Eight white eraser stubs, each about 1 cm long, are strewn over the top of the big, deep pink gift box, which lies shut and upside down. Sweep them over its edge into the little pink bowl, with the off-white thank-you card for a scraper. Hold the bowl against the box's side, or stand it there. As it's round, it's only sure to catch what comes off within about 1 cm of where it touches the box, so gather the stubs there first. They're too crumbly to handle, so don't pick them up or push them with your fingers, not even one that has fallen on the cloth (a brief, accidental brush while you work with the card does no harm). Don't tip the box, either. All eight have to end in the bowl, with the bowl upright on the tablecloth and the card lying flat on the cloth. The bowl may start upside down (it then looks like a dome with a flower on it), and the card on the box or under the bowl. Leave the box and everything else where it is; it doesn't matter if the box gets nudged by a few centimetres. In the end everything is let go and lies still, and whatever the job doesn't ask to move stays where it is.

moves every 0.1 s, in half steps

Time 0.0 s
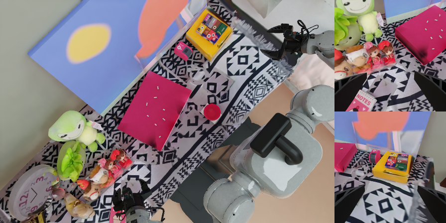C581 R603816377424556531538501592089e686749293 L461816229476581553591500542090e546789167

R496500500e500500504
R486502499498496500500e499500514
R472506497496492498500e501500528
R458510494496490498500e498498542
R444510493496486498500e495498556
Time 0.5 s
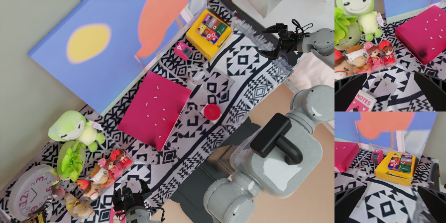C581 R597818377423558526534502594089e686748299 L461816229476581553591500542090e546789167

R433514485494482496500e492498570
R423518482494478494500e486496579
R413520473492476492500e479496591
R410522465493474490500e471494597
R406524455495470488500e461492602
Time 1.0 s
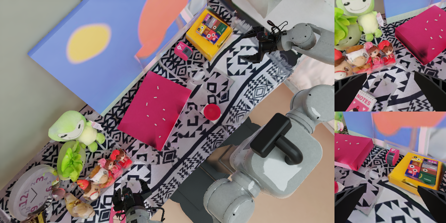C581 R578823371424565508515506599089e681747320 L461816229476581553591500542090e546789167

R405528445495468486500e450490606
R407530437495466484500e438490607
R412534427497464482500e427488604
R420536422499464480500e415486602
R428538414501462478500e403484595
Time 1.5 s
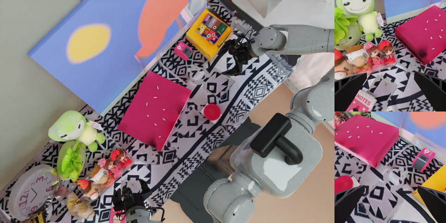C581 R558830357435575488491508599089e666744344 L461816229476581553591500542090e546789167

R439540409503460476500e393484587
R447540407507460476500e384482576
R463540410509460476500e377478564
R473540408511460477500e373480552
R484540415515460477500e370480539
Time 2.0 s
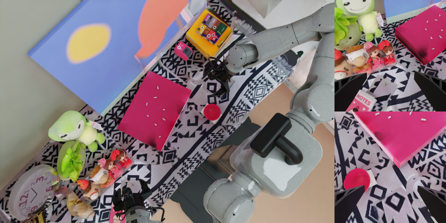C581 R546841333461589475457506590089e634740362 L461816229476581553591500542090e546789167

R492536419515458477500e369482525
R500534428517460477500e369482513
R503532438519462481500e374484502
R511530444521462483500e380484492
R514528453521464483500e389486482
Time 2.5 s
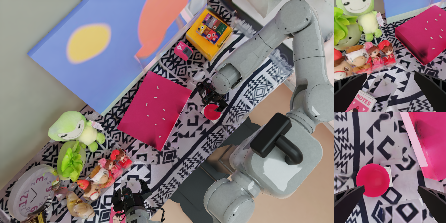C581 R546850317485597482431503572089e604736364 L461816229476581553591500542090e546789167

R516524459519466485500e397488477
R514520467519468487500e407490471
R513518477519472489500e417490470
R511514481516474493500e430492468
R513512487514478493500e443492471
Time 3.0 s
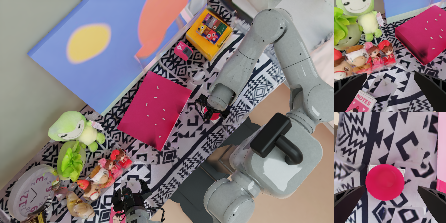C581 R550854310497600495415501553089e583733357 L461816229476581553591500542090e546789167

R511508491512484495500e455494476
R506506494508488496500e469496482
R504502496504492498500e483498489
Re492498496
hold
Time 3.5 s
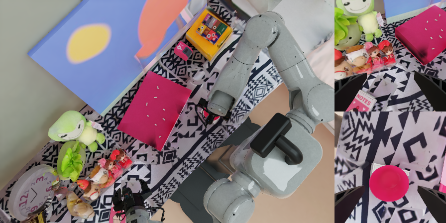C581 R551855308500600499412500547089e577733354 L461816229476581553591500542090e546789167

hold
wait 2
R502512502
R502524500
R504532498
R502532496e475510485
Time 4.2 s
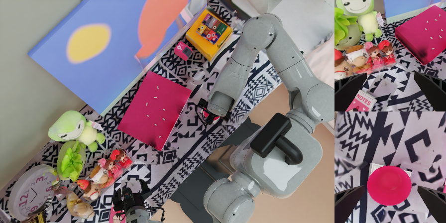C581 R551860308500600500412500547089e576736353 L461816229476581553591500542090e546789167

R502532498e473508481
R502530500
R504530498
R504522496
R502512498500500500495
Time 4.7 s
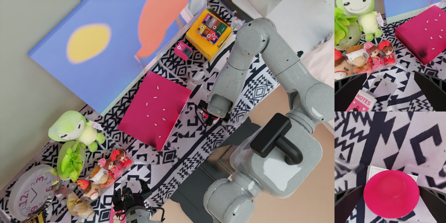C581 R552866308500600500411500546089e572739351 L461816229476581553591500542090e546789167

R500504500500500500495
R500502500500500500492
R500502500500500500492
R500500498500500500492
R500500498500500500492
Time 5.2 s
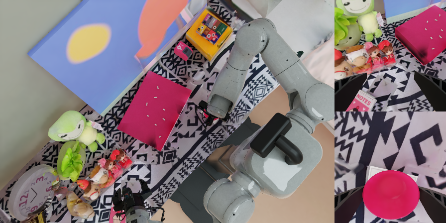C581 R552866308500600500411500546081e572738351 L461816229476581553591500542090e546789167

R500500498500500500495
R500500498500500500495
R500458498500500500506
R500416500
R494392502e522398499
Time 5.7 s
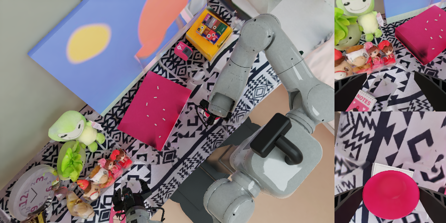C581 R552856308500600500412500547081e574732352 L461816229476581553591500542090e546789167

R496392502e524394491
R494436502
R496478502
hold
hold
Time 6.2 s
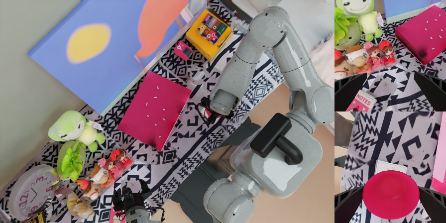C581 R552845308500600500411500546081e577720350 L461816229476581553591500542090e546789167

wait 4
R494500498e500502500
R476502495496498504500e500508502
R449502487492494508500e500516504
R425500484489494511500e498524506
R405498483487492513500e498530508
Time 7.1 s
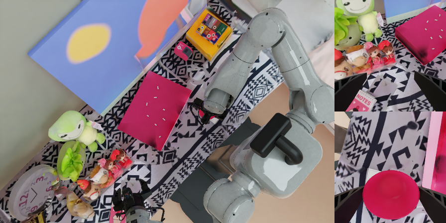C581 R543845306496600496410498543081e577722351 L461816229476581553591500542090e546789167

R390494490487490515500e498536508
R382488500487490515500e499540510
R379484512489492515500e501546510
R382484530493492516500e501550510
R391484548497494512500e504550508
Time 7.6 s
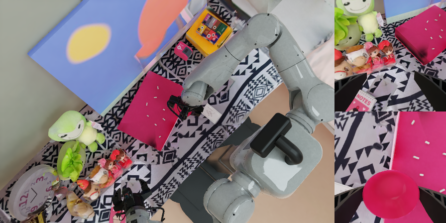C581 R513842309484598486406490533081e577734354 L461816229476581553591500542090e546789167

R404486567502498508500e504552506
R419488586504502504500e506552506
R443494601506506498500e508550504
R464500612508510494500e510548505
R486506615509512490500e512546503
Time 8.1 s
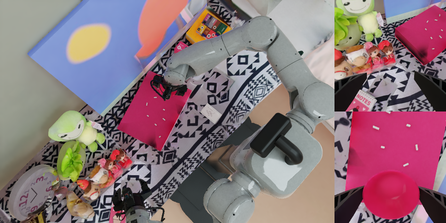C581 R499840334486599493407489535081e578746355 L461816229476581553591500542090e546789167

R506510616507514488500e512542503
R521514607507516486500e512538501
R531516596507516484500e510534501
R534514574505512486500e508528498
R529512556503510488500e506520500
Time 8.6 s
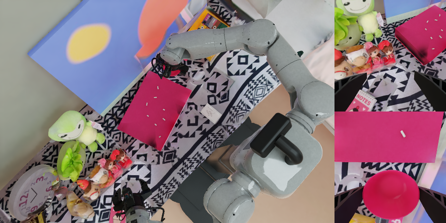C581 R505843358498600500411498545081e581754355 L461816229476581553591500542090e546789167

R518508531500506494500e504512500
R505504510e502504500
hold
hold
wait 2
R500514498
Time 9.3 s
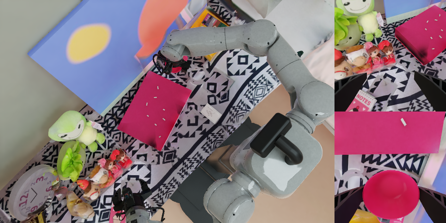C581 R507844360499600500411500546081e581755355 L461816229476581553591500542090e546789167

R500524498
R500532496
R498532496
R498532496
R498532496
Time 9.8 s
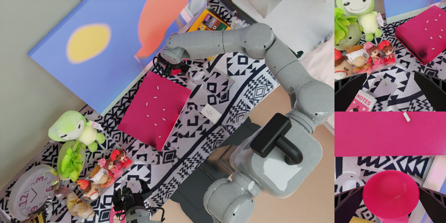C581 R506851360499600500411500546081e580759353 L461816229476581553591500542090e546789167

R498530496
R500522496
R500522496
R496526496
R496532492
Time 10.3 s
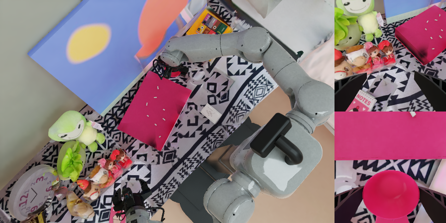C581 R506856359499600500411500546081e578762351 L461816229476581553591500542090e546789167

R496530492
R498530492
R498530494
R498532494
R498522496
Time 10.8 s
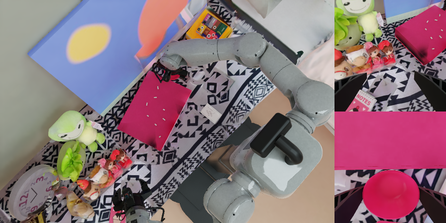C581 R505864357499600499411500546081e576766348 L461816229476581553591500542090e546789167

R495514488
R491510484
R493508486500500498514
R496504492500500498510
R498500494500500500507
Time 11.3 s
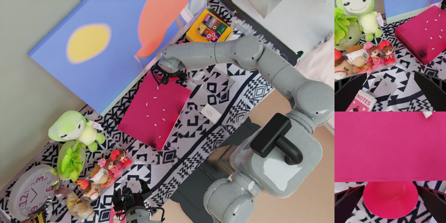C581 R504866355500600500411500546089e574767346 L461816229476581553591500542090e546789167

hold
hold
hold
R502478504
R504454506
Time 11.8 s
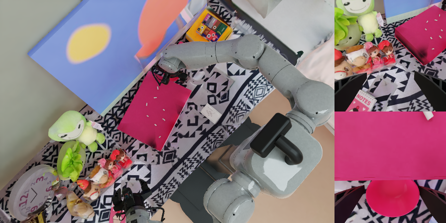C581 R505864355500600500411500546089e576765348 L461816229476581553591500542090e546789167

R508416504
R514392499
R534402470
R555422443
R570436426
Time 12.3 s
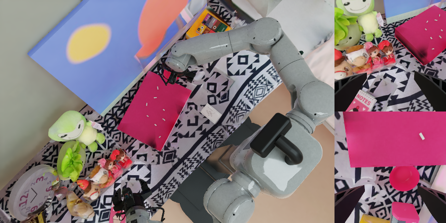C581 R512844350500600500412500547089e585755357 L461816229476581553591500542090e546789167

R570434427
R568434425
R568434425e543454518
R540460456e523466511
R515486489
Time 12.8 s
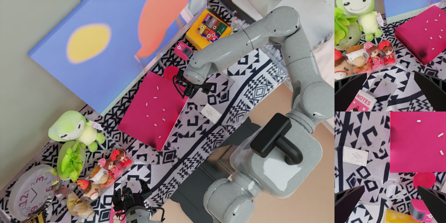C581 R527829333500600500411500546089e597746363 L461816229476581553591500542090e546789167

hold
hold
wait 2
R498506500502494500500e496498500
R494520496508476502500e486494497
R491538488514454507500e474490493
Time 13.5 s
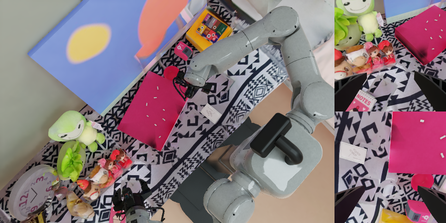C581 R526832333498600504407496536089e595745362 L461816229476581553591500542090e546789167

R491554474518434507500e464486490
R500566458516418503500e455482486
R515572443512410501500e451476481
R537576438506408496500e453472482
R563574437501410488500e455472480
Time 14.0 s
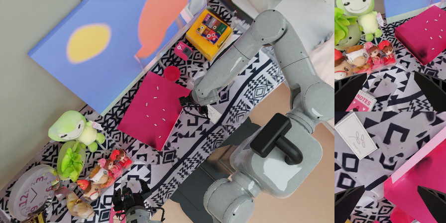C581 R529849321489599507408493461089e585740358 L461816229476581553591500542090e546789167

R583566444497418484500e459474480
R588554456493432482500e465476480
R582538472493450482500e473480485
R555522489497472488500e485488489
R524508497500490496500e492496496
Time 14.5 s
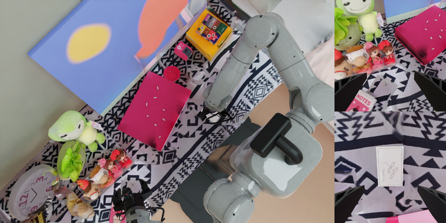C581 R546859313500600500434500425089e578736355 L461816229476581553591500542090e546789167

R506502498
hold
hold
hold
R500512498e496510498
R500532498e494530498
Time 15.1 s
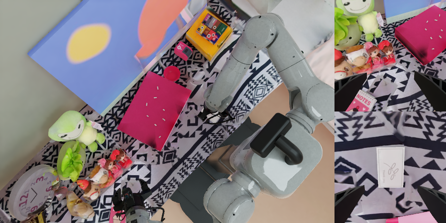C581 R546860313499600500434500425089e578736355 L461816229476581553591500542090e546789167

R502540500e494536498
R502524500e498522498
R500506500
hold
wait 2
R500504500500500498494
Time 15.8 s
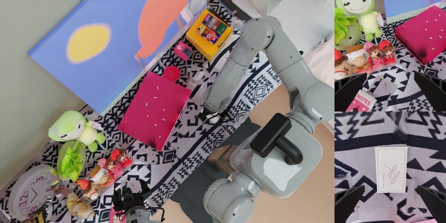C581 R546865313500600500434500425088e577740354 L461816229476581553591500542090e546789167

R500508500500498498494
R498510500500498500488
R498510500500500500488
R500508500500500500490
R500508500500500500495
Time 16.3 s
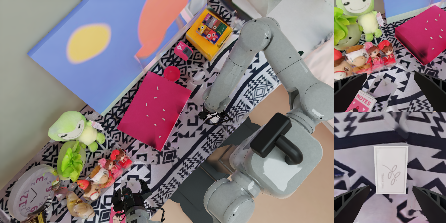C581 R546867313500600500435500424072e576742354 L461816229476581553591500542090e546789167

R502508500
R500510500
R500508500
R500508500
R502510500
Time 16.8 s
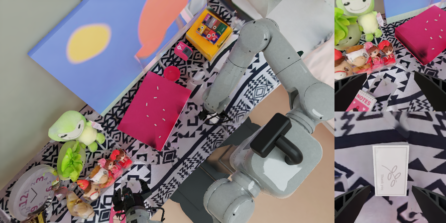C581 R546869313500600500435500424070e576743354 L461816229476581553591500542090e546789167

R502510500
R500510500
R500510500
R500510500
R502510500
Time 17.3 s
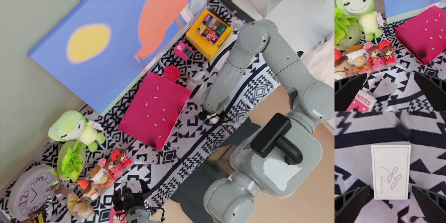C581 R546871313500600500435500424070e575745353 L461816229476581553591500542090e546789167

R500510500
R502508500
R500500500
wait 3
R500502500
R500504500
R500504500500500500494
R502504500500500500494
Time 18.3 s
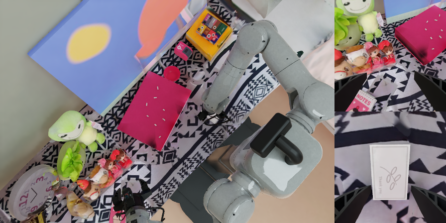C581 R545871312500600500435500424066e575745353 L461816229476581553591500542090e546789167

R502500500500500500488
R502500500500500500488
R502498500500500500488
R502498500500500500492
R502498502500500500494
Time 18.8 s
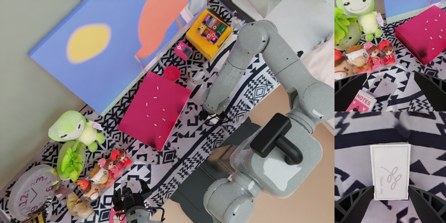C581 R546871312500600500435500424056e575745353 L461816229476581553591500542090e546789167

R500498502500500500494
R500482502500500500504
R500464502
R498426500
R498398500
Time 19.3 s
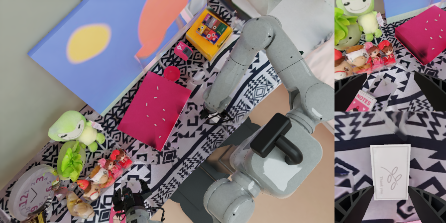C581 R546864313501600500435501424056e577740354 L461816229476581553591500542090e546789167

R496384500
R496384500
R496430498
R496476500
hold
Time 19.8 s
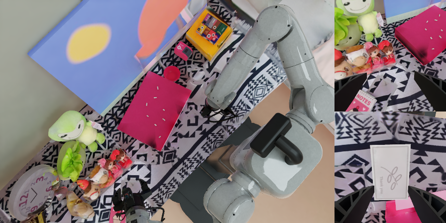C581 R546843312500600500435500424056e584725356 L461816229476581553591500542090e546789167

hold
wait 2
R484500491496504504500e502506502
R443498473483514519500e511520511
R388488458468528536500e527540519
R347470468459540548500e539554526
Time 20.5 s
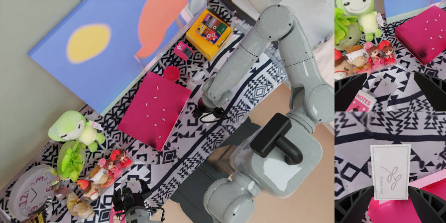C581 R530841306481597486427476435056e588730359 L461816229476581553591500542090e546789167

R326452495457550556500e549562525
R330438533463552558500e553562523
R356434567469550552500e551556517
R394442577478542543500e543542512
R439464561489528525500e528526505
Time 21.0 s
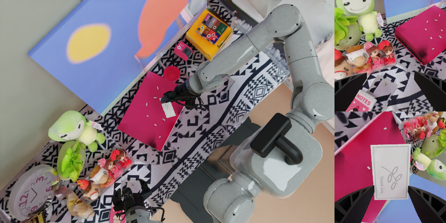C581 R496828316436574478431432475056e598743363 L461816229476581553591500542090e546789167

R477486527495512510500e512512503
R494496506
hold
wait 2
Le498498498
L502500504500504498500e492494494
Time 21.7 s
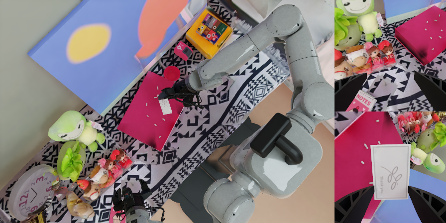C581 R493826319432571480432429480056e600744363 L461816229476581553591500542090e546789167

L503500510500508496500e481486487
L507500516500512492500e471478482
L509502518499516490500e463472478
L511502521499518488500e453464474
L515502525499520484500e447456473
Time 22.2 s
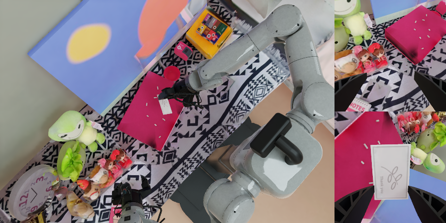C581 R493826319432571480432429480056e600744363 L463816234490582556595491530090e537782162

L517502525497522482500e437448473
L519500525497524480500e431440476
L523500523495524478500e425432482
L523500521493524474500e421426488
L525500521491522472500e414422498
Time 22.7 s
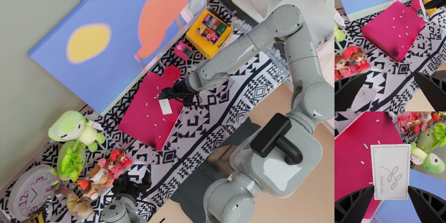C581 R493826319432571480432429480056e600744363 L469815241519582554595471511090e519766158

L523498521489520471500e413418510
L523496523487518471500e411416521
L519494525485516471500e410414533
L517494527483514471500e411414548
L512494531483510473500e415416562
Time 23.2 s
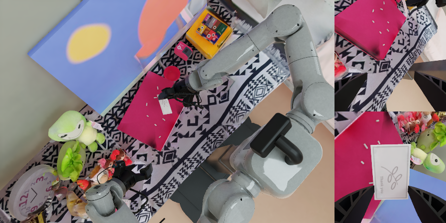C581 R493826319432571480432429480056e600744363 L475813248545578544586449502090e499748163

L508494536481508475500e420420574
L508498540481506475500e423426588
L506498548481504477500e431430599
L495496556481502483500e440436607
L499500566481502487500e450446616
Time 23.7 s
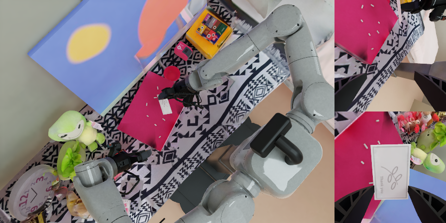C581 R493826319432571480432429480056e600744363 L476810260562571532573432508090e482730185

L503508566481500489500e460456618
L502508572484500491500e470464621
L504512576486500493500e480474621
L508514581486502497500e488482620
L512516583488502499500e496488614
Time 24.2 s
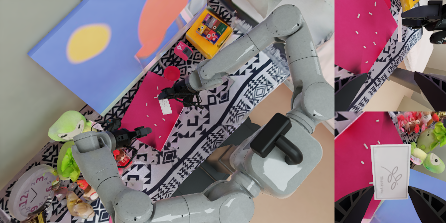C581 R493826319432571480432429480056e600744363 L477811279568569525567428517090e475721214

L516516583490502499500e504494608
L518518577492502500500e511498599
L522518573e513502589
L522518569e518504579
L523514561e518504569
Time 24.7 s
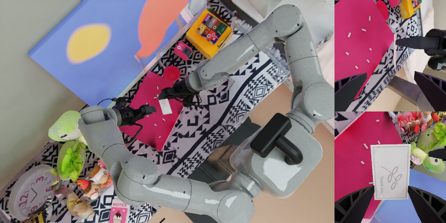C581 R493826319432571480432429480056e600744363 L482814301569570522567428520090e478721238

L521514551498504504500e517504557
L520512541e516506543
L516508531e512506533
L509506516e507504520
L502504506e504504508
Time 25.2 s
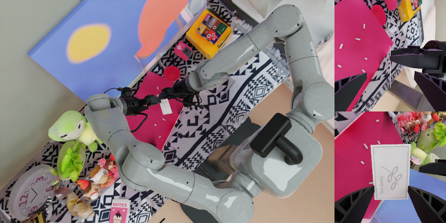C581 R493826319432571480432429480056e600744363 L486815309568571520568429520090e481721247

hold
hold
hold
hold
L506508502500500500460
L512514503500500500460
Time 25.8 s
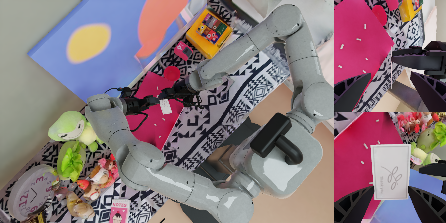C581 R493826319432571480432429480056e600744363 L486817310567571520568430520067e481722248

L518514503500500498460
L518512503500500498477e511496521
L516512503500500500489e513494525
L512512499
L508508500
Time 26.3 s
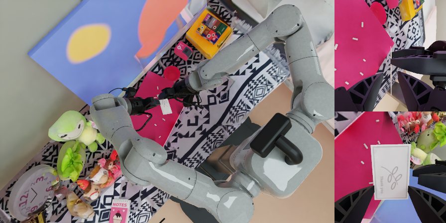C581 R493826319432571480432429480056e600744363 L490820310568571520568430520035e482721251

L506506502500500500489
L508508502500500500489
L510508503500502500494e511498519
L510506503e513498523
L506506500
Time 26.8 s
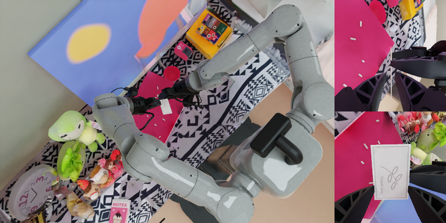C581 R493826319432571480432429480056e600744363 L491822311568571520568430520024e484721253

L504504500
L506504500
L506506500
L506504502
L506504502e509498514
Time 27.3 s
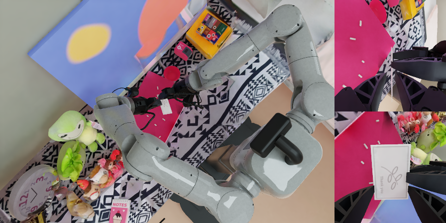C581 R493826319432571480432429480056e600744363 L492823311568571520568430520024e484721254

L506504502e509498516
L504506498
L504504500
L504504500
L506504500
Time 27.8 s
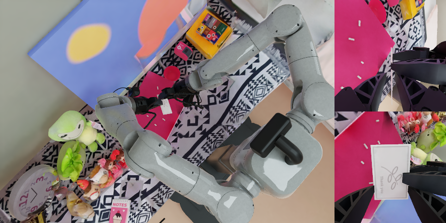C581 R493826319432571480432429480056e600744363 L493823311567571520568430520024e485721256

L506504500
L506504500
L504502500500500498476
L504502500500500498476e506500508
L502500500500500500488e506498508
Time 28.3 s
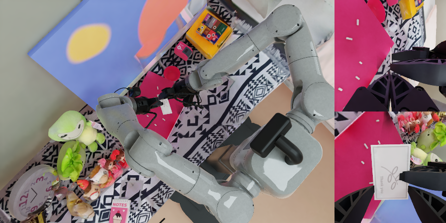C581 R493826319432571480432429480056e600744363 L494824312568571520568429520001e486722257

hold
hold
hold
hold
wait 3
R500500500500500500517
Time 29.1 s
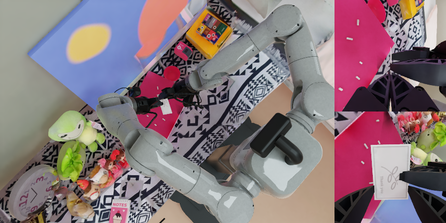C581 R493826319432571480432429480056e600744363 L494824312568571520568429520001e486721257

R500500500500500500517
R500500500500500500511
hold
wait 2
R514482505500500500508
R528462509500500500508
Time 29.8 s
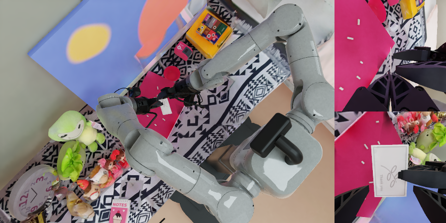C581 R495824319432570480432429480077e603743364 L494824311568571519568430520001e486721257

R548446537500500500515
R563440561500500500511
R570440580502502500506
R570440578
R570438578
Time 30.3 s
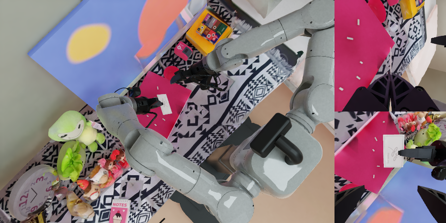C581 R511809334432571479432429479089e627736364 L494824311568571519568430520001e486721257

R570438578
R568438580
R568438578
R566436580
R566436580
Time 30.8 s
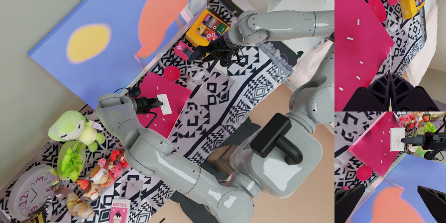C581 R527795350433571479432430479089e649737357 L494824311568571520568430520001e486721257

R568434582
R568434582
R539460552
R511486521
hold
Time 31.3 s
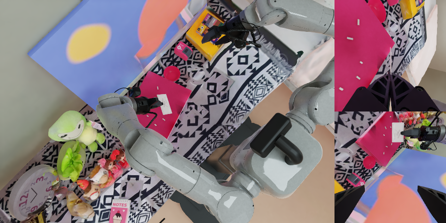C581 R539783364432570480433429480089e658740351 L494824311568571520568430520001e487722258

hold
L498510502500506506499e504504506
L489534509497522524499e517510527
L479560525496542544499e533518552
L471570551497560560500e550528571
L468566580502568568499e564534577
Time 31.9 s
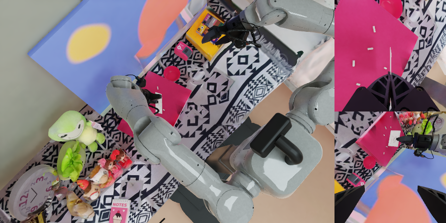C581 R539783364432571480432429480089e658740351 L487836318541591499591459494001e493725267

L474548611511568567499e572536576
L486530621513560559499e571534564
L498514612514548547500e560530549
L508506577511530527499e539522530
L508502532503512510499e517510513
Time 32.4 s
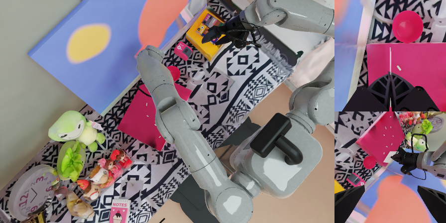C581 R539784364432571480432429480089e658740351 L484841342501600500589499454001e507731280

L500502506
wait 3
L498502498
L496502496
L496502494
L496500492
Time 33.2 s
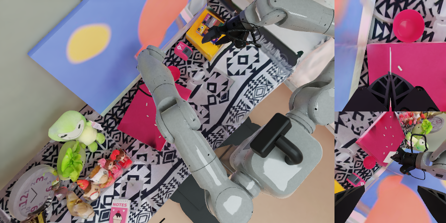C581 R539784364432571480432429480089e658740351 L484842341500600499588500453001e507731280

L496500494
L496498496
L498500496
L498498496
L498498496
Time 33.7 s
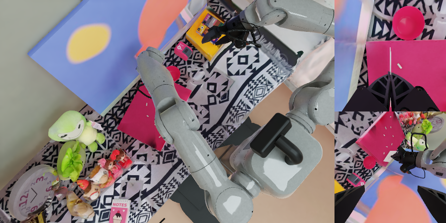C581 R539784364432571480432429480089e658740351 L484842340500600499588500453001e506730279

L496498496
L496500494
L496500494
L498500496
L498498496
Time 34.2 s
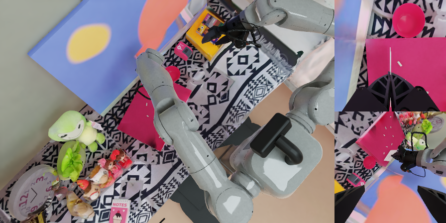C581 R539784364432571480432429480089e658740351 L483842338500600499588500453001e505729279

L498498496
L496498496
L496500496
L496500494
L498500494
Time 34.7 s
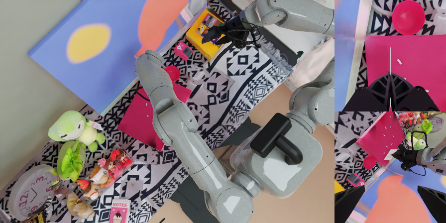C581 R539784364432571480432429480089e658740351 L483842337500600499588500453001e505729278

L498498496
L498498496
L496498496
L496500494
L496500494
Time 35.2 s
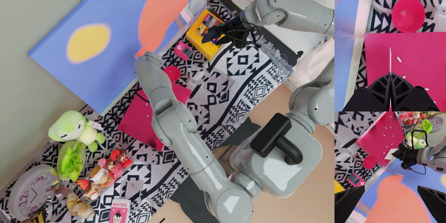C581 R539784364432571480432429480089e658740351 L482843336500600499588500453001e504728277

L498500494
L498498496
L498498496
L496498496
L496500496
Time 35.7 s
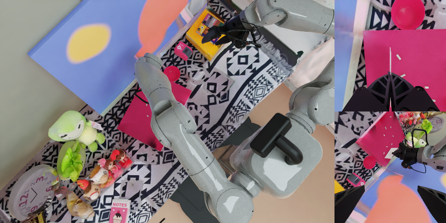C581 R539784364432571480432429480089e658740351 L482843334500600499588500453001e504727277

L496500496
L498502496
L498502498
L498504500
L500504500
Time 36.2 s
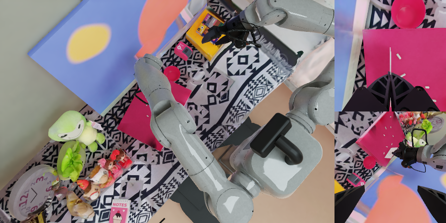C581 R539784364432571480432429480089e658740351 L482843334500600500588500453001e503727277

L500506500
L498506500
L498508500
L500506500
L500506498
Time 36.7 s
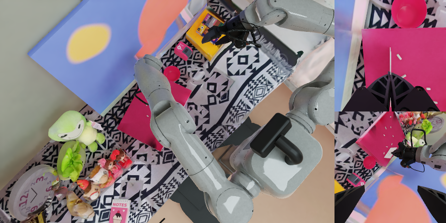C581 R539784364432571480432429480089e658740351 L481845334500600500589500454001e503728277

L500506500
L500506500
L500500500
L500500500
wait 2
L510500495
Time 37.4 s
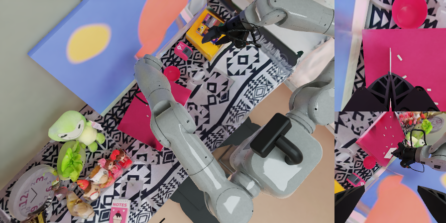C581 R539784364432571480432429480089e658740351 L481845334500600500589500454001e503729277

L521500489
L529500483
L531500484
L531500482
L525500487
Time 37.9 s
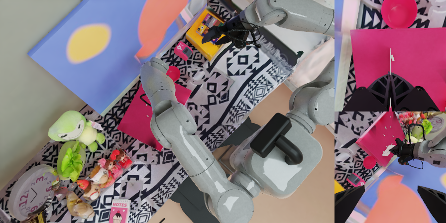C581 R539784364432571480432429480089e658740351 L487845331499600500588501453001e503723276

L512492493
L504482496
L511466473
L525454445
L530446431
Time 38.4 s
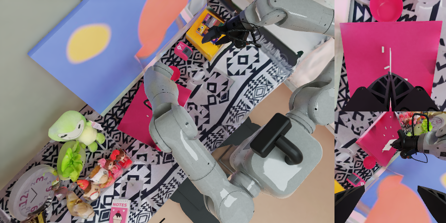C581 R539784364432571480432429480089e658740351 L492839323500600499588500453001e503715272

L527444433
L514464463
L503484490
L500496502
hold
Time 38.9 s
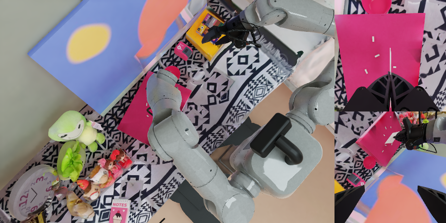C581 R539784364432571480432429480089e658740351 L495834316500600499588500453001e503706267

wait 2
L504504492
L509512482
L513516477
L513516475
L511516475
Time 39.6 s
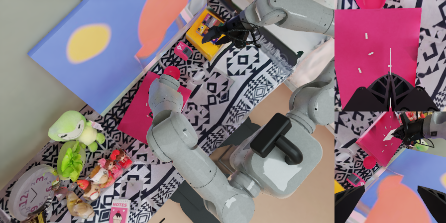C581 R539784364432571480432429480089e658740351 L497836313500600500588500453001e502705266

L511516475
L507510480
L509512480
L509514478
L511518475
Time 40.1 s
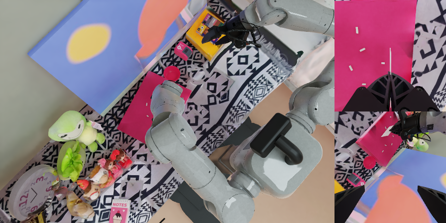C581 R539784364432571480432429480089e658740351 L499839307499600500588501453001e501706265

L511518473
L511518473
L511518473
L509512480
L500514492
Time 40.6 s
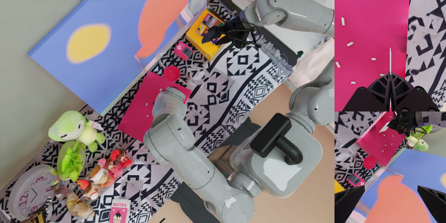C581 R539784364432571480432429480089e658740351 L502843302500600500588500453001e500706265

L492518502
L482514505
L478508509
L473502513
L471502513
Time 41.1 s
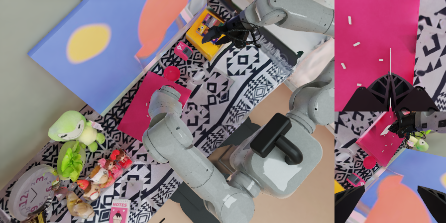C581 R539784364432571480432429480089e658740351 L497845305500600500588500453001e499709266

L471502513
L471502513
L471502511
L482502505
L482504505
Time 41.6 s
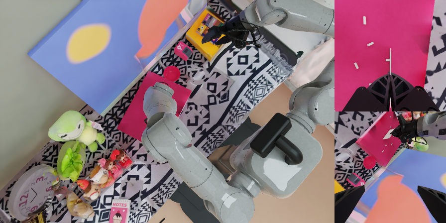C581 R539784364432571480432429480089e658740351 L491845308500600500588500453001e498711266

L478502509
L471502513
L471502513
L471502511
L471502513
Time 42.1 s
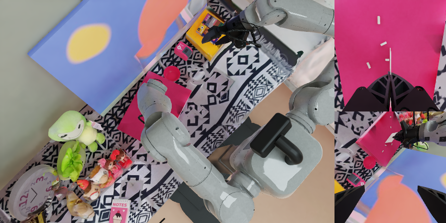C581 R539784364432571480432429480089e658740351 L485845311500600500589500454001e497713267

L473504513
L484504507
L494494502
L500484498
L478472507
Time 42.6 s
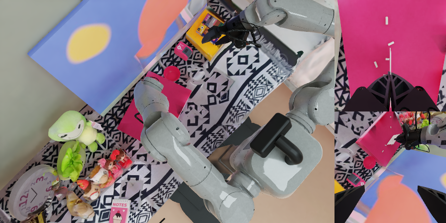C581 R539784364432571480432429480089e658740351 L482843312500600500588500453001e497714267

L457468514
L451482518
L463500512
L474512507
L474514507
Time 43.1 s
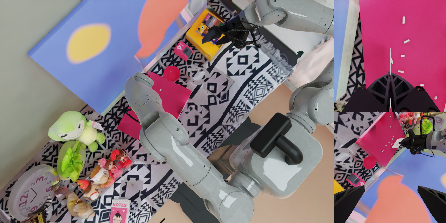C581 R539784364432571480432429480089e658740351 L473840316500600500589500454001e496716267

L474514509
L474514509
L476514509
L484510505
L498514498
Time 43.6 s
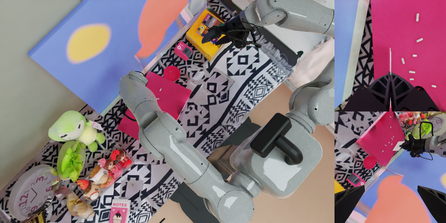C581 R539784364432571480432429480089e658740351 L468843318500600500589500454001e495721268

L508520494
L519516489
L527508485
L531500486
L531500484e512480503
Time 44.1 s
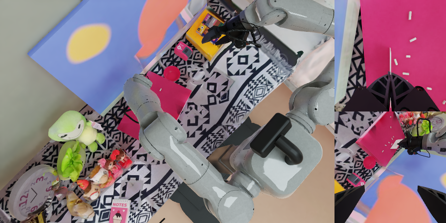C581 R539784364432571480432429480089e658740351 L472845316500600500589500454001e496719268

L529500483e512480505
L527500483
L527500483
L527500487
L516492493
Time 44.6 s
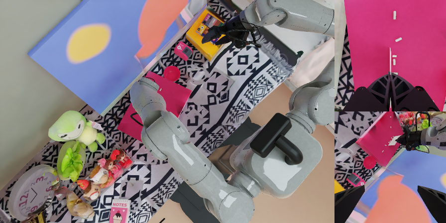C581 R539784364432571480432429480089e658740351 L478845312500600500589500453001e498714267

L506482496
L518464469
L535450440
L544442426
L542440428
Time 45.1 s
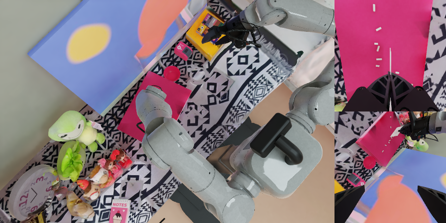C581 R539784364432571480432429480089e658740351 L485837302500600499588500453001e499704262

L529468449
L518496471
L513514477
L513516475
L513518477
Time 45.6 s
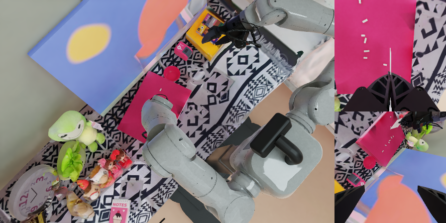C581 R539784364432571480432429480089e658740351 L490834293499600500588501453001e500698257

L515518475
L515518475
L513518475
L513518475
L515518475
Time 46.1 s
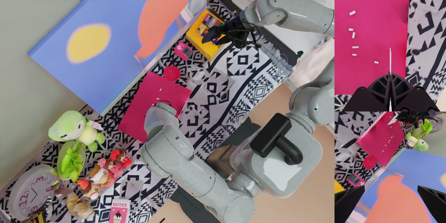C581 R539784364432571480432429480089e658740351 L494839288499600500588501453001e498699257

L515518475
L515518475
L515518475
L515518475
L505518484
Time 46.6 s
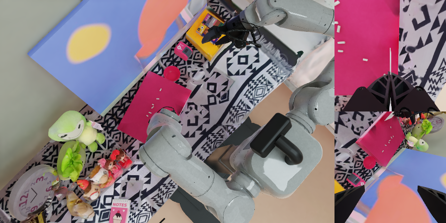C581 R539784364432571480432429480089e658740351 L497843283500600500588500453001e497701257

L494520496
L482514507
L476506509
L471502513
L471502513
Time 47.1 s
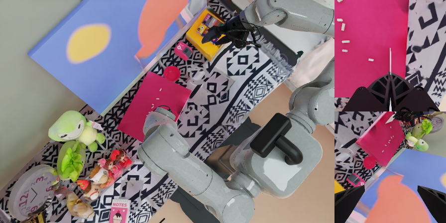C581 R539784364432571480432429480089e658740351 L493845284500600500588500453001e496703258

L473502513
L473502511
L473502511
L472502509
L471502511
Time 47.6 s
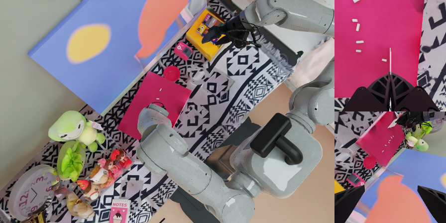C581 R539784364432571480432429480089e658740351 L487845288500600500588500453001e495705258

L471502511
L471502511
L473502511
L473502511
L473502511
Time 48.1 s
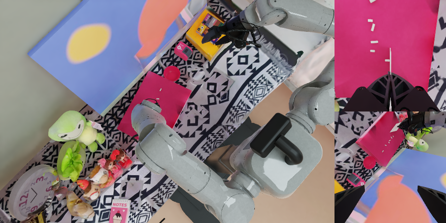C581 R539784364432571480432429480089e658740351 L480845291500600500588500453001e494707259

L471502511
L471502511
L471502511
L473502511
L486494505500506500499
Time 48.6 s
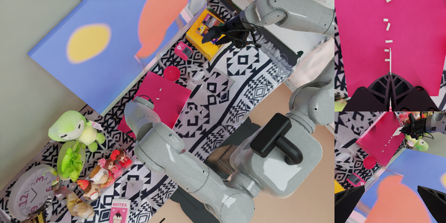C581 R539784364432571480432429480089e658740351 L473844295500600500588500453001e493709260

L498486498500514500499
L502486504500526500499
L503494514500536500499
L503498520498538502499
L503500518498538502499
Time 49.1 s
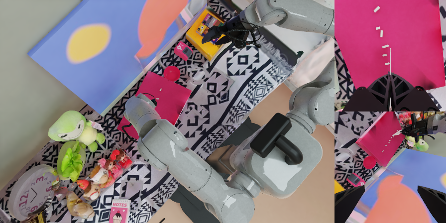C581 R539784364432571480432429480089e658740351 L474842298500600500572500431001e496708262

L503502518500540500499
L501502516500538500499
L501502518498538502499
L503502518498538502499
L505502518498538500499
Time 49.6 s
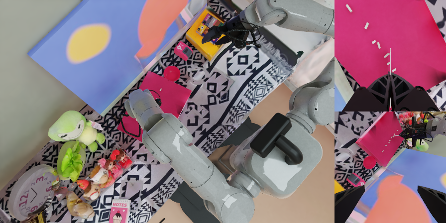C581 R539784364432571480432429480089e658740351 L475842303500600500544500410001e499709266

L503502516498538500499
L501502518500538502499
L501502516500536502499
L501502510500524502499
L501502510498520500499
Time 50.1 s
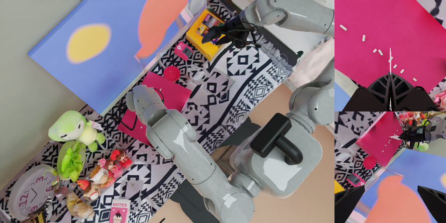C581 R539784364432571480432429480089e658740351 L476842307500600500516500401001e501710269

L501502510498524500499
L499502512500524502499
L500502506500514502499
L502502506500514500499
L502502508500518500499
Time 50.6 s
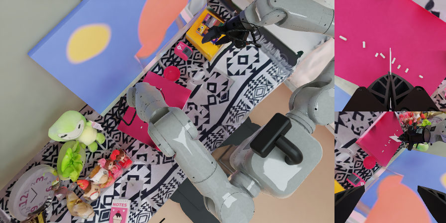C581 R539784364432571480432429480089e658740351 L477842309500600500499500400001e503711270

L500502508500518500499
L500500506498516500499
L500500506498512502499
L500502506500510502499
L502502504500512500499
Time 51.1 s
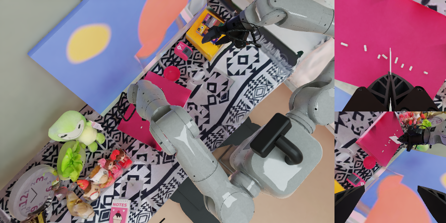C581 R539784364432571480432429480089e658740351 L477842311500600500488500401001e504712271

L500502504500512500499
L500502506500512500499
L500502506500510500499
L500502506500510502499
L500502504498512502499
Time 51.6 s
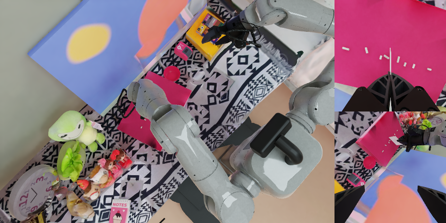C581 R539784364432571480432429480089e658740351 L477842312500600500477500403001e504712272

L500498502498520500499e494502496
L498496500500528500499e492498494
L500496502502532500499
L500494500500532500499
L500496500498518500499
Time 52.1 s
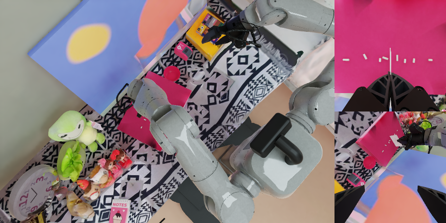C581 R539784364432571480432429480089e658740351 L477841312500600500455500411001e504712272

hold
hold
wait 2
L500506496
L500516492
L502526492
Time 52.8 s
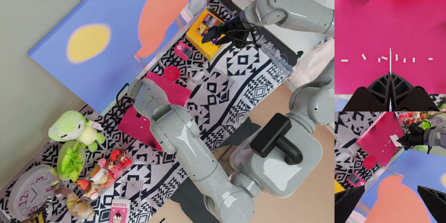C581 R539784364432571480432429480089e658740351 L477843312500600500454500411001e504713272

L502528494
L502518502
L502508508
L509506516
L515502525
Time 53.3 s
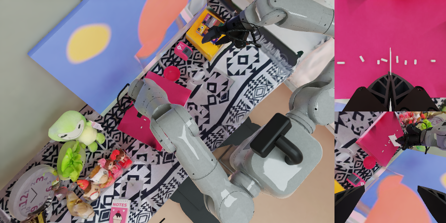C581 R539784364432571480432429480089e658740351 L477845312500600499454498411001e504715273

L520500533e498508502
L520504531e496512502
L515504529
L515504527
L519504529
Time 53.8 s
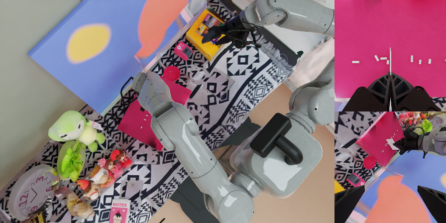C581 R539784364432571480432429480089e658740351 L481845320499600499454499411001e504718275

L521502529
L521502529
L521502527
L519502527e496514502
L519506529e494518502
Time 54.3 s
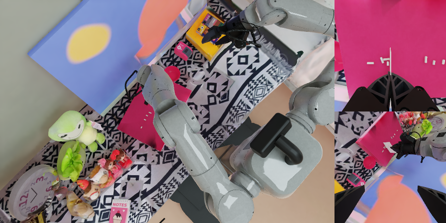C581 R539784364432571480432429480089e658740351 L485845327499600499453499412001e506721277

L517508529
L515512525
L515514517
L517510517
L519510523e500516504
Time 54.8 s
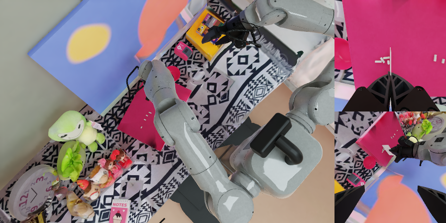C581 R539784364432571480432429480089e658740351 L486846331499600499454498411001e506724278

L521508521
L521506519
L519504517
L519502515
L515502511
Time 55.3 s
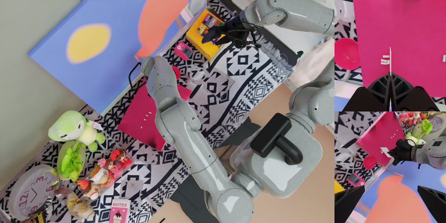C581 R539784364432571480432429480089e658740351 L489846335499600499454499411001e507727279

L513506511
L510506509
L512504509e494508498
L512504509
L512502509
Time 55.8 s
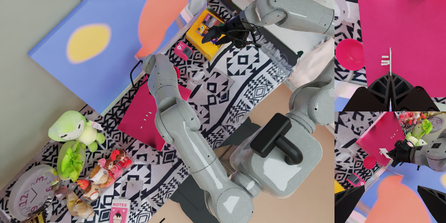C581 R539784364432571480432429480089e658740351 L490846337499600499453499412001e507728279

L510502507
L510502507
L510502507
L508502506
L508504506
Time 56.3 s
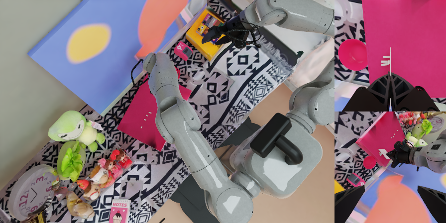C581 R539784364432571480432429480089e658740351 L491846338499600499454499411001e507729279

L508508506
L510506507
L510506507
L510504507
L512504507
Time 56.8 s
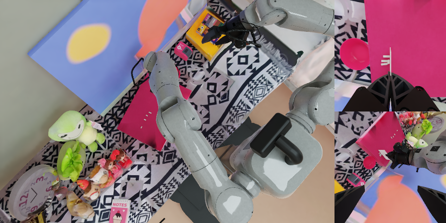C581 R539784364432571480432429480089e658740351 L491846339499600499454499411001e507730280

L510504505
L510502505
L508502502
L508502502
L500500500
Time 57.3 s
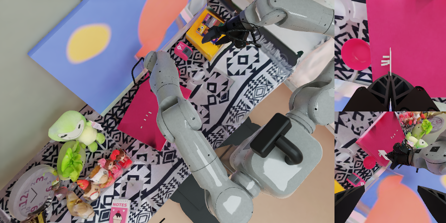C581 R539784364432571480432429480089e658740351 L491846340499600499454499411001e508730280

hold
hold
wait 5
L502500504500510502499
L505500510500520502499
L509500512500524500499
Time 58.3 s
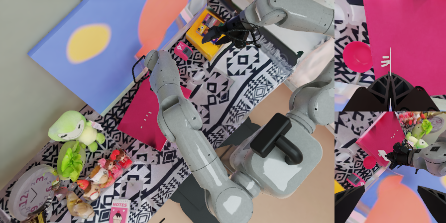C581 R539784364432571480432429480089e658740351 L492846341500600499446499416001e509731281

L509500512500522500500
L511500517500512502500
L517500523
L521500525
L523500525
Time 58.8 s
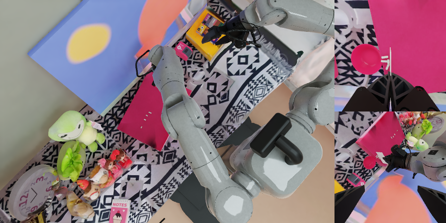C581 R539784364432571480432429480089e658740351 L495846346499600499440499420001e511734283

L521500525
L521502525e508530504
L521502525e508530504
L506472500500488498499
L491440476500476498500
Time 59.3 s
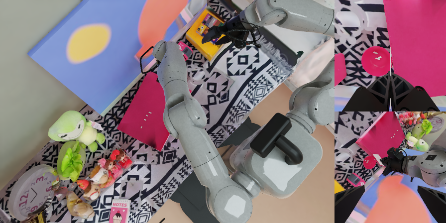C581 R539784364432571480432429480089e658740351 L500844348500600499444499417001e512736283

L463420448502476502500
L451422431502480502499
L466450452500490502499
L485476487
L498494502
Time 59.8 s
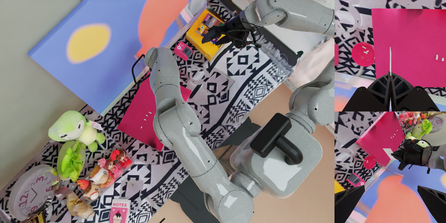C581 R539784364432571480432429480089e658740351 L493833338500600499453499411001e506719276

L498496502
hold
hold
hold
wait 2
L490502491e494498496
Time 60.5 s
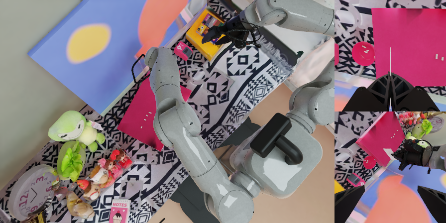C581 R539784364432571480432429480089e658740351 L493832338499600499453499412001e505719275

L464506468498498502500e477496481
L429510436496496504499e454492462
L407516407496494504499e435490441
L402520385498494502499e424488422
L411522369e421490406
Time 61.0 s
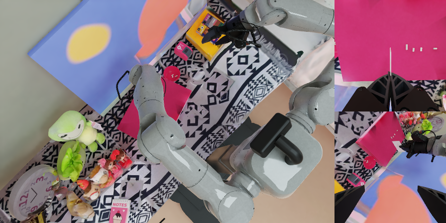C581 R539784364432571480432429480089e658740351 L474836318496600497454495411001e493717263

L427524366e425494396
L448526373500498496499e435502395
L472524388502500492499e447506397
L489520409506500492499e459506406
L497514434506500494499e472506424
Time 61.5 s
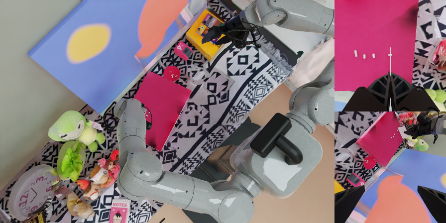C581 R539784364432571480432429480089e658740351 L464842291498600499453498412001e479717241

L502508460e484504453
L503504484e495502480
hold
hold
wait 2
L500508500
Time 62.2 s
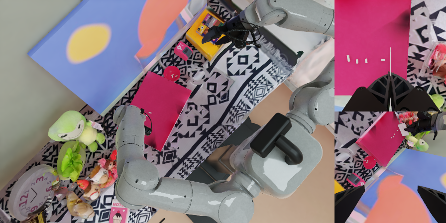C581 R539784364432571480432429480089e658740351 L465842288500600500454499411001e478718236

L500518502
L502526500
L504528500
L506520504
L506512508
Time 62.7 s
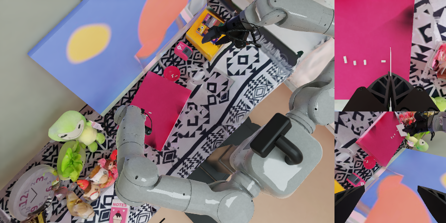C581 R539784364432571480432429480089e658740351 L465846288499600499454499411001e477720238

L511508517
L517504525
L523502529e512494531
L521500527e514492533
L517500527
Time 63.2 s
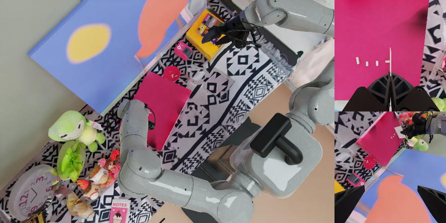C581 R539784364432571480432429480089e658740351 L468846294500600500454500411001e479720243

L513500527
L515506527
L513508523
L515510521
L519508525
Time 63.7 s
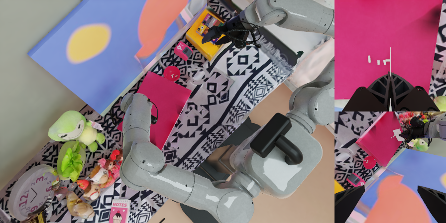C581 R539784364432571480432429480089e658740351 L470846300499600499454499411001e481721247

L521506529e516498535
L524506535e520498539
L524504537
L519504525
L519506525
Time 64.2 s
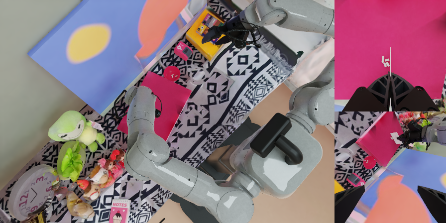C581 R539784364432571480432429480089e658740351 L474846307499600500454499411001e484722254

L517506523
L519504525e517500527
L521504527e520500531
L523502529
L517502525
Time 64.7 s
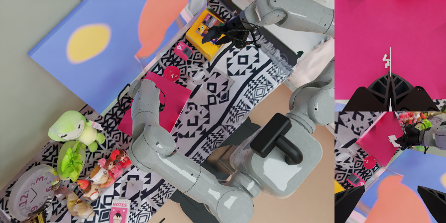C581 R539784364432571480432429480089e658740351 L478847314499600500454500411001e488722260

L517502525
L517506527
L517510527
L517508523e523504529
L521506523e525500529
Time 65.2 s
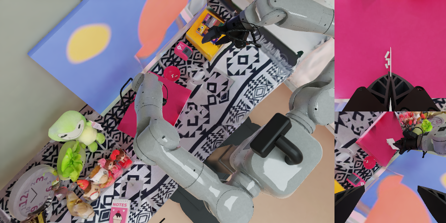C581 R539784364432571480432429480089e658740351 L480847319499600499454499411001e491724265

L523504529
L523502527
L521502527
L519506527
L517508527e525510525
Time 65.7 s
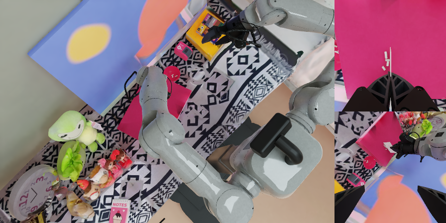C581 R539784364432571480432429480089e658740351 L484847326499600500454499411001e495726269

L519508525e527506525
L519506525
L519504521
L519502519
L519502519
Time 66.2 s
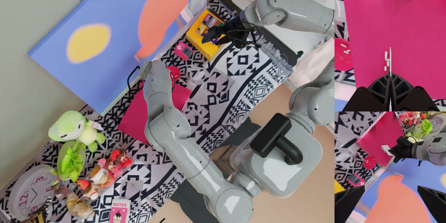C581 R539784364432571480432429480089e658740351 L487847331499600500454499411001e499727274

L513506515
L511510513e521506517
L511508513e521506517
L511506515
L513506513
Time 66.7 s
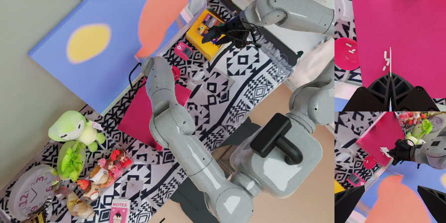C581 R539784364432571480432429480089e658740351 L488847335499600500454499411001e503729277

L514506509
L514504509
L514504509
L514504509
L512504507
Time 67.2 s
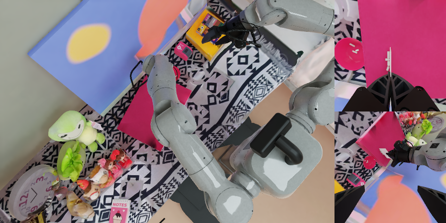C581 R539784364432571480432429480089e658740351 L490847337499600500454499411001e504730277

L510504507
L510504505
L510504505
L510504505
L510504507
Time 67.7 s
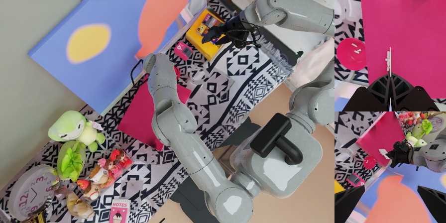C581 R539784364432571480432429480089e658740351 L490847338499600500454499411001e504731278

L510504507
L510504507
L510504505
L510504505e512500507
L512504505
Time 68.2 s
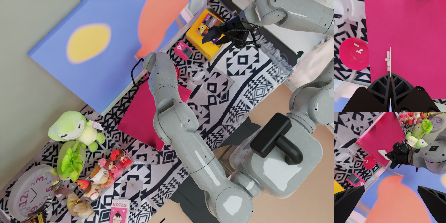C581 R539784364432571480432429480089e658740351 L491847339499600500454499411001e505732279

L510502505
L508502502
L506506500
L506506500
L500500500
hold
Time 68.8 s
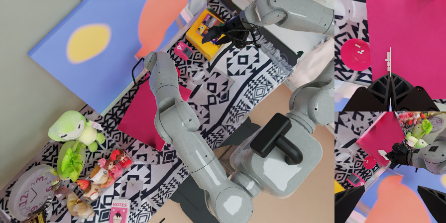C581 R539784364432571480432429480089e658740351 L492847340499600500454499411001e506731279

hold
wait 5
L502498496
L505494490
L515494487
L521496487
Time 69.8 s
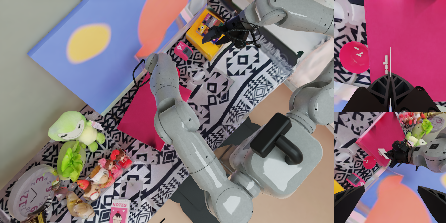C581 R539784364432571480432429480089e658740351 L493847338500600499454499411001e506729279

L527498487
L527498487
L524496491
L526496491
L529496489
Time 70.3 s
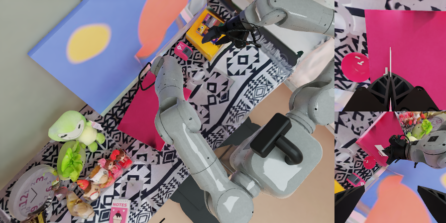C581 R539784364432571480432429480089e658740351 L498847335500600500454499411001e507725278

L531498488
L529498487
L527498489
L518500493
L512502497e492502496
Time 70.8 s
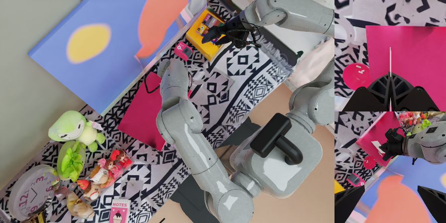C581 R539784364432571480432429480089e658740351 L504847332499600500454499411001e508723278

L510502507500488502499e492510498
L511502515500476500499
L513502523502472498499
L513502521500472500499
L513502525500484500499
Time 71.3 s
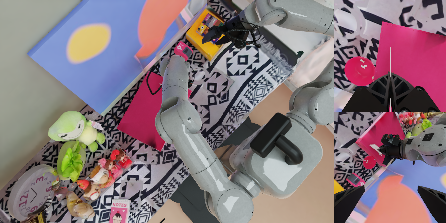C581 R539784364432571480432429480089e658740351 L506847336499600500473499404001e507726279

L515502529
L515502529
L515502529
L515502529
L515502529
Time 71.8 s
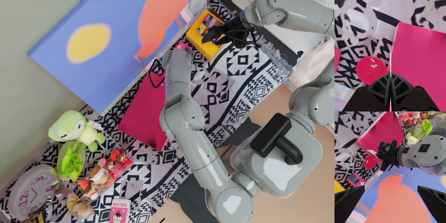C581 R539784364432571480432429480089e658740351 L508847343499600500474500403001e510730282

L515502529
L513502525
L506492506500514500499
L500480492498526500499
L484482491500524500499
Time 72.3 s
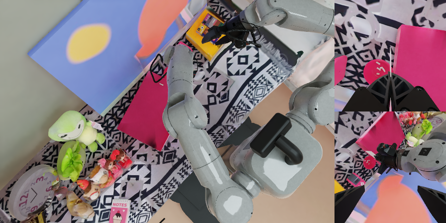C581 R539784364432571480432429480089e658740351 L509845346500600500463500407001e512732283

L470492494500518502499
L466498490500516502499
L472498495500514500499
L472498493500514500499
L470498494500514502499
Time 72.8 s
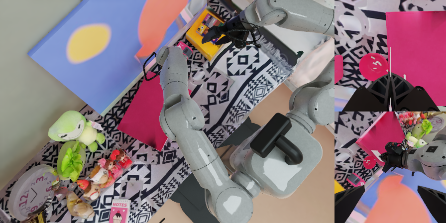C581 R539784364432571480432429480089e658740351 L503845344500600500451500413001e510731281

L468500492500516502499
L472498495500514500499
L470498492500514500499
L470500494500516502499
L468500492500516502499
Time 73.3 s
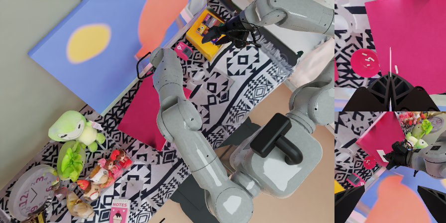C581 R539784364432571480432429480089e658740351 L496845342499600499439499421001e508731280

L474500495500512500499
L472500493500512500499
L472500493500516500499
L468500490500516500499
L472500495500514502499
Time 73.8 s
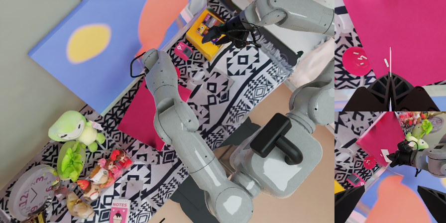C581 R539784364432571480432429480089e658740351 L489845340499600500428499431001e506731279

L486510497500506502499
L500518502
L512516509
L521506517
L525502521
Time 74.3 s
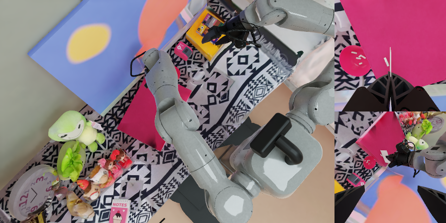C581 R539784364432571480432429480089e658740351 L490847342499600500427499431001e507734280

L527500523
L527502521
L523502517
L521502517
L523500519
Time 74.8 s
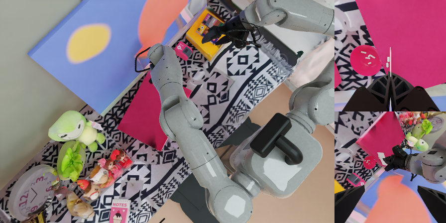C581 R539784364432571480432429480089e658740351 L494847347499600500427499431001e510738282

L529500522
L529502522
L527502521
L521502515
L514488509500488500499
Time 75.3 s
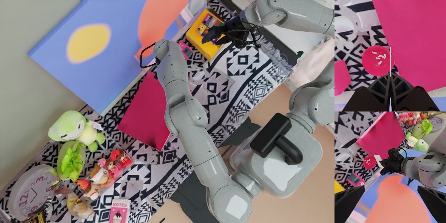C581 R539784364432571480432429480089e658740351 L499847351499600500428499430001e513740284

L508474504500476500499
L502462496500470500499
L497458484500470500499
L495454474502470500499
L496450470502470500499
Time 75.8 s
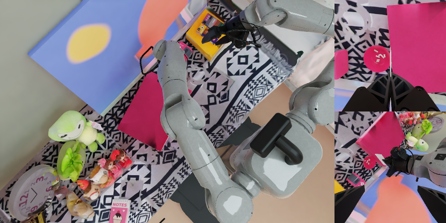C581 R539784364432571480432429480089e658740351 L500840348499600500447499415001e511732282

L495466482500482500499
L496484496
hold
hold
hold
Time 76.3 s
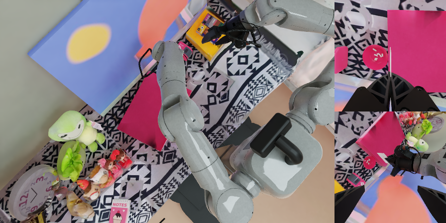C581 R539784364432571480432429480089e658740351 L500836346500600500454500411001e509726280

hold
hold
R500508502500500496500e496498504
R502534506505504490500e490496507
R501570512509506482500e481494513
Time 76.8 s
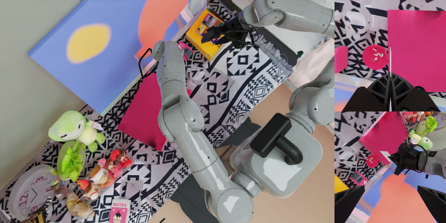C581 R539788366435574484429433479089e657739352 L500836346499600500454499411001e509726280

R507604510513508475500e471492519
R511628511518508469500e463494524
R518640505524506467500e455498528
R520646499528502467500e446504529
R521642489530498471500e440512529
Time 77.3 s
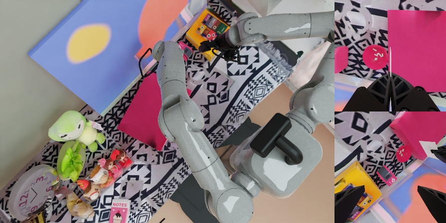C581 R542820370456589507413459473089e647739358 L500836346499600500454499411001e509726280

R519636477531492476500e439520527
R514626461531488484500e437528525
R507612444526484491500e437534521
R502596430522482497500e439540515
R494580420520480503500e443546509
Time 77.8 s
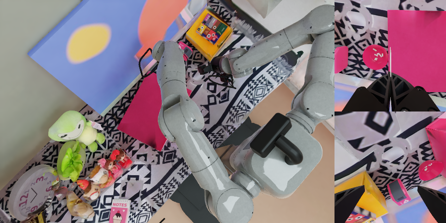C581 R543847361461588527414475455089e632747363 L500836346499600500454499411001e509726280

R493566410514480507500e450546505
R493550410508482508500e458544502
R492536419503484510500e468538498
R493524436501488510500e476530497
R498514458500492506500e486518497
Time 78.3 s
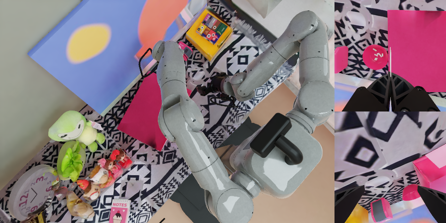C581 R541857343450582527423472443089e623756363 L500836346499600500454499411001e509726280

R501506480e494508500
R500502494
hold
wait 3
L496496498e500494498
L484484495502498504499e498484496
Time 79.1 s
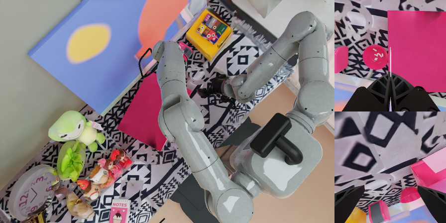C581 R541857341449582527424471442089e623757363 L500835346500600500454499411001e509726280

L464466492502492508499e495468490
L447446487503488510499e493454482
L431428482505484512499e491438474
L421412476507480512499e494424466
L414396468509474514499e498414456
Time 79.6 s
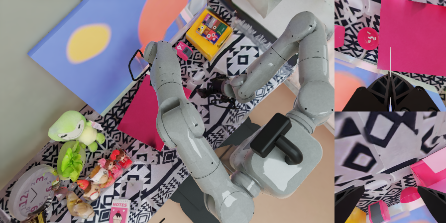C581 R541857341449582527424471442089e623757363 L488822342492600502465499406001e508714275

L410382455509470516499e503404444
L413370445511468517499e509400432
L419362434515464515499e516396421
L430358424517462513499e525396407
L440358415519460513499e535402398
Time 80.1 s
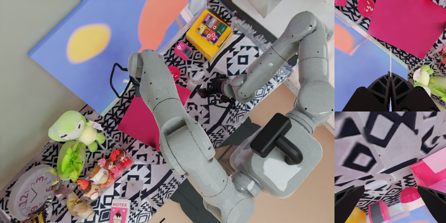C581 R541857341449582526424471442089e623757363 L467789325477597508498508400001e512688255

L457362406521458511499e544410386
L473372398524458507499e550420376
L491382397526460503499e557434371
L507398398528462499499e563448367
L521412403530464498499e565464365
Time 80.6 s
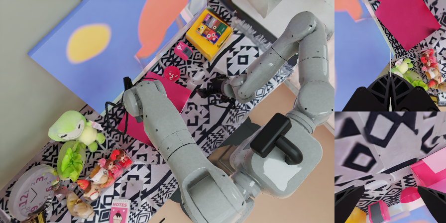C581 R541857341449582526424471442089e623757363 L465762300470594518533528410001e525671226

L533428408528466495499e565480367
L544444416528470493499e563496371
L552460427526474493499e560508379
L555474437526478491499e554520387
L559484447524482491499e547528396
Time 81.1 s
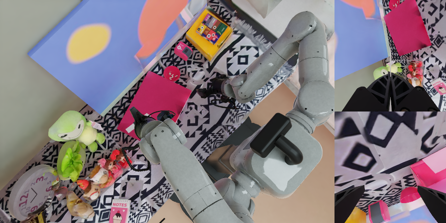C581 R541857341449582526424471442089e623757363 L477752281470590531556542429001e539671197

L556492457520484491499e541532410
L554496467518488491499e534534424
L545500474516492491499e527532435
L537502482512494493499e521528449
L527504489508496496499e514522465
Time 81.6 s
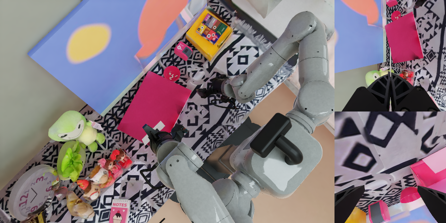C581 R541857341449582526424471442089e623757363 L488752274474588539565546439001e546678181

L516502495506498498499e509514478
L508500498e505508490
hold
hold
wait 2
R495502510502504498500e494502500
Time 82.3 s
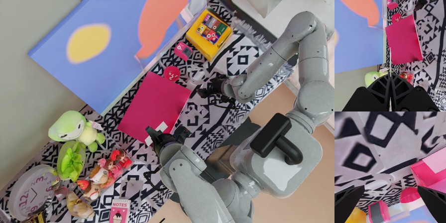C581 R541857341449582527423472442089e622757363 L490752273474587541566547441001e547680179

R486506535504510494500e482504501
R470508571507520490500e466504502
R455506600509530488500e450506501
R438494611507538486500e436508499
R429484604501546486500e426510494
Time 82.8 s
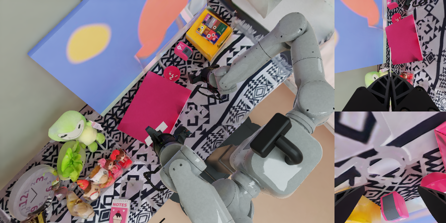C581 R535860359465585539410483459089e613758363 L490752273474587541566547441001e547680179

R421472586493552488500e420510490
R421466556483554489500e417510484
R421460522474552493500e419508480
R422456490464548494500e421506476
R426456462458544494500e427506474
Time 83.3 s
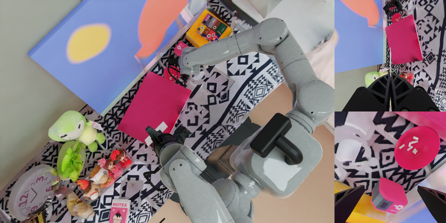C581 R516851368495596527401492511089e592760358 L490752273474587541566547441001e547680179

R431456446456538496500e435504473
R441460437460528498500e447502475
R457466448468520500500e463500482
R472478466480510501500e479500489
R489490489492504500500e490500495
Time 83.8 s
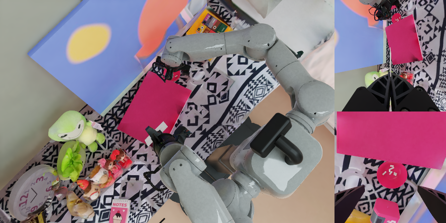C581 R506844356500600501405500530089e582761354 L490752273474587541566547441001e547680179

R498496498
hold
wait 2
R498522500e496510494
R498564502e491530484
R502580498e489536479
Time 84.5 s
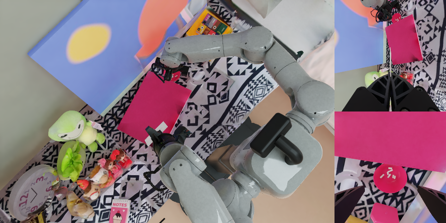C581 R504849356499600500405499531089e580763352 L490752273474587541566547441001e547680179

R506548496e495522488
R502512500
hold
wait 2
R500512502
R498524500
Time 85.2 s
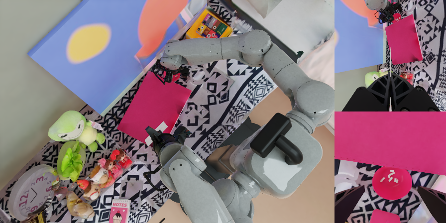C581 R505855356500600500405500531089e579766350 L490752273474587541566547441001e547680179

R498530498
R498532498
R500532500
R500532500
R498530500
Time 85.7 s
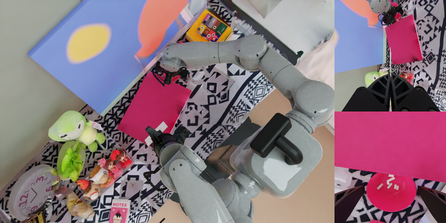C581 R504864356500600500405500531089e577770347 L490752273474587541566547441001e547680179

R498520498
R500510498500500500495
R500502500500500500495
R502502500500500500492
R500500500500500500492
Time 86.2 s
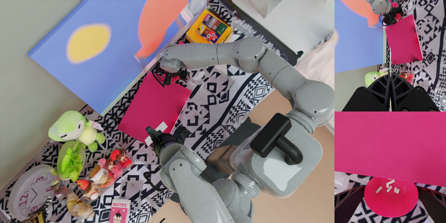C581 R504865355500600500405500531082e576771346 L490752273474587541566547441001e547680179

R500500500500500500492
R500500500500500500492
R500500500500500500495
R500500500500500500495
R506460508500500500506
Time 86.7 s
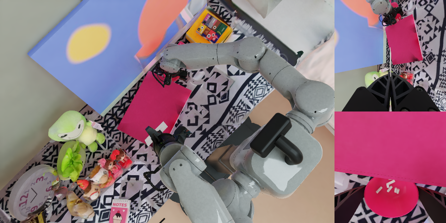C581 R504865355500600500405500531082e576771346 L490752273474587541566547441001e547680179

R509422516
R509398528
R510400531e528436541
R507440520e515456525
R503478512
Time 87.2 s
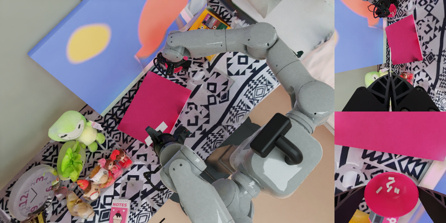C581 R507846360499600500405500531082e582760354 L490752273474587541566547441001e547680179

R504502498
hold
hold
R512500497500498500500
R522500491500496500500
R529502489500494500500
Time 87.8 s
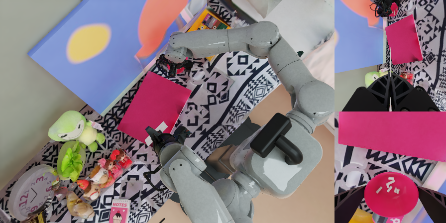C581 R510846359500600500404500529082e585759356 L490752273474587541566547441001e547680179

R524502491
R526500491500494500500e521484513
R527500489500494500500e521480515
R528498491502494500500
R526498491500494500500
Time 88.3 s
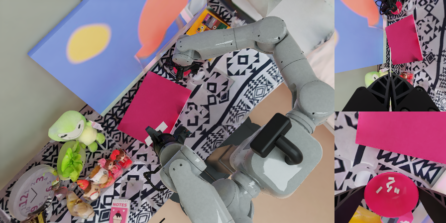C581 R517846356500600500403500524082e591757359 L490752273474587541566547441001e547680179

R526498491
R526498491500494500500
R527498489502494500500
R520498493
R520498493500496502500
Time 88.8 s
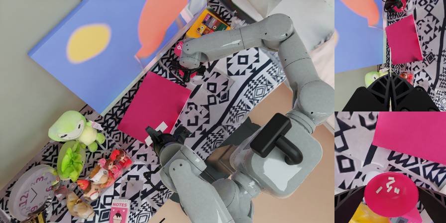C581 R523846354501600500402501520082e596756361 L490752273474587541566547441001e547680179

R522500493500494502500e518482509
R526500491500494500500e518480509
R528498491500494500500
R527500489500494500500
R527500489500494500500
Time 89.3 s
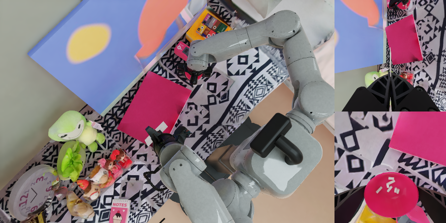C581 R529847351500600500401500515082e601754363 L490752273474587541566547441001e547680179

R527500489500494500500
R520498495
R520500493500496502500
R522500491502494502500
R529502489500494500500
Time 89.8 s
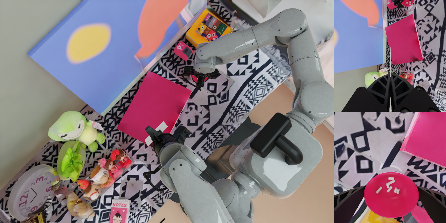C581 R535847349500600500401500511082e607753364 L490752273474587541566547441001e547680179

R527502489500494500500
R526502491500494500500
R527502489500492500500
R525500489500492502500
R520500491
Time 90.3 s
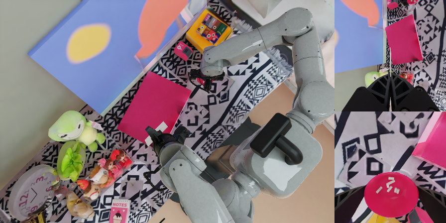C581 R543848346500600500400500505082e613753364 L490752273474587541566547441001e547680179

R520502493500496500500
R522502491500494500500
R527504489500494500500
R527504489500494500500
R527504489500492500500
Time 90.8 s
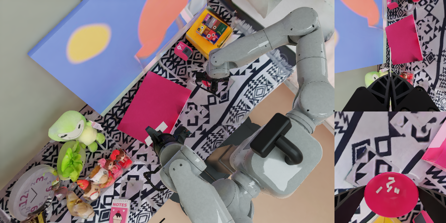C581 R549849344500600500400500500082e617752364 L490752273474587541566547441001e547680179

R529504487500492500500
R529504487500494500500
R522504491
R522506491498494500500
R525506489500492500500
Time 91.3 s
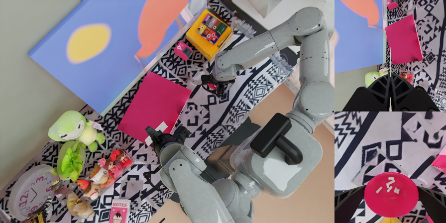C581 R555850341500600500400500494082e622752364 L490752273474587541566547441001e547680179

R529506487500494500500
R527506487498494500500
R527506489500494500500
R527506489500494500500
R529506487498494500500
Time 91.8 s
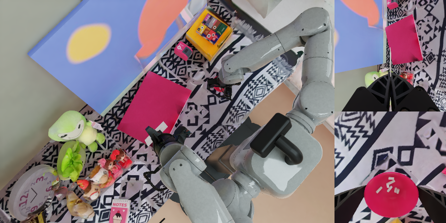C581 R562852339500600500401500489082e627751363 L490752273474587541566547441001e547680179

R522506491500494500500
R523506489500494500500
R525506487500494500500
R529506487498494500500
R529506487498494500500
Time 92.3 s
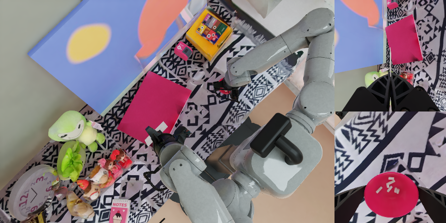C581 R568853336500600500401500483082e632751362 L490752273474587541566547441001e547680179

R529506489500494500500
R529506487500492500500
R529506487498492500500
R523506489
R522506491500496500500
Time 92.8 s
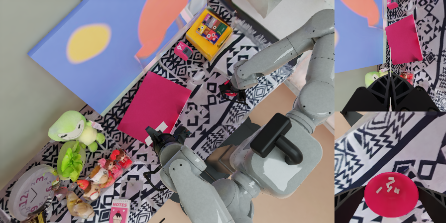C581 R574855334500600500402500478082e637751361 L490752273474587541566547441001e547680179

R525506489500494500500
R529506485500492500500
R529506487500494500500
R529506485498494500500
R527506487498494500500
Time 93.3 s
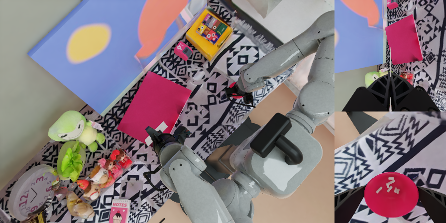C581 R580856332500600500404500473082e642750359 L490752273474587541566547441001e547680179

R529506487498494500500
R523506489500494500500
R523506489500494500500
R525506487500494500500
R529506487498494500500
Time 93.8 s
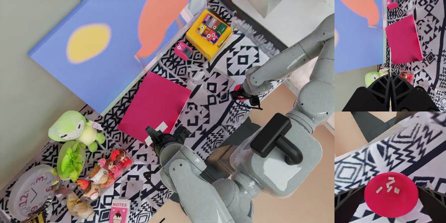C581 R586857329500600501405500468082e646750357 L490752273474587541566547441001e547680179

R529506485498494500500
R529506487500494500500
R529506485498494500500
R529506485498494500500
R523504489
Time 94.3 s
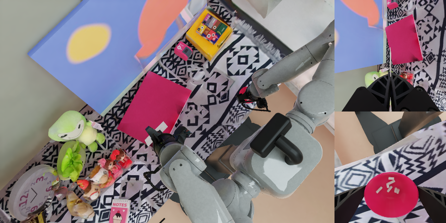C581 R593859327499600500407500462082e652749355 L490752273474587541566547441001e547680179

R523504487500496498500
R525504487500494500500
R529504483498494500500
R529504483498494500500
R527504485500494500500
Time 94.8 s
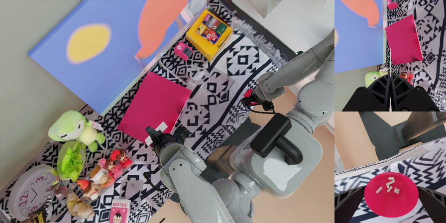C581 R600860323500600500410500457082e656748352 L490752273474587541566547441001e547680179

R527504483500494498500
R527504483498494498500
R523504487
R523502487500496500500
R523502483
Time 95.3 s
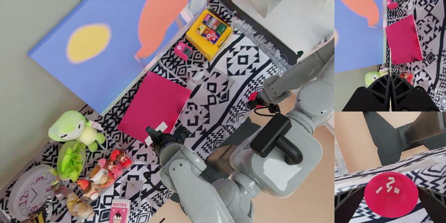C581 R606861320500600501412500453082e660747349 L490752273474587541566547441001e547680179

R527502479498496500500
R527504483498494500500
R527504483
R527502481500496500500
R525502481500496500500
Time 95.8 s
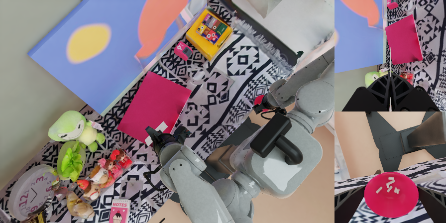C581 R612862317500600501414500449082e663745346 L490752273474587541566547441001e547680179

R523502485498496500500
R519502487
R519502489500498500500
R517502489500496500500
R517502489
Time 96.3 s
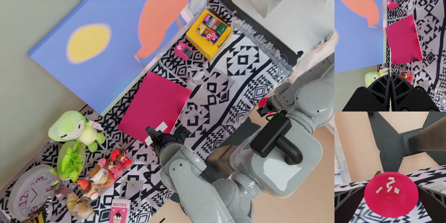C581 R617862314500600501416500446082e666744344 L490752273474587541566547441001e547680179

R515500489
R512500491498498500500
R510500493
R512502493500498498500
R510502493
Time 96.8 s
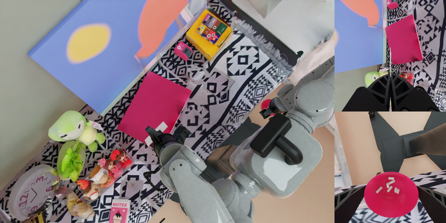C581 R620863312500600500416500445082e667743343 L490752273474587541566547441001e547680179

R508502492500498500500
R508500494
R508500494500498500500
R508502496
R508502494
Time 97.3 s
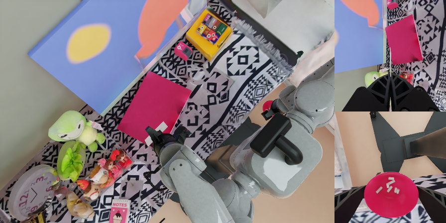C581 R622863311500600500418500443082e667742342 L490752273474587541566547441001e547680179

R508502494500498500500
R508500494
R508500494
R508502494
R506502496500498500500
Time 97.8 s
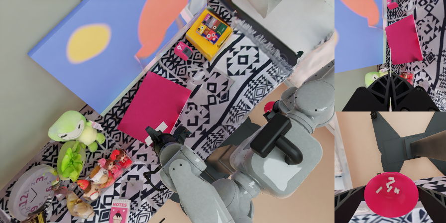C581 R623863309500600500418500443082e668742342 L490752273474587541566547441001e547680179

R504500498
hold
hold
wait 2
R500504498
R500508498
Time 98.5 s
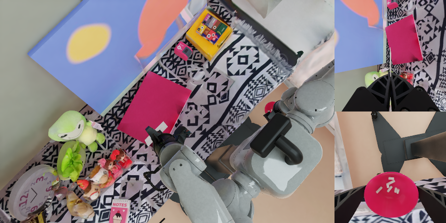C581 R624864309500600500419500442082e668742342 L490752273474587541566547441001e547680179

R500510500
R500510500498498500500
R500508500
R498508500
R496508500
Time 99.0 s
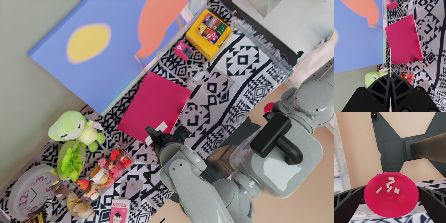C581 R624866309500600500419500441082e666744344 L490752273474587541566547441001e547680179

R498508500
R500510500502498500500
R500508500
R500508500
R500508500
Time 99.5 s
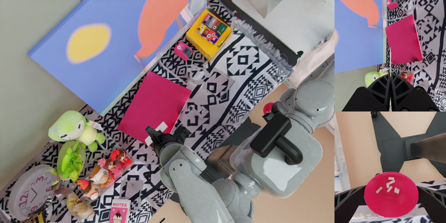C581 R623867309500600500420500441082e664746346 L490752273474587541566547441001e547680179

R500510500
R500510500500498500500
R500508500
R500508500
R498508500
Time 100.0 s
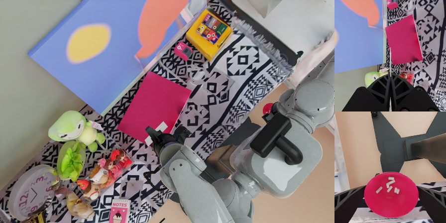C581 R623869309500600500420500440082e661747348 L490752273474587541566547441001e547680179

R500510498500498498500
R500510498
R500508500
R500506500
R498508500500498500500
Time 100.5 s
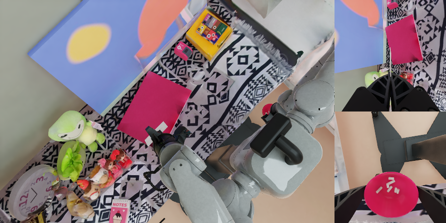C581 R623871308500600500421500439082e658750350 L490752273474587541566547441001e547680179

R498510500
R498510500
R498508500
R496506498
R494506498500498502500
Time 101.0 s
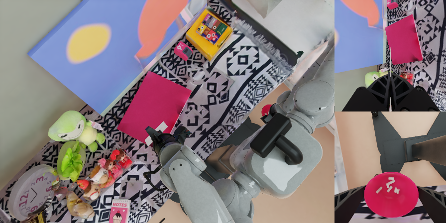C581 R623873308500600500421500438082e656752351 L490752273474587541566547441001e547680179

R492506498
R492506498
R494504498
R494504500500498500500
R492504498
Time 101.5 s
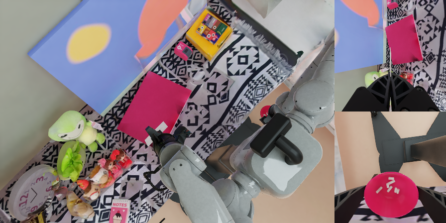C581 R622874307500600500422499437082e654753352 L490752273474587541566547441001e547680179

R490502497
R490502495
R494502498500498500500
R492502498
R492502498
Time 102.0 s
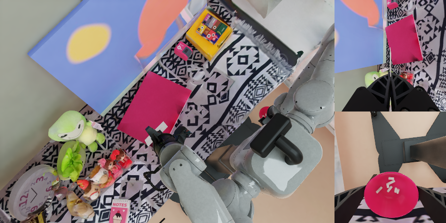C581 R620874305500600499423500436082e652755353 L490752273474587541566547441001e547680179

R490502497
R492502496502498500500
R492502498
R490502495
R490502497
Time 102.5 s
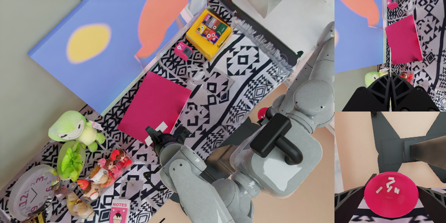C581 R618875304500600500424500435082e649758354 L490752273474587541566547441001e547680179

R490502495
R492502498500498500500
R492502498
R492502500
R490502497
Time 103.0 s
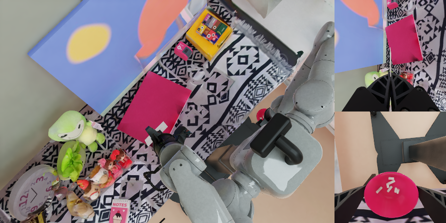C581 R617875303500600500424500435082e647759355 L490752273474587541566547441001e547680179

R490502497
R488502497500498500500
R490502501
R490500503
R488500505
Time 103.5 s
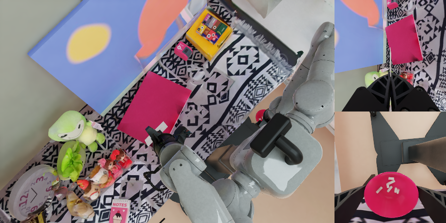C581 R616875302501600499425500434082e645761355 L490752273474587541566547441001e547680179

R486500507
R486500509
R500500500500500500500
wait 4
R496500502
R496500504
R494500506
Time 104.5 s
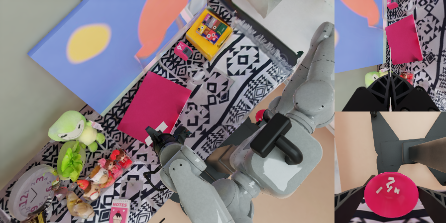C581 R616875302502600499425501434082e645761355 L490752273474587541566547441001e547680179

R492500508
R489500509
R488500509
R500500500500500500500
hold
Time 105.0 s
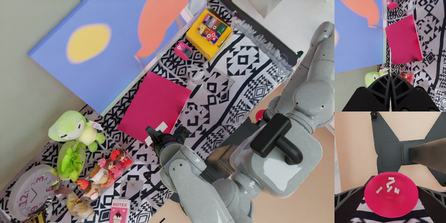C581 R616875302503600498425501434082e645760356 L490752273474587541566547441001e547680178

hold
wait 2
L498498500e498502498
L494492502506498498499e492506492
L486482503512496495499e487512481
L478470505518492493499e481520473
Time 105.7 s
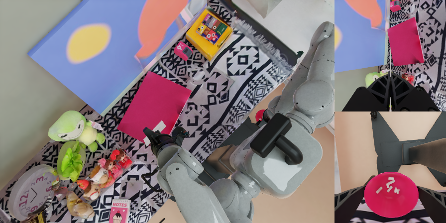C581 R616875302503600498425501434082e645761356 L488750273475586545568549445001e545682176

L472462507522490491499e474526467
L466458506529488487499e468534458
L458456504533486484499e460544454
L450456499535486482499e454552452
L446458497537486478499e448562451
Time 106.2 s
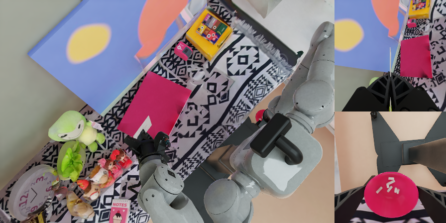C581 R616875302503600498425501434082e645761356 L478740274480575563580550467001e535692166

L440466497539484474499e440570453
L436478497540486470499e434578459
L436494499538488466499e428586466
L438510505536488462499e423592476
L441528517532490460499e416596490
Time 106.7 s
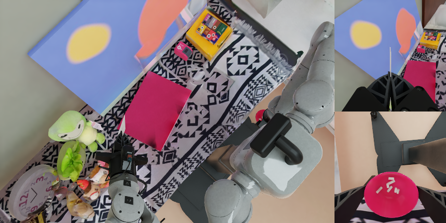C581 R616875302503600498425501434082e645761356 L464738273488558581594534490001e521709158

L448546529528494455499e412596503
L460564546522500455499e409596519
L473580565516504453499e408596535
L490594582510506454499e409592553
L511604599504510456499e412586568
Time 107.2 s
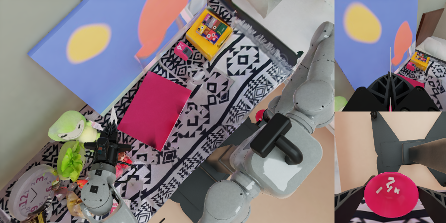C581 R616875302503600498425501434082e645761356 L454760287510545589599491494001e496734166

L534608612498516460499e416576584
L556608619492522464499e419564600
L576616620486524467499e428552612
L594616619479528475499e436540623
L604612612475530483499e447526631
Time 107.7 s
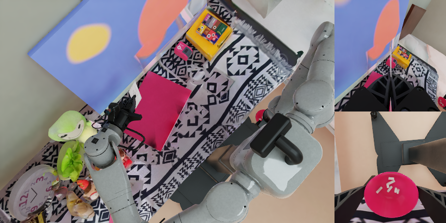C581 R616875302503600498425501434082e645761356 L471789315539549578590461479001e479748192

L611610598470530490499e459514636
L610608582466532498499e471502637
L605602565466532504499e483490639
L592596551465530512499e495480636
L574592536465528520499e505472628
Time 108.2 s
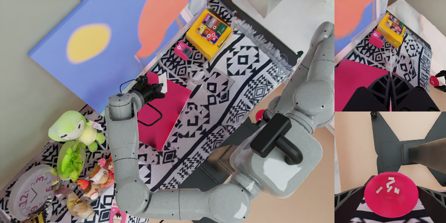C581 R616875302503600498425501434082e645761356 L494815330554567551584454471001e473748222

L555582525469528526499e516466623
L535572516470526531499e526462615
L513562511470522535499e533460606
L495550510474520539499e539460598
L482536509478520539499e544460586
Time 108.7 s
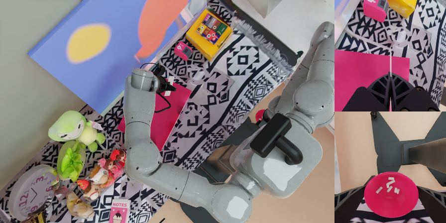C581 R616875302503600498425501434082e645761356 L501834334537591517588471463001e480739251

L472524509482518539499e544462574
L463512510484514537499e545464564
L461502512488512535499e543468556
L461496514490510532499e540472546
L465492514493508528499e536478538
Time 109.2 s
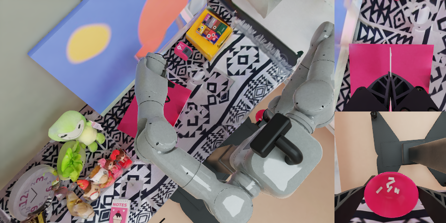C581 R616875302503600498425501434082e645761356 L493837335512599503590491456001e490732265

L469490512495506522499e529482530
L477490511497504516499e521486519
L486492505497502510499e513492511
L494496504e506496504
L496498502
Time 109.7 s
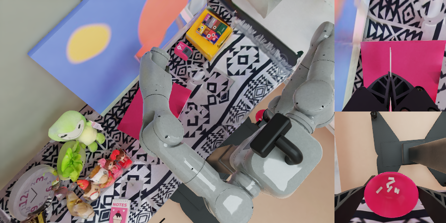C581 R616875302503600498425501434082e645761356 L489835337500600500589500454001e494729270

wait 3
L498502500
L500504500
L500506500
L500508500
L500508500e511490511
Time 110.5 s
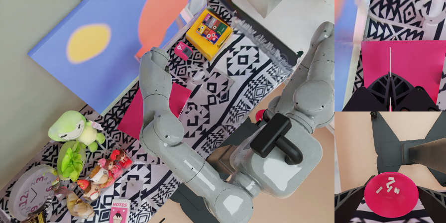C581 R616875302503600498425501434082e645761356 L489836337500600500589499454001e495729270

L502508500e515488511
L496502500
L496502502
L498504502
L500506502
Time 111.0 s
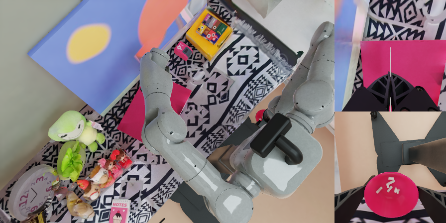C581 R616875302503600498425501434082e645761356 L488837337500600500589500454001e497728272

L502508500e512494509
L502508500e514492509
L496504500
hold
L498502502
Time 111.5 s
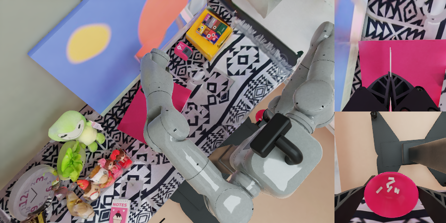C581 R616875302503600498425501434082e645761356 L488839337500600500589500454001e498728273

L500504502
L502508502
L502508500
L500508500e512496509
L500508500e512496509
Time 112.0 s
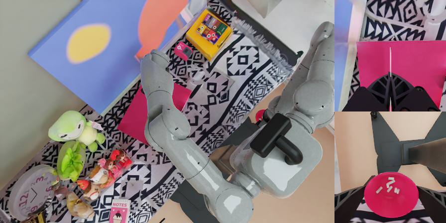C581 R616875302503600498425501434082e645761356 L489841337500600500589499454001e499729274

L496502502
L498502504
L500504502
L502506500
L502508500
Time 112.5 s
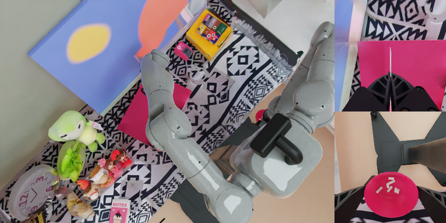C581 R616875302503600498425501434082e645761356 L488841337500600500589500454001e500729274

L502508500
L500508500
L500506500
L500506500e510498507
L502506500e510498507
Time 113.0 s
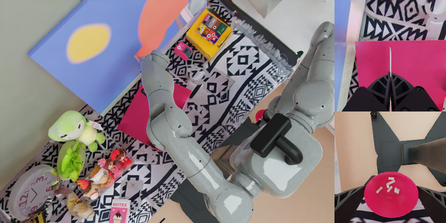C581 R616875302503600498425501434082e645761356 L489843337501600500589499454001e500730275

L498504502
L498504502
L500506502
L502508500
L502506500
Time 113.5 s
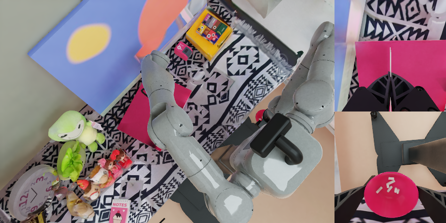C581 R616875302503600498425501434082e645761356 L488844337500600500589500454001e501730275

L500506500
L500506500
L500508500
L502508500
L500508500
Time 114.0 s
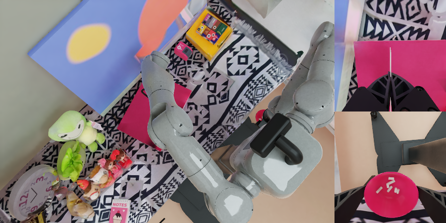C581 R616875302503600498425501434082e645761356 L488845337500600500589500454001e501731276

L500506502
L500506502
L502506500
L502508498
L500508500
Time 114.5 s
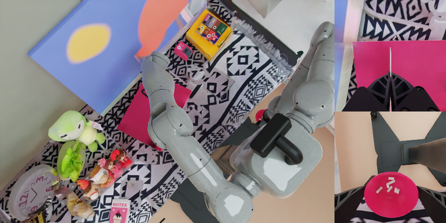C581 R616875302503600498425501434082e645761356 L488847337500600500589500454001e501732276

L500508500
L500506500
L502506500
L500500500
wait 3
L500500502510500495499
L500500502518500491499
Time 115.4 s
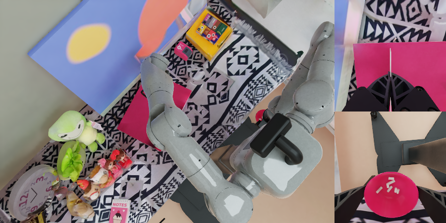C581 R616875302503600498425501434082e645761356 L488847338502600504588500453001e499732274

L500500498523498487499
L500500498523498487499
L500500498523498487499
L500500498523498487499
L500500498523498487499
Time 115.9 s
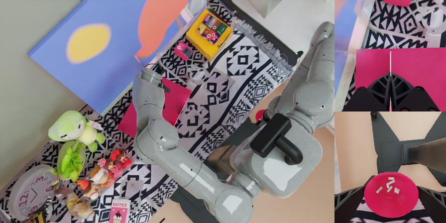C581 R616875302503600498425501434082e645761356 L489847339512597523589501454001e490729265

L500500496523498487499
L500502496523500487499
L500504496521500487499
L502490500510498493499
L504474504
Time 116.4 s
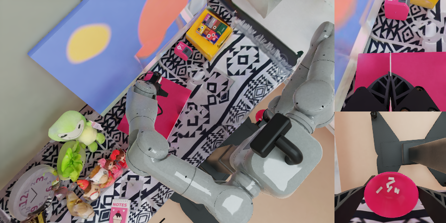C581 R616875302503600498425501434082e645761356 L489845339521590539589500454001e484730257

L504476508
L500486506
hold
hold
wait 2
L505500512
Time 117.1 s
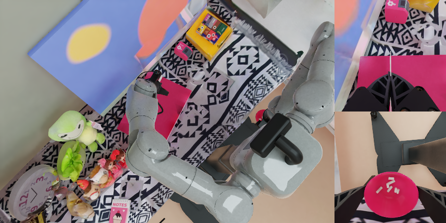C581 R616875302503600498425501434082e645761356 L489843340520589540589500454001e484729257

L511500523
L517500529
L517502527
L517502527498502500499
L519502527
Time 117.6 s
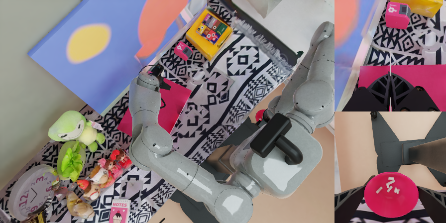C581 R616875302503600498425501434082e645761356 L492843346520590539589500454001e487730261

L513502521
L513502519498500500499
L513502523
L519502529
L517504527498500502499
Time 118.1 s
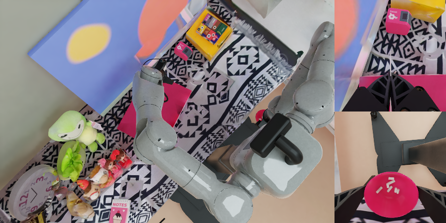C581 R616875302503600498425501434082e645761356 L495843352520590538589500454001e490732265

L517502527
L519500527
L513502519
L511504517
L511502517
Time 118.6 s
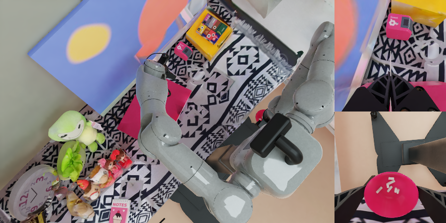C581 R616875302503600498425501434082e645761356 L497843356519591537589500454001e493734269

L513502519498502500499
L513502517
L511504517
L509504512
L509502512
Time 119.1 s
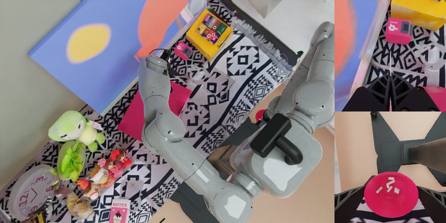C581 R616875302503600498425501434082e645761356 L499843360519591536589500454001e496737272

L507502510
L507502510
L508502508
L508502508498500502499
L508502508
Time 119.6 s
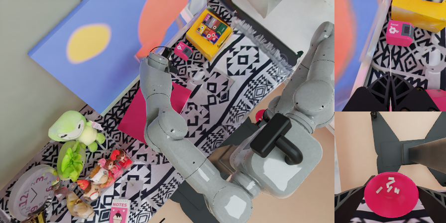C581 R616875302503600498425501434082e645761356 L500843362518592536589500454001e498738273

L510502509
L506502506
L506502504
L504504504
L504506502
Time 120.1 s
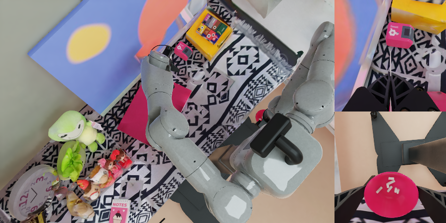C581 R616875302503600498425501434082e645761356 L501843364518592536589500454001e499739274

L504508500
L504508500
L502508500
L502508500
L502510500
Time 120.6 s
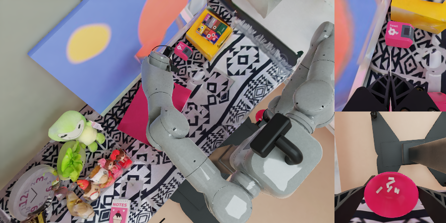C581 R616875302503600498425501434082e645761356 L501844364519592536589500454001e499740275

L502508502
L500506502
hold
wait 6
L500502500
L500504500
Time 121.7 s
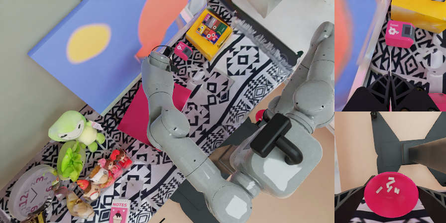C581 R616875302503600498425501434082e645761356 L501846364518592536589500454001e499741275

L500506498
L502506498
L500508500
L500508500
L500506500
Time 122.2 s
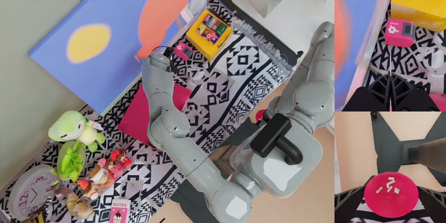C581 R616875302503600498425501434082e645761356 L501847364518592536589500454001e500742275

L500504500
L500504500
L500506500
L500506500
L500508500
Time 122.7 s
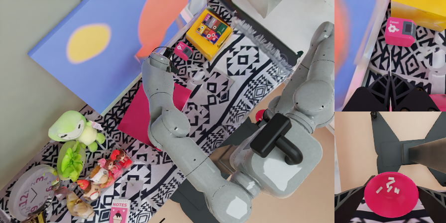C581 R616875302503600498425501434082e645761356 L501848364518592536589500454001e500743275

L500506500
L500506498
L500504500
L500506500
L500506500
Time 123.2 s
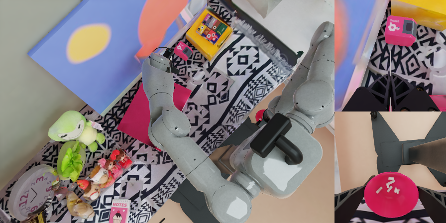C581 R616875302503600498425501434082e645761356 L501849364518592536589500454001e500744276

L500508500
L500506500
L500506500
L500504500
L500506500
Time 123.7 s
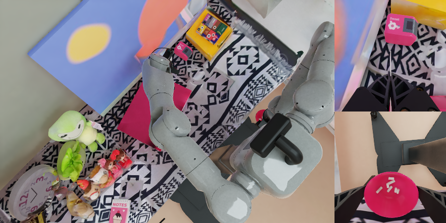C581 R616875302503600498425501434082e645761356 L501851364518592536589500454001e501745276

L500506500
L500506498
L500506500
L500506500
L500506500
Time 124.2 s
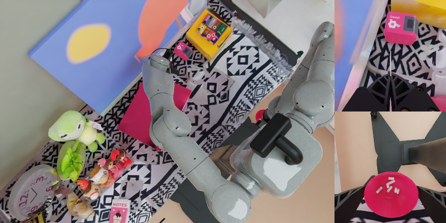C581 R616875302503600498425501434082e645761356 L501852364518592536589500454001e501747276

L500506500
L500506500
L500506500
L500506500
L500506500
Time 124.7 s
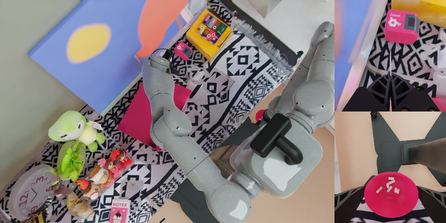C581 R616875302503600498425501434082e645761356 L501854364518592536589500454001e502748276

L502506498
L500506498
L500506500
L500506500
L500506500
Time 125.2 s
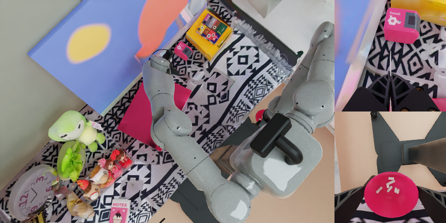C581 R616875302503600498425501434082e645761356 L501855364518592536589500454001e502749276

L500506500
L500506500
L500506500
L500506500
L500506500
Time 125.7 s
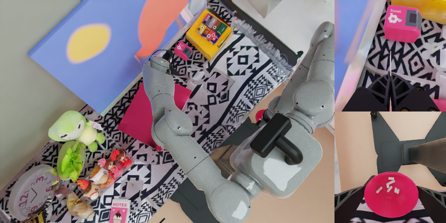C581 R616875302503600498425501434082e645761356 L501856364518592536589500454001e503750276

L500506500
L500506500
L500506500
L502506498
L500506498
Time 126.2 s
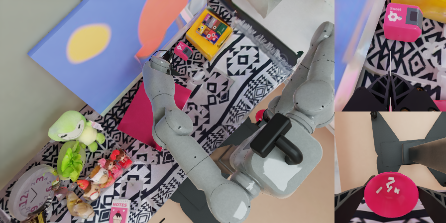C581 R616875302503600498425501434082e645761356 L501858364519592536589500454001e503752276

L500506500
L500506500
L500506500
L500506500
L500506500
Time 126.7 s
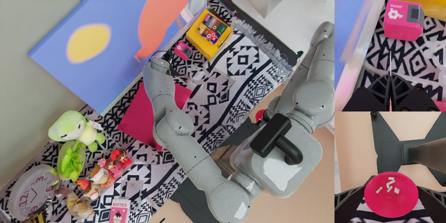C581 R616875302503600498425501434082e645761356 L501859364518592536589500454001e504753277

L502506500
L500506500
L500506500
L500506498
L500506498e496512494
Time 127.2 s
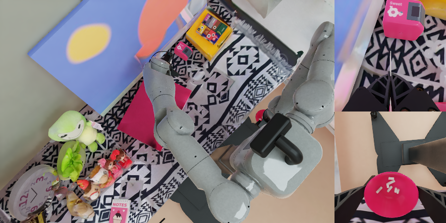C581 R616875302503600498425501434082e645761356 L501861364518592535588500453001e504755277

L500506500e498514494
L500504500
L498506500
L498506500
L500506500
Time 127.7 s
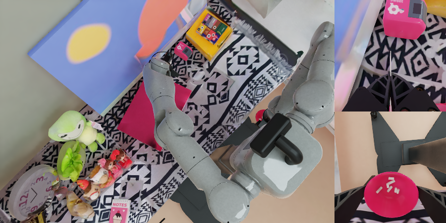C581 R616875302503600498425501434082e645761356 L501862364518592536589500454001e504757276

L500504500
L500504500
L500506500
L500506500
L500506498
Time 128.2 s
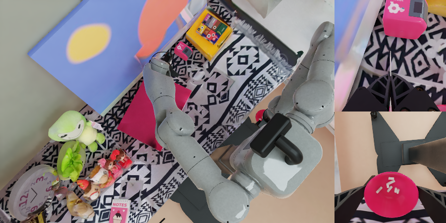C581 R616875302503600498425501434082e645761356 L501863364519592536589500454001e505758276

L500508498
L500500500
L500500500
hold
hold
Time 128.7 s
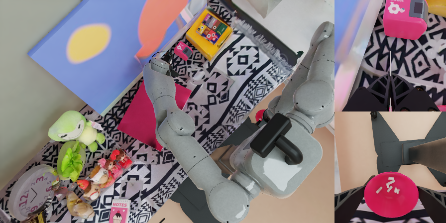C581 R616875302503600498425501434082e645761356 L501863364519591536589500454001e505758276

L498500498
L496500496
L496500494
L496500494
L494500494
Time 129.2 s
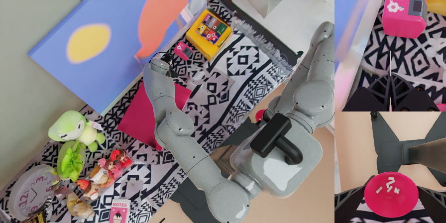C581 R616875302503600498425501434082e645761356 L501863363519592536588500453001e504757276

L494500494
L494500494
L494500494
L494500494
L494500494
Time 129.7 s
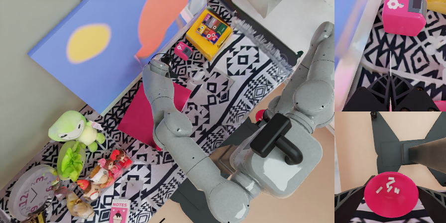C581 R616875302503600498425501434082e645761356 L500863362519592536588500453001e503756275

L496500496
hold
hold
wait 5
L508500496500498500499
L520502495500496498499
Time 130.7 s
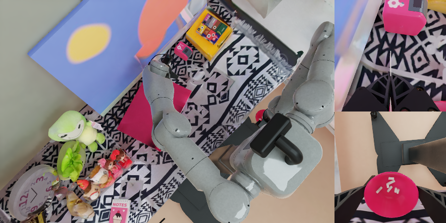C581 R616875302503600498425501434082e645761356 L500863362518592536589501455001e502755275

L530506492498494496499
L535506490498490494499
L541504486498490494499
L543502482496492494499
L541502484496492492499
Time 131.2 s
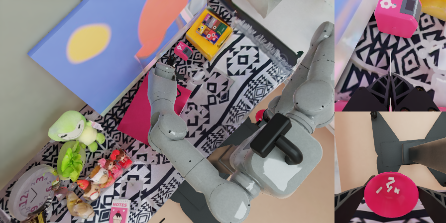C581 R616875302503600498425501434082e645761356 L506863359517591537593498463001e499752273

L539502486498492492499
L537502488498492494499
L539500488496492494499
L539500488498494494499
L528498491
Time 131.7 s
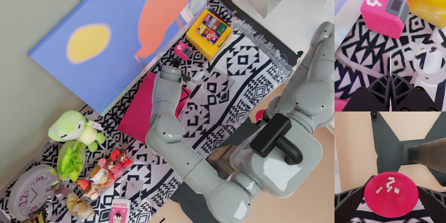C581 R616875302503600498425501434082e645761356 L513863357518591537595494470001e497751271

L526498493498496496499
L528500493498494494499
L536502494500494494499
L524502497
L528502495498498496499
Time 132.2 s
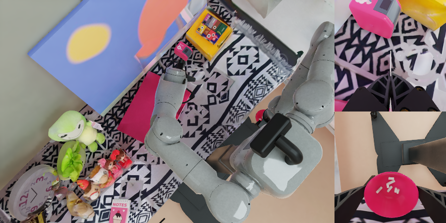C581 R616875302503600498425501434082e645761356 L518863355518591537596491475001e495751270

L532502494
L538502492500498496499
L532504496
L528504495498498496499
L532504494
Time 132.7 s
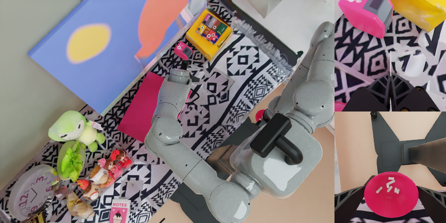C581 R616875302503600498425501434082e645761356 L523863354518591537597490477001e495752270

L543502490498500494499
L536502492
L530502494
L530500494
L534500492500500496499
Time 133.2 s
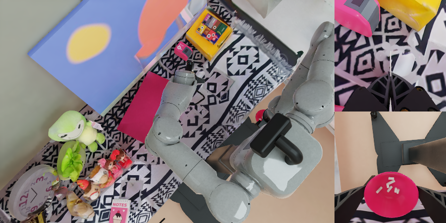C581 R616875302503600498425501434082e645761356 L529863353520591537597488478001e496752270

L530500496
L526500497
L526500497
L526500497
L526502497
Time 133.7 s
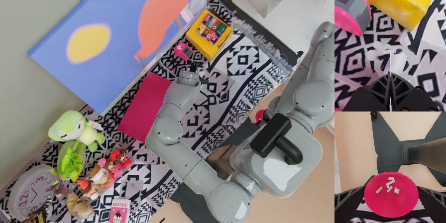C581 R616875302503600498425501434082e645761356 L534863351521591537597487478001e496752270

L524502499
L524502497
L520502497
L520500497
L522504497
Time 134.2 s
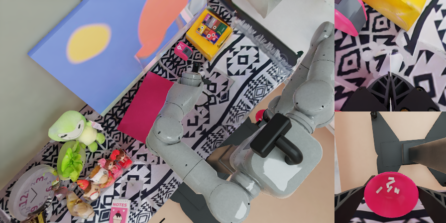C581 R616875302503600498425501434082e645761356 L536863351520591537597487478001e496753271

L522506499
L520508499
L518506497
L518506495
L518504493
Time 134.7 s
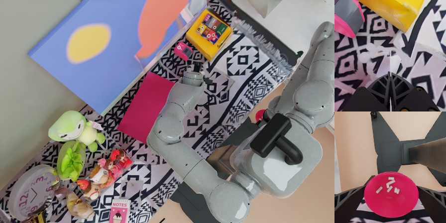C581 R616875302503600498425501434082e645761356 L538863352520590538597487478001e497753271

L520504491
L522502491
L518502493
L516502493
L516502495
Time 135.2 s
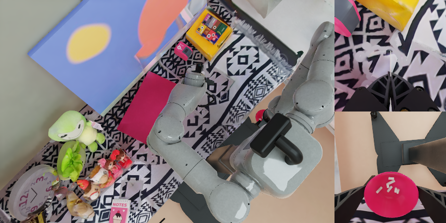C581 R616875302503600498425501434082e645761356 L540863351521590537597487478001e497753271

L516502495
L516500497
L516500497
L514500499
L510502501
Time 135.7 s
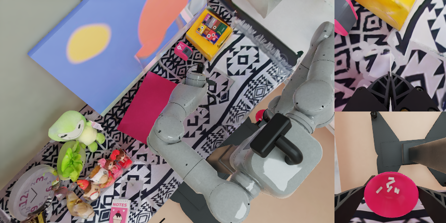C581 R616875302503600498425501434082e645761356 L541863350521591537597487478001e497753271

L510502501
L508502500
L500500500
hold
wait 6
L492496492
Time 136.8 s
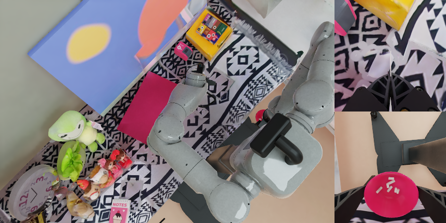C581 R616875302503600498425501434082e645761356 L541863350522590537596486478001e497753271

L487492483
L483490481500498498499
L485488485500500496499
L487490485
L491490489500500498499
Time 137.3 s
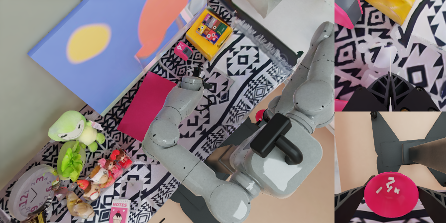C581 R616875302503600498425501434082e645761356 L537861346523590536596485478001e493751268

L495494488
L495496488500500496499
L495498488
L495496490
L499496490500500498499
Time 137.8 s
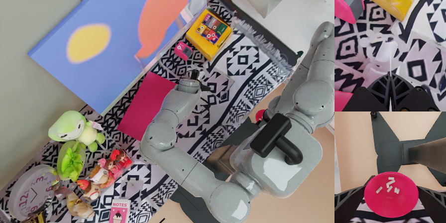C581 R616875302503600498425501434082e645761356 L536861343524590536596483478001e491750266

L496496492
L496498492
L498498494500500498499
L498498494
L498496494
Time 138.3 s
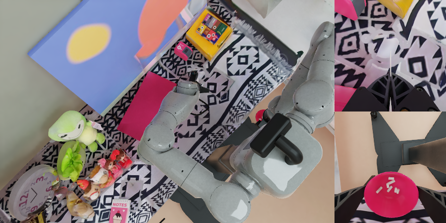C581 R616875302503600498425501434082e645761356 L535861341525590536596482478001e489749264

L500496494500500498499
L500496496
L500498496
L500498496500500498499
L500498496
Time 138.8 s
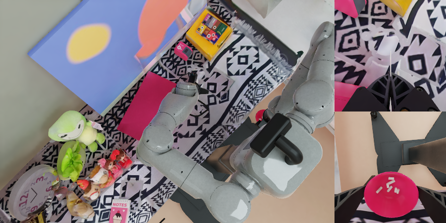C581 R616875302503600498425501434082e645761356 L534861339526590536596481478001e488749263

L498496496
L500496496
L500496496500500498499
L500498496
L500498496
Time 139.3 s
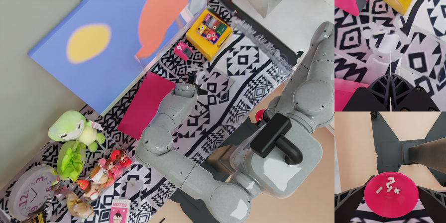C581 R616875302503600498425501434082e645761356 L533861338526590535596481478001e488748262

hold
hold
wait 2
L506498496502502504499
L512504493503502510499
L519506489501502514499
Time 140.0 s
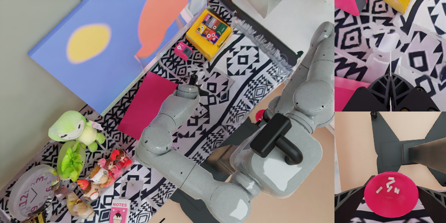C581 R616875302503600498425501434082e645761356 L534861337523590537596485478001e487748262

L523506487501504514499
L522510493502504508499
L516516497502502504499
L520516495
L528512493
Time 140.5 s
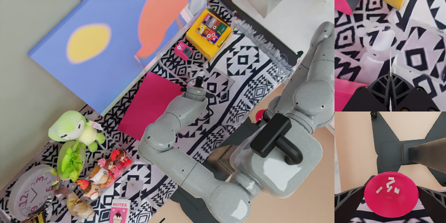C581 R616875302503600498425501434082e645761356 L537863336516591538597493477001e490749265

L537508490498502496499
L543506484496502492499
L543504482494502492499
L533504484496502494499
L531504486496502494499
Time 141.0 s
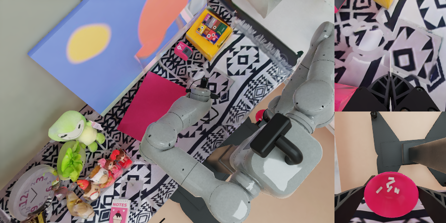C581 R616875302503600498425501434082e645761356 L544863335519591537596489476001e491751265

L533508488496500492499
L539506488497500490499
L535506488496500492499
L535504486496502492499
L539504484497502490499
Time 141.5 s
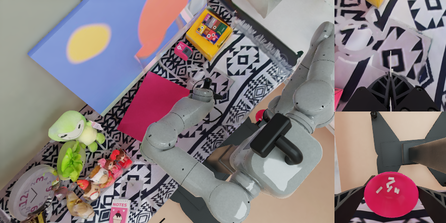C581 R616875302503600498425501434082e645761356 L550863333525590536596483476001e491753266

L541506484495502490499
L533504488496500492499
L533504488496502492499
L535504486496502492499
L537504488496502492499
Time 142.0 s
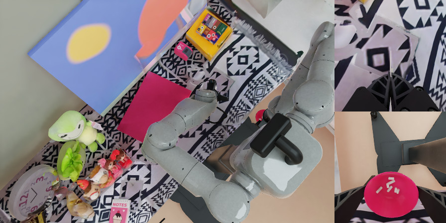C581 R616875302503600498425501434082e645761356 L557864332531589534594476476001e492755266

L531504490496502492499
L533506490497504490499
L532508492497504490499
L537506490495504490499
L531506488494504492499
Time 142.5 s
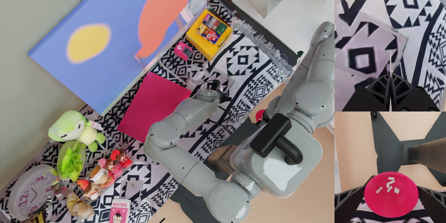C581 R616875302503600498425501434082e645761356 L564864331538587532592469475001e493757266

L531504486496506492499
L531504488496506492499
L535508490495506490499
L528506491496504492499
L529504489496506492499
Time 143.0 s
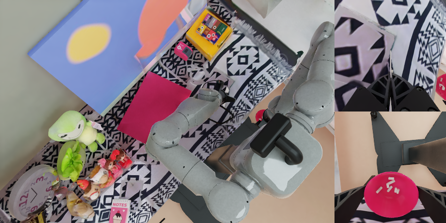C581 R616875302503600498425501434082e645761356 L571864329547584528587461472001e495759267

L533504488495506490499
L534508492495506490499
L530508494496506492499
L531510490496506492499
L531510486494508492499
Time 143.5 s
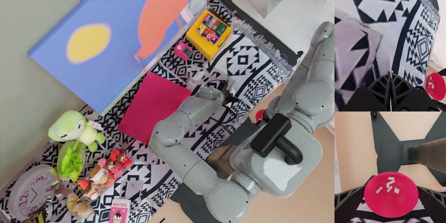C581 R616875302503600498425501434082e645761356 L577865328554581524583454469001e497761269

L533510482494510492499
L533510482494510492499e516516507
L535510484494510492499
L527510483494510492499
L527512483494510494499
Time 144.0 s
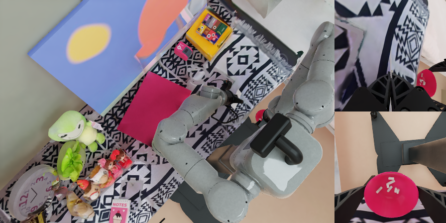C581 R616875302503600498425501434082e645761356 L584865326562577516576446464001e500764270

L521512485494510496499
L519510483494510496499
L515508483496508496499
L513508483496508496499
L513508485496508498499
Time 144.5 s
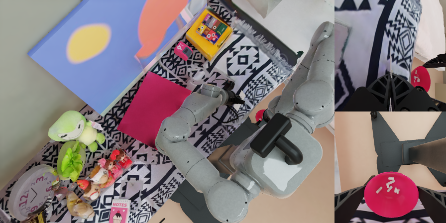C581 R616875302503600498425501434082e645761356 L588865324567574510571442460001e503765272

L513508487496508498499
L513506485496508498499
L509506488496504498499
L509506488496504498499
L511508491496504498499
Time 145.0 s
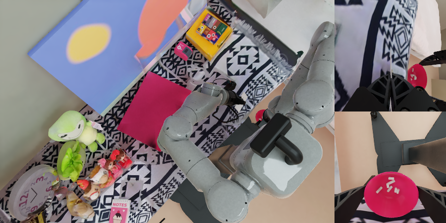C581 R616875302503600498425501434082e645761356 L590866323569572506568439459001e505766273

L511508491498506500499
L507508490498506500499
L505506488
L505506488498504500499
L507506488498504498499
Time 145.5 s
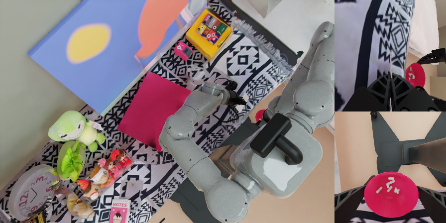C581 R616875302503600498425501434082e645761356 L592866322570571503565438457001e506766274

L507506490496504498499
L506506492
L507506490498504500499
L507506490498504498499
L507506490498504498499
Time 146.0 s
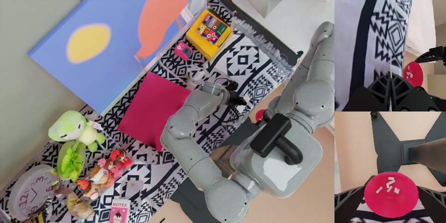C581 R616875302503600498425501434082e645761356 L593866321572570500563436456001e508767274

L506506492498504500499
L506504492e502514494
L504504492e500514494
L502504494
L500504494
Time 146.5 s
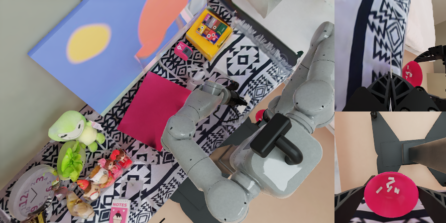C581 R616875302503600498425501434082e645761356 L593866320572570499562436455001e508768274

L500504494
L500500500
hold
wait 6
L514490491500506498499
L529478481498512498499
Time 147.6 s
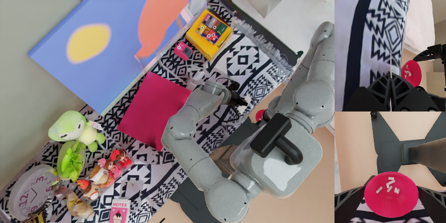C581 R616875302503600498425501434082e645761356 L595865319572570497561435454001e508768274

L531480482498510498499
L523490489500506498499
L514496493
L514498493500504498499
L514498493
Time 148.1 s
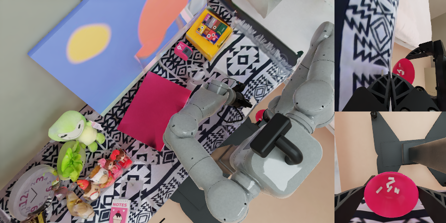C581 R616875302503600498425501434082e645761356 L599863316572569493558434452001e510768275

L512498493500504498499e504514494
L510498493e502514494
L512496497498502498499
L508498496
L510498499
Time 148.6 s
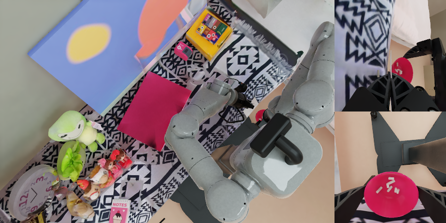C581 R616875302503600498425501434082e645761356 L601863315572569491557434451001e511769275

L508498496
L508498496500502498499
L508496494e500514492
L508498496e500516492
L510496497498500498499
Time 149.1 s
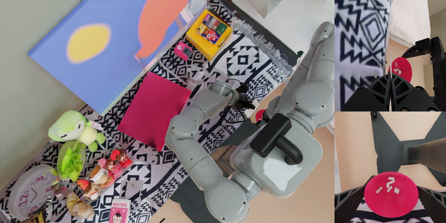C581 R616875302503600498425501434082e645761356 L602864314572569490556434450001e511771274

L508498496
L508498498500502498499
L508498498
L508498496
L508498496500502498499
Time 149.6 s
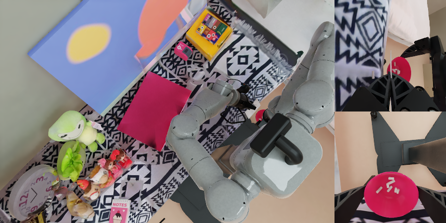C581 R616875302503600498425501434082e645761356 L603864313572569488555434450001e512771274

L506496498
L504498500e498510494
Le498510492
hold
hold
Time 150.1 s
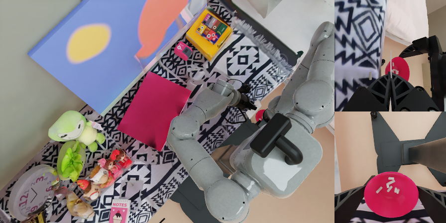C581 R616875302503600498425501434082e645761356 L604863313572568488555433450001e512772274

hold
hold
L500502502
L500504500
L500506500
L502504498
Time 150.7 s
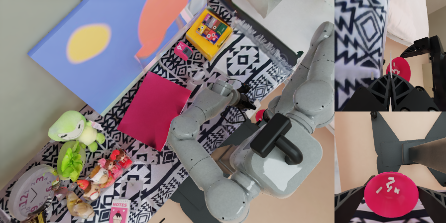C581 R616875302503600498425501434082e645761356 L604864313572568488555433450001e512773274

L502506498
L502506498
L502506498
L502504500e502514492
L504506498e502516492
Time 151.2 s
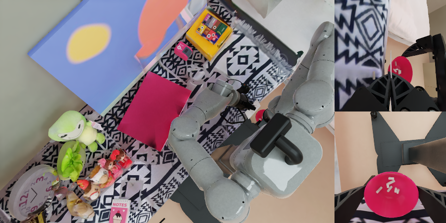C581 R616875302503600498425501434082e645761356 L604865313572568488555433449001e513774273

L504504500
L502506498
L500504500
L502506500
L502508500
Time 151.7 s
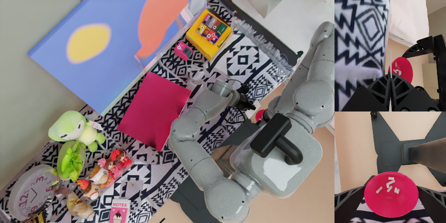C581 R616875302503600498425501434082e645761356 L604866314573568488554433450001e513775273

L500500500
L500500500
hold
hold
hold
L498490504
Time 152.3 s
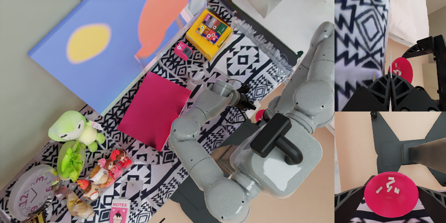C581 R616875302503600498425501434082e645761356 L604866314572568488555433450001e513775273

L494478506
L485482511500496498499
L477494513502494500499
L475500511502492502499
L479496511502494502499
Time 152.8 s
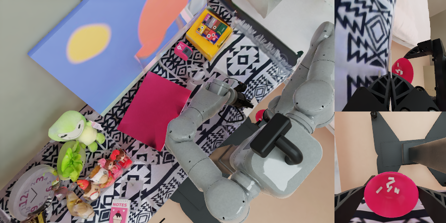C581 R616875302503600498425501434082e645761356 L600864316572569491557434451001e510774272

L482496509500494500499
L484498509500494500499
L484500509
L486498509502496500499
L486498509
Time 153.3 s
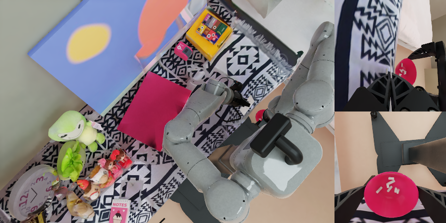C581 R616875302503600498425501434082e645761356 L596864318572569494559434453001e507773271

L488498505500496502499
L492498506
L492498504502498500499
L492498504
L492498504500496500499
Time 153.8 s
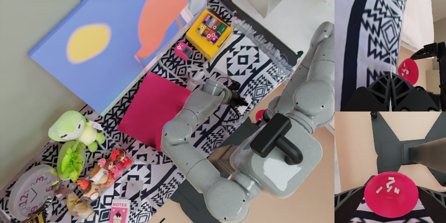C581 R616875302503600498425501434082e645761356 L594863319571570496561435454001e506773270

L494498504
L494498504
L498500502
L498504502
L500506500
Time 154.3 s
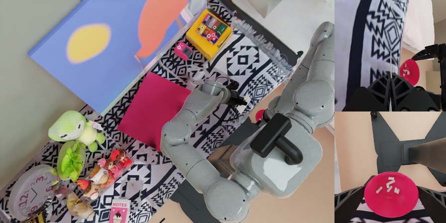C581 R616875302503600498425501434082e645761356 L592864320571570497562435455001e506773269

L504506498
L504506496
L504506496
L504506498
L504506498
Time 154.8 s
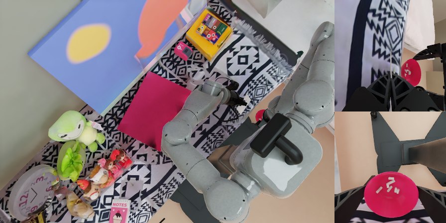C581 R616875302503600498425501434082e645761356 L593865320571570497562435455001e506773269

L504506498
L504506498
L504502498
hold
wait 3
L508500492
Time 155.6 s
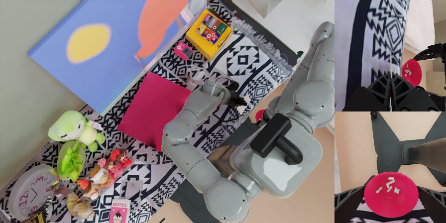C581 R616875302503600498425501434082e645761356 L593866319571570497562435455001e507774269

L517500487
L523500483
L523500481
L523500481
L515500489
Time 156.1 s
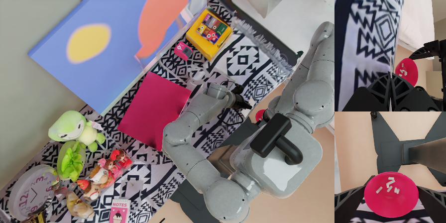C581 R616875302503600498425501434082e645761356 L598866316571570497561435455001e507775269

L515500489
L519500485
L525500481
L517500487
L515500489
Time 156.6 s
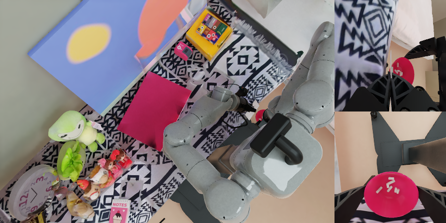C581 R616875302503600498425501434082e645761356 L603866312571570497561435455001e507777268

L517500487
L519500485
L517500487
L511500491
L496470502
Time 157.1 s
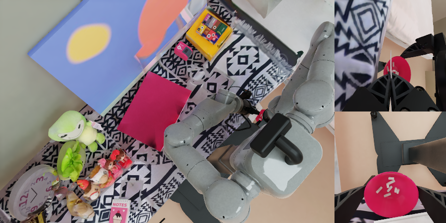C581 R616875302503600498425501434082e645761356 L607865309571570496561435455001e508778267

L481438515
L481452521
L489482511
L496498502
L498498502
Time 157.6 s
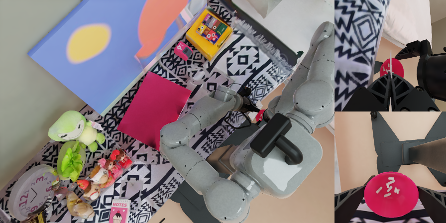C581 R616875302503600498425501434082e645761356 L605859311572570497561435455001e504774267

L496498502
L496498502
hold
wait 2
R502500500 L488500501502498502499
R504498498 L476502503
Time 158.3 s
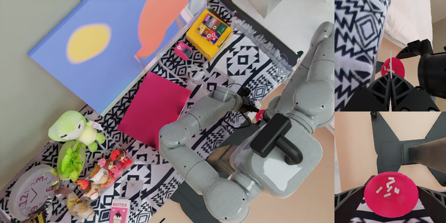C581 R616875302502600498425501434082e645760355 L603858311571570497562436455001e503774267

R506498498 L470502504504498504499
R508498498 L468504504504498504499
R510498497 L470504502502500504499
R510498495 L468504502502498504499
R510498493 L468504502504498504499
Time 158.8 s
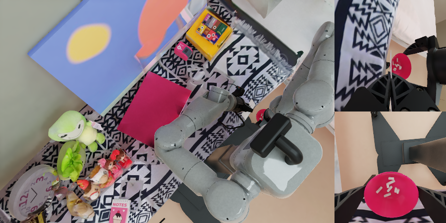C581 R617875302502600499425501434082e646760355 L595859312569573500565439455001e499771265

R512498493 L470504500
R514496495 L470504500502500504499
R514492497 L470504502502498504499
R512490499 L470504502502498504499
R512490501 L468504502504498504499
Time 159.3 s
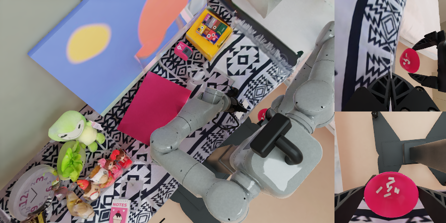C581 R619874303502600499425501434082e649758354 L588860313567575502567442454001e496769263

R512490501500502500500 L468504502
R512490499 L468504500502498504499
R512490499 L468504502
R510492499 L472504501502500504499
R510492501 L470504502504500504499
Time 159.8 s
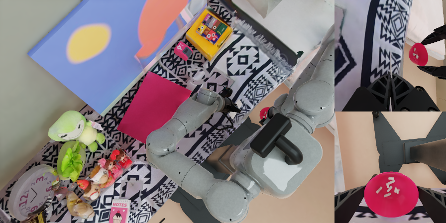C581 R620872304501600500424501435082e653754353 L581860313564576504569444454001e493767261

R510490501498502500500 L470504502504498504499
R512488501 L468504502
R512488501 L468504500502498504499
R512488501 L468504502504498504499
R512490501500502500500 L468504502504498504499
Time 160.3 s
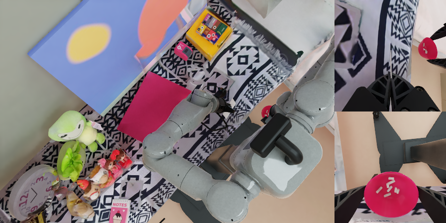C581 R622869306501600500424500435082e658750350 L573861314562578507572448454001e490765258

R512490501 L468504500
R510490499 L472504501502498504499
R512484505500502500500 L482504501
R513480511 L494500500
R515478513500504500500
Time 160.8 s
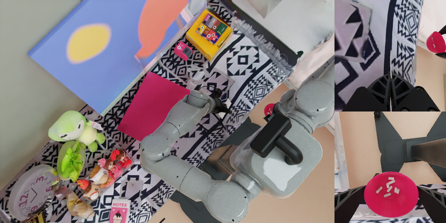C581 R624865308500600500423500436082e665744345 L569861314560579509573450454001e488764257

R509482512
R501488514500504500500
R493492520
R489494523500504502500
R489494525
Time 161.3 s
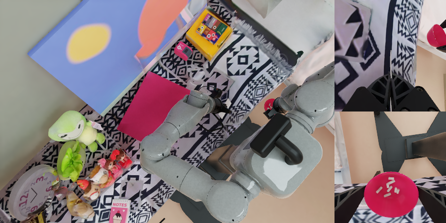C581 R623863313499600501421500438082e670740339 L569861314560579509573450454001e488764257

R491494524
R489496523502502500500
R487498523
R487500521
R485500523500502500500
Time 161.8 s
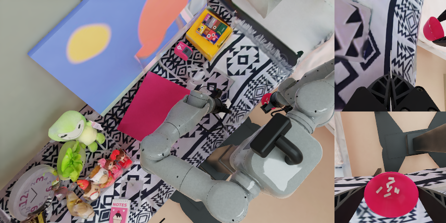C581 R620862320499600502420500439082e671739338 L569861314560579509573450454001e488764257

R483500521
R483500521
R489500515
R489500517
R487500517500502500500
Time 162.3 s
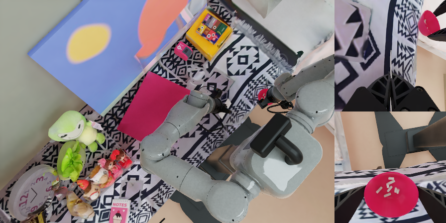C581 R616862325498600503420500440082e670740339 L569861314560579509573450454001e488764257

R483500521
R485500521
R485500521
R487500519500500502500
R487500515
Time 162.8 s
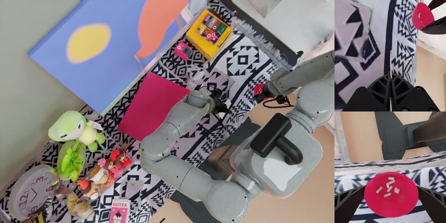C581 R612862331497600503420500441082e669741341 L569861314560579509573450454001e488764257

R496500508
R494500506
R494502508
R491502510500502500500
R493500510
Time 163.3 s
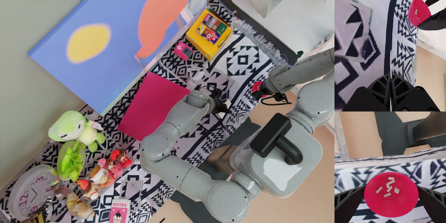C581 R610862334497600504419500441082e668742342 L569861314560579509573450454001e488764257

R494500508
R494500508
R496502504
R496502504
R498500502
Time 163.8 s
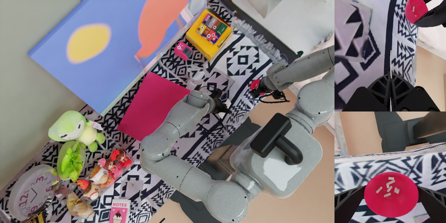C581 R608862337497600504419500442082e667742343 L569861314560579509573450454001e488764257

R498500504
R498500502
R498502502
R498502500
R498500500
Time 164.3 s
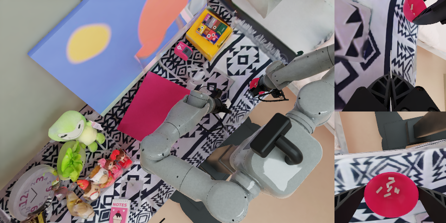C581 R607862338497600504419500442082e667743343 L569861314560579509573450454001e488764257

R498500500
R498500502
R498502500
R498502500
R498500500
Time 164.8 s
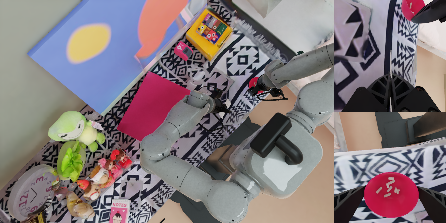C581 R606862339497600504419500442082e666743344 L569861314560579509573450454001e488764257

R498500502
R498500502
hold
R500502496
R502502494
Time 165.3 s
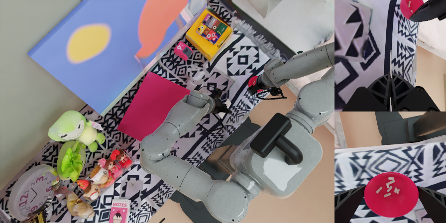C581 R606862340497600504419500442082e666743344 L569861314560579509573450454001e488764257

R502502494
R502502496
R502500496
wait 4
R500504500 L500504502
R500506502 L500506500
R498506504 L502508500
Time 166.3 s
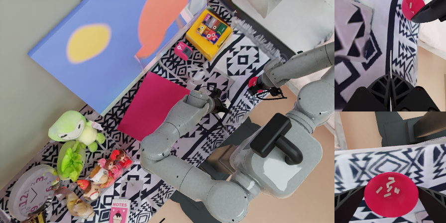C581 R606862340497600503419500441082e665743344 L569862314560580509573450454001e488764257

R496506504 L504506498
R496506502 L504506498
R498506502 L502506498
R498506502 L502508500
R496506504 L504506500
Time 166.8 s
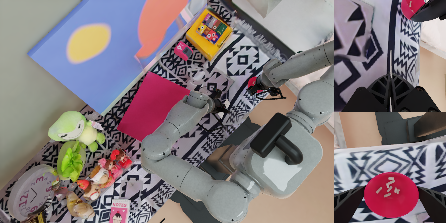C581 R606864340497600503419500441082e664744345 L568863314560580509573450454001e489765257

R496504502 L504506498
R498504502 L504506498
R498506500 L502506498
R498508502 L504506500
R498506500 L502506500
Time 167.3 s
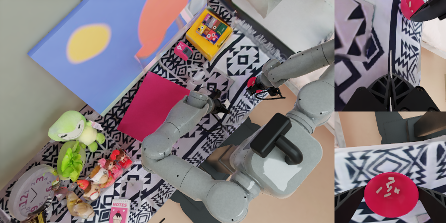C581 R605865341497600503419500442082e663744346 L568865314560580509573450454001e489765257

R498504502500502502514 L504504498500502500529
R498502500500502502509 L504502498500502500529
R500500502502500500506 L504500500500500498521
hold
hold
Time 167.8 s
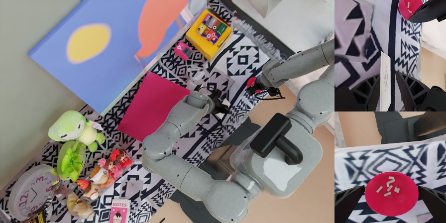C581 R605865341497600504419500442089e663745346 L569865314560579509573450453029e489766257

hold
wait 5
R500494500 L490500505500500500511
R500488500 L479500513500500500511
R500490502 L481500511500500502506
R498484504 L490500507500500502505
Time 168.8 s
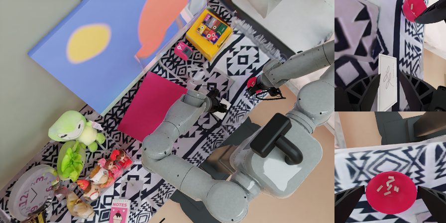C581 R605864340497600504419500442089e664744345 L566865315560579509573449454040e489765257

R498474504 L496500504
R498468506 L494500504
R498468506 L494500504
R498470506 L494500504
R498468504 L494502506
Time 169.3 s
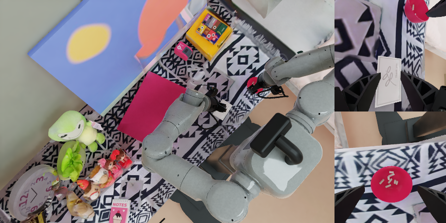C581 R605857341497600504419500442089e669742341 L565865316560579509573449454044e489765258

R498468504 L494502506
R498468506 L494500504
R498480506 L496500502
R504462540 L478466501500500500540
R512436575 L458432498500500500540
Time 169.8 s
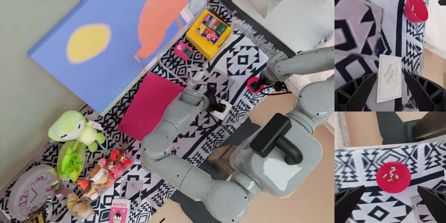C581 R606850342498600502419499441089e673740336 L563864316561579508573449454057e489764257

R505452566 L462434502502500502532
R498482530 L478456501502500502513
L492468496
L490470497
L492470498
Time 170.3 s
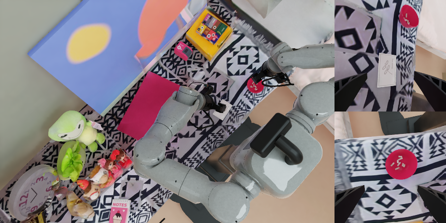C581 R607844350497600504419500442089e676739332 L558851315560579508573449454089e483755253

L492472498
L494474498
L494484500
L496484498
L496482496
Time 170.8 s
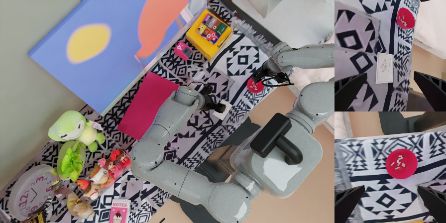C581 R607844350497600504419500442089e676739332 L556847314560579508573450454089e481752251

L496480498
L494484500
L496484500
L496486498
L498486498
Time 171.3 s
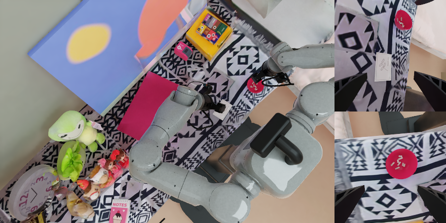C581 R607844350497600504419500442089e676739332 L556843314560579508573450454089e480750250

L498488498
L498488500e500482504
L496490500e500480504
L496492498
L500492498
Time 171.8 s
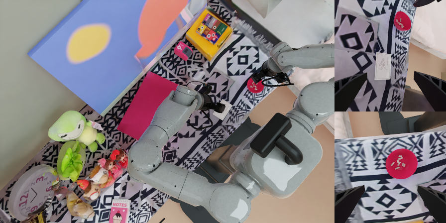C581 R607844350497600504419500442089e676739332 L555841314560579509573450454089e480747250

L500492498
L500492498
L500492498
L498492500
L498492500
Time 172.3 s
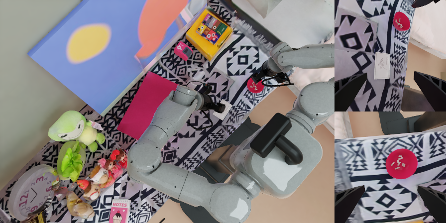C581 R607844350497600504419500442089e676739332 L555840313560579509573450454089e480746249

L498492498
L500492498
L498492500
L498492500e500484504
L500494500e502484504
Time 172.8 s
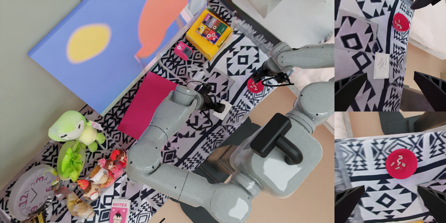C581 R607844350497600504419500442089e676739332 L554838313560579509573449454089e479745249

hold
hold
hold
hold
hold
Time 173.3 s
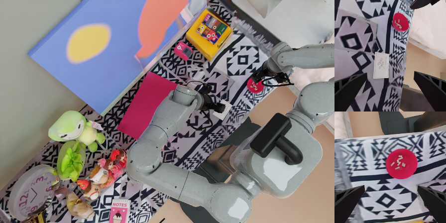C581 R607844350497600504419500442089e676739332 L554838313560579509573450454089e479744250

hold
hold
hold
hold
hold
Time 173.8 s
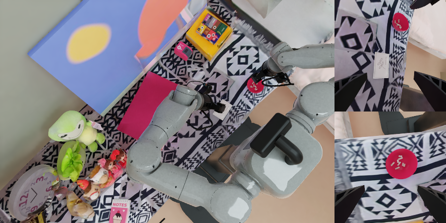C581 R607844350497600504419500442089e676739332 L554838313560579509573450454089e479744250

hold
hold
hold
hold
hold
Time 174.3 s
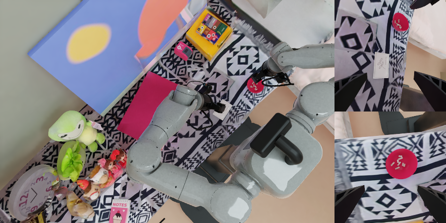C581 R607844350497600504419500442089e676739332 L554838313560579509573450454089e479744250

done
